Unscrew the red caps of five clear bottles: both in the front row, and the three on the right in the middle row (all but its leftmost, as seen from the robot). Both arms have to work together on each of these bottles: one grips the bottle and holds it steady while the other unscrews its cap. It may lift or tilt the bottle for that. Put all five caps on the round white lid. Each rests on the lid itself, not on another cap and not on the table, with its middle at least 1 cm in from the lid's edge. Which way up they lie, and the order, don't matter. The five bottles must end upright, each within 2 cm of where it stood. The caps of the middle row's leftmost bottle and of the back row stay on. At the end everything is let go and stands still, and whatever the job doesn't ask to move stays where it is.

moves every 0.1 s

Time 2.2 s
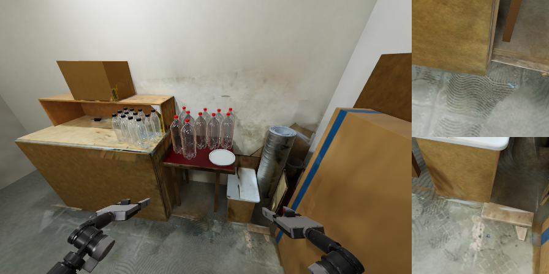C529 R603690369499566576600499502104e610629232 L395694385498567574600502502105e394628247 E500530

R493488505499500508500 L509488484501504500500
R487477510499500517500 L523473471503509499500
R487470514499500518495e547488522 L528471466504510498500
R487472512497500517500e549484525 L528472466503510498500
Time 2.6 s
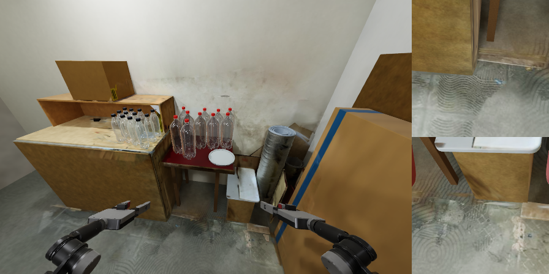C529 R597682373484566574597523501097e621627238 L402685373506565576600501491106e389629236 E500530

R488472511495499515505 L529472468503509498500
R488472511494500516500 L531470470503509499500
R488471510494501516507 L532471472503509499500
R488471509493502515500 L533470474503509498500
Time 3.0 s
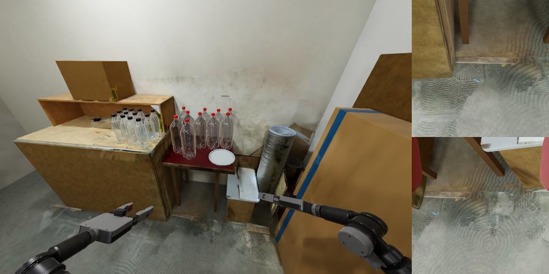C529 R590670376468566567589546497091e632620250 L414673361517562577598500478106e382626228 E500530

R489471508492503515507 L534471475503509498495
R489471507491503515500 L536471476503509499495
R489471506490504513505 L543471472503512501500e388387601
R490471505489504513500 L547470465502513500500e431404577
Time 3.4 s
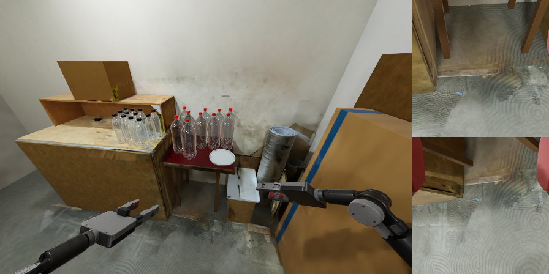C529 R585660378457567560578561487082e636613261 L425663358523558578596500472102e353611240 E500530

R489471504489505512500 L541471463501512501500e468432540
R490470503488506512500 L537471472501510501500e498470505
R490470502488506511500 L540469485501507499500
R490470501487506510495 L540469488500507499500
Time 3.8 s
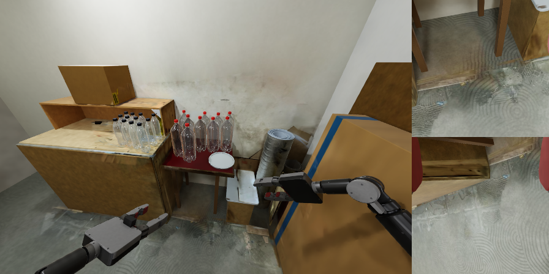C529 R578655378448569550563571467084e635605270 L441658345534555576591502458101e349603244 E500530

R489470500487507510500 L540468491500506499500e523503489
R490470499487508509500 L539468493500506499500
R490471497486508508496 L541467494500505498500
R490471497486508508500 L541467497501505499500
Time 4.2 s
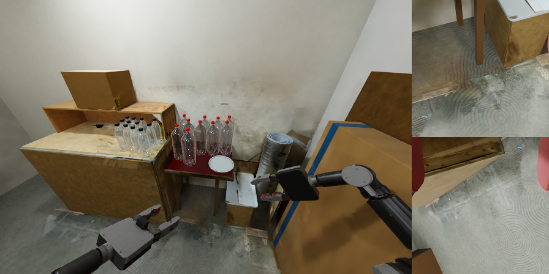C530 R574657377444571542549569447080e634605278 L457661342540554574587503450101e363620239 E500530

R490470497487509507500 L541466499501505498496
R491470496487510506500 L540467501501505497500
R491471494486510506496 L541466503501505497500
R492472494487510506495 L541467504501505497500e552508499
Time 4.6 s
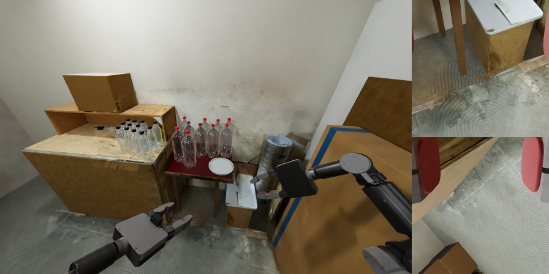C528 R575645379442574536535561429061e636593287 L476651346545553571583503445096e384622242 E500530

R492472494487511505512 L541466506501505498500
R492471492486511504500 L539465508501504498500
R492472492487511503500 L541465509502504497500e557502511
R493472493488511503500 L540466509502504498500e553497514
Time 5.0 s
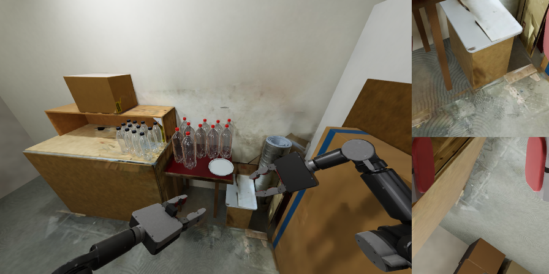C529 R567640371443577529515545412071e629592289 L490646346552552568579503438096e403631244 E500530

R493473491488512503496 L539466511501504498500
R493472491488513503500 L540464513502504498500
R493472490488513502500 L539464514502503498500e542485520
R493472489488513502506 L538466513502503498500e542483518
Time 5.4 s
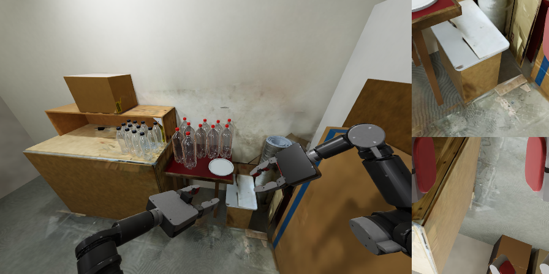C529 R564629366445580525495527404064e626585293 L505634351555551566576503435096e420627254 E500530

R494471489489513502500 L538466514501503498500
R494472489489514502500 L537465515502503499500
R494472489490514501496 L538464516502502499500
R495472488490514501495 L538465516501502499500
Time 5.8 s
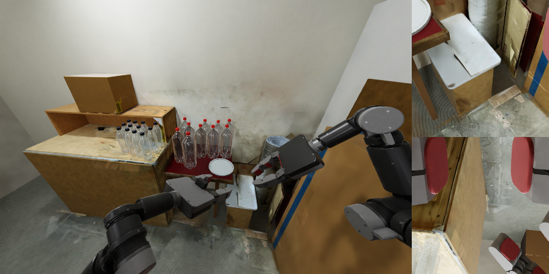C529 R561619361447582523477512403049e622578297 L517625357557551565574504432096e431619263 E500530

R495472488490514501507 L537465516e514469532
R495472487490514501500 L537465517502502498500e508467533
R497484493495508500500 L521477511502502499500
R500495499 L507489502
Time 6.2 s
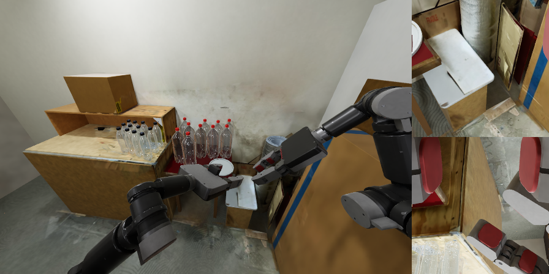C529 R558608357450584522461501408055e618570299 L530614364559549564572503431096e435608274 E500530

R503500500 L503494499
R503500501 L503495499
R502501501 L503495499
R502501500 L503494499
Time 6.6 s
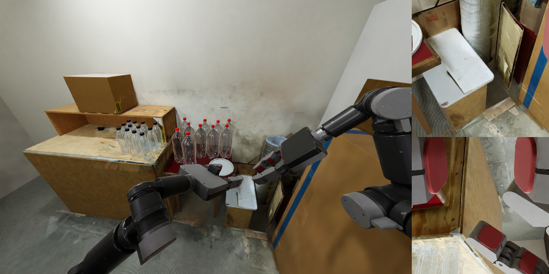C529 R558609357450584522461501408052e618570300 L530614364559549564572503431096e436608274 E500530

R502500500499500500507 L502496499
L501498500
hold
R500500500500500500506
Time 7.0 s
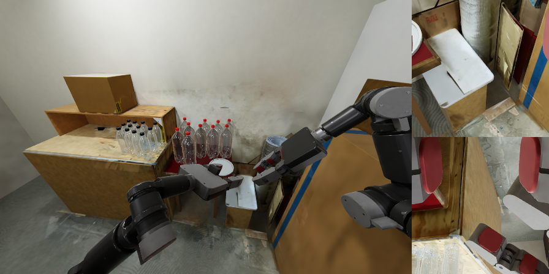C529 R559609357450584521461500408055e618570300 L530614364559549564572503431096e436608274 E500530

hold
R500500500500500500506
hold
hold
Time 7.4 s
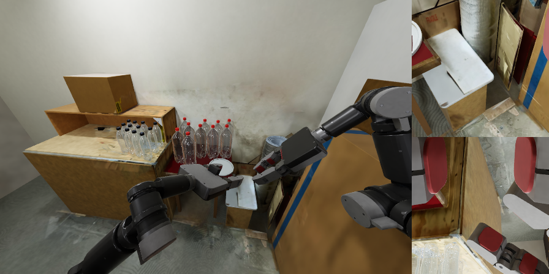C529 R559609357450584521461500408052e618570300 L530614364559549564572503431096e436608274 E500530

R500499500500500500507
B504503501
B508505501
R500500500500500500505 B512508500
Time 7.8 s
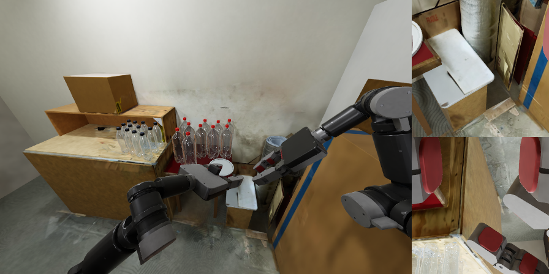C529 R558609357450584521461500408055e618570300 L530614364559549564572503431096e435608275 E500530

B515510500
R500500500500500500505 B516511500
B516511500
B516511500
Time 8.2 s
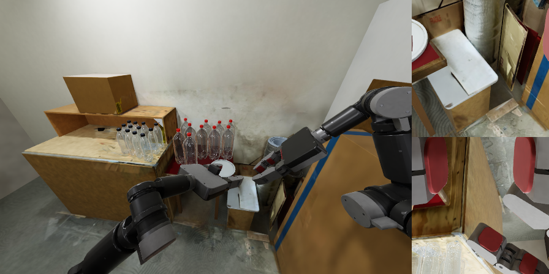C529 R557610356450584521461500408055e616571299 L528615363559549564572503431096e434609274 E500530

R500499500500500500507 B516511500
B516511501
B516510500
R500500500500500500507 B516510500
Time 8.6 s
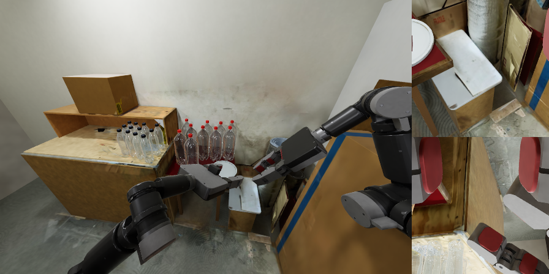C529 R561610356450584521462500408056e621570299 L532614362559549564573503431096e438608273 E500530

B516510500
B516511500
R500500500500500500505 B516511500
B516511500
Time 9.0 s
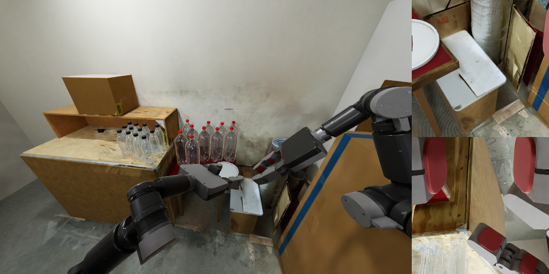C529 R553612359450584522460500408055e612572301 L525616366560549563572503430096e430610278 E500530

R500500500500500500505 B516511500
B515511500
B515511500
R500499500500500500508 B515511500
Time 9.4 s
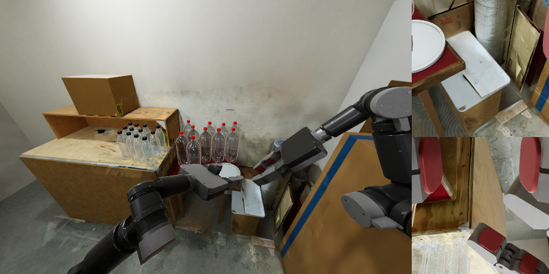C530 R557608356450584522460500408059e616569298 L529613363560549563571503430096e433607275 E500530

B516510500
B516510500
R500500500500500500508 B516510500
B516511500
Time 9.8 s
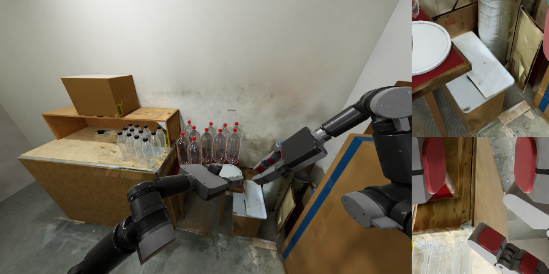C529 R557610359450584521461500408055e616571302 L528615366559549564572503431096e434609276 E500530

B516511500
B516511500
B516511500
R500500500500500500507 B516511500
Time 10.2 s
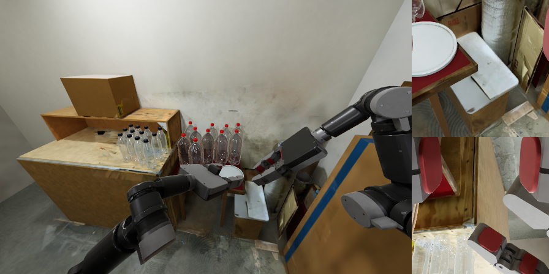C529 R557609359450584521461500408057e616569302 L528613365559549564573503431096e434607276 E500530

B516511500
B516511500
R500499500500500500506 B516511500
B516511500
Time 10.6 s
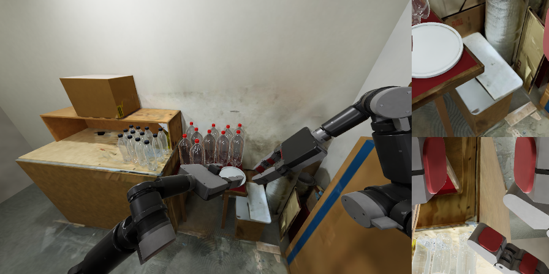C529 R556608359450584521461500408054e615569301 L527613366559549564572503431096e433607277 E500530

B516511500
B516510500
B516510500
R500500500500500500505 B515510500
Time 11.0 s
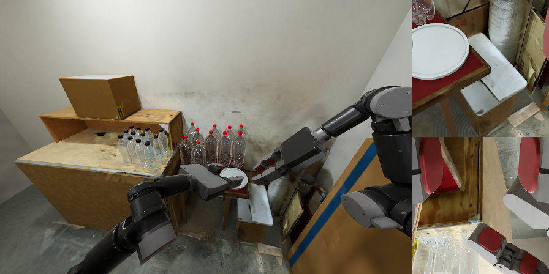C529 R557607358450584521461500408057e616568301 L528612365559549564572503431096e434606276 E500530

B515511500
B515511500
R500500500500500500508 B516511500
B516511500
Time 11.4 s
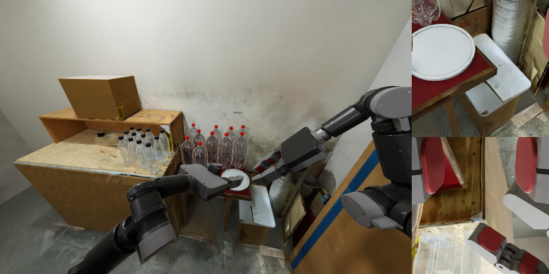C529 R557608358450584521461500408055e617568300 L528612365559549564572503431096e434606276 E500530

B516511500
R500499500500500500506 B516511500
B516511500
B516511500
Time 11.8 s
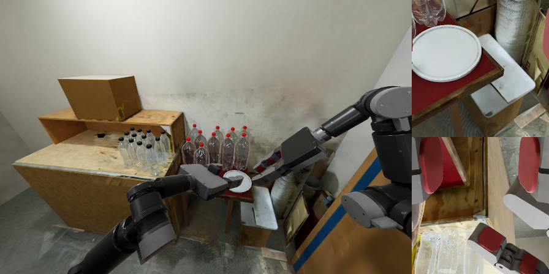C529 R559610353450584522460500408057e618571295 L530615360560549563571503430096e435609272 E500530

B516510500
B516510500
R500500500500500500508 B516510500
B516511500
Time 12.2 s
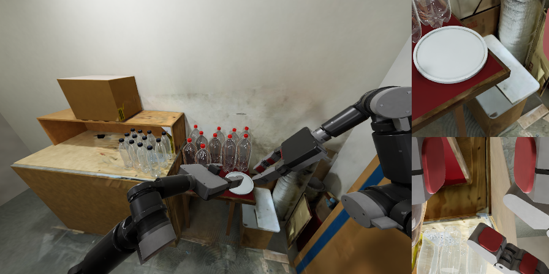C530 R558609356450584521461500408054e618570298 L530614363559549564572503431096e435608274 E500530

B516511501
B516511500
B516511500
R500499500500500500506 B516511500
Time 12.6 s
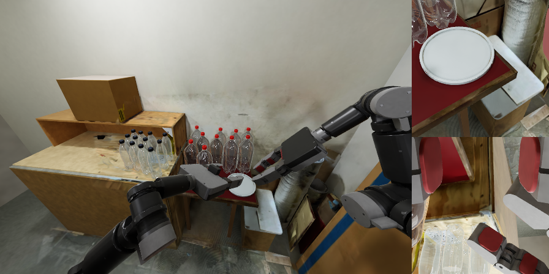C529 R556607358450584521461500408057e616568301 L527612365559549564572503431096e433606276 E500530

B516511500
B515511500
R500500500500500500508 B515511500
B515510500
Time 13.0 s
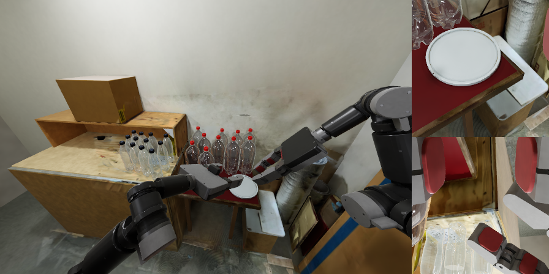C530 R558613358450584521461500408055e617573300 L529617365559549564572503431096e434611276 E500530

B516510500
B516510500
B516511500
R500500500500500500505 B516511500
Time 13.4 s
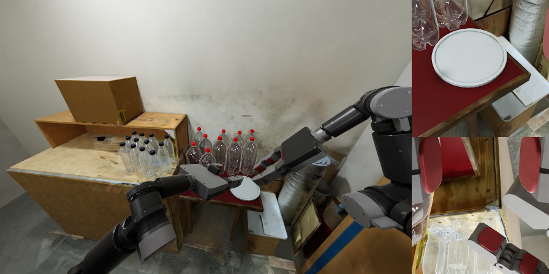C530 R557613351450584522460500408058e616574293 L528618358560549563571503430096e433612270 E500530

B516511500
B516511500
R500500500500500500508 B516511500
B516511500
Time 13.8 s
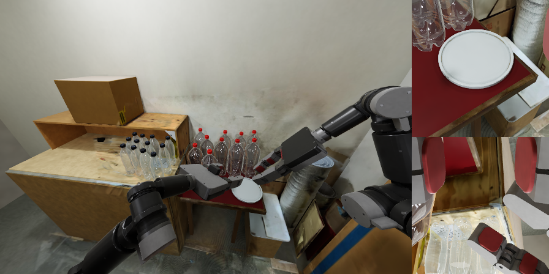C529 R556607355450584522460500408053e614568298 L527612363560549563571503430096e432606275 E500530

B516511500
B516511500
B516511500
R500499500500500500505 B516510500
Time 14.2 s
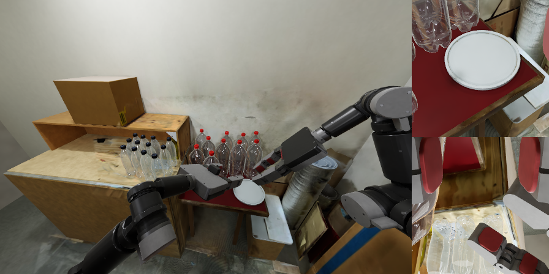C530 R554610357450584521461500408058e614571300 L525615363559549564572503431096e431609274 E500530

B516510500
B516510500
R500500500500500500507 B515511500
B515511500
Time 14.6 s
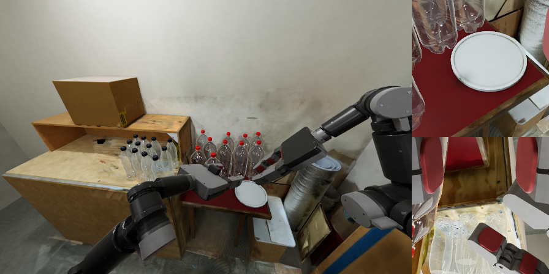C529 R554612355450584521461500408056e613572298 L525616362559549564572503431096e431610273 E500530

B515511500
R500499500500500500506 B516511500
B516511500
B516511500
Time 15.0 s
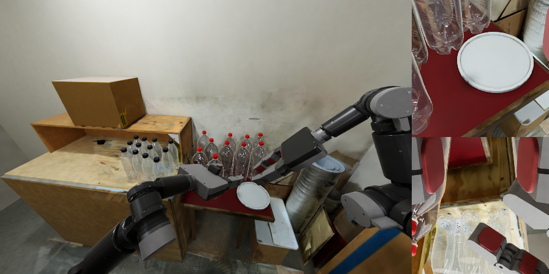C530 R555609359450584521462500408057e615570302 L526614366559549564573503431096e432608276 E500530

B516511500
B516511500
R500500500500500500507 B516510500
B516510500
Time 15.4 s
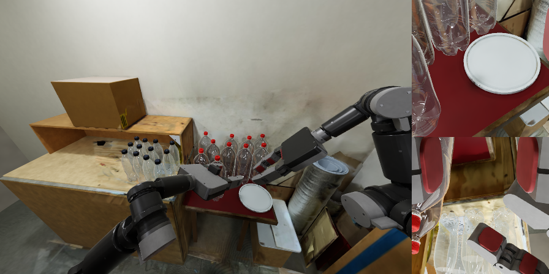C529 R557608360450584521461500408054e617569303 L528613367559549564572503431096e434607278 E500530

B516510500
R500500500500500500508 B516511500
B516511500
B516511500
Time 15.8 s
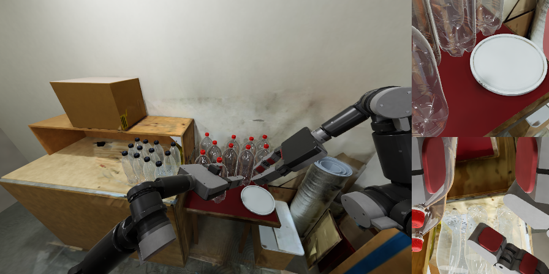C530 R559611362450584521461500408056e618572305 L530616369559549564572503431096e436610280 E500530

R500499500500500500506 B516511500
B516511500
B516511500
B516511500
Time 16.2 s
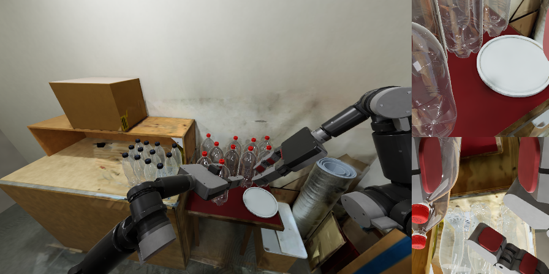C529 R556610357450584521460500408055e615571299 L527615364559549564572503430096e432609275 E500530

B516511500
R500500500500500500506 B516511500
B515510500
B516510500
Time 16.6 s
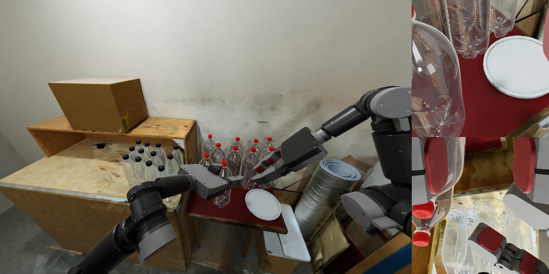C530 R555608357450584521461500408051e614569300 L526613365559549564572503430096e432607276 E500530

R500500500500500500508 B516510500
B516511500
B516511500
B516511500
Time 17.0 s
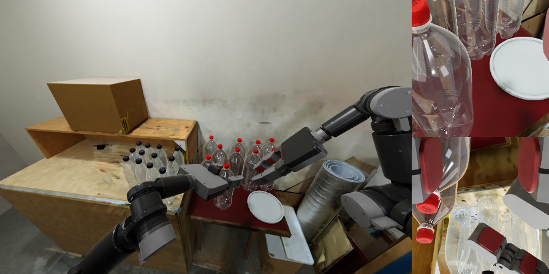C529 R561610359450584521462500408054e621571303 L532615366559549564573503431096e439609276 E500530

B516511500
R500499500500500500507 B516511500
B515511500
B515511500
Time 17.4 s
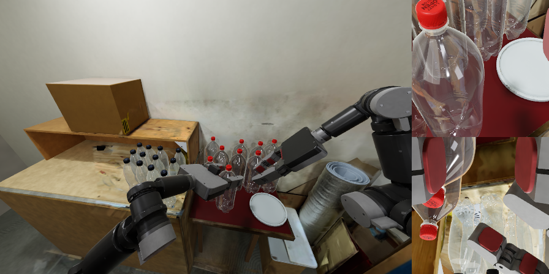C529 R560607357450584521461500408056e619568300 L531612364559549564572503431096e437606275 E500530

R500500500500500500506 B515511500
B516510500
R500499500500500500505 B516510500
B516510500
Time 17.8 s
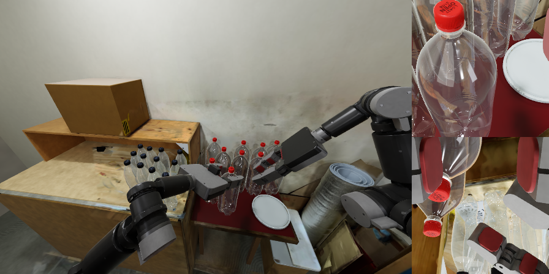C530 R558612361450584521461500408054e617573304 L529617368559549564572503431096e435610279 E500530

B516511500
R500500500500500500508 B516511500
B516511500
B516511500
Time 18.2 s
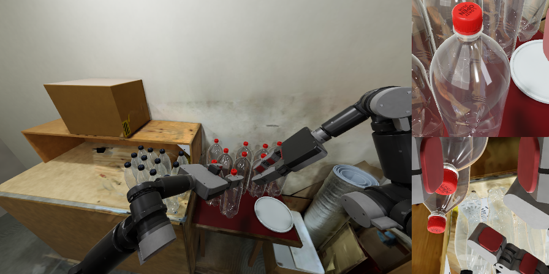C529 R556608358450584521461500408057e615569301 L527613365559549564572503431096e433607275 E500530

B516511500
B516511500
R500500500500500500506 B516511500
B516511500
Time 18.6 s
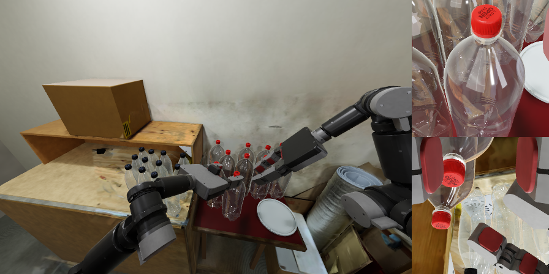C530 R558608358450584521461500408053e618568301 L529612365559549564572503431096e436606275 E500530

B516511500
R500499500500500500508 B516511500
B516511500
B516510500
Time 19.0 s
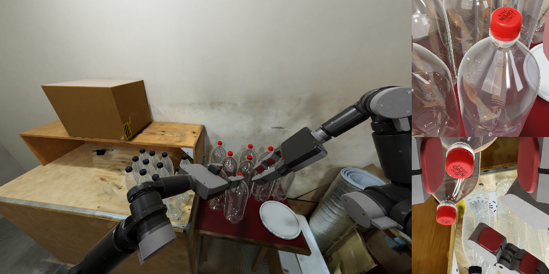C529 R555608357450584522460500408057e614569299 L527612364560549563571503430096e431606276 E500530

B516510500
B516510500
R500500500500500500505 B515511500
B515511500
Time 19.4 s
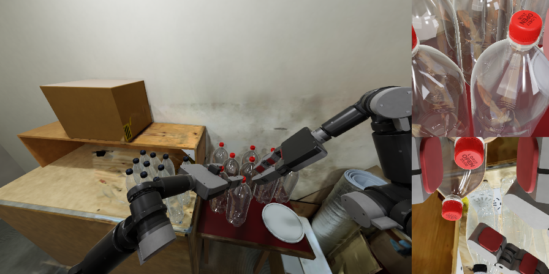C529 R556610359450584521461500408054e616571301 L528615366559549564572503431096e433609277 E500530

B515511500
R500500500500500500508 B516511500
B516511500
B516511500
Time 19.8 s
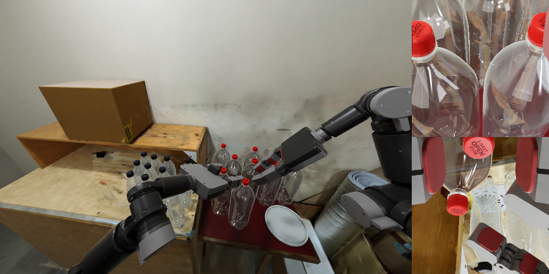C529 R557607358450584521461500408056e617568301 L528612365559549564572503431096e434606276 E500530

R500500500500500500506 B516511500
B516511500
R500499500500500500505 B516510500
B516510500
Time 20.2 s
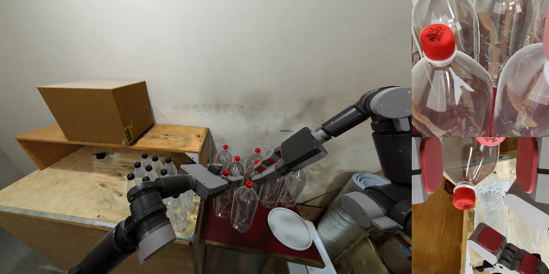C529 R556605360450584521461500408054e615565303 L527609367559549564572503431096e433603278 E500530

B516510500
R500500500500500500508 B516511500
B516511500
B516511500
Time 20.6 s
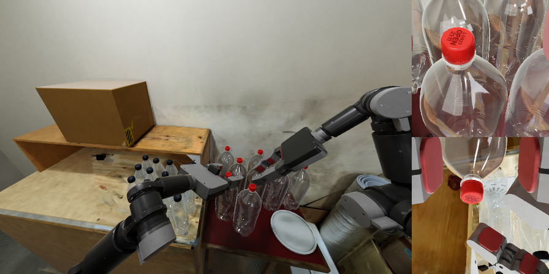C529 R555608358450584521462500408058e615569301 L526613365559549564573503431096e433607275 E500530

B516511500
B512508500
R500500500500500500506 B507505500
hold
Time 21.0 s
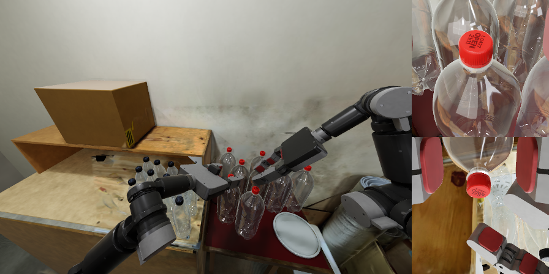C529 R559610358450584521461500408053e618571300 L530615365559549564572503431096e435609276 E500532

hold
R500500500500500500508 E500622
E500622
E500580
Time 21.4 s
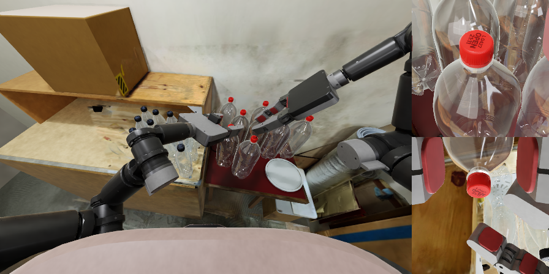C549 R559601355450584522460500408057e618561297 L530605362560549563572503430096e435599274 E500551

R500499500500500500505 E500522
hold
hold
hold
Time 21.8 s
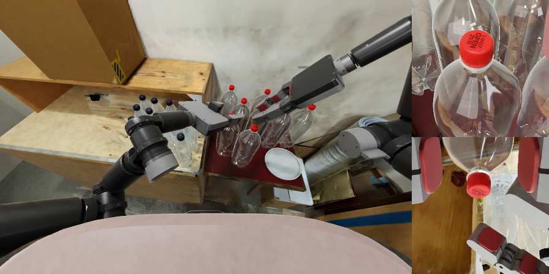C554 R556601353450584522460500408055e615561295 L527605360560549563571503430096e432599272 E500554

hold
R500500500500500500506
hold
hold
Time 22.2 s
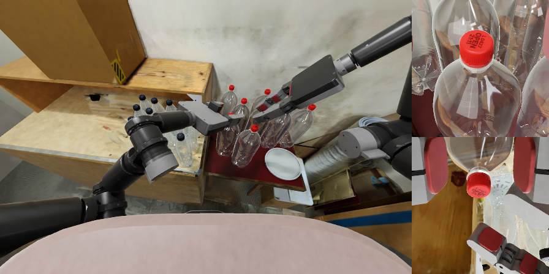C554 R556601353450584522460500408055e615561295 L527605360560549563571503430096e432599272 E500554

R500499500500500500507
hold
hold
R500500500500500500507
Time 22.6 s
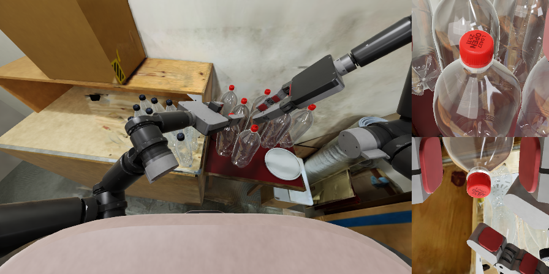C554 R556601353450584522460500408055e615561295 L527605360560549563571503430096e432599272 E500554

hold
hold
hold
hold
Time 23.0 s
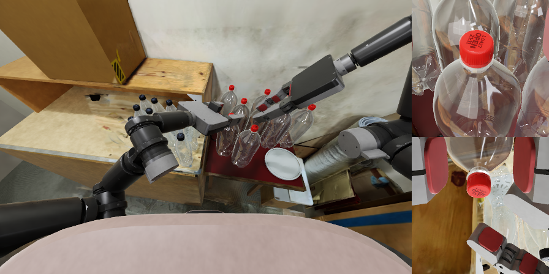C554 R556601353450584522460500408055e615561295 L527605360560549563571503430096e432599272 E500554

R500500500500500500508
hold
hold
hold
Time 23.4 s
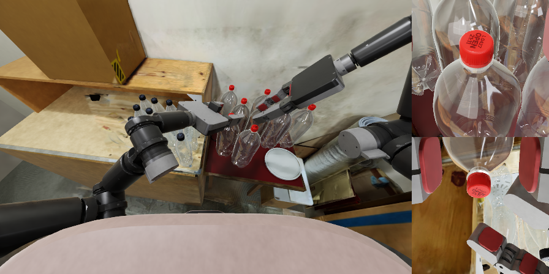C554 R556601353450584522460500408055e615561295 L527605360560549563571503430096e432599272 E500554

hold
R500500500500500500506
hold
hold
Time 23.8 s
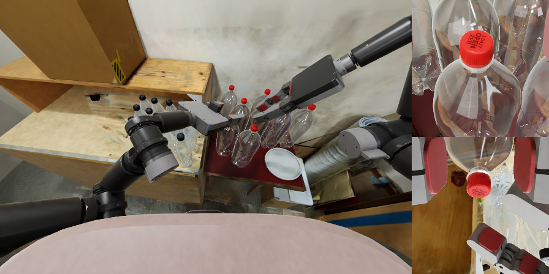C554 R556601353450584522460500408055e615561295 L527605360560549563571503430096e432599272 E500554

R500499500500500500508
hold
hold
R500500500500500500505
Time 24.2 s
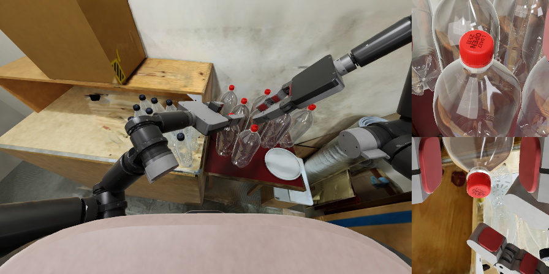C554 R556601353450584522460500408055e615561295 L527605360560549563571503430096e432599272 E500554

hold
R500500500500500500505
hold
hold
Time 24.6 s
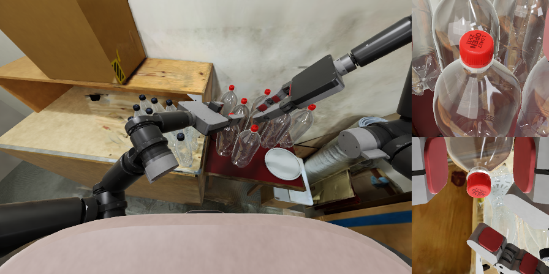C554 R556601353450584522460500408054e615561295 L527605360560549563571503430096e432599272 E500554

R500500500500500500508
hold
hold
R500500500500500500505
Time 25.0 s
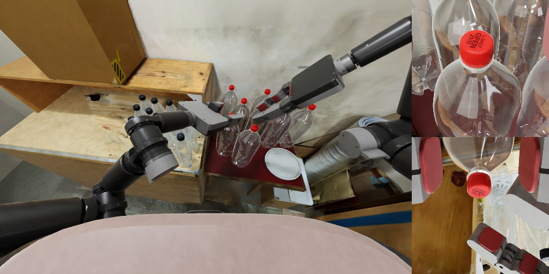C554 R556601353451584522460500408054e615561295 L527605360560549563571503430096e432599272 E500554

hold
R500499500500500500506
hold
hold
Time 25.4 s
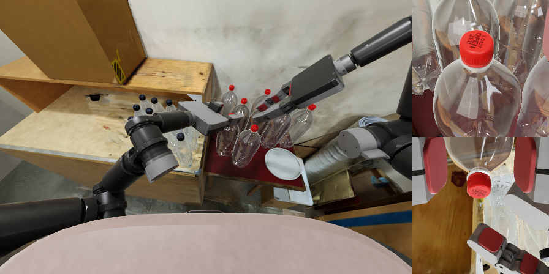C554 R556601353451584522460500408055e615561295 L527605360560549563571503430096e432599272 E500554

R500500500500500500507
hold
hold
hold
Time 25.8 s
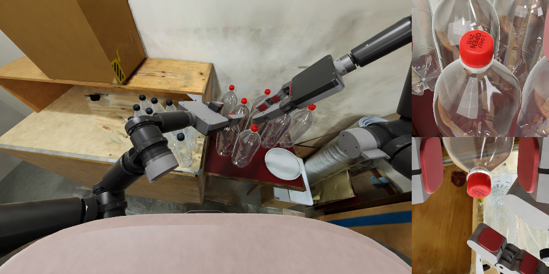C554 R556601353451584522460500408057e615561295 L527605360560549563571503430096e432599272 E500554

hold
R500500500500500500508
hold
hold
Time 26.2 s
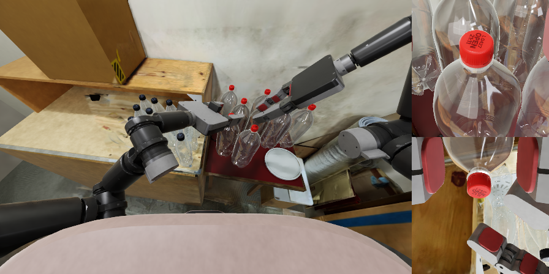C554 R556601353451584522460500408057e615561295 L527605360560549563571503430096e432599272 E500554

R500499500500500500505
hold
R500500500500500500507
hold
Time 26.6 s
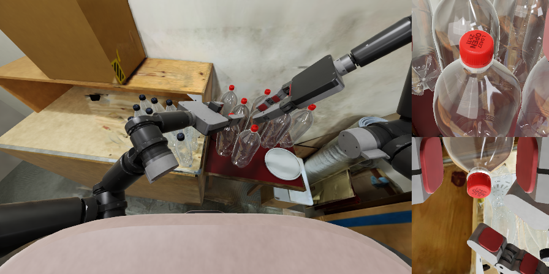C554 R556601353451584522460500408054e615561295 L527605360560549563571503430096e432599272 E500554

hold
R500499500500500500506
hold
hold
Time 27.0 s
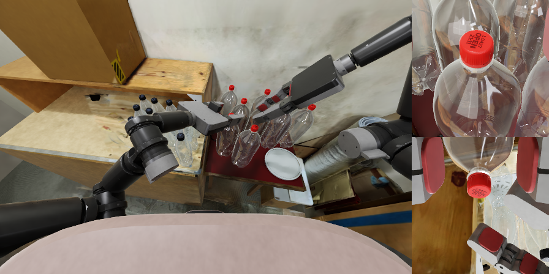C554 R556601353451584522460500408055e615561295 L527605360560549563571503430096e432599272 E500554

R500500500500500500505
R499499501500503500500 L503504503501499500494
R498497502500506499505 L506508506501498499494
R497497502499506499500 L507511507501498499500
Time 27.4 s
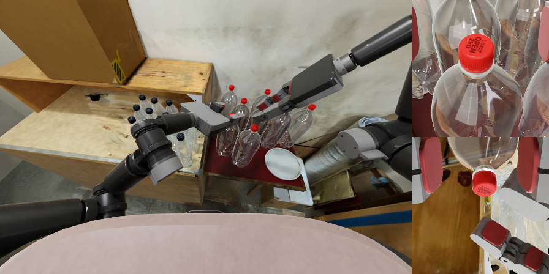C554 R556600353452584524456500410057e614562295 L529606361559548565572503431089e432600271 E500554

R497497502499505499500 L506511507501498499500e492500506
R497497502500505499507 L506511507500498499500e492499507
R498498501500504500500 L503507506
R496499501500504500500 L502508502501498500500
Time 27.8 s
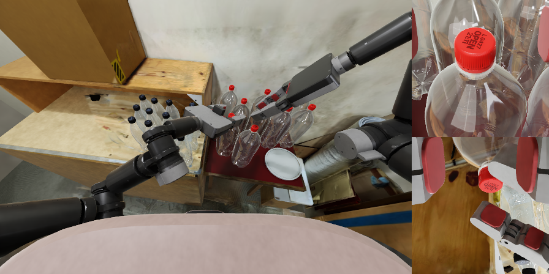C554 R554599354455585527448500414057e612562296 L531611364558546567574503433089e430601272 E500554

R495499501499505499505 L502511502
R494499500499505499500 L502516501500498499500
R494499500500506499505 L501514502
R494499501500506499500 L501515501501498499500
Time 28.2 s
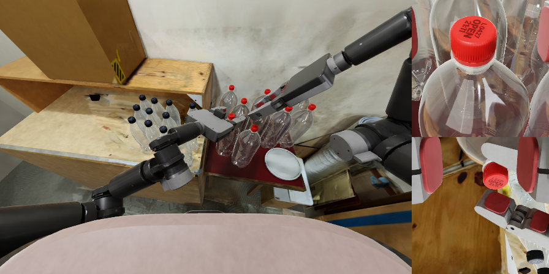C554 R552599354458586530441500419054e609562296 L532615365557544569576502435089e430603269 E500554

R495499500500503499500 L501510501
R493500499499504499508 L501511499500499500485
R491500500499506499500 L500510500500500500485
R491500499500506499500 L500510500
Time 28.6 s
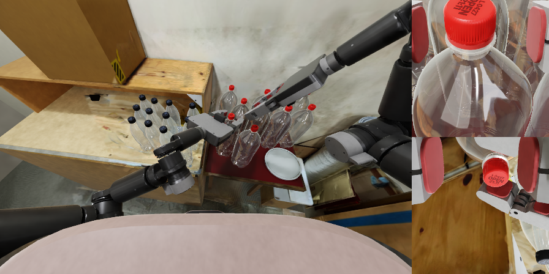C554 R550599354462587531436499423056e605562297 L533619365557544570577502436074e429605267 E500554

R492501499500505500500 L500509500
R492501499499504500500 L500508499
R494500499499504499507 L499506500
R494500499500503499500 L499505500
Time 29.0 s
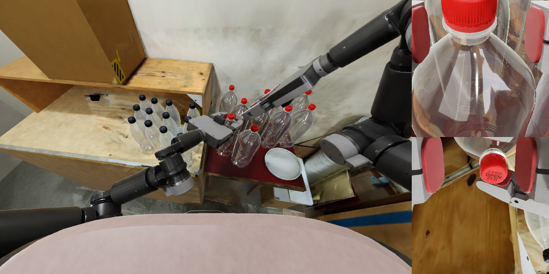C554 R547599354465587534430499428054e602562297 L533622365557544570577502436073e428607266 E500554

R494501499500503500500 L500504500
R495501499500503500506 L500504500499500500500e505500495
R495501499 L500504500e505500495
R495501499500502499505 L500503500
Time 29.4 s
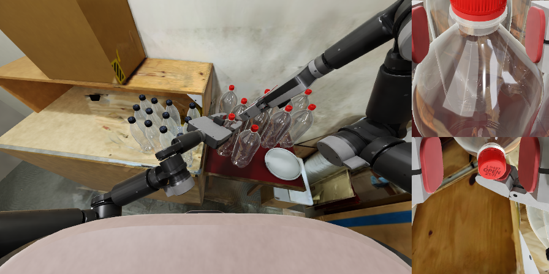C554 R545600354467587535427500431057e599562297 L532624365557544569577502436073e429607265 E500554

R496500499 L500502500
R496500499500501500500 L500502500
R497500500500502500508 L500502500499500501500
R497500500 L500502500
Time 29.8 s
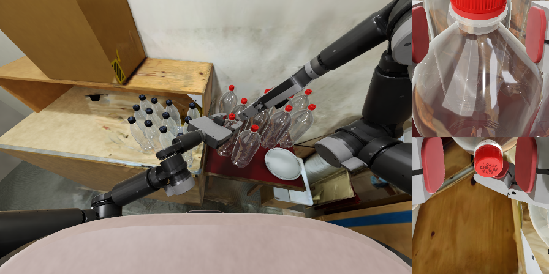C554 R543600353468588536426500433054e598562298 L533625365557545569577502436073e429607265 E500554

R497500499499501500500 L500502500
R498501499499501500505
R498500500 L500502500
R497500500500501500505 L500502500
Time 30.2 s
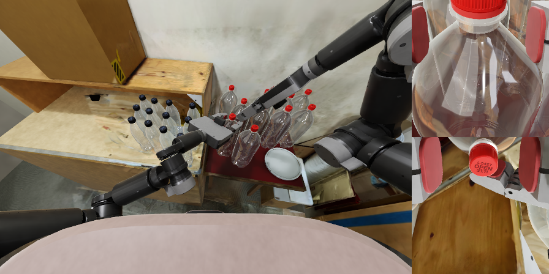C554 R542600353468588536425500434057e597562298 L533625365557544569576503435073e429607265 E500554

R497500499 L500502500
R498500499500502500500 L500502499
R498500500500502500508 L500503499
R497500500 L500503500
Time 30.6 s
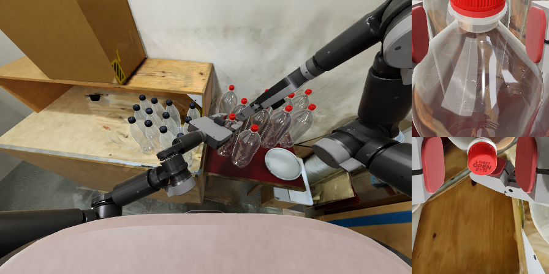C554 R541600353469588536423500436054e595562298 L533625365557544569576503435073e429607265 E500554

R497500499500501499500 L499503500
R497501499500501499506 L499503500
L500502500
L500502499
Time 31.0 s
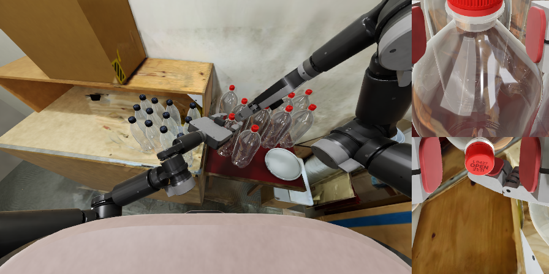C554 R540601353470588537423501436059e594562298 L533625365557544569576503435073e429607264 E500554

hold
hold
R500499500500501500507
hold
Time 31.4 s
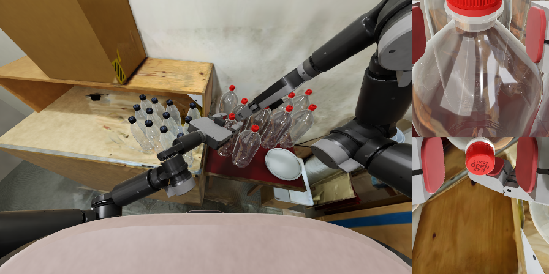C554 R540601353470588537422500437054e594562298 L533625365557544569576503435073e429607264 E500554

hold
R500500500500500500506
hold
hold
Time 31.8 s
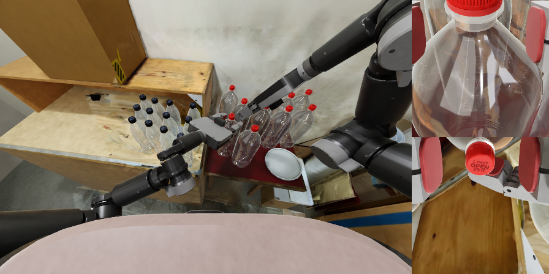C554 R540601353470588537422500437058e594562298 L533625365557544569576503435073e429607264 E500554

hold
hold
R501500500500500500507
hold
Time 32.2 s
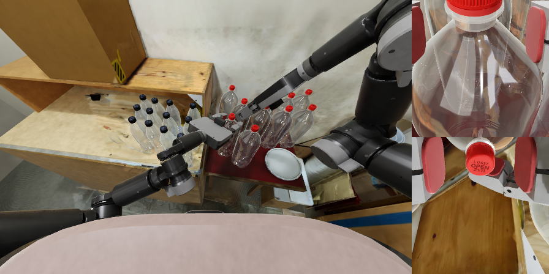C554 R540601353471588537422500437055e594562298 L533625365557544569576503435073e429607264 E500554

hold
hold
hold
R500499500500500500507
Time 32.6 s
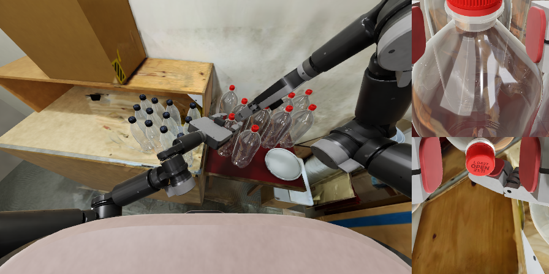C554 R540601353471588537422500437059e594562298 L533625365557544569576503435073e429607264 E500554

hold
hold
R500500500500500500506
hold
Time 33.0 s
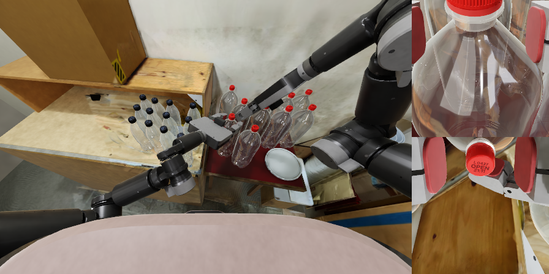C554 R540601353471588537422500437055e594562298 L533625365557544569576503435073e429607264 E500554

hold
hold
hold
R500500500500500500507
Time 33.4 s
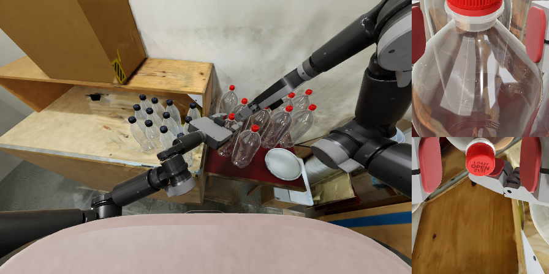C554 R540601353471588537422500437057e594562298 L533625365557544569576503435073e429607264 E500554

hold
hold
R496502504500507500505 L499503500
R492505507500514501500 L499504500
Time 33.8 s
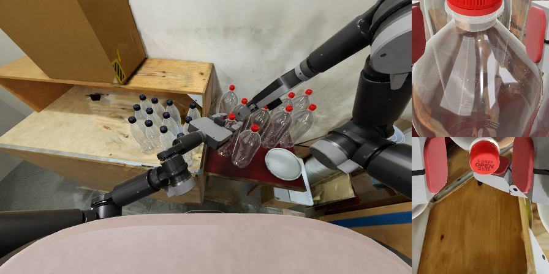C554 R540601354473588539418500443053e592562297 L533625365557544569576503435073e429607264 E500554

R492505504500510500500 L500503500
R493506505500511500500 L500503499
R492507507501515500500 L499502499
R493506505501511500506 L499502500
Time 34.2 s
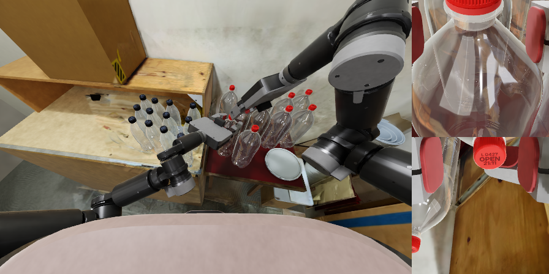C554 R536604356481588544409500459054e585564297 L533626365557544569576503435073e429608264 E500554

R494506505500511500500 L500502500
R493507507500514500500 L500502499
R494506505500510500500 L500502499
R495506505500511500500e493494499 L500502500
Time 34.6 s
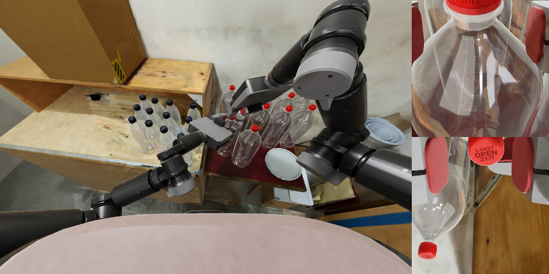C554 R534606358487588546404500473049e580564296 L533626365557544569576503435073e429607264 E500554

R494508507500515500500e490491499
R496506506501511499500 L499502500
R497506504501510499495
R497507505500512500500 L500502499
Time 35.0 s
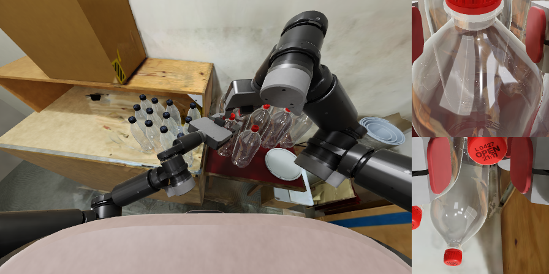C554 R533610361498588548400500495048e575561295 L533626365557544569576503435073e429607264 E500554

R496507505500511500507
R498504503500506500500
R499504503500506500500e498493500
R500506504500508500500e496492499 L499502500
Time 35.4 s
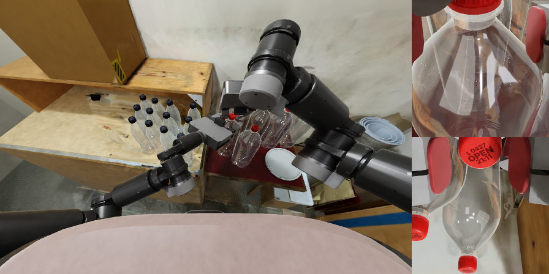C554 R532613363503588548400500507046e571559294 L533626365557544569576503435073e429607264 E500554

R501506504500508499500
R500505503500508500500
R499504502500506500500 L500502499
R500502501500503500495 L500502499
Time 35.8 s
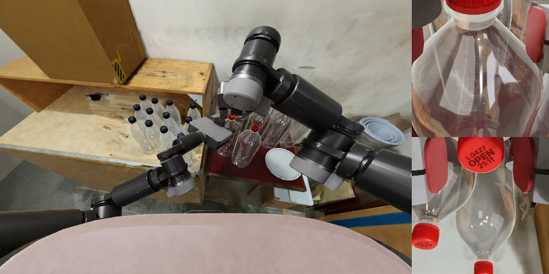C554 R531615364508588547401500516046e568557293 L533626365557544569576503435073e429608264 E500554

R500500501501501500490
R500501501500500500489
R500502501500500500493e505498502
R500501500501492500507
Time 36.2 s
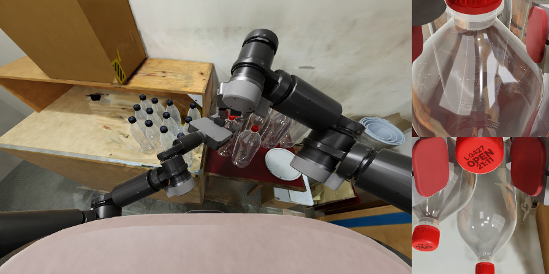C554 R531615364509588547401500517031e568557293 L533626365557544569576503435073e429608264 E500554

R501500500502484500500
R500501501502483500500
R500501500502483500505
R501500500502483500505
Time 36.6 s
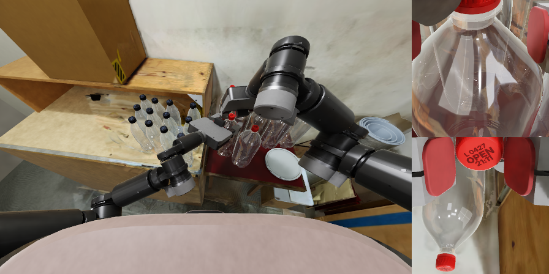C554 R531615365495586551401500489028e580564296 L533626365557544569576503435073e429608264 E500554

R501500500502483500500e519520500
R501500500502484501505e517522498
R500501499502484502500
R500501500502483501500
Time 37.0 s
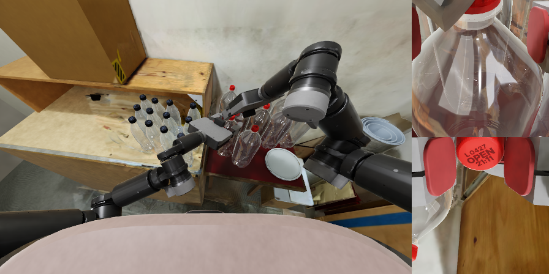C554 R530615364480584551407500463029e589572296 L533626365557544569576503435073e429608264 E500554

R501500500503483501500
R502500500503484501500e521513496
R501501500502484502500e519512496
R501500500502484502500
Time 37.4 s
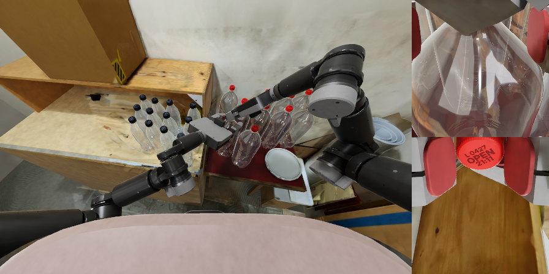C554 R530615364466581547419501441029e598576295 L533626365557544569576503435073e429608264 E500554

R501500499502484502500
R501500499502484503500
R501500500502484503500
R502500500502484503500
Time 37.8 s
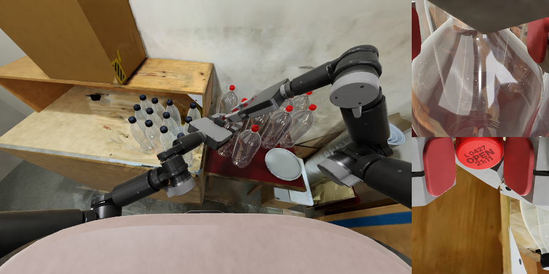C554 R530615364452578540437500422028e607578293 L533626365557544569576503435073e429608264 E500554

R502499500502483503500
R501499500502484503500
R501499500502484504500
R501498500501484504500
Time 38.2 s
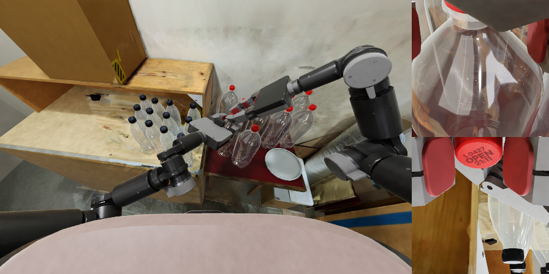C554 R530615364440575529457501410029e613576292 L533626365557544569576503435073e429608264 E500554

R501498499501485504500
R500497500501484504500
R500497500500484504500
R500496500500491503500
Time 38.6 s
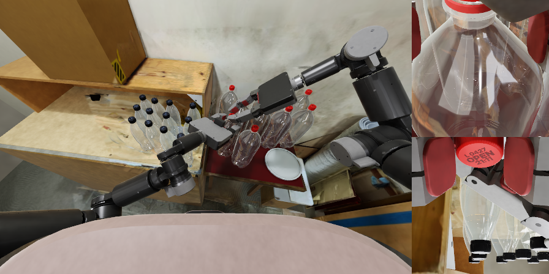C554 R530614363431570514480501402029e612566295 L533626365557544569576503435073e429608264 E500554

R500496500
R500497500
R500497500
R500498500
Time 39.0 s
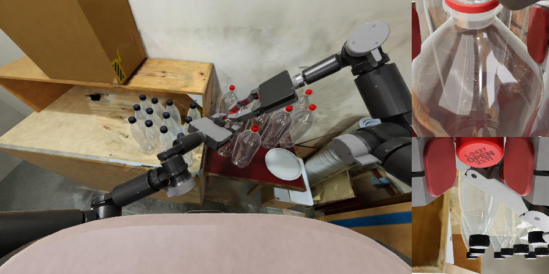C554 R530613364430570513482500402028e612564295 L533626365557544569576503435073e429608264 E500554

R500498500
hold
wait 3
R500498500 L500500500
R500496500 L500498500
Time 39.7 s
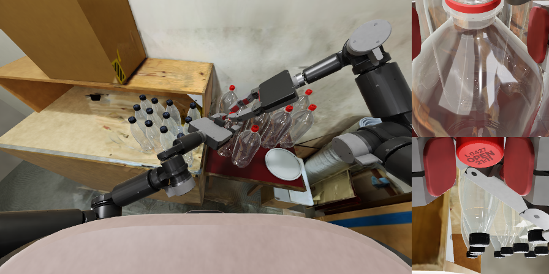C554 R530612364430570513482500402028e612563296 L533626365557544569576503435073e429607264 E500554

R500487501 L499484499499499500513
R500479501 L499470499499499500513
R507464493 L499462498500500500509
R514452484 L499458497501501500506
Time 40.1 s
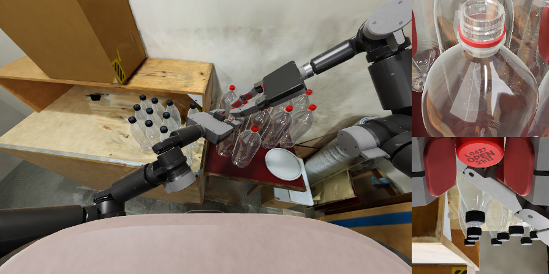C554 R531601361430570513482499402028e612556296 L531616364555547569577502437089e430604268 E500554

R518446483 L498457496503508497505
R518446483 L497456495505515494500
R513458488 L503470492506517493500e462503519
R509470491 L511482488506517493500e464503514
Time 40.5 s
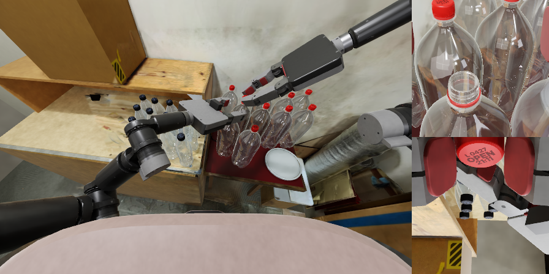C554 R537582355429570513482501402028e616547295 L533600361571537560565501424092e423603273 E500554

R505485495 L506494492503509497500
R502495499
hold
L501500500500500500505
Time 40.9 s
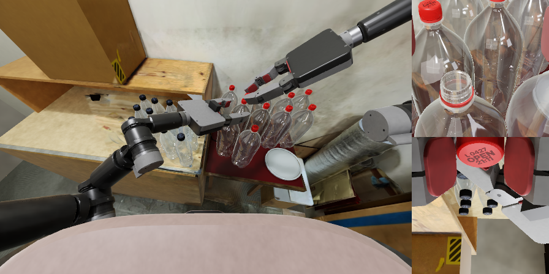C554 R538579354429570513482501402028e616545294 L534601360576535555558502419092e418604275 E500554

hold
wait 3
B497497500
B494493500
B491490500
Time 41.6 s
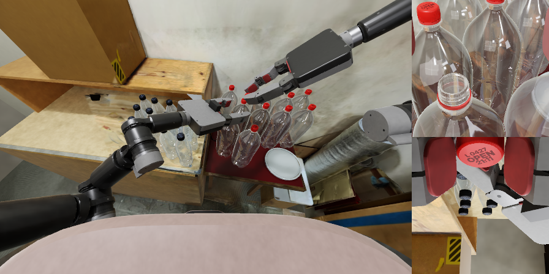C554 R539579354429570513482501402028e617545294 L534600359576534555558502419093e419604274 E500554

B488487500
B488487500
B487486500
B488486500
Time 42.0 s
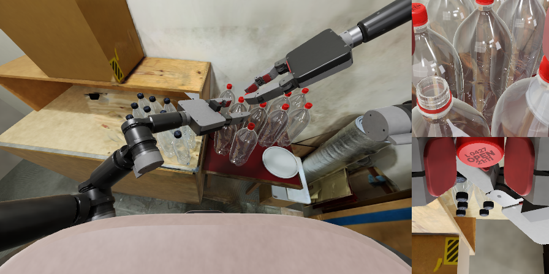C553 R537580362429570513483501401028e616547303 L533602367575534556559502419093e418606281 E500554

B487486500
B487487500
B487487500
B487487500
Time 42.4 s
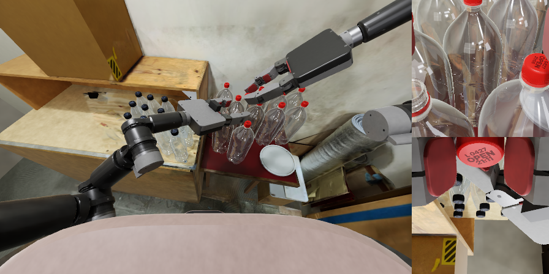C554 R540577355429570513483501402028e619544296 L536599361575534556559502419093e421603275 E500554

B488486500
B488486500
B488486500
B488486500
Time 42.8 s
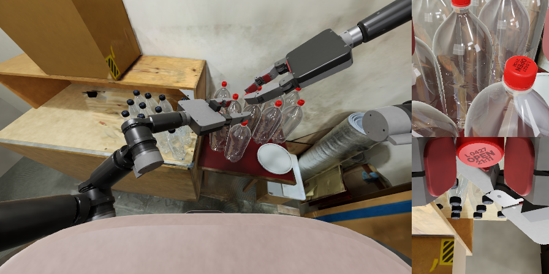C554 R539581355430570514481501402028e616547295 L534602361576534555558502418093e418606277 E500554

B487487500
B487487500
B490490500
B494493500
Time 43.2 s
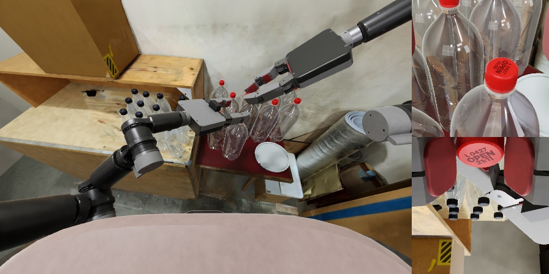C554 R537578355429570513482501402028e615544295 L533599360576534555558502419093e417603275 E500554

hold
hold
hold
hold
R503505503499501501500e503504500
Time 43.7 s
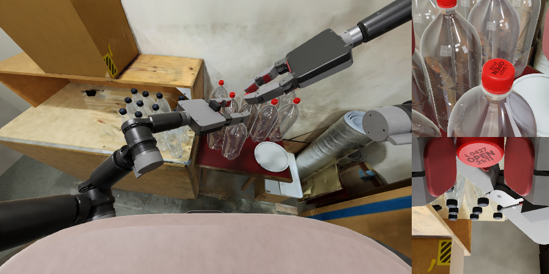C554 R537578355429570513482500402028e616545295 L533599361576534555558502419093e417603275 E500554

R513521510497504502500e510515498
R528544518495507504500e519529495
R543566521493510505500e527540490
R558584519491514504500e531546484
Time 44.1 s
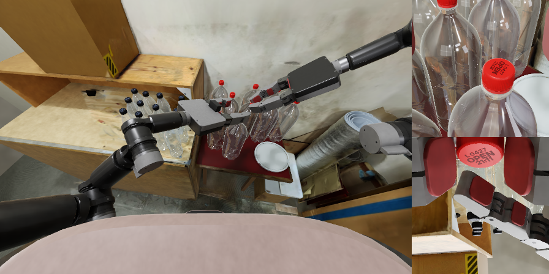C554 R551599362427566516471491405028e624557292 L533599361576534555558502419093e417603276 E500554

R572598513491516501500e534547476
R582605502491516499500e534542470
R588605489491516496500e532536466
R588597478492514493500e529529465
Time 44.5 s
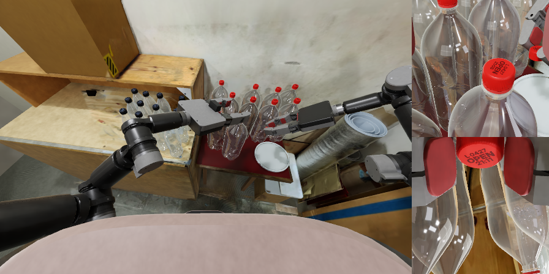C554 R585642362434571524450482415028e637574280 L533599360576534555558502419093e417603276 E500554

R580582473494511492500e524520468
R563561474495508493500e518513474
R539535481497505495500e511507484
R515512492499502498500e505503493
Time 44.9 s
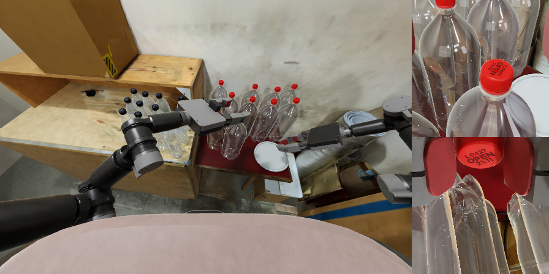C554 R606663354443578526440482422028e644579271 L533599361576534555558502419093e417603276 E500554

R503502498
hold
hold
hold
R498505503501501500500 L503504500
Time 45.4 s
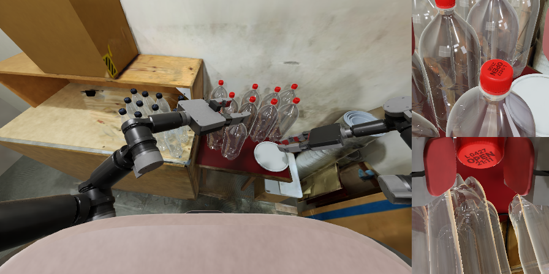C554 R608663354443578527439483422028e644580270 L533600361576534555558502419094e417603275 E500554

R497510506502502500500 L506509500
R497512505503502500500 L507512499500498500500
R497512506503502500500 L508512498
R498513505502502500500 L509512498
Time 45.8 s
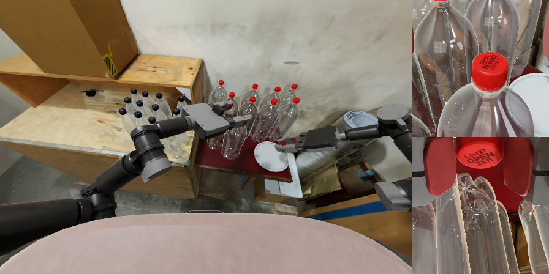C554 R607668357444576532437486424028e644584267 L536604360575534557560502420094e420605272 E500554

R497512506502502500500 L508512499500499500500
R497511506503502500500 L507511499500498499500e508506488
R497512504503502500500 L505512499500498499495
R498512504502502499500 L502514499500499500495
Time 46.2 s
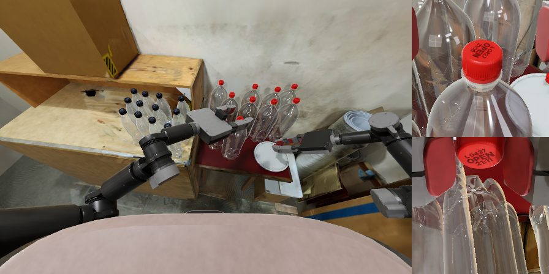C554 R606673359446575537434489425029e643589265 L539609360574533559562502421088e422607268 E500554

R498512504502502499500 L501515499
R498512504503502500500 L501515499500499500500
R498513503503502500500 L501515500500498500500
R498513504502502500500 L501515500
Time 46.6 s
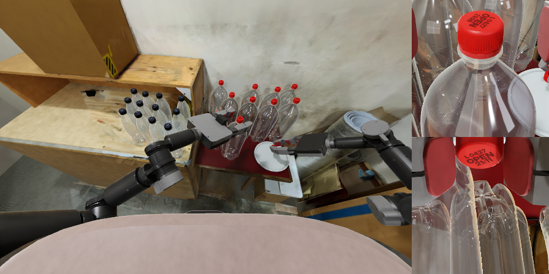C554 R605678362447574542432493427029e642593262 L539615360573533560563502422089e422610264 E500554

R497513504503501500500 L502514499500498499500
R498508503 L501509499
R499508501501502500500 L500507499500500500490
R499511502502502500500 L500506500500500500490
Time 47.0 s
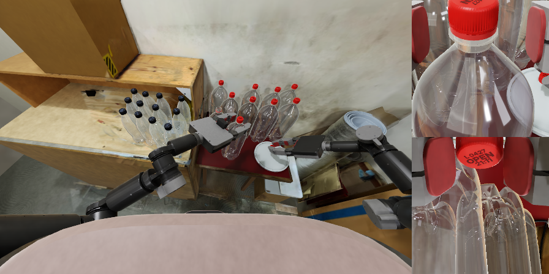C554 R605681363448573545431495428028e640595260 L540618359573532561564502423072e423611261 E500554

R499514500502502500500 L500507501
R499512501502502500500 L500507500
R499510501502501500500 L499506500
R499509501502501500500 L499505500
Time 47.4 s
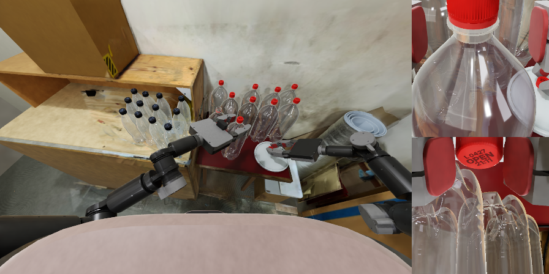C554 R604686364449571549429498429028e639599258 L540620359573532561564501423076e423612260 E500554

R499509501502502500500 L500505500
R499508500 L500504500
R499507500501501500500 L500504500
R500505501 L500503500
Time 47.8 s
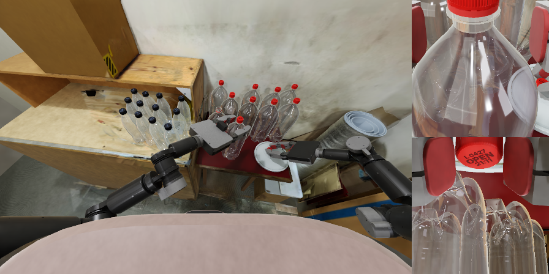C554 R604690364450570551428499431028e637601256 L540622359573532561564502423076e423612259 E500554

R499502500501500500513 L500504500
R500500500501500500513 L500504500
L500504500500500501500
R500499499500500500510 L500505500
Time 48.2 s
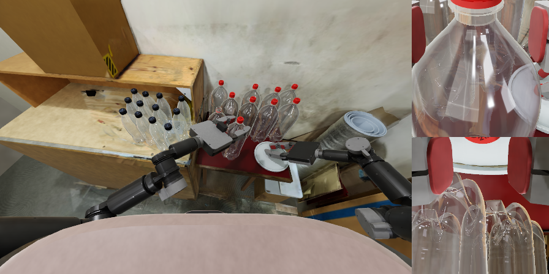C554 R604690364451570552428500431038e637601256 L540624359573532561564502423078e423612259 E500554

L500504500
L500504500
R501499500 L500503500
L500502500499500501500
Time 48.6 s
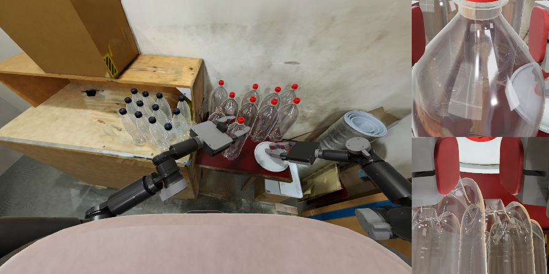C554 R604690364450570552428500431033e637602256 L541624359573532561564502423077e423612259 E500554

R500499499500500500505 L499503500e498499504
L500502500
L500503500
R501500500500500500508 L500503500
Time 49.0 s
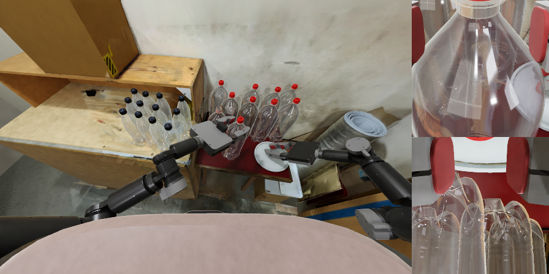C554 R603690364450569552428500431041e637602255 L540625360572533561564502423077e422612260 E500554

L500504500
L499503499
R500498499500500500516 L499502499
R501497499500500500505 L500503500
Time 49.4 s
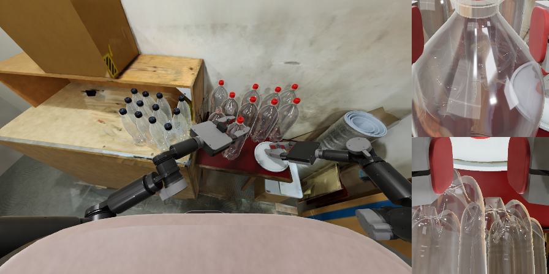C554 R604690364450569552428500431040e637602255 L541625360573532561564503423077e422612259 E500554

R501498499 L500502500
R501498499500500500509
R501498499
L499502499
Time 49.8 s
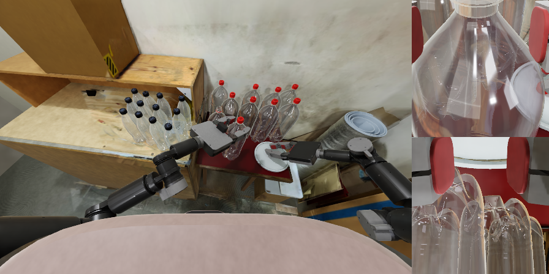C554 R604689363450569552428500431044e637602255 L541625360573532561563503423077e422612260 E500554

R501500500500500500506 L499502499
L500502500
hold
hold
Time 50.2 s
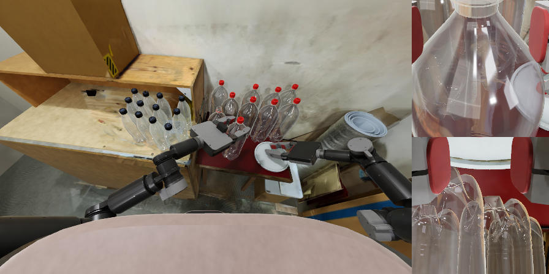C554 R604689363450569552428500431043e637602255 L541625360573532561563503423077e422612260 E500554

hold
R500500500500500500506
hold
hold
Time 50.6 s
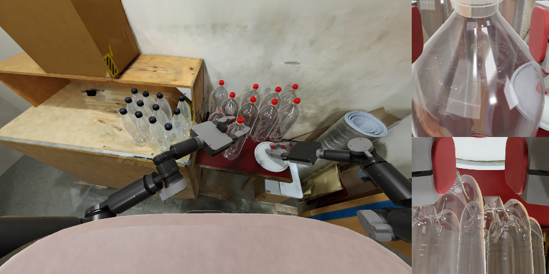C554 R604689363450569552428500431043e638602254 L541625360573532561563503423077e422612260 E500554

R500500500500500500508
R491481498496503497500 L499502500
R490479497496503497500 L499502500
R485469496497502494508
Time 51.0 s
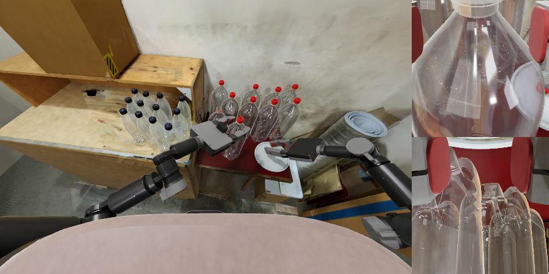C554 R602683364453572552426500433047e639602252 L541625360573532561563503423077e422612260 E500554

R481460493493506494500
R476452494494506494500
R477451494494506494509
R477449495495507495500
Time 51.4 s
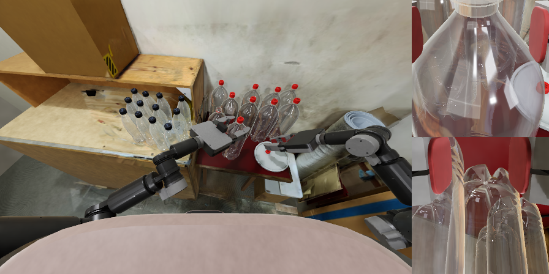C554 R594667359465582546419499441045e640600255 L541625360573532561563503423077e422612260 E500554

R477450495496508496505
R475450495496507496500
R474451494496507497500
R473452493496508497509
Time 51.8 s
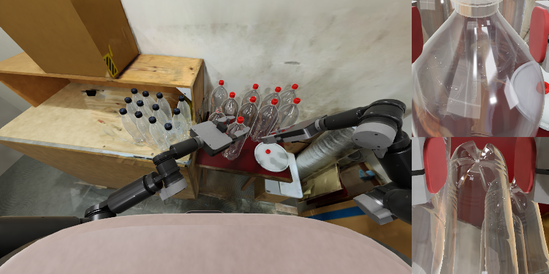C554 R583644355477588542412499453051e633592273 L541625360573532561563503423077e422612260 E500554

R469453493497509498500
R467454493498509499500
R464456492499509499508
R462458492500509499500 L500502499
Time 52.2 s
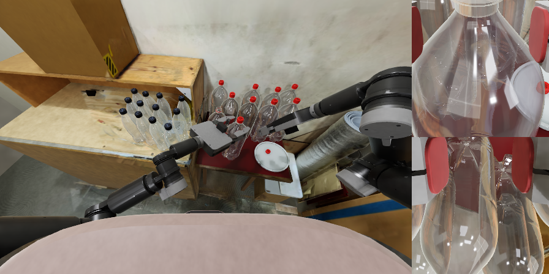C554 R570626351485590542405500467051e617580290 L540625360573532561564503423077e422612259 E500554

R459461492500509500505 L500502499
R458463492500509500505
R457463492501510500500
R457464491502511500507
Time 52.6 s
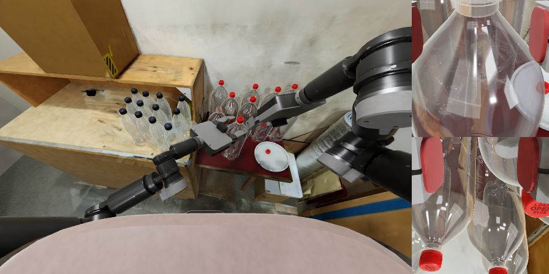C554 R553611348492590544401500483055e596567298 L540625360572532561564503423077e422612259 E500554

R456466491503511500500e441471502
R456468491503511500500e443469496
R473481494502505500509
R492494498
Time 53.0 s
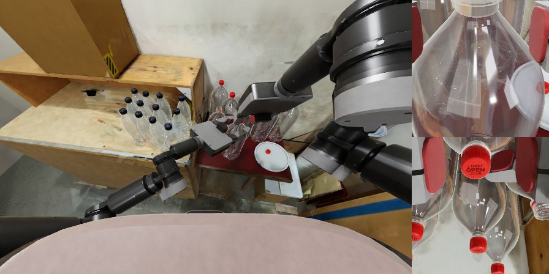C554 R539601345497588547400500494054e579557298 L540625360573532561564503423077e422612259 E500554

hold
R500500500500500500505
hold
hold
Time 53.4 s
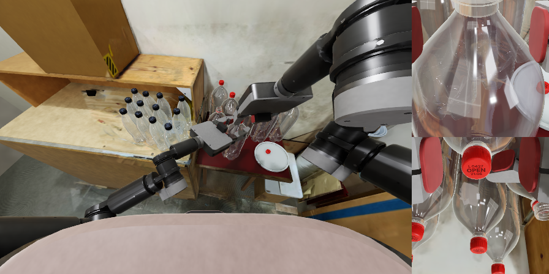C554 R539601345498588547400500494058e579557298 L540625360573532561564503423077e422612259 E500554

hold
hold
R500500500500500500507
hold
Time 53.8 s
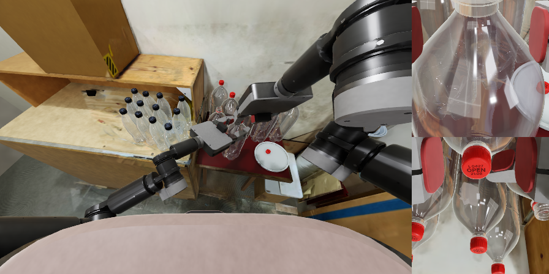C554 R539601345498588547400500494055e579557298 L540625360573532561564503423077e422612259 E500554

hold
R500500500500501500505 L500502500
hold
L500502500
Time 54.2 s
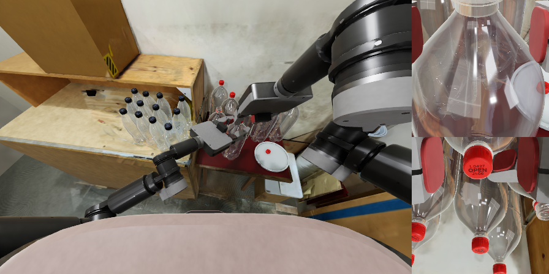C554 R540601345498588547400500495057e579557298 L541625360572532561564503423077e422612259 E500554

hold
L500502499
R500500500500500500505
R500503505500502500496 L499502500
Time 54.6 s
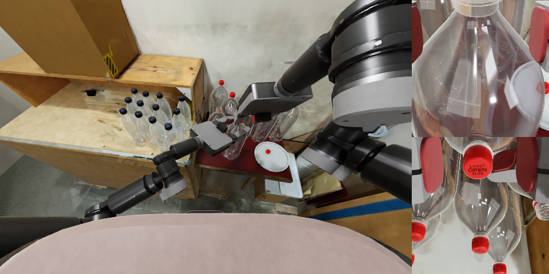C554 R539601345498588547400500496047e579557298 L541625360573532561564503423077e422612259 E500554

R500506510500504500500 L499502500
R500507512500505500512 L500503499
R500507512500505500500 L500503499
R500508512501505500506 L500503500
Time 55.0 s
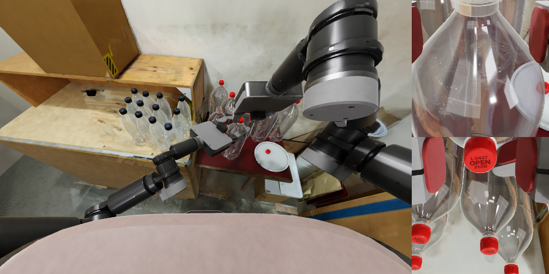C554 R539604350501588548400500502052e578557297 L540625360573532561564503423077e422612259 E500554

R501508512501506500500 L500503500
R501506509500505500500 L500503500
R500507508500504500500 L500503500
R500509509501504500495 L499503499
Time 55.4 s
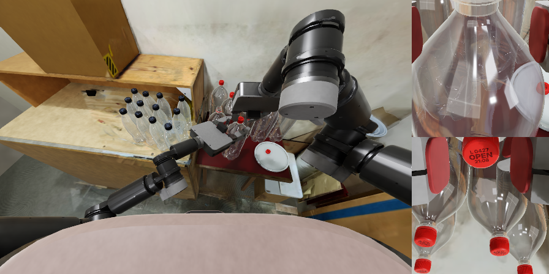C554 R539607355505588548400500510043e578558297 L541625360573532561564503423077e422612259 E500554

R501510508501505500500 L499503499
R501509507500504500511 L500503500
R501507507500503500500 L500502500
R501506506500504499509e493505497 L500502499
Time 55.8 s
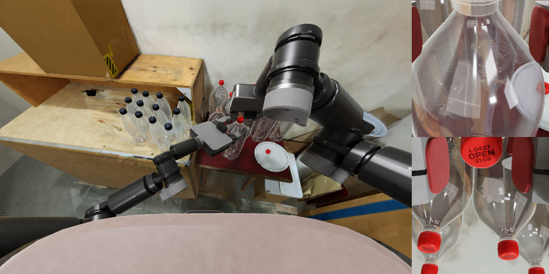C554 R540611358508587548401500516047e577559297 L541625360573532561564503423077e422612259 E500554

R501506505500503499500e492506497 L500503499
R500506504500502500500 L499503500
R500505504500503500506 L499502500
R500504504 L500502500
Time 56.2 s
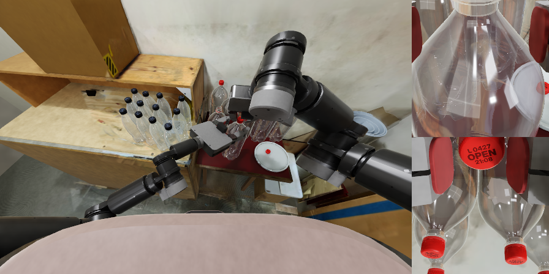C554 R540613359510587548402501519042e574560296 L540625360573532561564503423077e422612259 E500554

R500502502500501500495 L500503499
R501501501501500500494 L500503499
R501502501500500500489 L500503500
R501503501500500500492 L499502500
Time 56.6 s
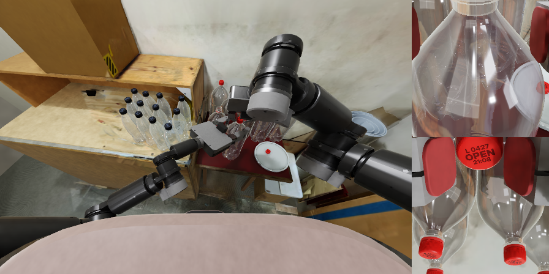C554 R539614360510587548402501520027e575561296 L541626360573532561564502423077e422612259 E500554

R500502500500493500505e507511500 L499502499
R499501500500485500505e516515502
R500501500500483501500
R501500500500483501500
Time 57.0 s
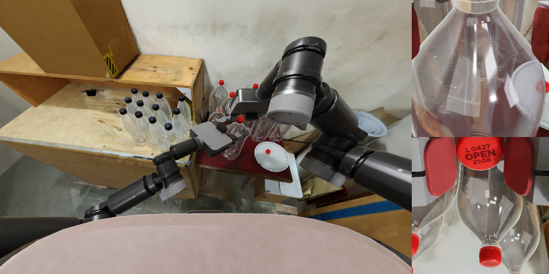C554 R539614360501587549400501502029e580565297 L540626360573532561564502423077e422612259 E500554

R501500500501483500505
R500500500501483500500
R500500500501483500500e517515498
R501500500502483501500e517516497
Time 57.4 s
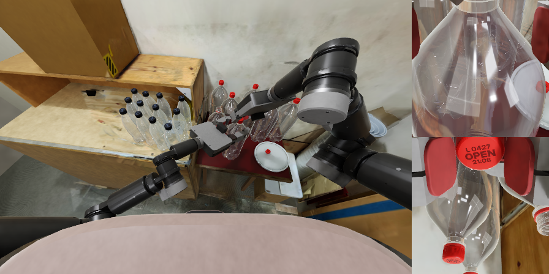C554 R539614360488586549403501475029e589570297 L540626360573532561564502423077e422612259 E500554

R500501499502483502500
R501500500502483501500
R501500500502484501500
R501500500503484502500
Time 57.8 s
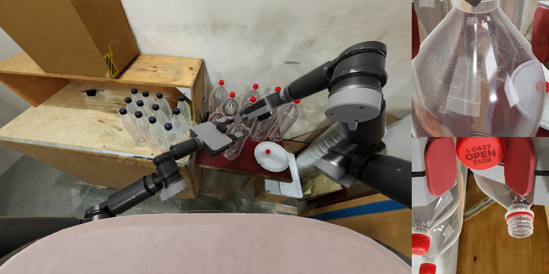C554 R538614360472584547414500448029e600575296 L540626359573532561564502423077e422612259 E500554

R501500500503483502500
R502500500503484502500
R502500500503484503500
R501500500502484503500
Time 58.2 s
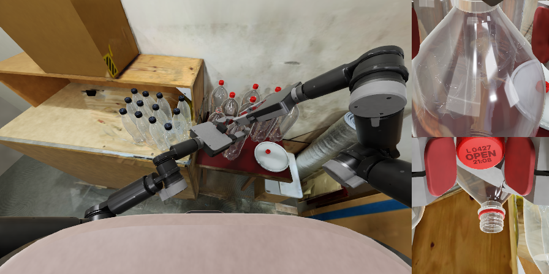C554 R538614360459581542429501430029e609578293 L540626359573532561564502423077e422612259 E500554

R501500500502484503500
R501499500503484504500
R502499500503484505500
R501499500502484505500
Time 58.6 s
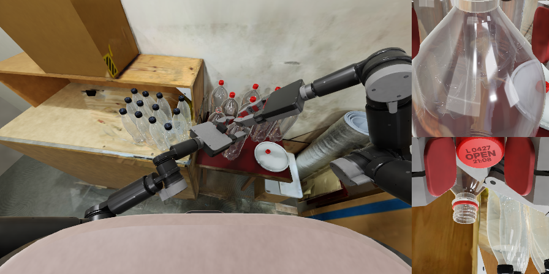C554 R538614359443576532451500413029e617578291 L540626359573532561564502423077e422612259 E500554

R501499500502485505500
R501498500502485506500
R501498500502484506500
R501498500501485506500
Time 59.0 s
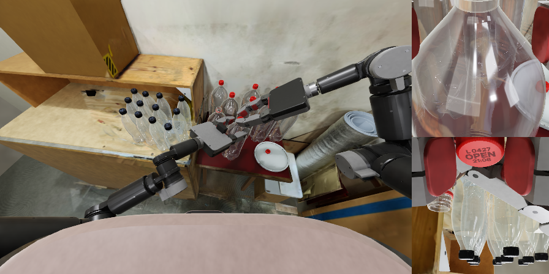C554 R537613359431569519474500403029e620575291 L540626359573532561564502423077e422612259 E500554

R501497500500492504500
R501497501
R500497501
R500497500
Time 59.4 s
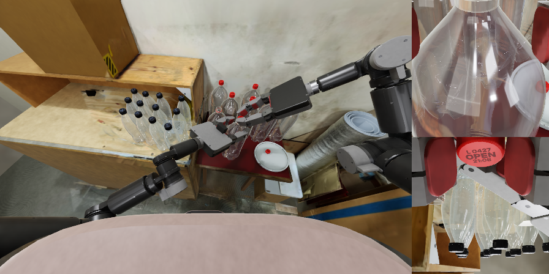C554 R537612359428568516478500402029e619572292 L540626359573532561564502423077e422612259 E500554

R500497500
R500497500
hold
hold
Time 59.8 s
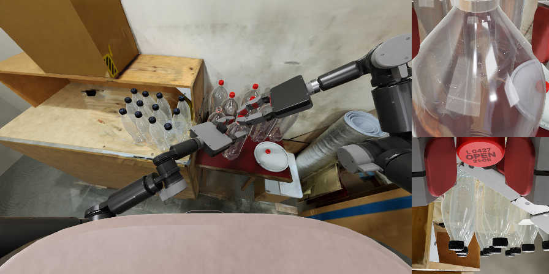C554 R537611359428568516478500402029e619571292 L540626359573532561564502423077e422612259 E500554

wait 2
R500498500 L500500500
R500497500 L500499500
R500488500 L499484500499500500513
R500479500 L499469499500500500513
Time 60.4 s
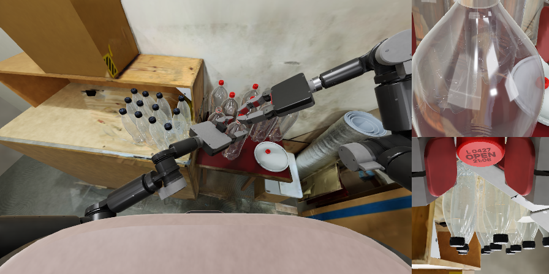C554 R538609359428568516478500402029e619570292 L539626359572535560564501423085e422612260 E500554

R520472494 L499458498501500500510
R539470487 L498456497500501500505
R544469480 L497455496498505504500
R541468473 L496455496496508509500
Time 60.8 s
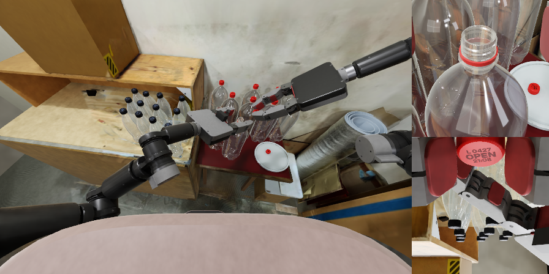C554 R552596352428568515478499402029e627563290 L538608358572540556561502420092e424602272 E500554

R533471469 L501458516495509510500
R525473466 L506465536495509511500
R513485480 L502478526498504506500e498444533
R505496496 L500488507e494482512
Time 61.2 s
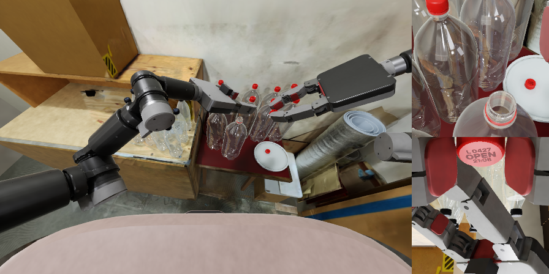C554 R561587342429568516478500403029e634561286 L540595366573550547552503415092e426579289 E500554

hold
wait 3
B503497501
B507493501
B510490500
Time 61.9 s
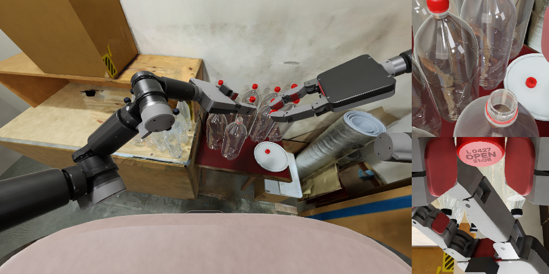C554 R561587342429568516478500402029e635561286 L540596366573550547552504415093e425579289 E500554

B513488500
B513487500
B513487500
B513487500
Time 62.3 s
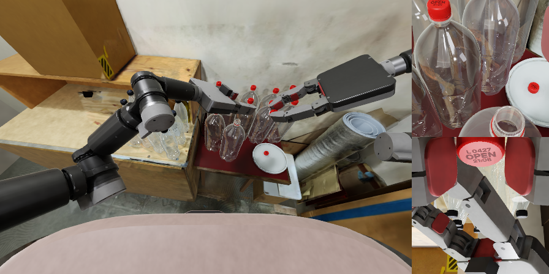C553 R564586345428568516478500402029e638561289 L542595369572550547553504415093e428579292 E500554

B513487500
B514487500
B514487500
B514487500
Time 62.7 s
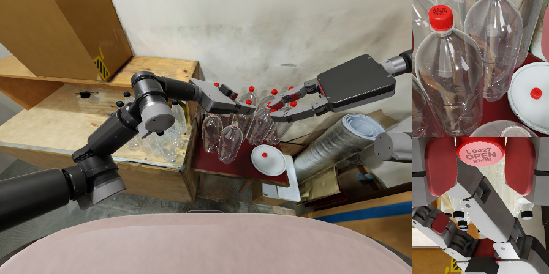C554 R559590343428568516478500402029e633565288 L538599368572550547553504415093e423583290 E500554

B514487500
B513487500
B513487500
B513487500
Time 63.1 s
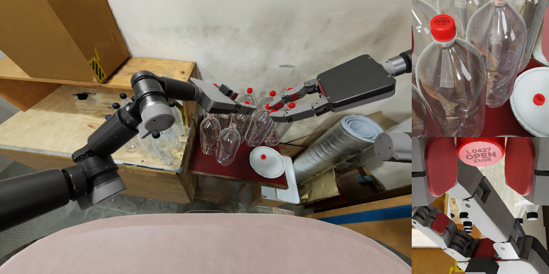C554 R564591344428568516478500402029e638566289 L542600368572550547553504415093e428583290 E500554

B513487500
B513487500
B513487500
B514487500
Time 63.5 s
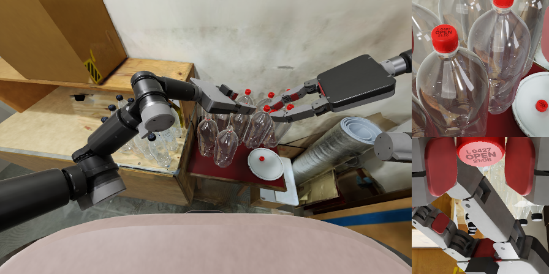C554 R567585347428568515480500402029e642560293 L545594371572550548554504416093e432578292 E500554

B514487500
B514487500
B514487500
B513487500
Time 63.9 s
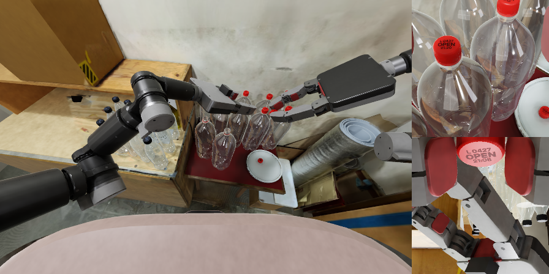C554 R567589344429568516478500403029e641564288 L546598368573550547552504415093e431582291 E500554

B513487500
B513487500
B513487500
B513487500
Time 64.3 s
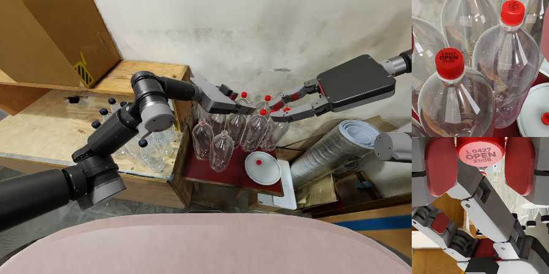C554 R562584342428568515479500402029e637558286 L541592366572550548553504416093e427576287 E500554

B514487500
B510490500
B507494500
hold
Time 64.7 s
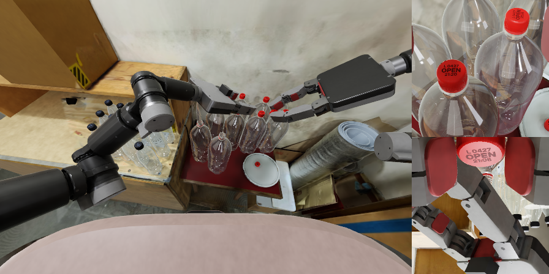C554 R564589341429568516478500403029e638563285 L543597365573550547552504415093e428581288 E500554

hold
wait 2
R500504501e501503499
R501518502499499502500e503511496
R504536503497499504500e506522491
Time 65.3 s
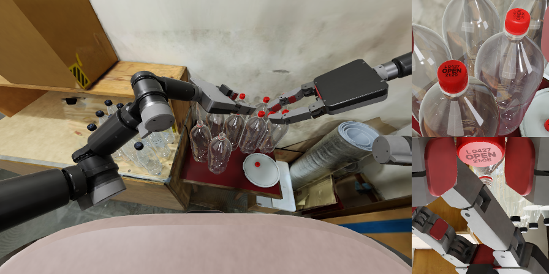C554 R564592341427567515479500402029e638565284 L543597365573550547552504415093e428581288 E500554

R509554503495500505500e508530486
R515569501494501505500e510535480
R521582497494503505500e512537475
R527591491494504503500e512536469
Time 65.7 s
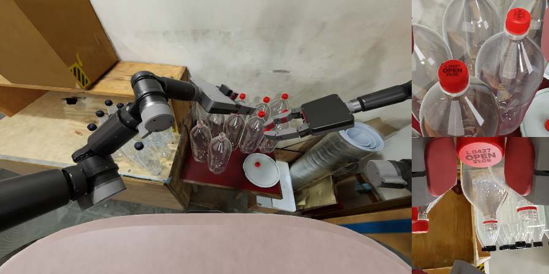C554 R571624342423562512478491403029e643581274 L543597365573550547552504415093e428581288 E500554

R533596483494505501500e512532467
R537594475495505499500e511527466
R538588468495504497500e510521467
R536575466496504496500e509515471
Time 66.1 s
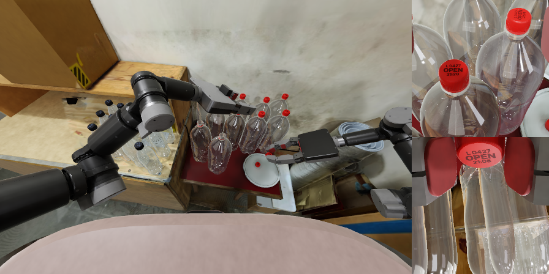C554 R586661332425564514471486405029e647591262 L543597365573550547552504415093e428581288 E500554

R529556471497503496500e507511476
R518533480498501497500e504505487
R507513492e501502495
R502503498
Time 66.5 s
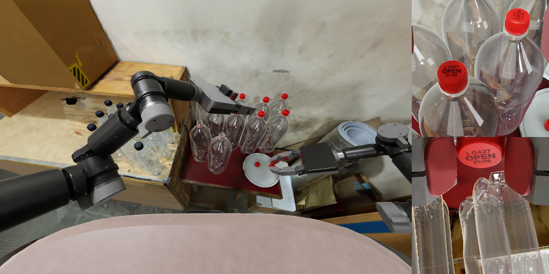C554 R592673325427567513469485406029e649594256 L543597365573550547552504415093e428581288 E500554

R500500500
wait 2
R501504504501501499500 L501503504
R502509507502502499500 L501505509
R502511507502502499500 L501506510500499500500
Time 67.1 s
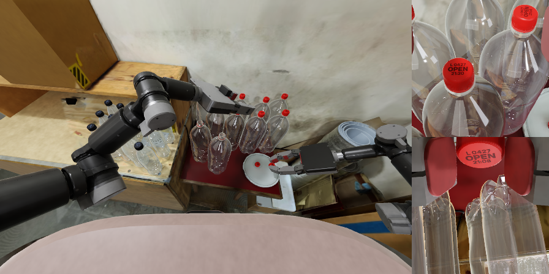C554 R593675327428568516467488406029e648595255 L542600368572551547553504415093e428580289 E500554

R502511508502502499500 L501506510500498500500e493492506
R502511508502502499500 L501506510e492491507
R502511508503502499500 L500506511500498501500
R502511508503502499500 L501506510
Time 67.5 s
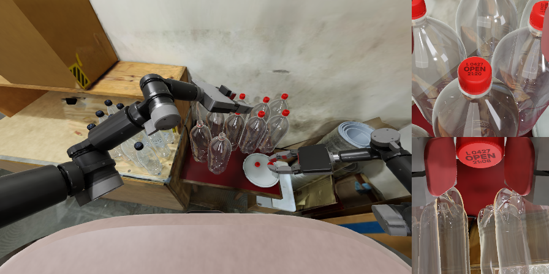C554 R594679331430568521464491407029e647596255 L542603372571551549555504416093e427578290 E500554

R502509505 L501504507
R501509504501501500500 L501506504500499499500
R501512504502502499500 L501510502
R501514504503502499500 L500513500500499500500e495506500
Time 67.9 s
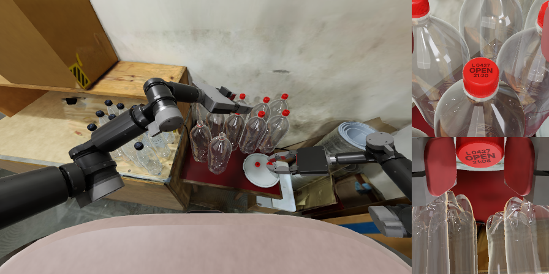C554 R595685333431568525462495408029e645598254 L544605374571550550556503417093e427579290 E500554

R501514503503502499500 L500512501500498500500e496505500
R501513504502502499500 L499513502
R501513503502502499500 L500513501500499500500
R501513504502502499500 L500513501
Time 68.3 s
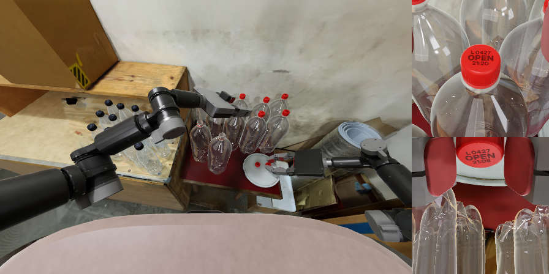C554 R596690335433568529459499409029e644601252 L544610374570550551558503418093e426582289 E500554

R500510502 L501509500500499500500
R500504501501501500513 L500510500500498500495
R500500500501500500513 L500513500500498500495
R500499499 L500515499
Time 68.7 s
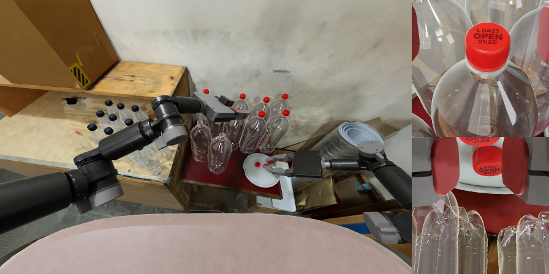C554 R596692335434568531458501409036e643602251 L543615375568550553560504420088e427585287 E500554

R501499500500500500510 L501514499500499500500
R501499499 L501514500
L500514500500498500500
L500511499
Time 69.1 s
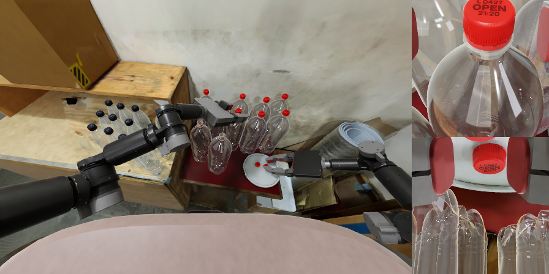C554 R596692335434568531458501409041e643602251 L543620375567550555561504421088e427588285 E500554

R501499500500500500506 L500510499500500500488
R501498500500500500512 L500509500500500500491
R501498500 L500508500500500500507e504505495
R501498499500500500508 L500508499
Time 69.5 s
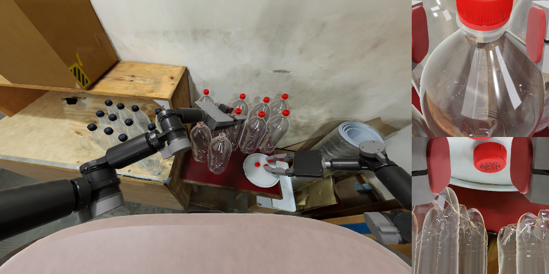C554 R596691335434568531458501409045e643602251 L543625375567550555562504421075e428591283 E500554

R501498499 L500507499
L500506500
R501499500500500500508 L500505500
L500504500
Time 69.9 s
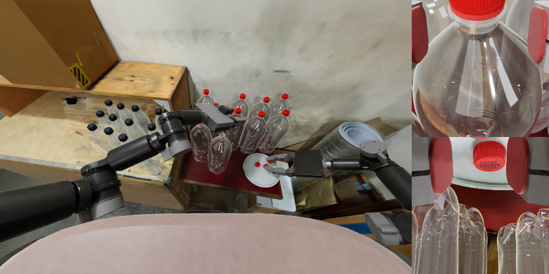C554 R597691335434568531458501409041e644602251 L544626374568550554561503421076e428592283 E500554

L500504500
R500499500500500500507 L500504500
L500504500499500501500
L500503499
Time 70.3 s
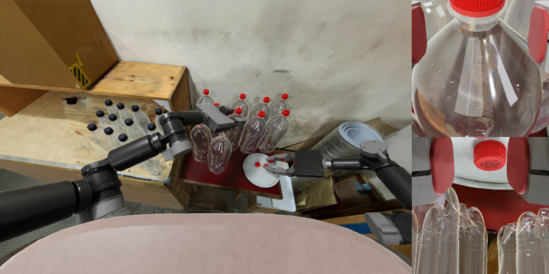C554 R597691335434568531458501409042e644602251 L544627374568550554561503421076e428592283 E500554

R500500500500500500506 L500503499
L500504500
L500504500
R500500500500500500506 L500504500
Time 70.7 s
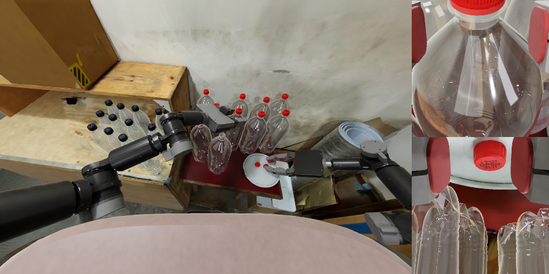C554 R597691335434568531458501409043e644602251 L545627374568550554561503421076e428592282 E500554

L500504500
R500500499500500500505 L499504500
L499504499
L499505499
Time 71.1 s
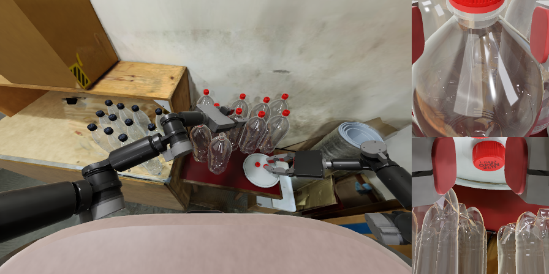C554 R597691335434568531458501409039e644602251 L545627374568549554561503421076e428592282 E500554

R501500500500500500507 L499505500499500501500
R500500500 L499505500
L499504500
R500500500500500500508 L499504500
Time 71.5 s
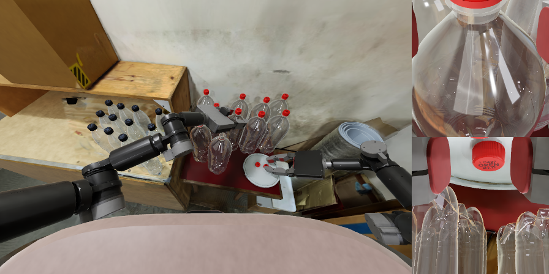C554 R597691335434568531458501409044e644602251 L545629374568550554561504421077e429592282 E500554

L499503500
L499502500
R500500500500500500505
hold
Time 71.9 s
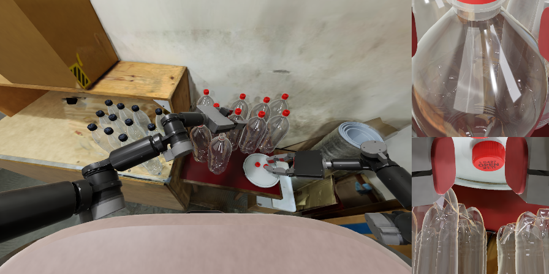C554 R597691335434568531458501409040e644602251 L544629374567551554561503421077e429592282 E500554

R500499500500500500505
hold
hold
R500500500500500500505
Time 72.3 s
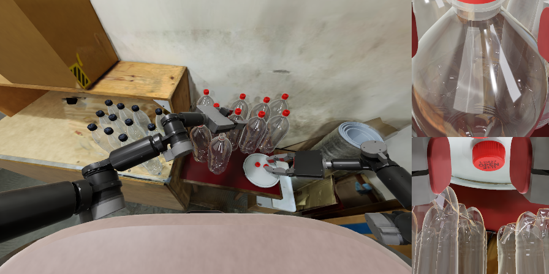C554 R597691335434568531458500409046e644602251 L544630374567551554561503421076e429592282 E500554

hold
hold
R500500500500500500506
hold
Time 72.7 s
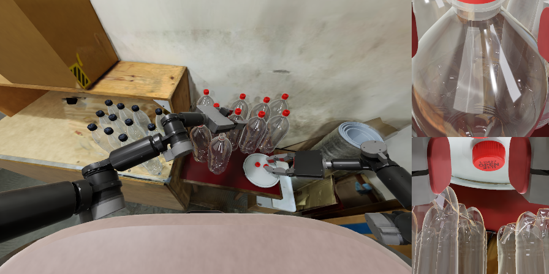C554 R597691335434568531458500409041e644602250 L544630374567551554561503421076e429592282 E500554

hold
R500500500500500500508
R492478502498501497500
R483456504497502494500
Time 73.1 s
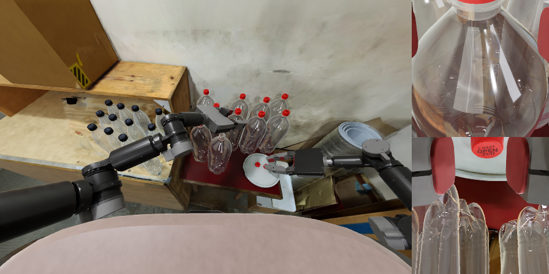C554 R594684336436571530456499410044e645601248 L544630374567551554561503421076e429592282 E500554

R479448503498501492509
R480449502497502492500
R479449503498503493500
R479448505498504494509
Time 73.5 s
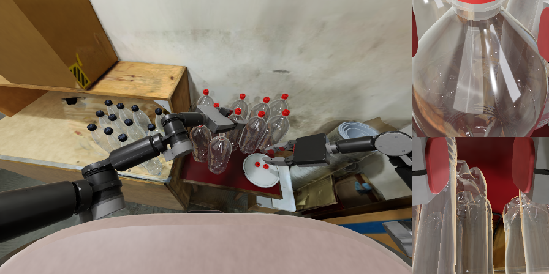C554 R585663337445578529451498413048e650596249 L544630374567551554561503421076e429592282 E500554

R478449505498505494500
R478448507499506494500
R476448509499507495509
R475449512498507496500
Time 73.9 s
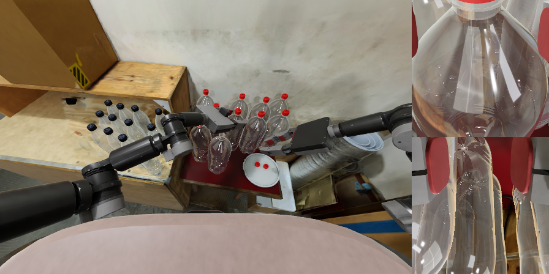C554 R576642339455584531442499418049e648587264 L544630374567551554561503421076e429592282 E500554

R473450516499508496500
R472451519499509496506
R470453521499509497500
R469455524499510498506
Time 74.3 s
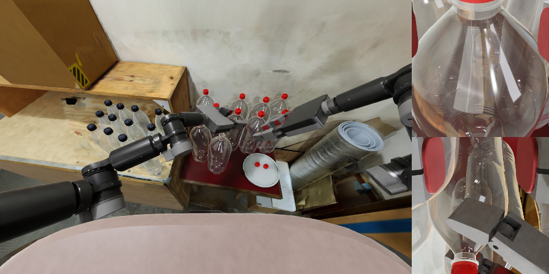C554 R565623346464587534431499428054e637573284 L544630375567551554561503421076e429592282 E500554

R468457527500511498500
R468459529500512498500
R468461530499513499511
R468463531499514500500
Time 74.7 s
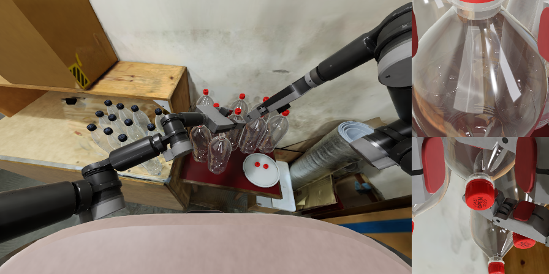C554 R552607359473588538418499443054e619558296 L544630375567551554561503421076e428592282 E500554

R481478518500508500500
R494493504501501500505
hold
R500500499500500500506
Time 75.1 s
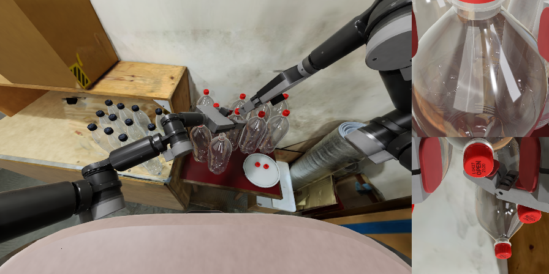C554 R549603362474588540416499446057e613553297 L544630375567551554561503421076e429592282 E500554

hold
hold
R500500500500500500507
hold
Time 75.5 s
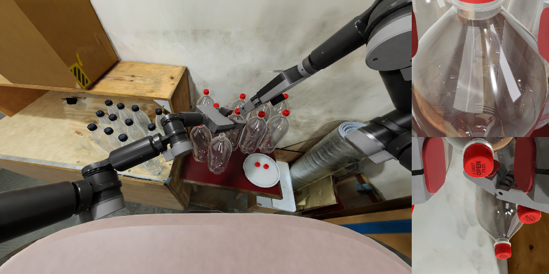C554 R549603362474588540416500446053e613553297 L544630375567551554561503421076e429592282 E500554

hold
hold
hold
R500500500500500500507
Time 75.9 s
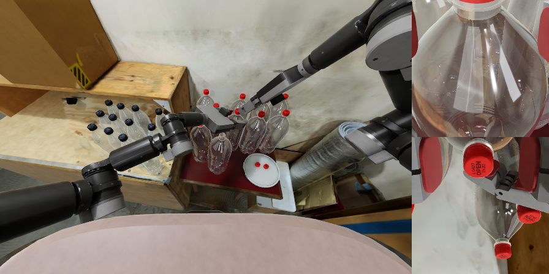C554 R549603362474588540416500446058e613553297 L544630375567551554561503421076e429592282 E500554

hold
hold
R501500500500500500507
hold
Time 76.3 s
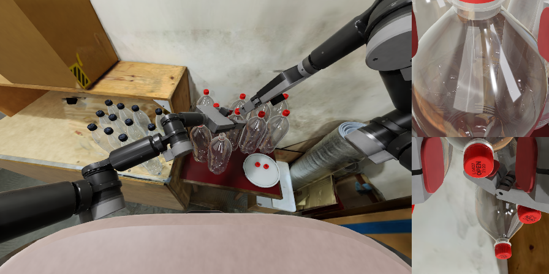C554 R549603362474588540416500446053e612553297 L544630375567551554561503421076e429592282 E500554

R496503504500508500500 L500504499
R493506508501516500506 L500506500
R494504505501510499500 L500505500
R494504505501510499500 L499503500
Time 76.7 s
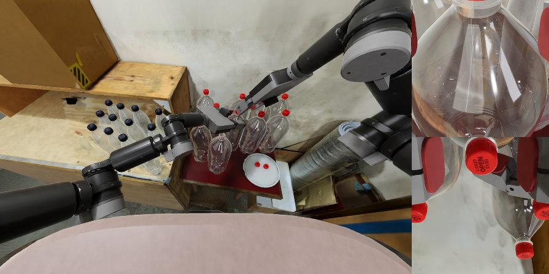C554 R547605364482588544408500462055e607553298 L545630375568550554561503421076e429592282 E500554

R493506508501516500500 L499502499
R494505505501510500500e478509501 L499502499
R495505505501510500500e476511501 L499503500
R493508507501515501500 L499503500
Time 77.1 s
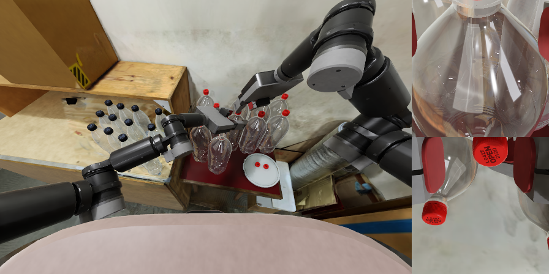C554 R545607367491587549402501481054e598556299 L545630374568550554561503421076e429592282 E500554

R494505504501510500500 L499502500
R496506504501510500500 L499502500
R496508507501515500495e469507496 L499502500
R496506505500510500500e472508496 L499502500
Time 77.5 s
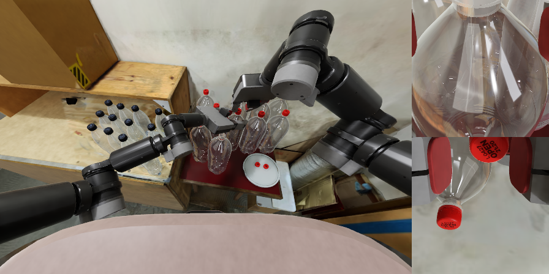C554 R543610370500586551400501498048e588557298 L545630375567550554561503421076e429592282 E500554

R495506503500509500507 L499502500
R497507506501512500500 L499502500
R497508505501512500508 L499502500
R499507504501511500500 L499502500
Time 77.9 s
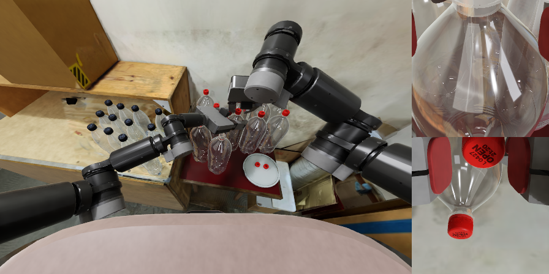C554 R543613372507586551401500514044e580557296 L545630375567550554561503421076e429592282 E500554

R499506504500509500500 L499502500
R500506504500509500500 L500502499
R500505503501508500500e483499494 L499502499
R500503501501505500505e488502495 L499502500
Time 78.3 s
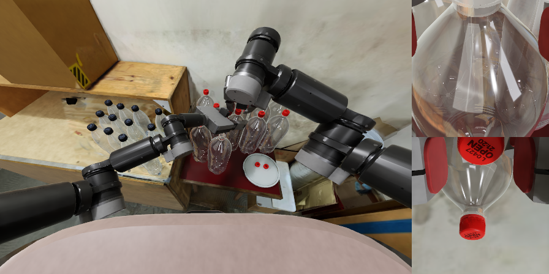C554 R543615374514585551404500527048e573555294 L544630374567550554561503421076e429592282 E500554

R499503500500502500489 L499502500
R500501501500500500493 L499502500
R500502501500500500496 L499502500
R500503501500500500493 L499502500
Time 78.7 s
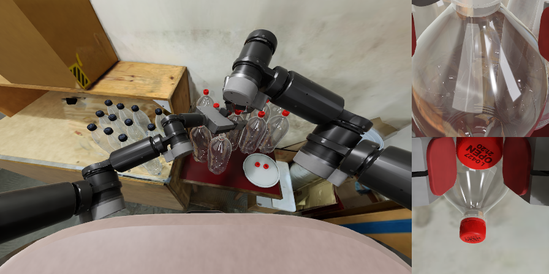C554 R543616374515585550404500529027e573556294 L544630374567550554561503421076e429592282 E500554

R500501500499492500505 L499502500
R500500500498484500500 L499502500
R500501501499483501508 L499502500
R501501500500483500500
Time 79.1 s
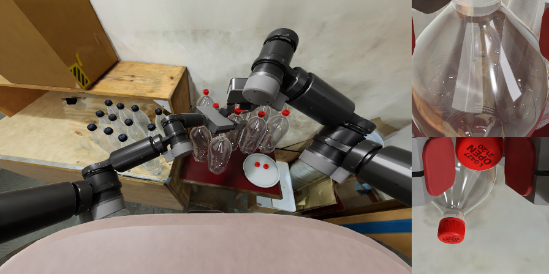C554 R542616374506586551401500510029e580560296 L544630375567550554561503421076e428592282 E500554

R501501500500482500500
R500501500500483500500
R501500500501483500500e519518500
R501500500502483501500e520519499
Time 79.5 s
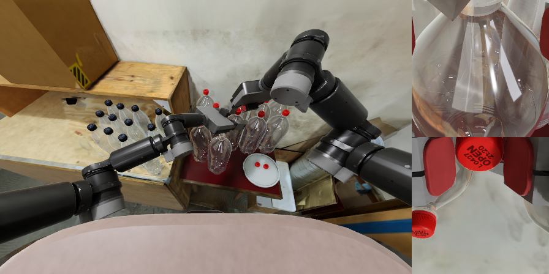C554 R541616374490585551402501480029e591566297 L544630375567550554561503421076e429592282 E500554

R500501500502483502500
R501501500502483501500
R501501500503483501500
R501500500503483501500
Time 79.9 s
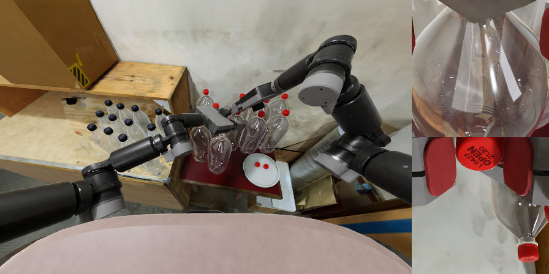C554 R541616374475583550411501455029e602572296 L544631375567551554561503421076e429592282 E500554

R502500499503483502500
R501500500504483503500
R501501500504484504500
R502501499504484504500
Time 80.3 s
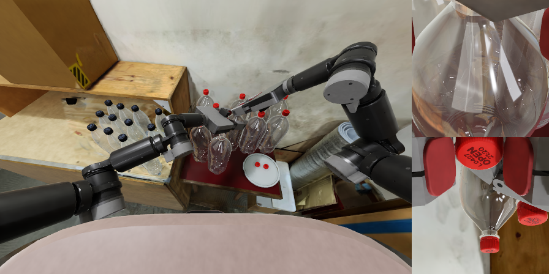C554 R541616374459578546426500433029e613576294 L544631375567551554561503421076e429592282 E500554

R502499500504484504500
R502499500504484505500
R502499500504485506500
R501499499504485506500
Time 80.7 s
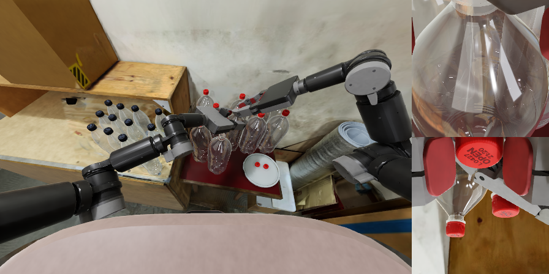C554 R541615373442572539445501417029e621578291 L544631375567551554561503421076e429592282 E500554

R501499500504485507500
R501499500503485507500
R501498500502485508500
R501497500502485509500
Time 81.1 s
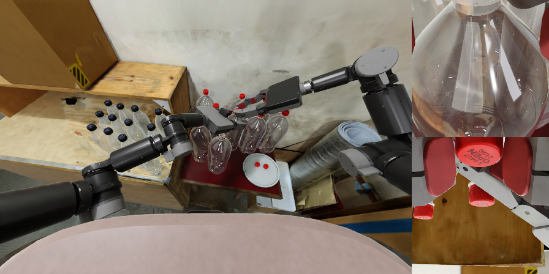C554 R541615373429564529463500407029e624575290 L544631375567551554561503421076e429592282 E500554

R501497501501493505500
R501496501
R500497500
R500497500
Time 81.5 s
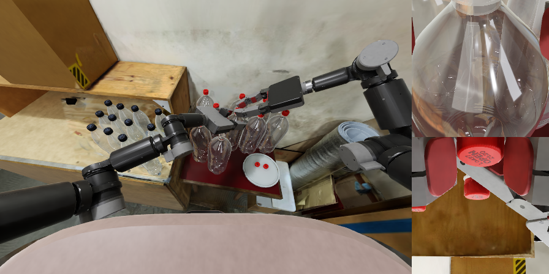C554 R541614373424561524469499405029e623571292 L544631375567551554561503421076e429592282 E500554

R500497500
R500497500
hold
hold
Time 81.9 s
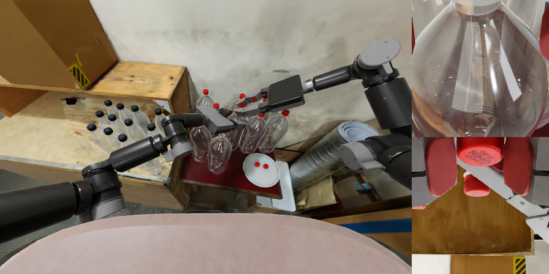C554 R541613373424561525469500405029e623571292 L544631375567551554561503421076e429592282 E500554

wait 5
R500499500 L500500500
R500497500 L500498500
R500488500 L499482499500499501513
R500479500 L499466499500500501513
R520473494 L499455499501500500509
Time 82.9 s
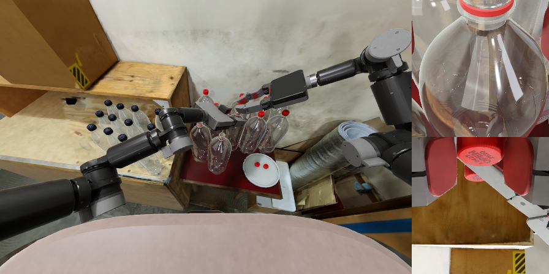C554 R542607372424560524469499405029e624568292 L542624374565553554562504422089e429589284 E500554

R540470488 L498452499501500499507
R545469480 L497452497
R541468473 L496451496
R532472471 L493462483500500499500
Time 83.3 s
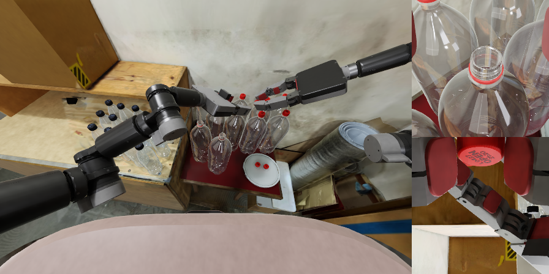C554 R559594363424560524469500405029e634564287 L541604372566552554562504421093e429582288 E500554

R523476470 L489471471501500498500
R515477467 L488477466
R510477466 L488478466500500498500
R505487480 L494487480
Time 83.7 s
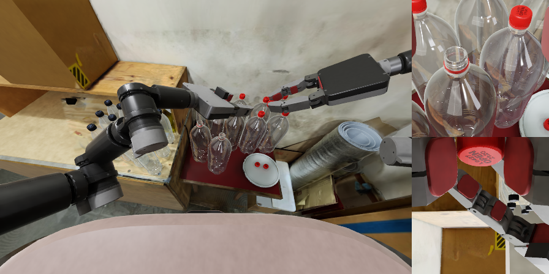C554 R564585349424560524469500405029e641564282 L537594359568550555562503421092e427585287 E500554

R502497496 L499496494e496499502
Le497497503
hold
hold
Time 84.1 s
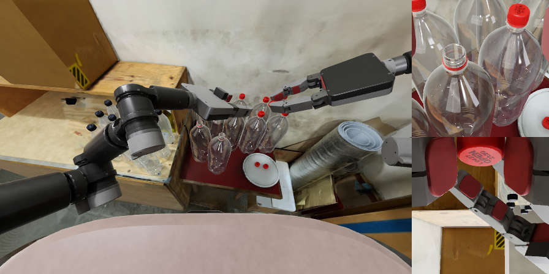C554 R564584349424560525469500405029e642564282 L536594359567550555562503422092e426585288 E500554

B502495501
B503491501
B505486500
B507483500
B507482500
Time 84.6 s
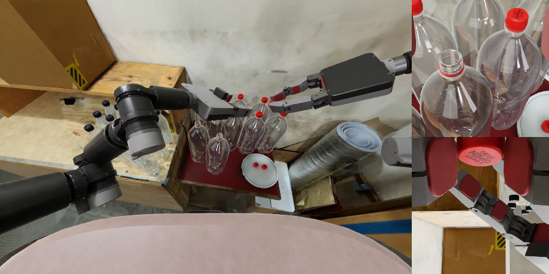C554 R565585350424560524470500405029e642565283 L536595359567550555562502422092e427586288 E500554

B507482500
B507483500
B507483500
B507483500
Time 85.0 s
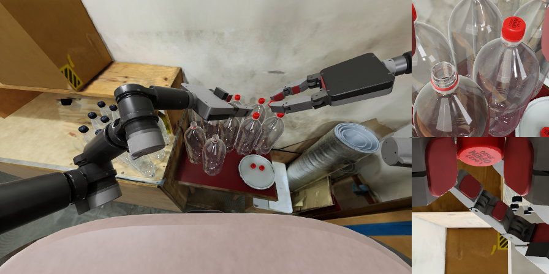C554 R567586353424560524470500405029e645566287 L538596363567550556563502422092e429587290 E500554

B507483500
B508482500
B508482500
B508482500
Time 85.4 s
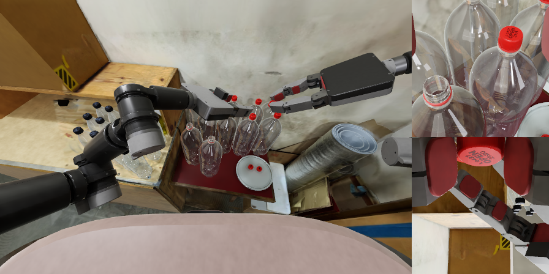C554 R563581354424560524470500405029e641561288 L534591364567550556563502422092e425582291 E500554

B507482500
B507483500
B507483500
B507483500
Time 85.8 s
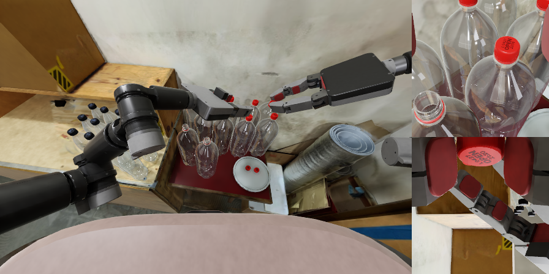C554 R563587352424560525469500405029e640567285 L534597362567550555562502421092e424588291 E500554

B507483500
B507483500
B507483500
B507483500
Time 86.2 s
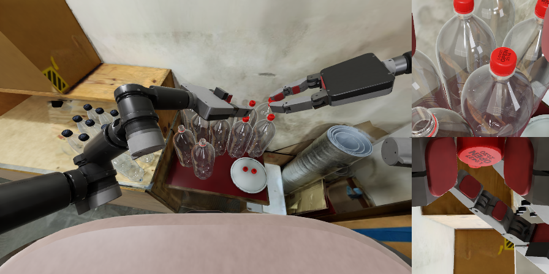C554 R561579349424560524470500405029e638559283 L532588359567550555563502422092e422580287 E500554

B507482500
B508482500
B508482500
B508482500
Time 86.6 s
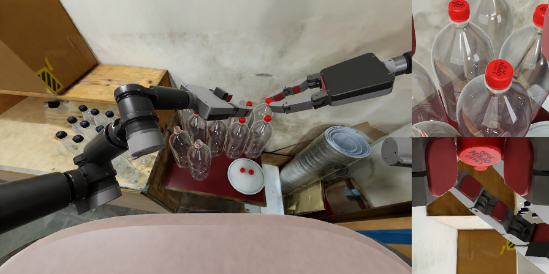C554 R565582350424560525469500405029e642562283 L536592360567550555562502422092e426583289 E500554

B507483500
B507483500
B507483500
B507483500
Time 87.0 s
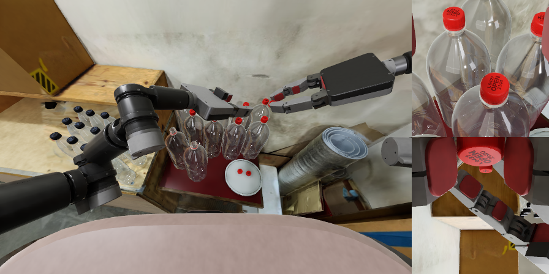C554 R566582351424560524470500405029e643562285 L537592361567550555563502422092e427583289 E500554

B507482500
B507482500
B506487500
B504492500
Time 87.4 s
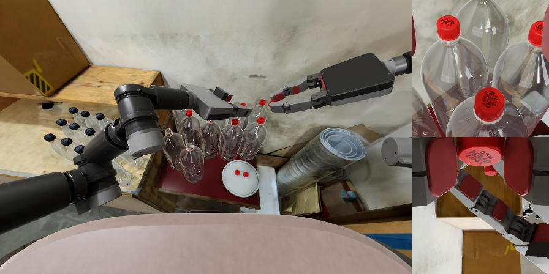C553 R564582350424560525468500405029e640563283 L535592360568550554562502421092e424583290 E500554

hold
hold
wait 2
R500506499e500503499
R498522496499499498500e500512497
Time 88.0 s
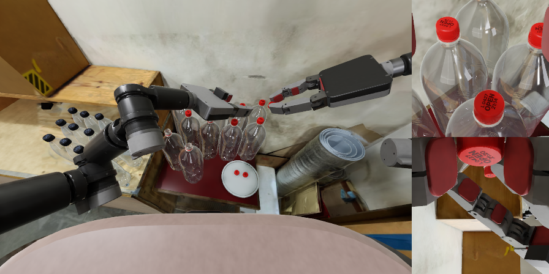C553 R563584350424561525469500405029e640563283 L535592360568550554562502421092e424583290 E500554

R496542490496498496500e500521495
R493559483494497496500e500530491
R491571474494496495500e500538486
R489575465493495495500e500542481
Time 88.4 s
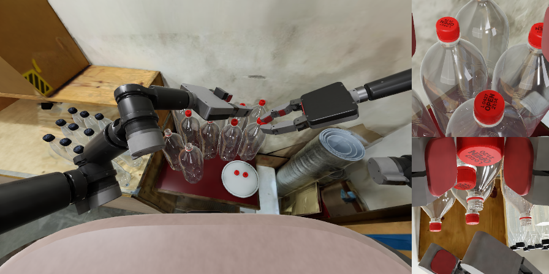C553 R560610342428567516473494404029e640577278 L535592360568550554562502421092e424583290 E500554

R486574457493495496500e500541477
R485567452493495497500e501539473
R485558449493494499500e500533473
R486545453495495500500e500527474
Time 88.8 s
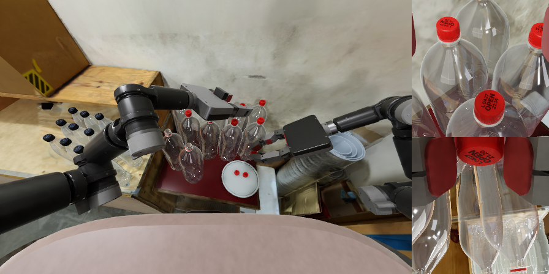C553 R555634325429571505480487403029e640591269 L535592360568550554562502421092e424583290 E500554

R489532462496496500500e500519479
R493519476497497500500e500510488
R498507491e500503496
R500501498
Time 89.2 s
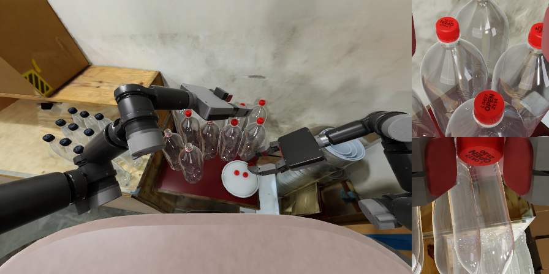C553 R551643314429571500484483403029e640596263 L535592360568550554562502421092e424583290 E500554

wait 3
R498506500501501500500 L501505499
R496512500501502501500 L501510498500499500500
R495514499501502501500 L501512497
R496513499501502501500 L502512497
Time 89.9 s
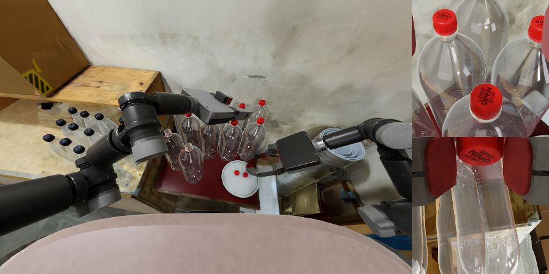C553 R550647314429570503481485403029e639599259 L535596359567550555562503422092e424586288 E500554

R496513499501502501500 L501512497500499500500
R495514499502502501500 L501512497
R495514499502502502500 L502512497
R496511499 L501509498e505509492
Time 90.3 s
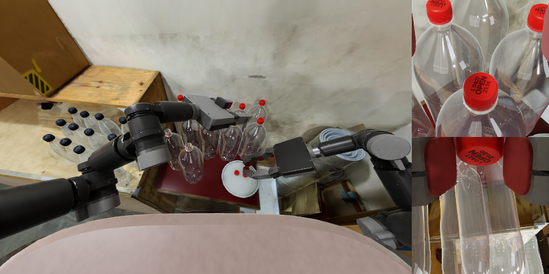C553 R548652314428569506479487403029e638603254 L536600358567549556563503422092e424589287 E500554

R496510499501501501500 L500509499500499500500e506510491
R496512499501502501500 L501511499
R496514498501502501500 L501513498
R495514499502502501500 L500512499500499500500
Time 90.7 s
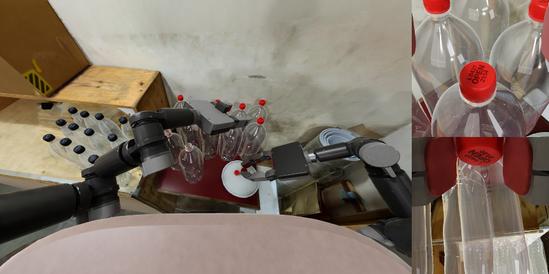C553 R547657314427568509477488403029e636607250 L536603358567549556563503423092e425593284 E500554

R495514499 L500512499
R495513499501502501500 L500513499
R495513499502502501500 L500513500500499501500e505511488
R497511498 L500510500e508509488
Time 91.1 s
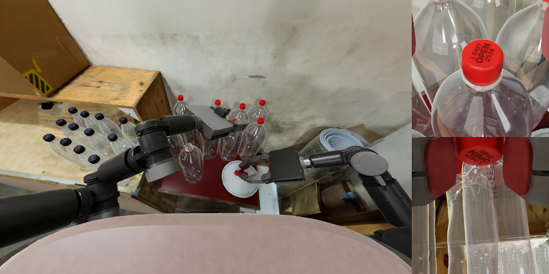C553 R545663315426566514474491404029e634610244 L536609358565550558565503424092e425597281 E500554

R497510499501502501500 L501508498
R496512500502503501500 L500510499500499499500
R495514499 L500512499
R495514499501502501500 L500514500
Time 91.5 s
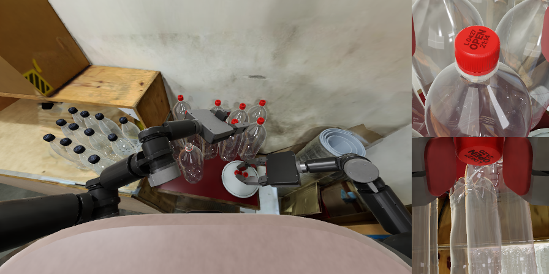C553 R543668315426565518472493404029e631613239 L536613357565549558565503424092e426600277 E500554

R495514499502502501500 L500513500500499501500e504508489
R495514498502502501500 L500512500e506509488
R495513499501502501500 L501511499
R496510499 L500509500
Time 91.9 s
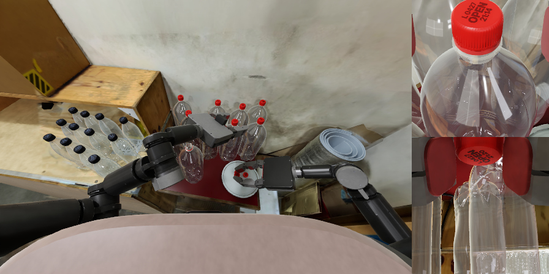C553 R541674315426564521469495405029e628615233 L536618357564549559566503425092e426603274 E500554

R497510499501502501500 L500508499500499500485
R496512500502502501500e488506486 L500507499500499500485e502506492
R495514498502502501500 L500507499
R495513500502502501500 L500507500
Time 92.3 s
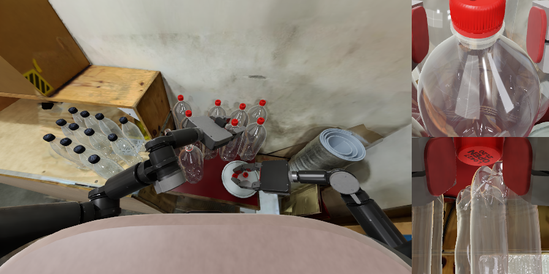C553 R539679315426562525467498406029e624617229 L536621357564550559567503426076e427604272 E500554

R496512499501502501500 L500506500
R496511499501502501500 L500506500
R496510499 L500505500
R497509499501501500500 L500505500e502504493
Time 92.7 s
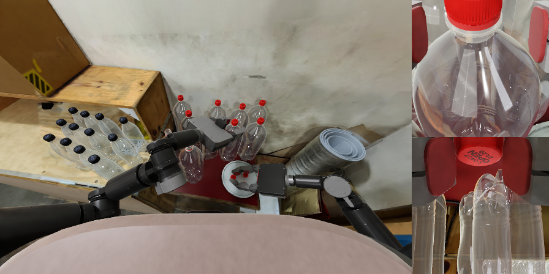C553 R538683315426561528464499407029e621618226 L536623357564549559567503426076e426605271 E500554

R498507500 L500504500e503504492
R498505499501501501500 L500503500
R499505500 L500504500
R499506499 L500505500
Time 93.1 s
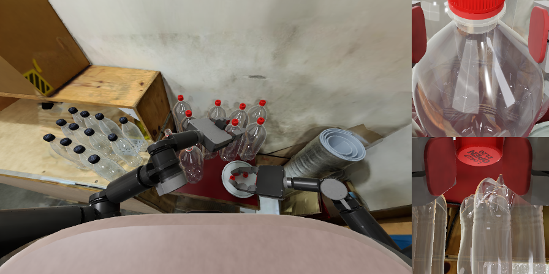C553 R537686315426560529464501407029e620618224 L537625357564549559567503426076e427606269 E500554

R500506500 L500506500
R500505500 L500505500
R500504500 L500505500
R500504500 L499505500499500501500
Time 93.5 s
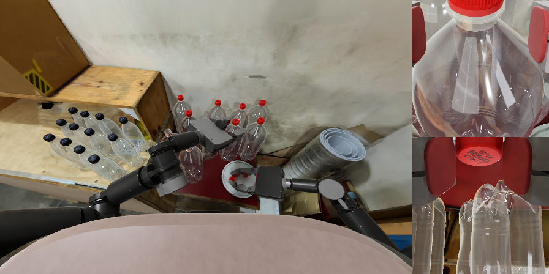C553 R537688314426560529464500407029e620618224 L537625357564548559566503425076e427607268 E500554

R500504500 L499505499
R500503500 L500504499
R500502499 L500505500
R500502500 L499505500
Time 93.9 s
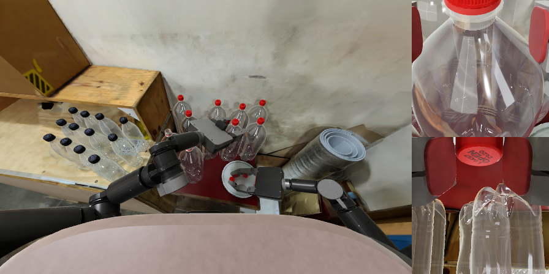C553 R537690314426560529464500407029e620618225 L537626357564549559566504425076e427607268 E500554

R500503500 L499505499
R500503499 L499505499e504501496
L499504500e504500497
R501499500500500500513 L500503500
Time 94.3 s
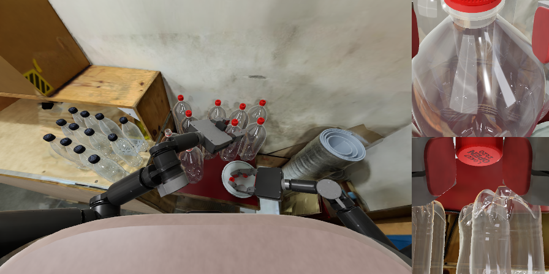C553 R537690314426560529463500407033e619619225 L537627358564549559566503425076e427607267 E500554

R501498500500500500513 L500502500
R501498499 L499502499
R502498499500500500515 L499502499
R502498500500500500505 L499502500
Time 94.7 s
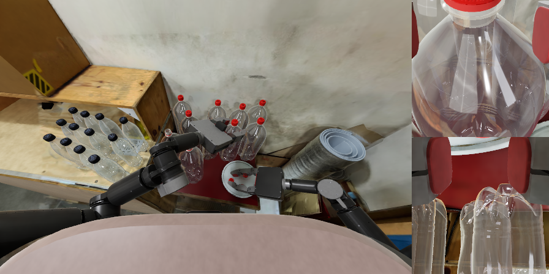C553 R538690314426560530463500407043e620618224 L537627357564549559566503425076e427607267 E500554

R502498500
R501498500500500500505 L500502499
R501499499 L500502499
L499502500
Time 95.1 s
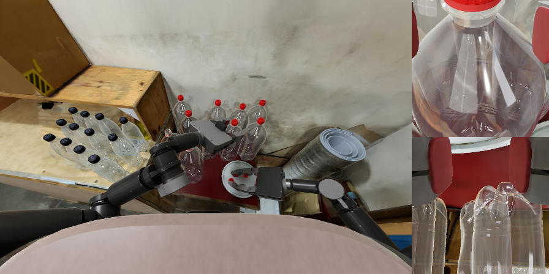C553 R538689314426560530463500407045e620618224 L537627357564549559566503425076e427607267 E500554

L499502500
hold
R500499500500501500505
L500502500
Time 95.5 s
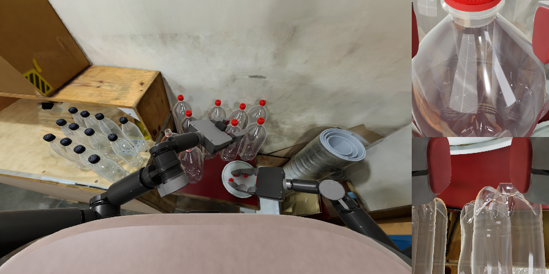C553 R538689314426560530463500407042e620618224 L537627357564549559566503425076e427607267 E500554

hold
R500500500500500500507 L499502499
L499502499
hold
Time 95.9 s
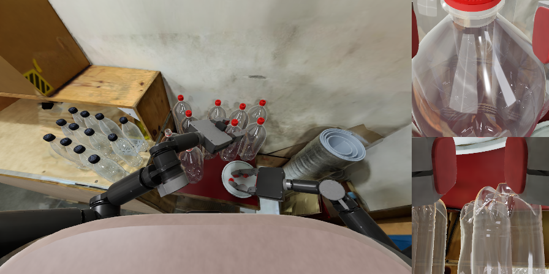C553 R538689314426560530463500407043e620618224 L537627357564549559566503425076e427607267 E500554

R500500500500500500509
hold
hold
R500499500500500500508 L500502500
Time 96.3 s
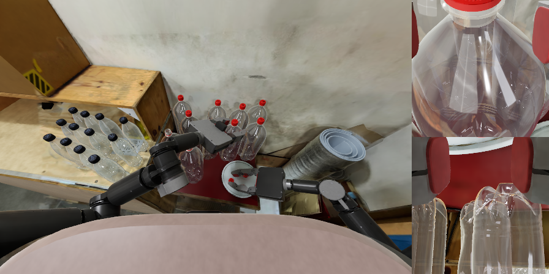C553 R538689314426560530463500407044e620618224 L537627357564549559566503425076e427607267 E500554

hold
hold
L499502500
hold
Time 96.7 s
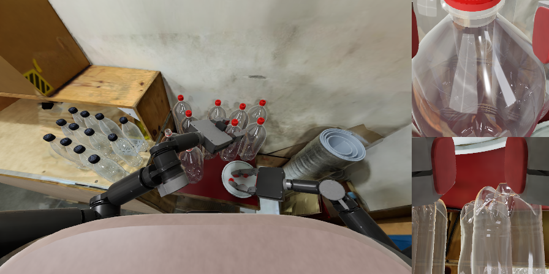C553 R538689314426560530463500407043e620618224 L537627358564549559566503425076e427607267 E500554

R500500500500500500505
hold
hold
R507480507498496494509
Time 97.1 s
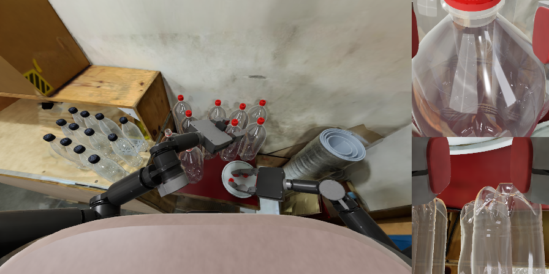C553 R539688314426562528464499407046e621618226 L537627358564549559566503425076e427607267 E500554

R514460514496492488500
R517450519497492487500
R518450518498493487509
R516449517499496488500 L499502499
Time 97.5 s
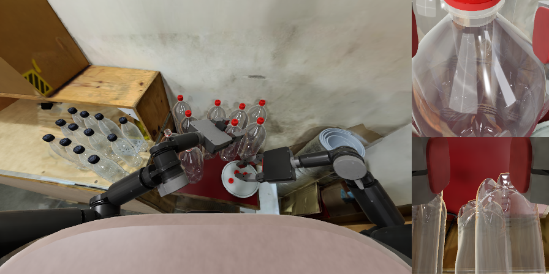C553 R545669320437576517473499404044e627612249 L537627358564549559566504425076e427607267 E500554

R515449516499498489500
R513448516499500491511
R511447517499502492500
R508448516499505493500
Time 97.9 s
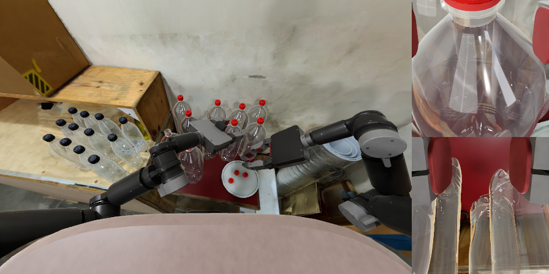C553 R551648325448584515471499404049e628600270 L537627357564549559566504425076e427607267 E500554

R506447518499507493509
R501448518499509495500
R498447521500511496500
R495449521500512497509
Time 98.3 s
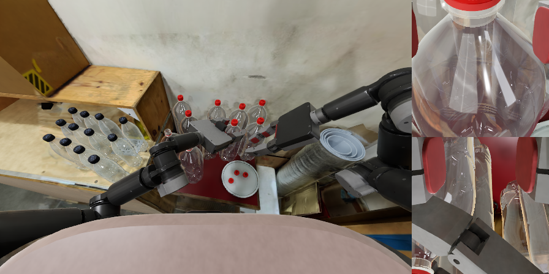C553 R552626332457588520456499410052e623583287 L537627357564549559566504425076e427607267 E500554

R491450523500514498500
R487455522501516499505
R485458522501517500505
R484464520501517500500
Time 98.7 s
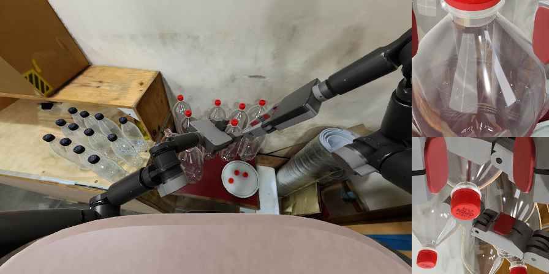C553 R547608342464589530435499424054e614567296 L537627357564549559566504425076e427607267 E500554

R483468519501516500509
R489482511501509500500
R497494503
R500500500500500500505
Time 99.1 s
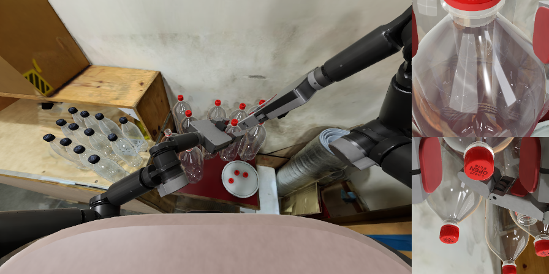C553 R543602345468588534427500432055e608560298 L537627357564549559566503425076e427607267 E500554

hold
R500500500500500500506
hold
hold
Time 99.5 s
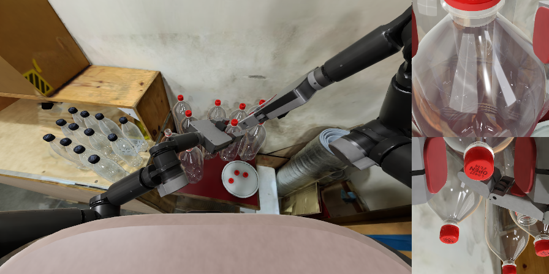C553 R543602345468588534427500432055e608560298 L537627357564549559566503425076e427607267 E500554

R500500500500500500507
hold
hold
hold
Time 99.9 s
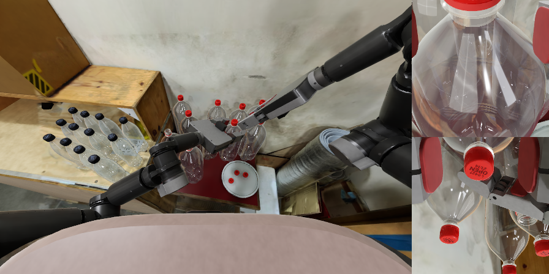C553 R543602345468588534427500432054e608560298 L537627357564549559566503425076e427607267 E500554

hold
R500500500500500500507
hold
hold
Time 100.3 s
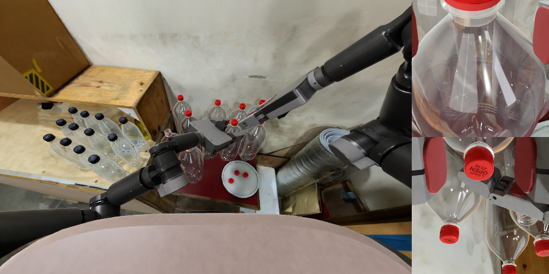C553 R543602345468588534427500432056e608560298 L537627357564549559566503425076e427607267 E500554

R500500500500500500507
hold
hold
hold
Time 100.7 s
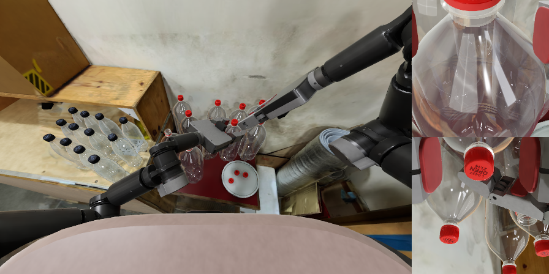C553 R543602345468588534427500432059e608561298 L537627357564549559566503425076e427607267 E500554

hold
R500500500500500500505
hold
hold
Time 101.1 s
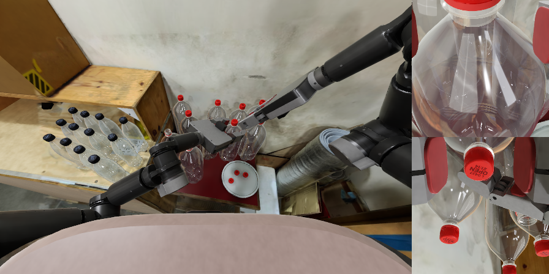C553 R543602345468588534427500432055e608561298 L537627357564549559566503425076e427607267 E500554

R500500500500500500508
hold
hold
R496502503500507500500 L500503500
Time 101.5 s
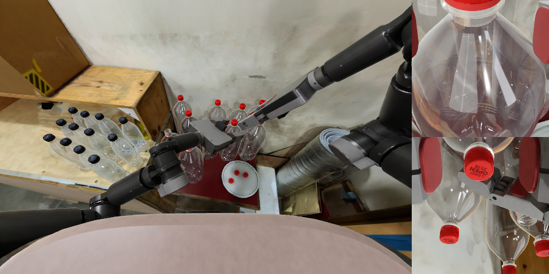C553 R543602345468588534427500432059e608561298 L537627357564549559566503425076e427607267 E500554

R492505507500514500500 L500504500
R493504505500510500500 L499504500
R492504504500510500500 L499503499
R491506507500516500500 L499503499
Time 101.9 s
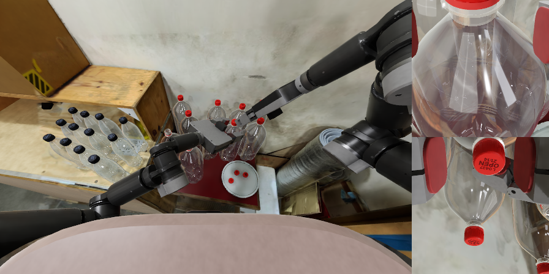C553 R541604349476588541414500450055e601561299 L537627358564549559566504425076e427607267 E500554

R492504504500510500500 L500502499
R493505504500510500494 L499502500
R493507508500515500500 L499503500
R493505505500510500513 L499503500
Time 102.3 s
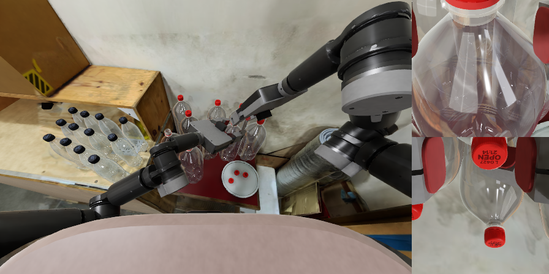C553 R538606351484588544406500466050e593560299 L537627358564549559566504425076e427607267 E500554

R494505505501511500500 L499502500
R494507507501515500500e473504496 L499502499
R494506504500510499500e476505496 L500502499
R494506503499509500500 L500502500
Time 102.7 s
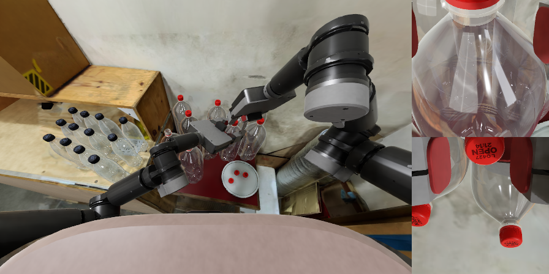C553 R536609353492588547402500483050e585561299 L537627358564549559566504425076e427607267 E500554

R496507505500512500500 L499502500
R496507505500512500500 L499503499
R498504503500506500500 L499503499
R499504502500506500500 L499502500
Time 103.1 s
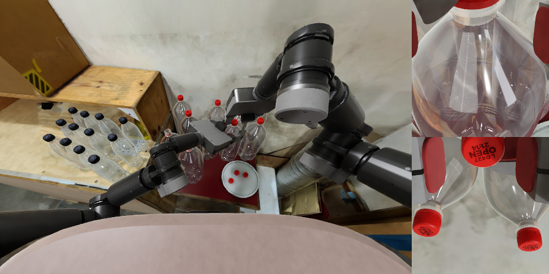C553 R535611355499588547400500497053e579561297 L537627358564549559566504425076e427607267 E500554

R499506503500508500495e486503496 L500502500
R499506503500508500500e485503495 L500502499
R498506503500508500510 L499503499
R499504503500506500500 L499502500
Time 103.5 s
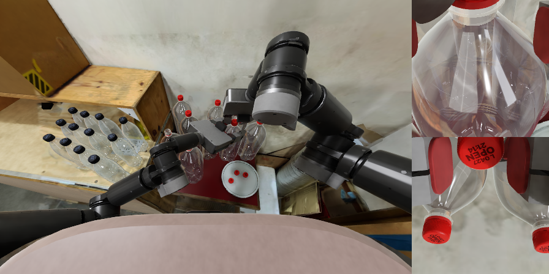C553 R534614357504588547400500508044e575561296 L537627358564549559566504425076e427607267 E500554

R499502501500502500495 L499502500
R500501500500500500495 L500502500
R500502501500500500489 L500503499
R500502501500500500493 L499503499
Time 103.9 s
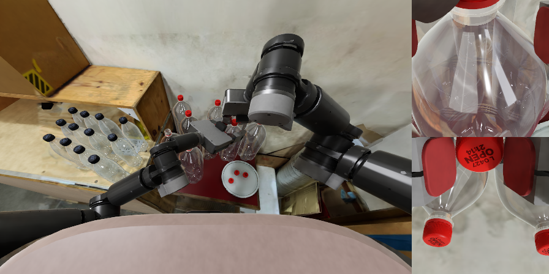C553 R534615357505588547400500509029e575562296 L537627358564549559566504425076e427607267 E500554

R500501500500492500506 L499503500
R500500500500485500500
R500500501501483500500 L499502500
R500500500501483500500 L499502499
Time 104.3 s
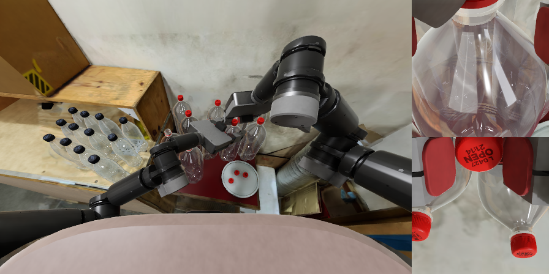C553 R534615357495588548401501488029e582565297 L537627358564549559566504425076e427607267 E500554

R500500500501483500505 L500502499
R500500501501483500500e516514500
R500500500501483501500e515516498 L499502500
R500501499501484502505 L499502500
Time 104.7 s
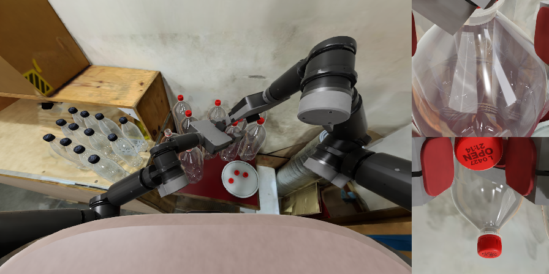C553 R533615357483587546406501465030e588570298 L537627358564549559566504425076e427607267 E500554

R501500500502484501500 L499502499
R501500500502483501500 L500502499
R500500500502483502505
R501500500503484502500 L499502500
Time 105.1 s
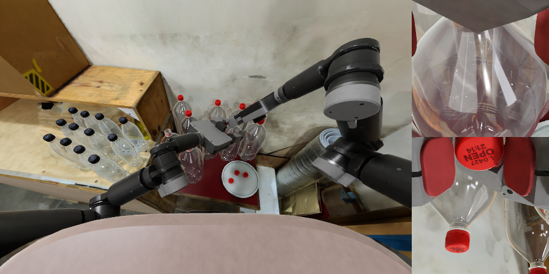C553 R533615357468585542420500440027e600573297 L537627357564549559566504425076e427607267 E500554

R501500499503484502505 L499502500
R501501499502483503505 L500502500
R501500500502484503500 L500502500
R502500500502484503505 L499502499
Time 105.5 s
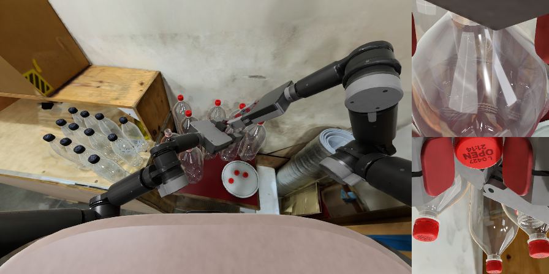C553 R532614356455582536439501421029e609576295 L537627357564549559566504425076e427607267 E500554

R501500500502484504506 L499502500
R501499500502484505500
R501499500502484504500
R502499501502485505505
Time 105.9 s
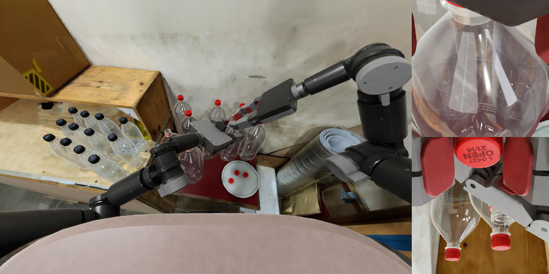C553 R532614356442577525461500408029e615576293 L537628358564549559566504425076e427607267 E500554

R501498500502485506500
R501498500501484506500
R501498500501484506500
R501497500501485506500
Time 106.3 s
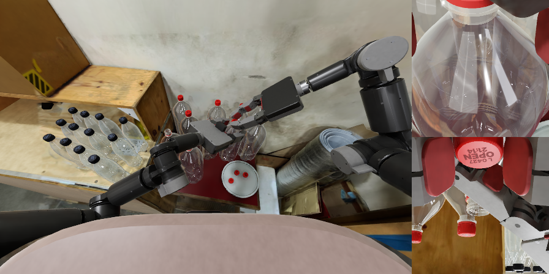C553 R532614356430571511484501401029e616572294 L537628358564549559566504425076e427607267 E500554

R500497500500492503500
R500496501
R500497501
R500498500
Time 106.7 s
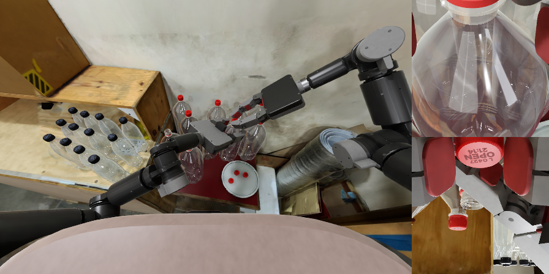C553 R532613356429570508489500401029e616568295 L537628358564549559566504425076e427607267 E500554

R500498500
R500497500
R500498500
hold
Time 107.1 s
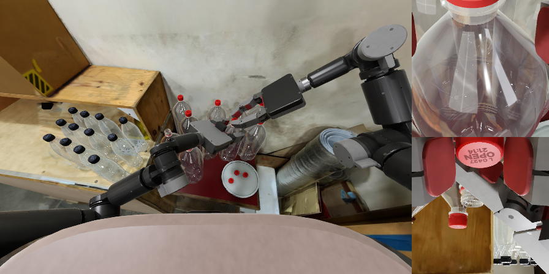C553 R532612356429570508489500401029e616567295 L537628357564549559566504425076e427607267 E500554

hold
hold
hold
L499502499
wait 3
R500499500 L500500500
R500497500 L500499500
R500488500 L499484499499500501514
R500479500 L499468499499500501514
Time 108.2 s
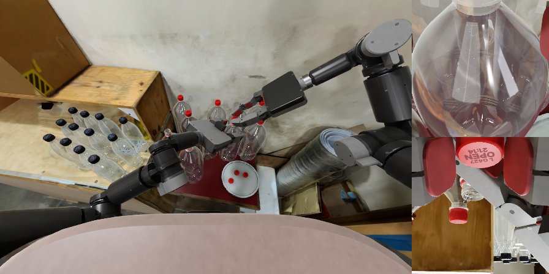C553 R533608356429570509488500401029e616565295 L535626357562552559567503426087e428605269 E500554

R521472499 L499457499500500500509
R541469497 L499453498501501499506
R548468492 L498453497501509500500
R546468484 L496454496500517502500e481465543
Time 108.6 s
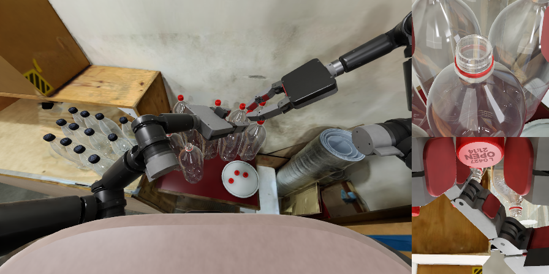C553 R548596352429570508489500401029e622557294 L535607355568552552559503420093e431598276 E500554

R526482490 L497470499500510501500e483475531
R507494498 L497488503
hold
hold
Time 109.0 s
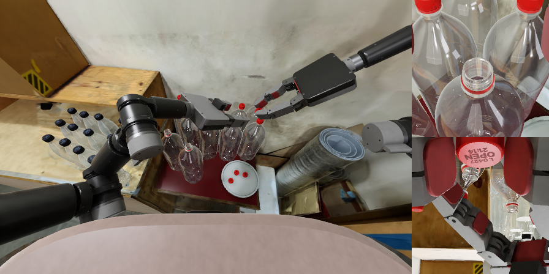C553 R553593351429570509488500401029e626555293 L534602356570552549555504417093e427592283 E500554

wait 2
B500495500
B501490501
B502485501
B502482500
B502481500
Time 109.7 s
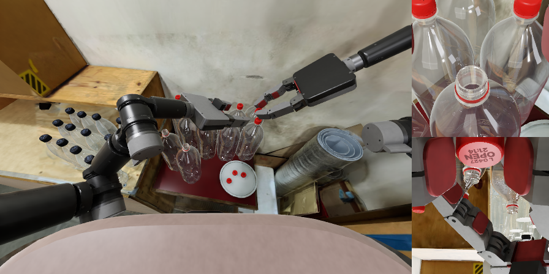C554 R552593351429570509488500401029e625555293 L533602356570552549555504417093e426592283 E500554

B502481500
B503481500
B503481500
B503481500
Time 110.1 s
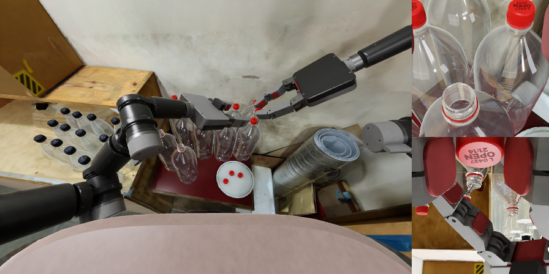C554 R558594352429570507490500400029e632556296 L539603357569552551557504418093e433593281 E500554

B502486500
B502491500
hold
hold
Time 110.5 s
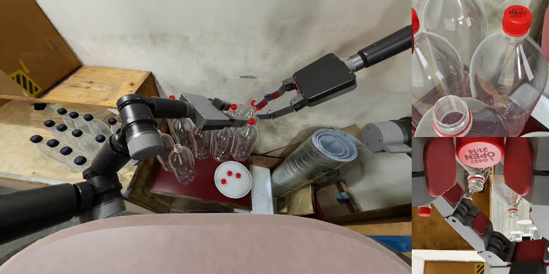C554 R553594348429570508490500401029e626555291 L534603353569552550556504418093e428593278 E500554

B500494500
B500490500
B500486500
B499483500
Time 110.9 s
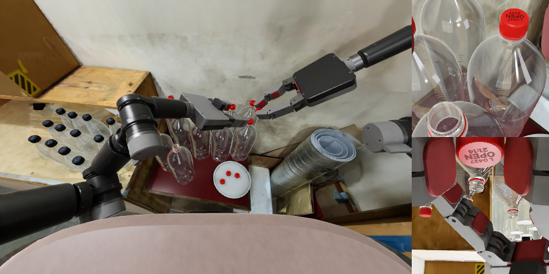C554 R559593355429570508489500401029e633554298 L541602359569552550556504417093e434592285 E500554

B499482500
B499482500
B499487500
B499492500
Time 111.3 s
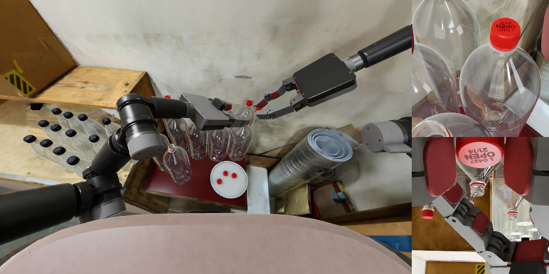C554 R559592350429570508490500401029e632554293 L540601354569552550556504418093e434592280 E500554

hold
hold
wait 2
R501505501e502504499
R505516501499502500500e506513497
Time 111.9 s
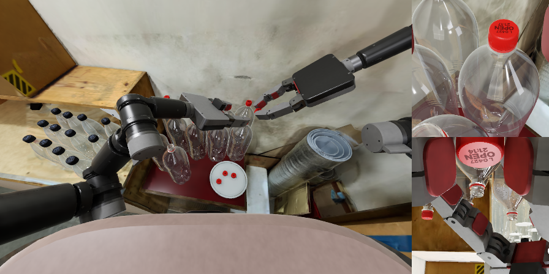C554 R558594350429570508489500401029e633556292 L540601354569552550557504418093e434592280 E500554

R510530500498505499500e511526493
R515544498497506498500e516535488
R517554492496506497500e519539482
R517560483496506496500e521542476
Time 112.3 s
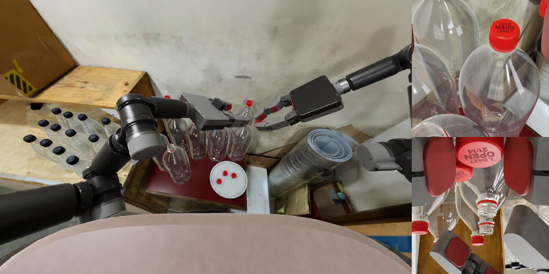C554 R564613348432572511481496402029e639570286 L540601354569552550556504418093e434592280 E500554

R515561473496505496500e522542470
R512560463495503496500e521537466
R509555456494502496500e520531465
R505546454494500497500e518524466
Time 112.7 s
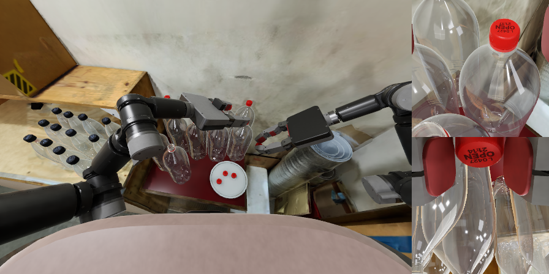C554 R569636333436577508476491403029e648584273 L540601354569552550556504418093e434592280 E500554

R501536456495499498500e515517470
R499525463496499498500e511511476
R499515476e507506486
R500506491e503502494
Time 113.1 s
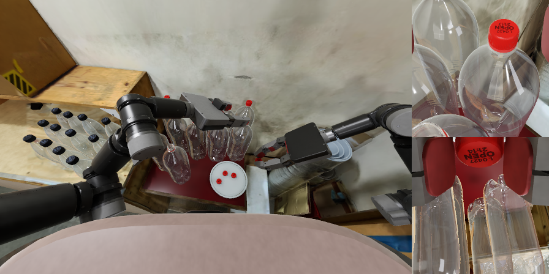C554 R568645320438578504477487404029e652589265 L540601354569552550556504418093e434592280 E500554

R500501498
hold
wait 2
R496505499501499501500
R492509497501498503500
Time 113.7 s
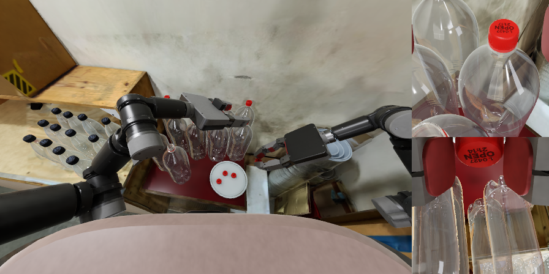C554 R568646320438578505477487404029e652589264 L540601354569552550556504418093e434592280 E500554

R491510496501498503500
R491510496501499503500 Le490497507
R491510496501499503500 Le488496509
R491511496501498503500
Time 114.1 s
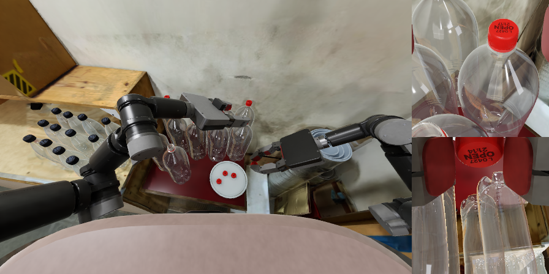C554 R564650318434575504480488403029e651593261 L540601354569552550557504418093e432591282 E500554

R491511496501498503500
R494507497
R494506498500500502500 L506502500500502500500
R492508497501500502500 L511502501500503500500
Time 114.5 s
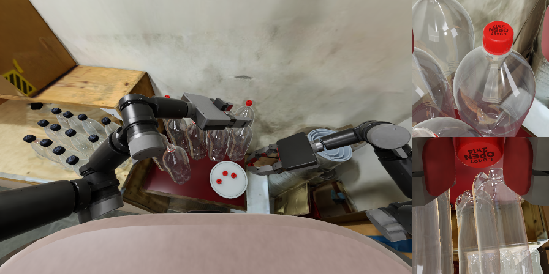C554 R561654317431572504482489402029e649597259 L542602354570552549555504417093e431590283 E500554

R491510496501499502500 L512502501500503500500
R490510496501499502500 L512502501500503500500e497489508
R490510497501500502500 L512502501500503501500e497487509
R490511496502500502500 L512502502500503501500
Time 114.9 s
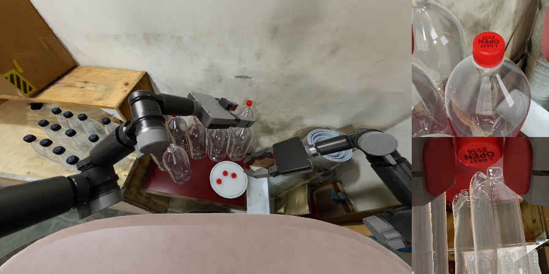C554 R557658316429570505483490402029e648600256 L547603355572553545551504414093e431586285 E500554

R490511496 L513502502500503501500
R494506497 L507501501
R494506497501500501500 L505503501500502500496
R492509497 L507506501500503500500
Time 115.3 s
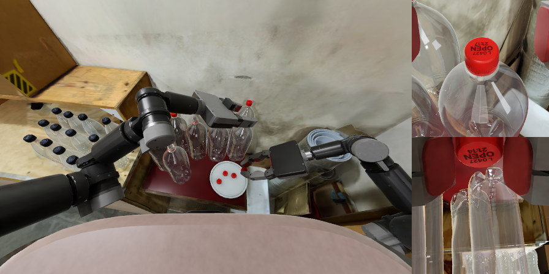C554 R554661315428569507483491402029e646603252 L550604355573553543548505412086e433584286 E500554

R491511495501501501500 L508508501500503501500
R491510496 L508507501500503501500
R491511495501501501500 L508507501500503500500e496492506
R491510496501501502500 L507507502500503500500e496492506
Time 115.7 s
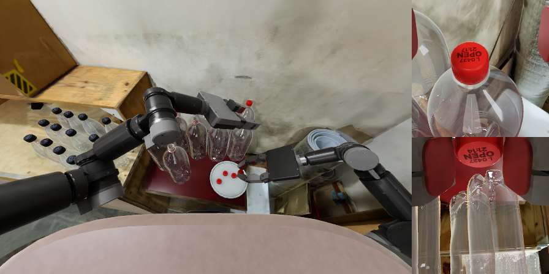C554 R550666314427568509481493402029e644607248 L555607355575553539543505410088e433582286 E500554

R491510495501501501500 L507507502500503501500
R494507497 L504505501
R494507497501501500500 L501506501500501500500
R493510497501502500500 L499511501500502500500
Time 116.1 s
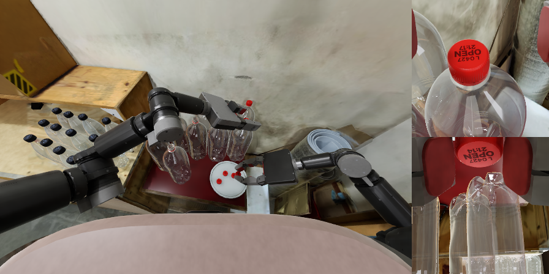C554 R547669313427568511480495402029e642609245 L557610355576554537540506409088e433581287 E500554

R492511495501503500500 L499514501500503501500
R492511494 L499513501500503501500
R492511494501502500500 L499513501499503500500
R492511495501503500500 L499513502499503500500
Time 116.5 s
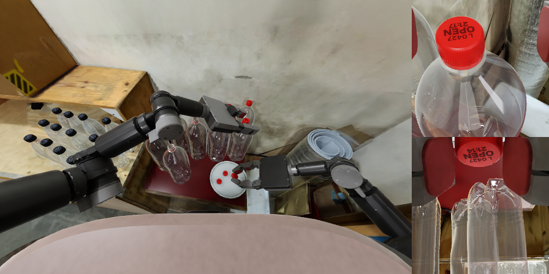C554 R544674311428567515476496403029e639613239 L557616354578554532535506406088e432581287 E500554

R491511495501503500500 L498513502500503501500
R494507497 L499508502
R495507496500502499500 L499505502500500500487
R494510496500503498500 L499506501500499500487
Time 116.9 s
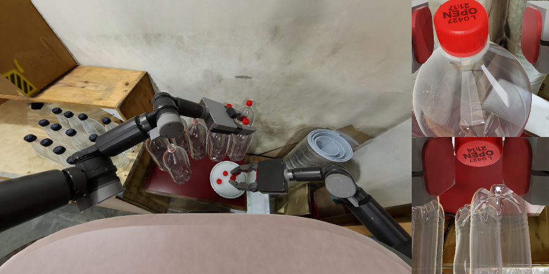C554 R542678310429568519472498404029e635615234 L557619355578555531533506406071e431581288 E500554

R492510494501503499500 L498507501500499500505
R493510495501503499500 L498507501
R494510495500503499500 L499506501
R494509496500503499500 L499505501
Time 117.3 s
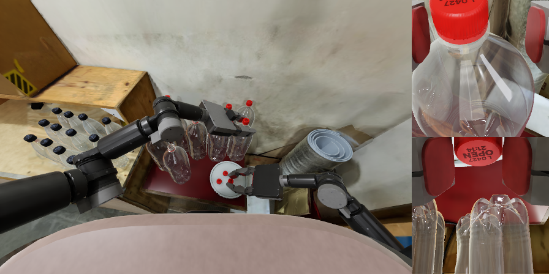C554 R539682308431569522469499405029e631617229 L557621355578555531533507406072e431583287 E500554

R494508496500503499500 L499505502
R495506496501502499500 L499505502
R496506497501502500500 L499504501
R498504498 L499502501
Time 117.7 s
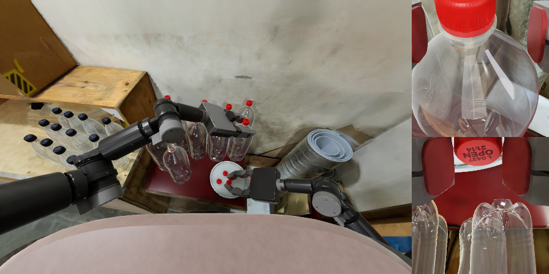C554 R537685307433570526465500406029e627619224 L557623355578554531533506406074e431584286 E500554

R499504499 L499503501
R500505500 L499505501
R500505500 L498506501499500501500
R500505500 L498505501
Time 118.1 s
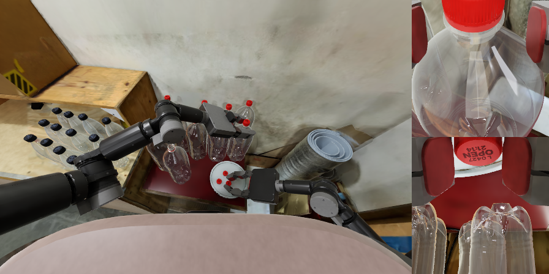C554 R537687306433570525465500406029e626619223 L557624355578555531533507406074e431584286 E500554

R500505500 L499504502
R500504500 L499504502
R500503500 L499504501
R500503500 L499504501
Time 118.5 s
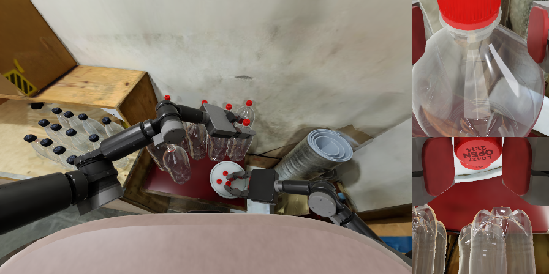C554 R537689307433570526465500406029e626619223 L557625355578554531532507406074e431584286 E500554

R500503499 L498504501499499501500
R500503500 L498504501
R500503500 L498503501
R500502500 L498504501
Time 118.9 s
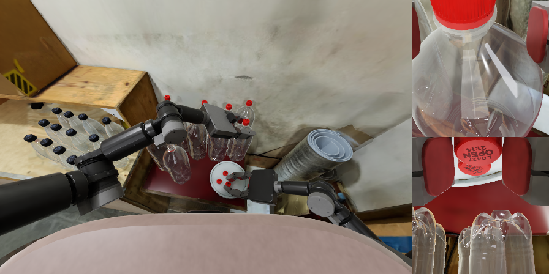C554 R537690306433570525465500406029e626619223 L558626355578555531532508406074e432584286 E500554

R501500499500500500513 L498503501
R502499499500500500513 L498502501
R502498500 L498502502
R501499500500500500509 L498502502
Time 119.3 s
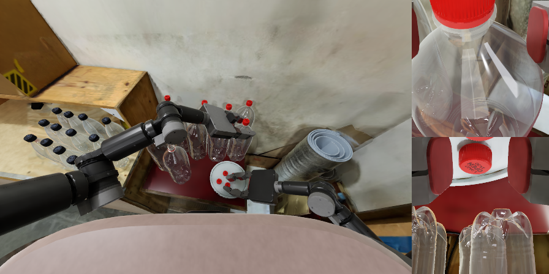C554 R537690306433569526465500407041e626619223 L558626355578555531532508406074e432584286 E500554

R501499500500500500505 L498502501
R501498500500500500507 L498502501
R501497500 L498502501
R501497500 L498502501
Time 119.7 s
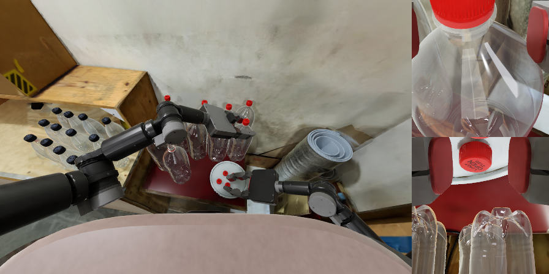C554 R537689306433569526465500406043e627619223 L558626355578555531532508406074e432584286 E500554

R501498500500500500505 L498502501
L498501501
L498502501
R500500500500500500505 L498502501
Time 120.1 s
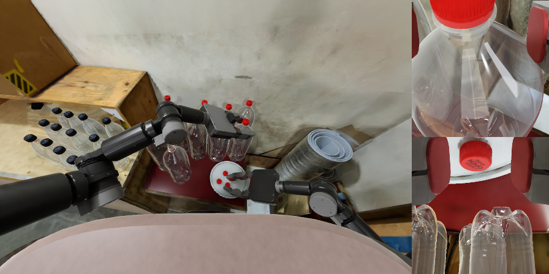C554 R538689306433569525465500406043e627619223 L558626355578555531532508406074e432584286 E500554

L498502501
R500500500500500500506 L498502502
L498502501
L498501501
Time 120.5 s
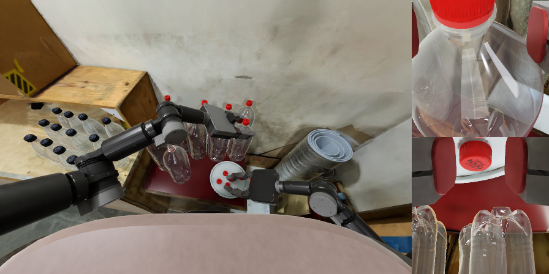C554 R538689306433569525465500406039e627619223 L558626355578555531532508406074e432584286 E500554

R500500499500500500508 L498501501
L498502501
L498502501
L498502501
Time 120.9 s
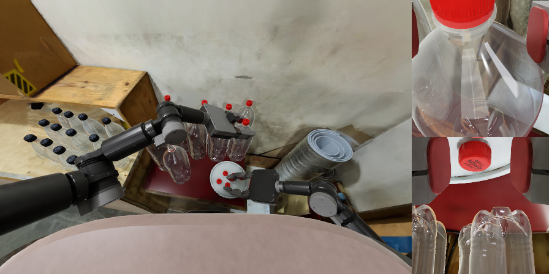C554 R538689306433569525465500406042e627619223 L558626355578555531532508406074e432584286 E500554

L498502501
R500500500500500500508 L498502502
L498502502
L498501501
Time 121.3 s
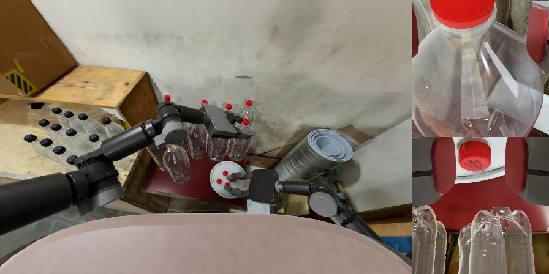C554 R538689306433569525465500406043e627619223 L558626355578555531532508406074e432584286 E500554

R500499500500500500508 L498501501
L498502501
L498502501
R500500500500500500507 L498502501
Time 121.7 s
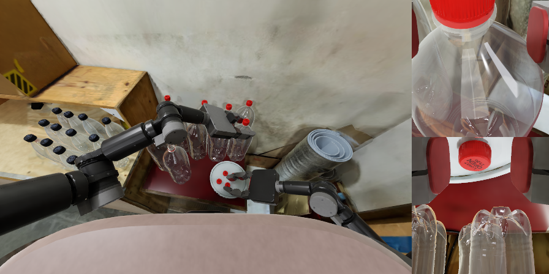C554 R538688306433569525465500406044e627619223 L558626355578555531532508406074e432584286 E500554

L498502501
L498501501
R500500500500500500505 L498502501
L498502501
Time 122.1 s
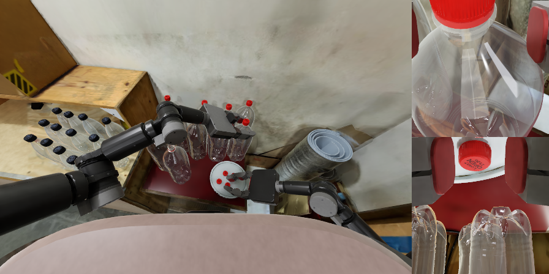C554 R538688306433569525465500406042e627619223 L558626355578555531532508406074e432584286 E500554

L498502502
L498502502
R513485510499499498500 L498501501
R525469521499497497506 L498501501
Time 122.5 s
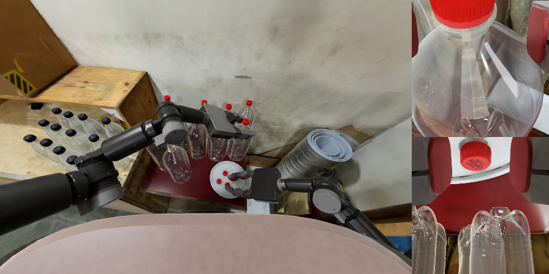C554 R539687306433571523466498406045e628618225 L558626355578555531532508406074e432584286 E500554

R531463530501497497505 L498502501
R533467528500498497500 L498502501
R533467528499500496508 L498502501
R534466529499501496500 L498502502
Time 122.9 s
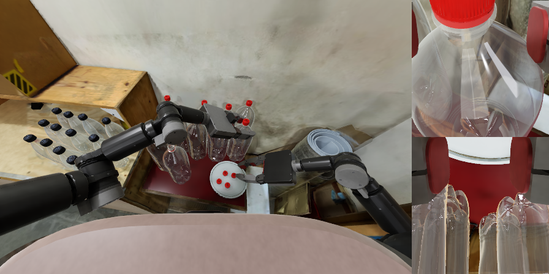C554 R554670319436574521468499405045e640611243 L558626355578555531532508406074e432584286 E500554

R532465529500503496500 L498502501
R531465529500505496509 L497501501
R528462527499506496500 L497502501
R527461527499507496500 L498502501
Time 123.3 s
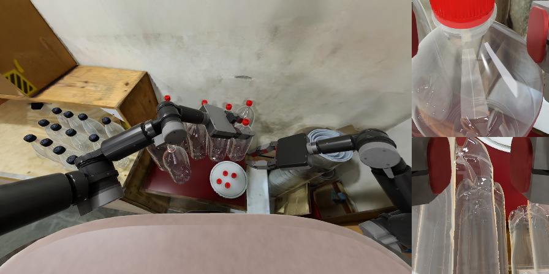C554 R566656330442578524461499408049e645602256 L557626355578555531532508406074e432584286 E500554

R524459526499509496508 L498502502
R521457525499510496500 L498502502
R516454524499511496505 L498501501
R511452522499513496505 L498501501
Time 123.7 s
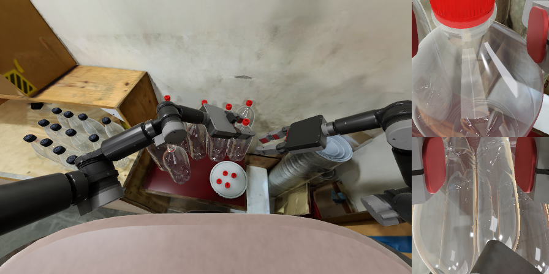C554 R575638340452582530446499416050e647590269 L557626355578555531532508406074e432584286 E500554

R502449518499514496500 L498502501
R495448515498515497508 L498502502
R486451510498516497500 L498501502
R481455506499516497500 L497502501
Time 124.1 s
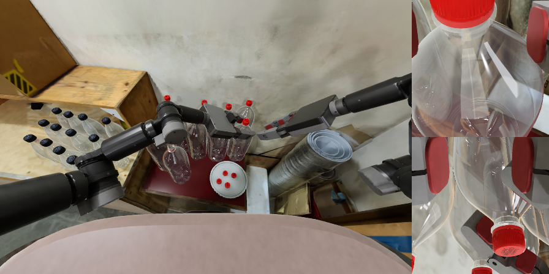C554 R574620345463586536429498430049e642577283 L558626355578555531532508406074e432584286 E500554

R476460501499515497509 L497502501
R473464498498515497500 L498501501
R472469496497515497500 L498502501
R471472495498516498507 L498502502
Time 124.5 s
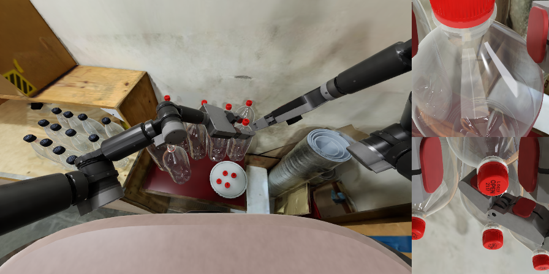C554 R563606344476589540414499450057e626560296 L557626355578555531532508406074e432584286 E500554

R482483497499508499500 L498502502
R493495499 L498502501
L498502501
L498502501
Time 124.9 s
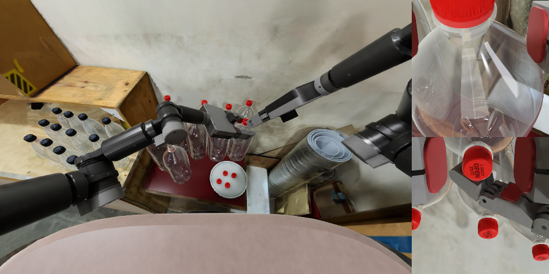C554 R559602343480589541410500456055e619554298 L557626355578555531532508406074e432584286 E500554

R501499500500500500506 L498501501
L498501501
L498502502
R500500500500500500507 L498502502
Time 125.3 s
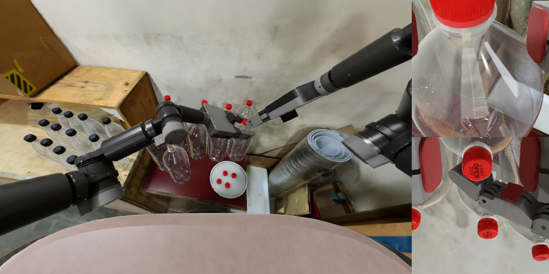C554 R559602343480589540410500456059e619554298 L558626355578555531532508406074e432584286 E500554

L498501501
L498502501
R500500500500500500505 L498502501
L497502501
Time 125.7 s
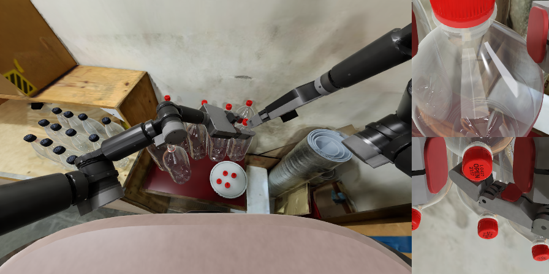C554 R559602343480589540410500456054e619554298 L557626355578555531532508406074e432584286 E500554

R500500500500500500506 L498502501
L498502502
L498502502
R500500500500500500507 L498501501
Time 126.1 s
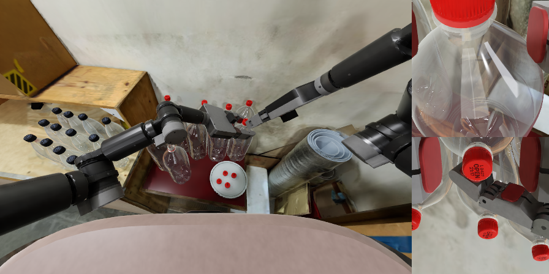C554 R559602343480589540410500456056e619554298 L557626355578555531532508406074e432584286 E500554

L498501501
L498502501
R497503505500505500500 L498502501
R495506509500510500500 L498502502
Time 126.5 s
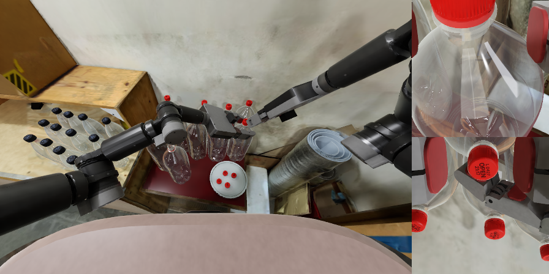C554 R559602344482589542408500461055e617554298 L557626355578555531532508406074e432584286 E500554

R493506510500511500500 L498502501
R495504506500507500500 L498501501
R496505506500507499496 L498502501
R496507509500511500500e478507502 L498502502
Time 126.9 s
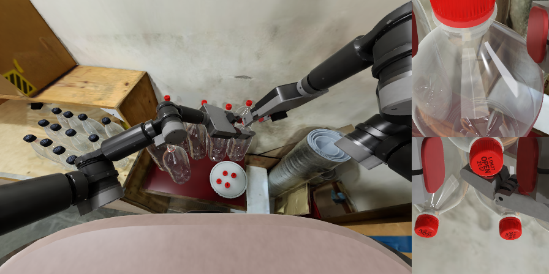C554 R557605348488589544403500474053e611554299 L557626355578555531532508406074e432584286 E500554

R494507511500512500500e474509502 L498502502
R494505506500507500500 L497501501
R496506505500507500500 L497501501
R497508507500509500500 L498502501
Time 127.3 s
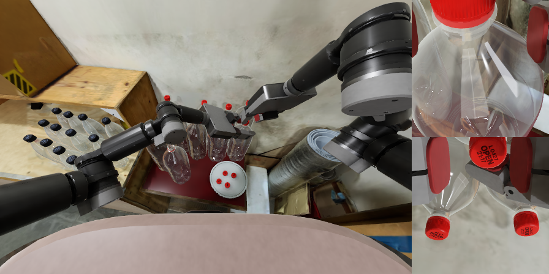C554 R555607351493589545401500486047e605556300 L557626355578555531532508406074e432584286 E500554

R496508508500509500500 L498502502
R497507507500508500500e480510498 L498502501
R498507505500507500500e479513498 L498502501
R497508503500507500500 L498502501
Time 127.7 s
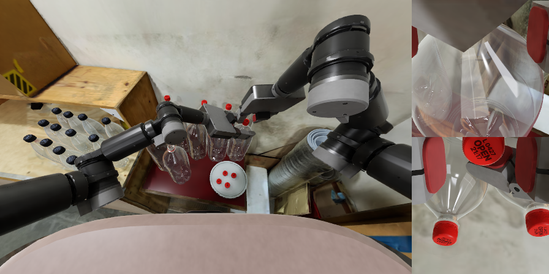C554 R554610354500589546400500499051e597560299 L557626355578555531532508406074e432584286 E500554

R499507504500507500495 L498501502
R499506504500506500500 L498501502
R499506503500505500514e486507497 L498501501
R499505503500505500500e485508496 L498502501
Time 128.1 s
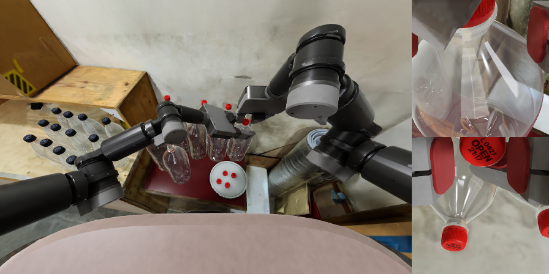C554 R554612356503589546400500507041e593561298 L557626355578555531532508406074e432584286 E500554

R498504501499503500496 L498502501
R500502501499500500492 L498502501
R500502501500500500490 L498502502
R500502501500500500493e496507498 L498502502
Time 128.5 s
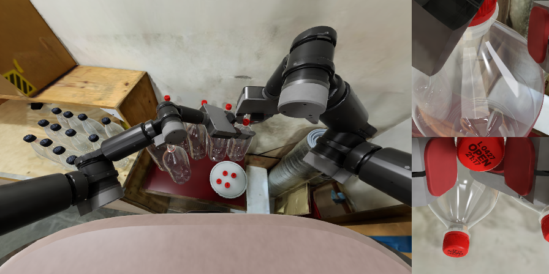C554 R554614356505589545400501509029e592563298 L557626355578555531533507406074e432584286 E500554

R500501500501493500508e504513498 L497501501
R498501499503485500500 L498501501
R499501499504482500500 L498502502
R501500500503483501505 L498502501
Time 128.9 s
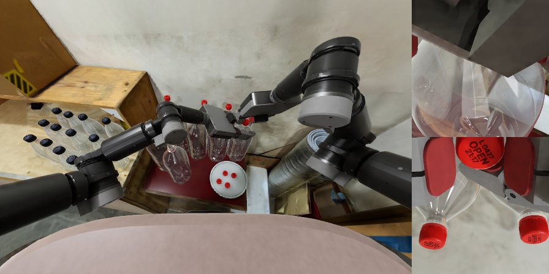C554 R553614356495587549401500488029e597569297 L557626355578555531533507406074e432584286 E500554

R502500500503484501500 L498501501
R501500500503484501500e519516496 L498501501
R500501500503483501505e518517495 L498501502
R500501500503484501500 L498501502
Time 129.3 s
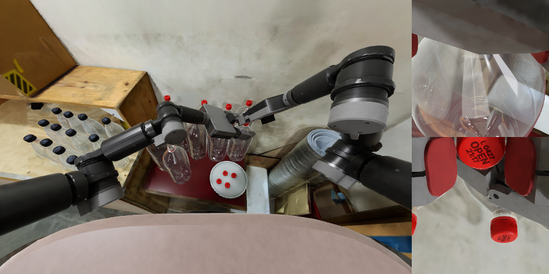C554 R552614356481585549407500463028e607575296 L557626355578555531533507406074e432584286 E500554

R501500500503484501500 L498501501
R501500499503483502500 L498502501
R502501500503484502500 L498502502
R502501500502484502500 L498501502
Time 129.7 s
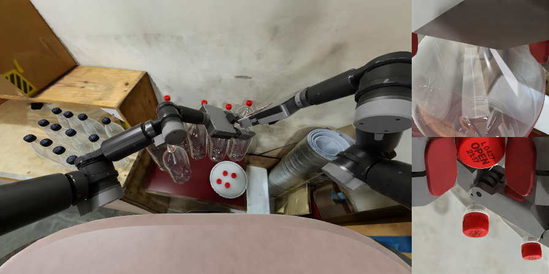C554 R552614356468582547418500443028e616578293 L557626355578555531533507406074e432584286 E500554

R502500499502484502500 L498501501
R501500500502484503500 L499501501
R501501500502484503500 L499501501
R502500500502484503500 L498501502
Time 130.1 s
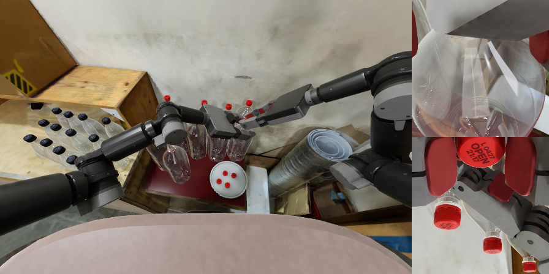C554 R551614356453579540435500424028e625580290 L557626355578555531533507406074e432584286 E500554

R502500500502484503500 L498501502
R502499500502484503500 L498501501
R501499500501484503500 L498501501
R501498500501484503500 L498501502
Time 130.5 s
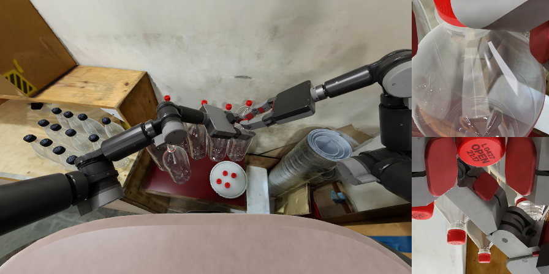C554 R551613355440575527460500408028e630578289 L557626355578555531533507406074e432584286 E500554

R501498500501484504500 L498501502
R501498500501484504500 L498501501
R501497501500484504500 L498502501
R500497500500484504500 L498502502
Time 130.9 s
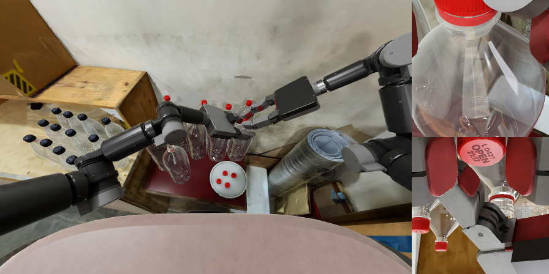C554 R551613355431571511485500401028e630570292 L557626355578555531533507406074e432584286 E500554

R500494500500492503500 L498501502
R499492501 L498501501
R500496501 L498501502
L498501502
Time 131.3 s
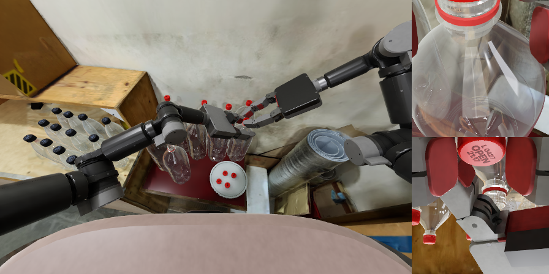C554 R551611355429570508489500401028e629565293 L557626355578555531533507406074e432584286 E500554

L498501501
L498501501
L498501501
L498501502
L498501502
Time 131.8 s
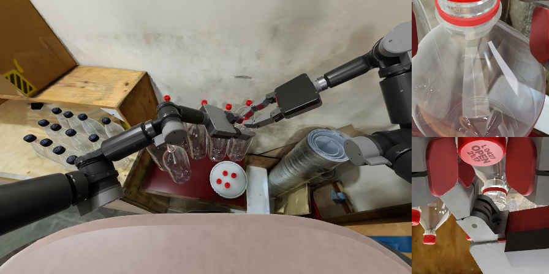C554 R551611355429570508489500401028e629565293 L557626355578555531533507406074e432584286 E500554

L498501502
R500498500 L498500501
R500496500 L498498501
R500488500 L497483502500500501513
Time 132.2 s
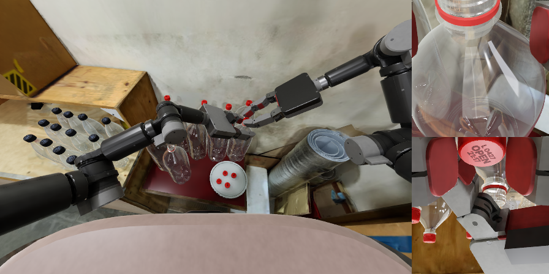C554 R551610355429570508489500401028e629564293 L556626355577556531533507406078e432583286 E500554

R500479500 L497469502500500501513
R517472489 L497459501500499500510
R535470478 L496456501500499499506
R538470470 L495455500
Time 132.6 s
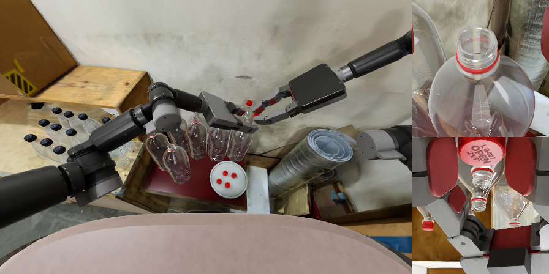C554 R559600350429570508489500401028e633560292 L555613355576557531533507406092e432577289 E500554

R532469464 L493455500
R524470459 L482458496
R517470456 L471461491
R509483475 L480479496e483492508
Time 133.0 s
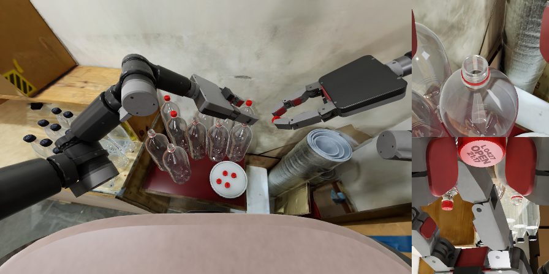C554 R570586332429570508488500401028e643560286 L548594352577556531533506406091e428571293 E500554

R503496494 L495493501e492493504
L498500502
hold
hold
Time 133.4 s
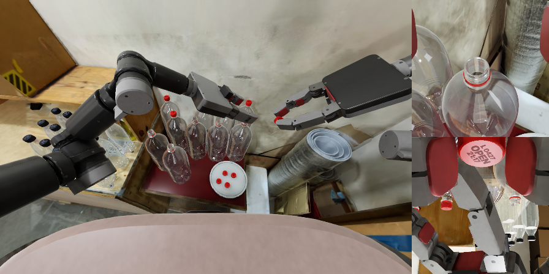C554 R570586332429570509488500401028e644559285 L547593352577556531533507406090e426570293 E500554

hold
hold
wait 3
R499503501e499501501
R496512502500499500500e496509502
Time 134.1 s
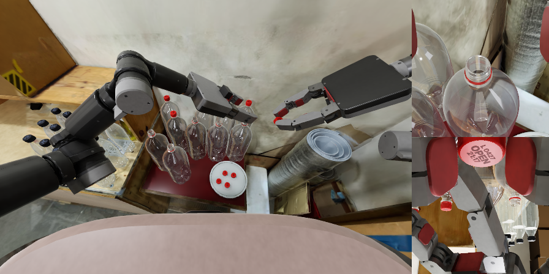C554 R570586332429570508488500401028e644560285 L547593352577556531533506406090e425569293 E500554

R492524504500497501500e491520502
R488536504500496502500e487532501
R485547502500497503500e484542498
R483556499500497503500e481549492
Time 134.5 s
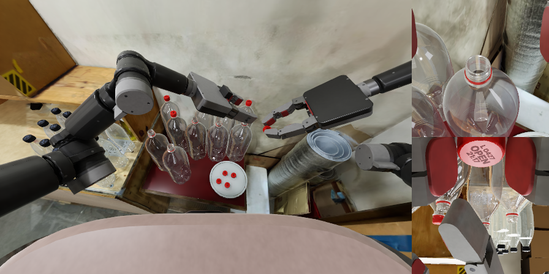C554 R565604333427568505493501400028e638575285 L547593352577556531533506406090e425569293 E500554

R482563495499498504500e478553487
R482568491498499504500e475555479
R484573484498500504500e473555472
R486575478497501504500e472553464
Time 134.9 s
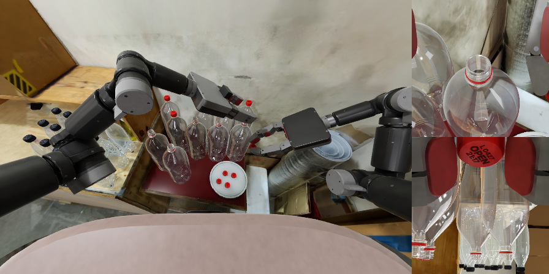C554 R559629330424565504495500400028e629595277 L547593352577556531533506406090e425569293 E500554

R489574471496503503500e472548458
R492572465495504502500e473542454
R495568460495504501500e474534452
R499561457494505499500e476527453
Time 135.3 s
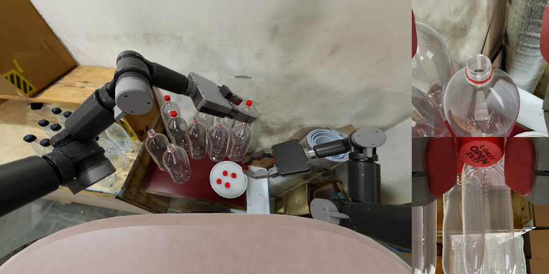C554 R556659317422563504490494401028e618613259 L547593352577556531533506406090e425569293 E500554

R501552458494505499500e478520457
R502543462495504499500e482513464
R502531470496503499500e487508473
R501517481e493504484
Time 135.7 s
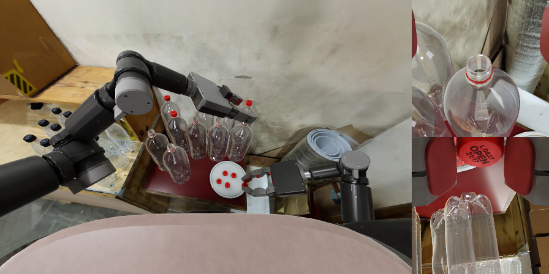C554 R557678300424565504484487402028e610619243 L547593352577556531533506406090e425569293 E500554

R500506493e497501494
hold
hold
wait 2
R496504501501502498500
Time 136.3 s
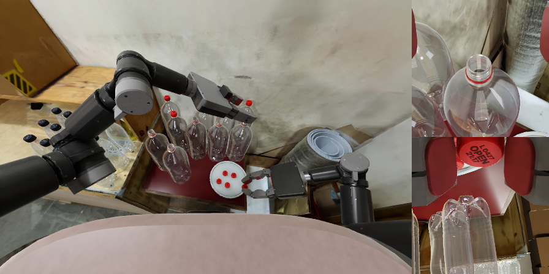C554 R557679300424565505483488402028e609620241 L547593352577556531533506406090e425569293 E500554

R492509503502505497500
R490510503503505498500
R490510503503505498500
R492508502503505498500
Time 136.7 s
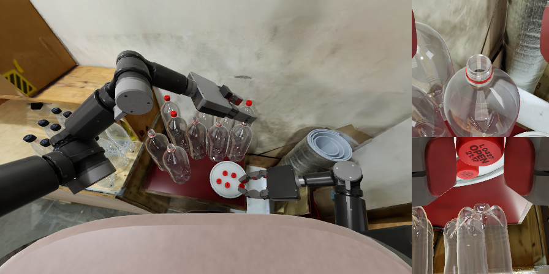C554 R553683302428568513475493403028e602621234 L547593352577556531533506406090e425569293 E500554

R493509500503505498500
R494512501503505497500
R493513501502505497500
R493512501503505497500
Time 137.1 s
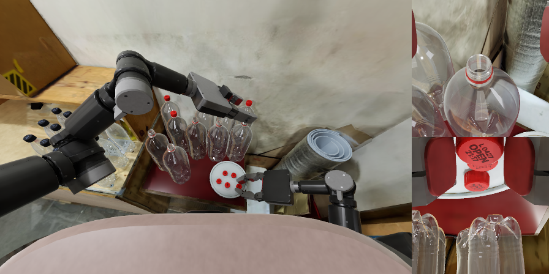C554 R551688303432570522468498405028e595620227 L547593352577556531534506406090e425569293 E500554

R494510500503505498500
R498504498501503500513
R501499498499500500513
R503496499500500500509
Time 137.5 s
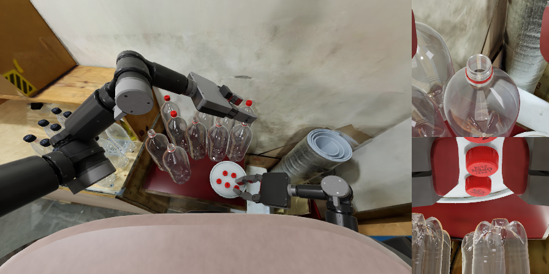C554 R550689303433570525465500406037e591620224 L547593352577556531534506406090e425569293 E500554

R502495500500500500516e509501495
R505476500498497495510e508503511
R508457501498494491515
R514449509499493490512
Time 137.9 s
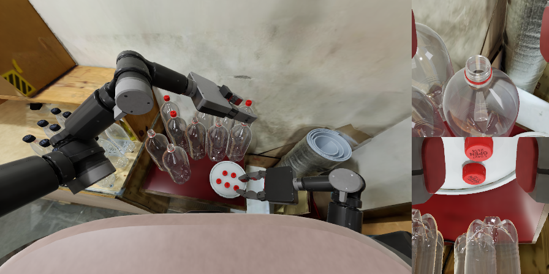C554 R555679301439577518471500404056e589618234 L547593352577556531533506406090e425569293 E500554

R518449512498494490512
R521451515498495491512
R527456515498494491509
R519476509499496494500
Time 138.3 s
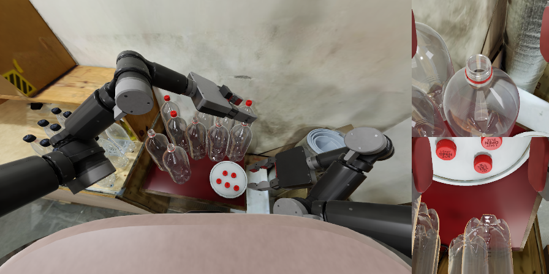C554 R563662305448585511479500402071e579608261 L547593352577556531534506406090e425569293 E500554

R506492505
hold
hold
hold
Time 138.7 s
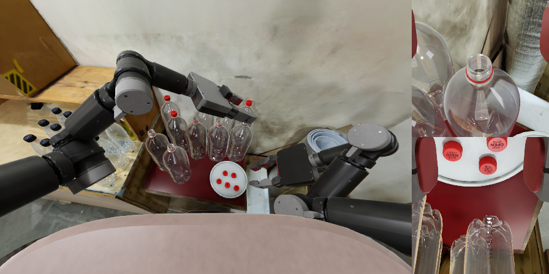C554 R565660307450586511479501402068e580607263 L547593352577556531534506406090e425569293 E500554

R500500500500500500507
hold
hold
hold
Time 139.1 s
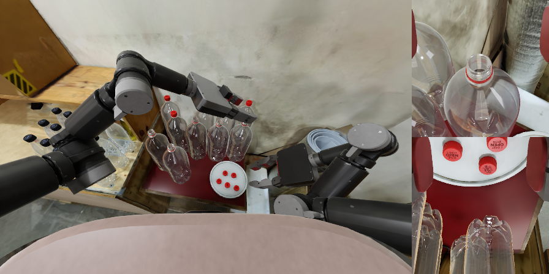C554 R565660307450586511479501402068e580607263 L547593352577556531534506406090e425569293 E500554

hold
R500500500500500500508
hold
hold
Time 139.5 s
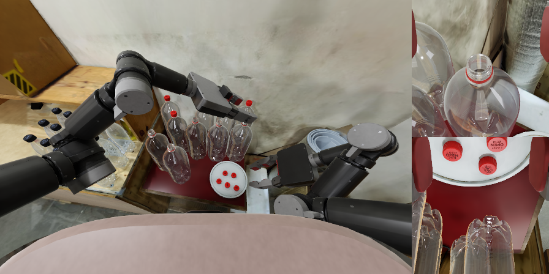C554 R565660307450586511479501402072e580607263 L547593352577556531534506406090e425569293 E500554

hold
hold
R500500500500500500507
hold
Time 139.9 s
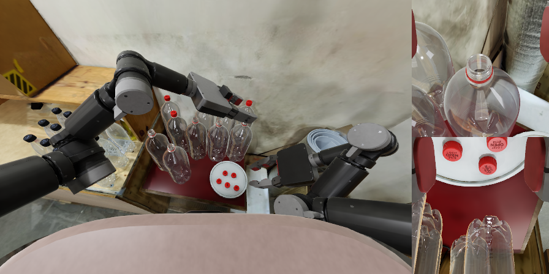C554 R565660307450586511479501402066e580607263 L547593352577556531534506406090e425569293 E500554

hold
hold
hold
R500500500500500500508
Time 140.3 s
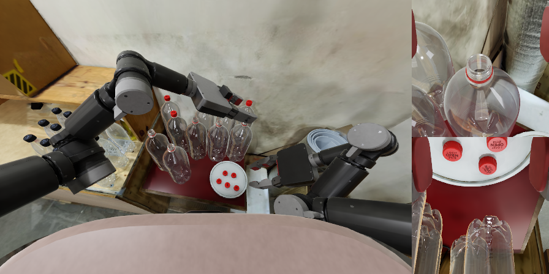C554 R565660307450586511479501402070e580607263 L547593352577556531534506406090e425569293 E500554

hold
hold
hold
hold
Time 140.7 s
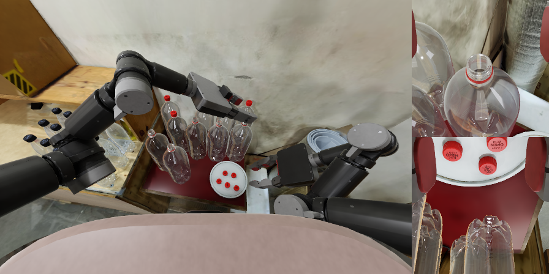C554 R565660307450586511479501402070e580607263 L547593352577556531534506406090e425569293 E500554

R500500500500500500506
hold
hold
hold
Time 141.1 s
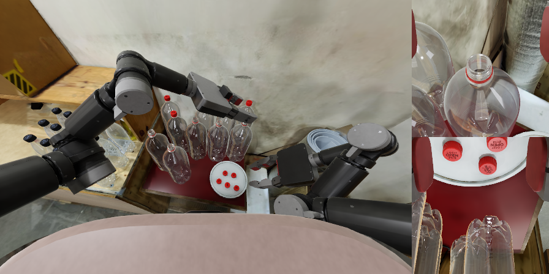C554 R565660307450586511479501402068e580607263 L547593352577556531534506406090e425569293 E500554

hold
R500500500500500500507
hold
hold
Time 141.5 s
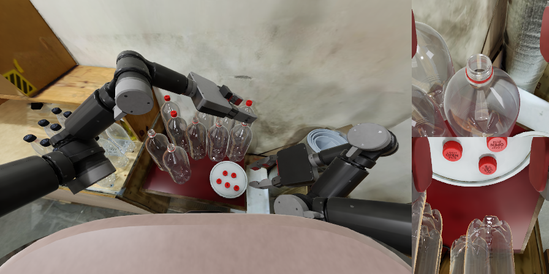C554 R565660307450586511479501402071e580607263 L547593352577556531534506406090e425569293 E500554

hold
hold
R500500500500500500506
hold
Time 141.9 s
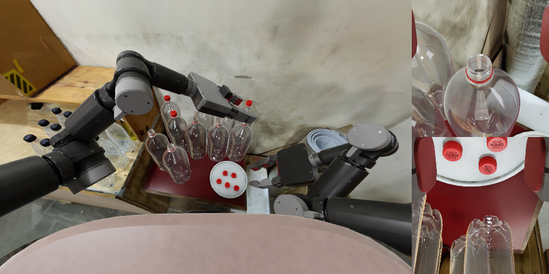C554 R565660307450586511479501402069e580607263 L547593352577556531534506406090e425569293 E500554

hold
hold
hold
R500500500500500500507
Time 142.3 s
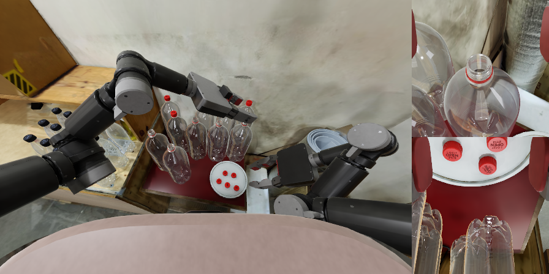C554 R565660307450586511479501402069e580607263 L547593352577556531534506406090e425569293 E500554

hold
hold
hold
hold
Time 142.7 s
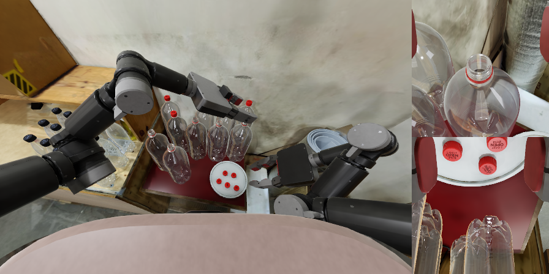C554 R565660307450586511479501402069e580607263 L547593352577556531534506406090e425569293 E500554

R500500500500500500507
hold
hold
hold
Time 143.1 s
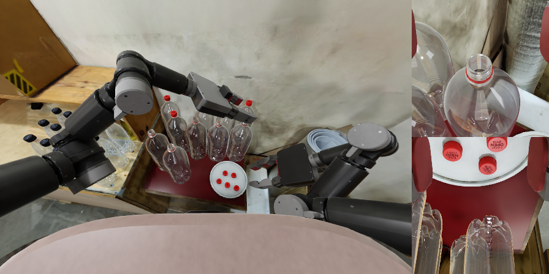C554 R565660307450586511479501402071e580607263 L547593352577556531534506406090e425569293 E500554

hold
R500500500500500500507
hold
hold
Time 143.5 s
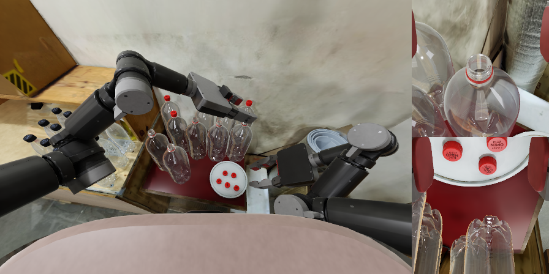C554 R565660307450586511479501402071e580607263 L547593352577556531534506406090e425569293 E500554

hold
hold
R500500500500500500507
hold
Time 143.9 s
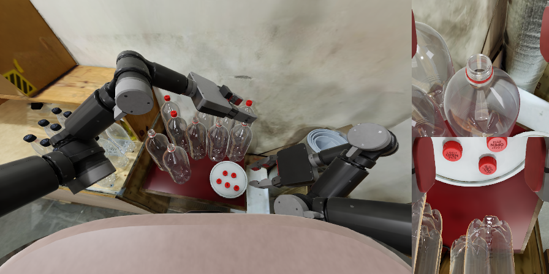C554 R565660307450586511479501402070e580607263 L547593352577556531534506406090e425569293 E500554

hold
hold
hold
R500500500500500500507
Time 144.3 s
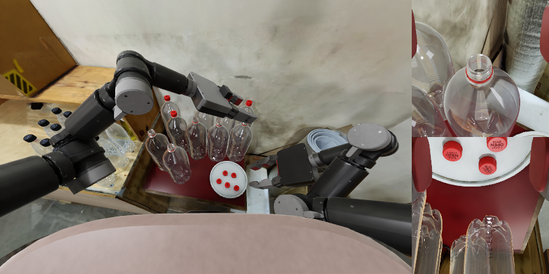C554 R565660307450586511479501402073e580607263 L547593352577556531534506406090e425569293 E500554

hold
hold
hold
hold
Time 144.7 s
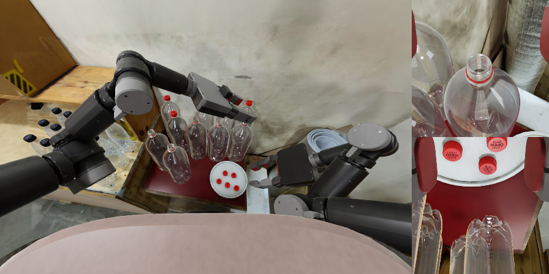C554 R565660307450586511479501402066e580607263 L547593352577556531534506406090e425569293 E500554

done
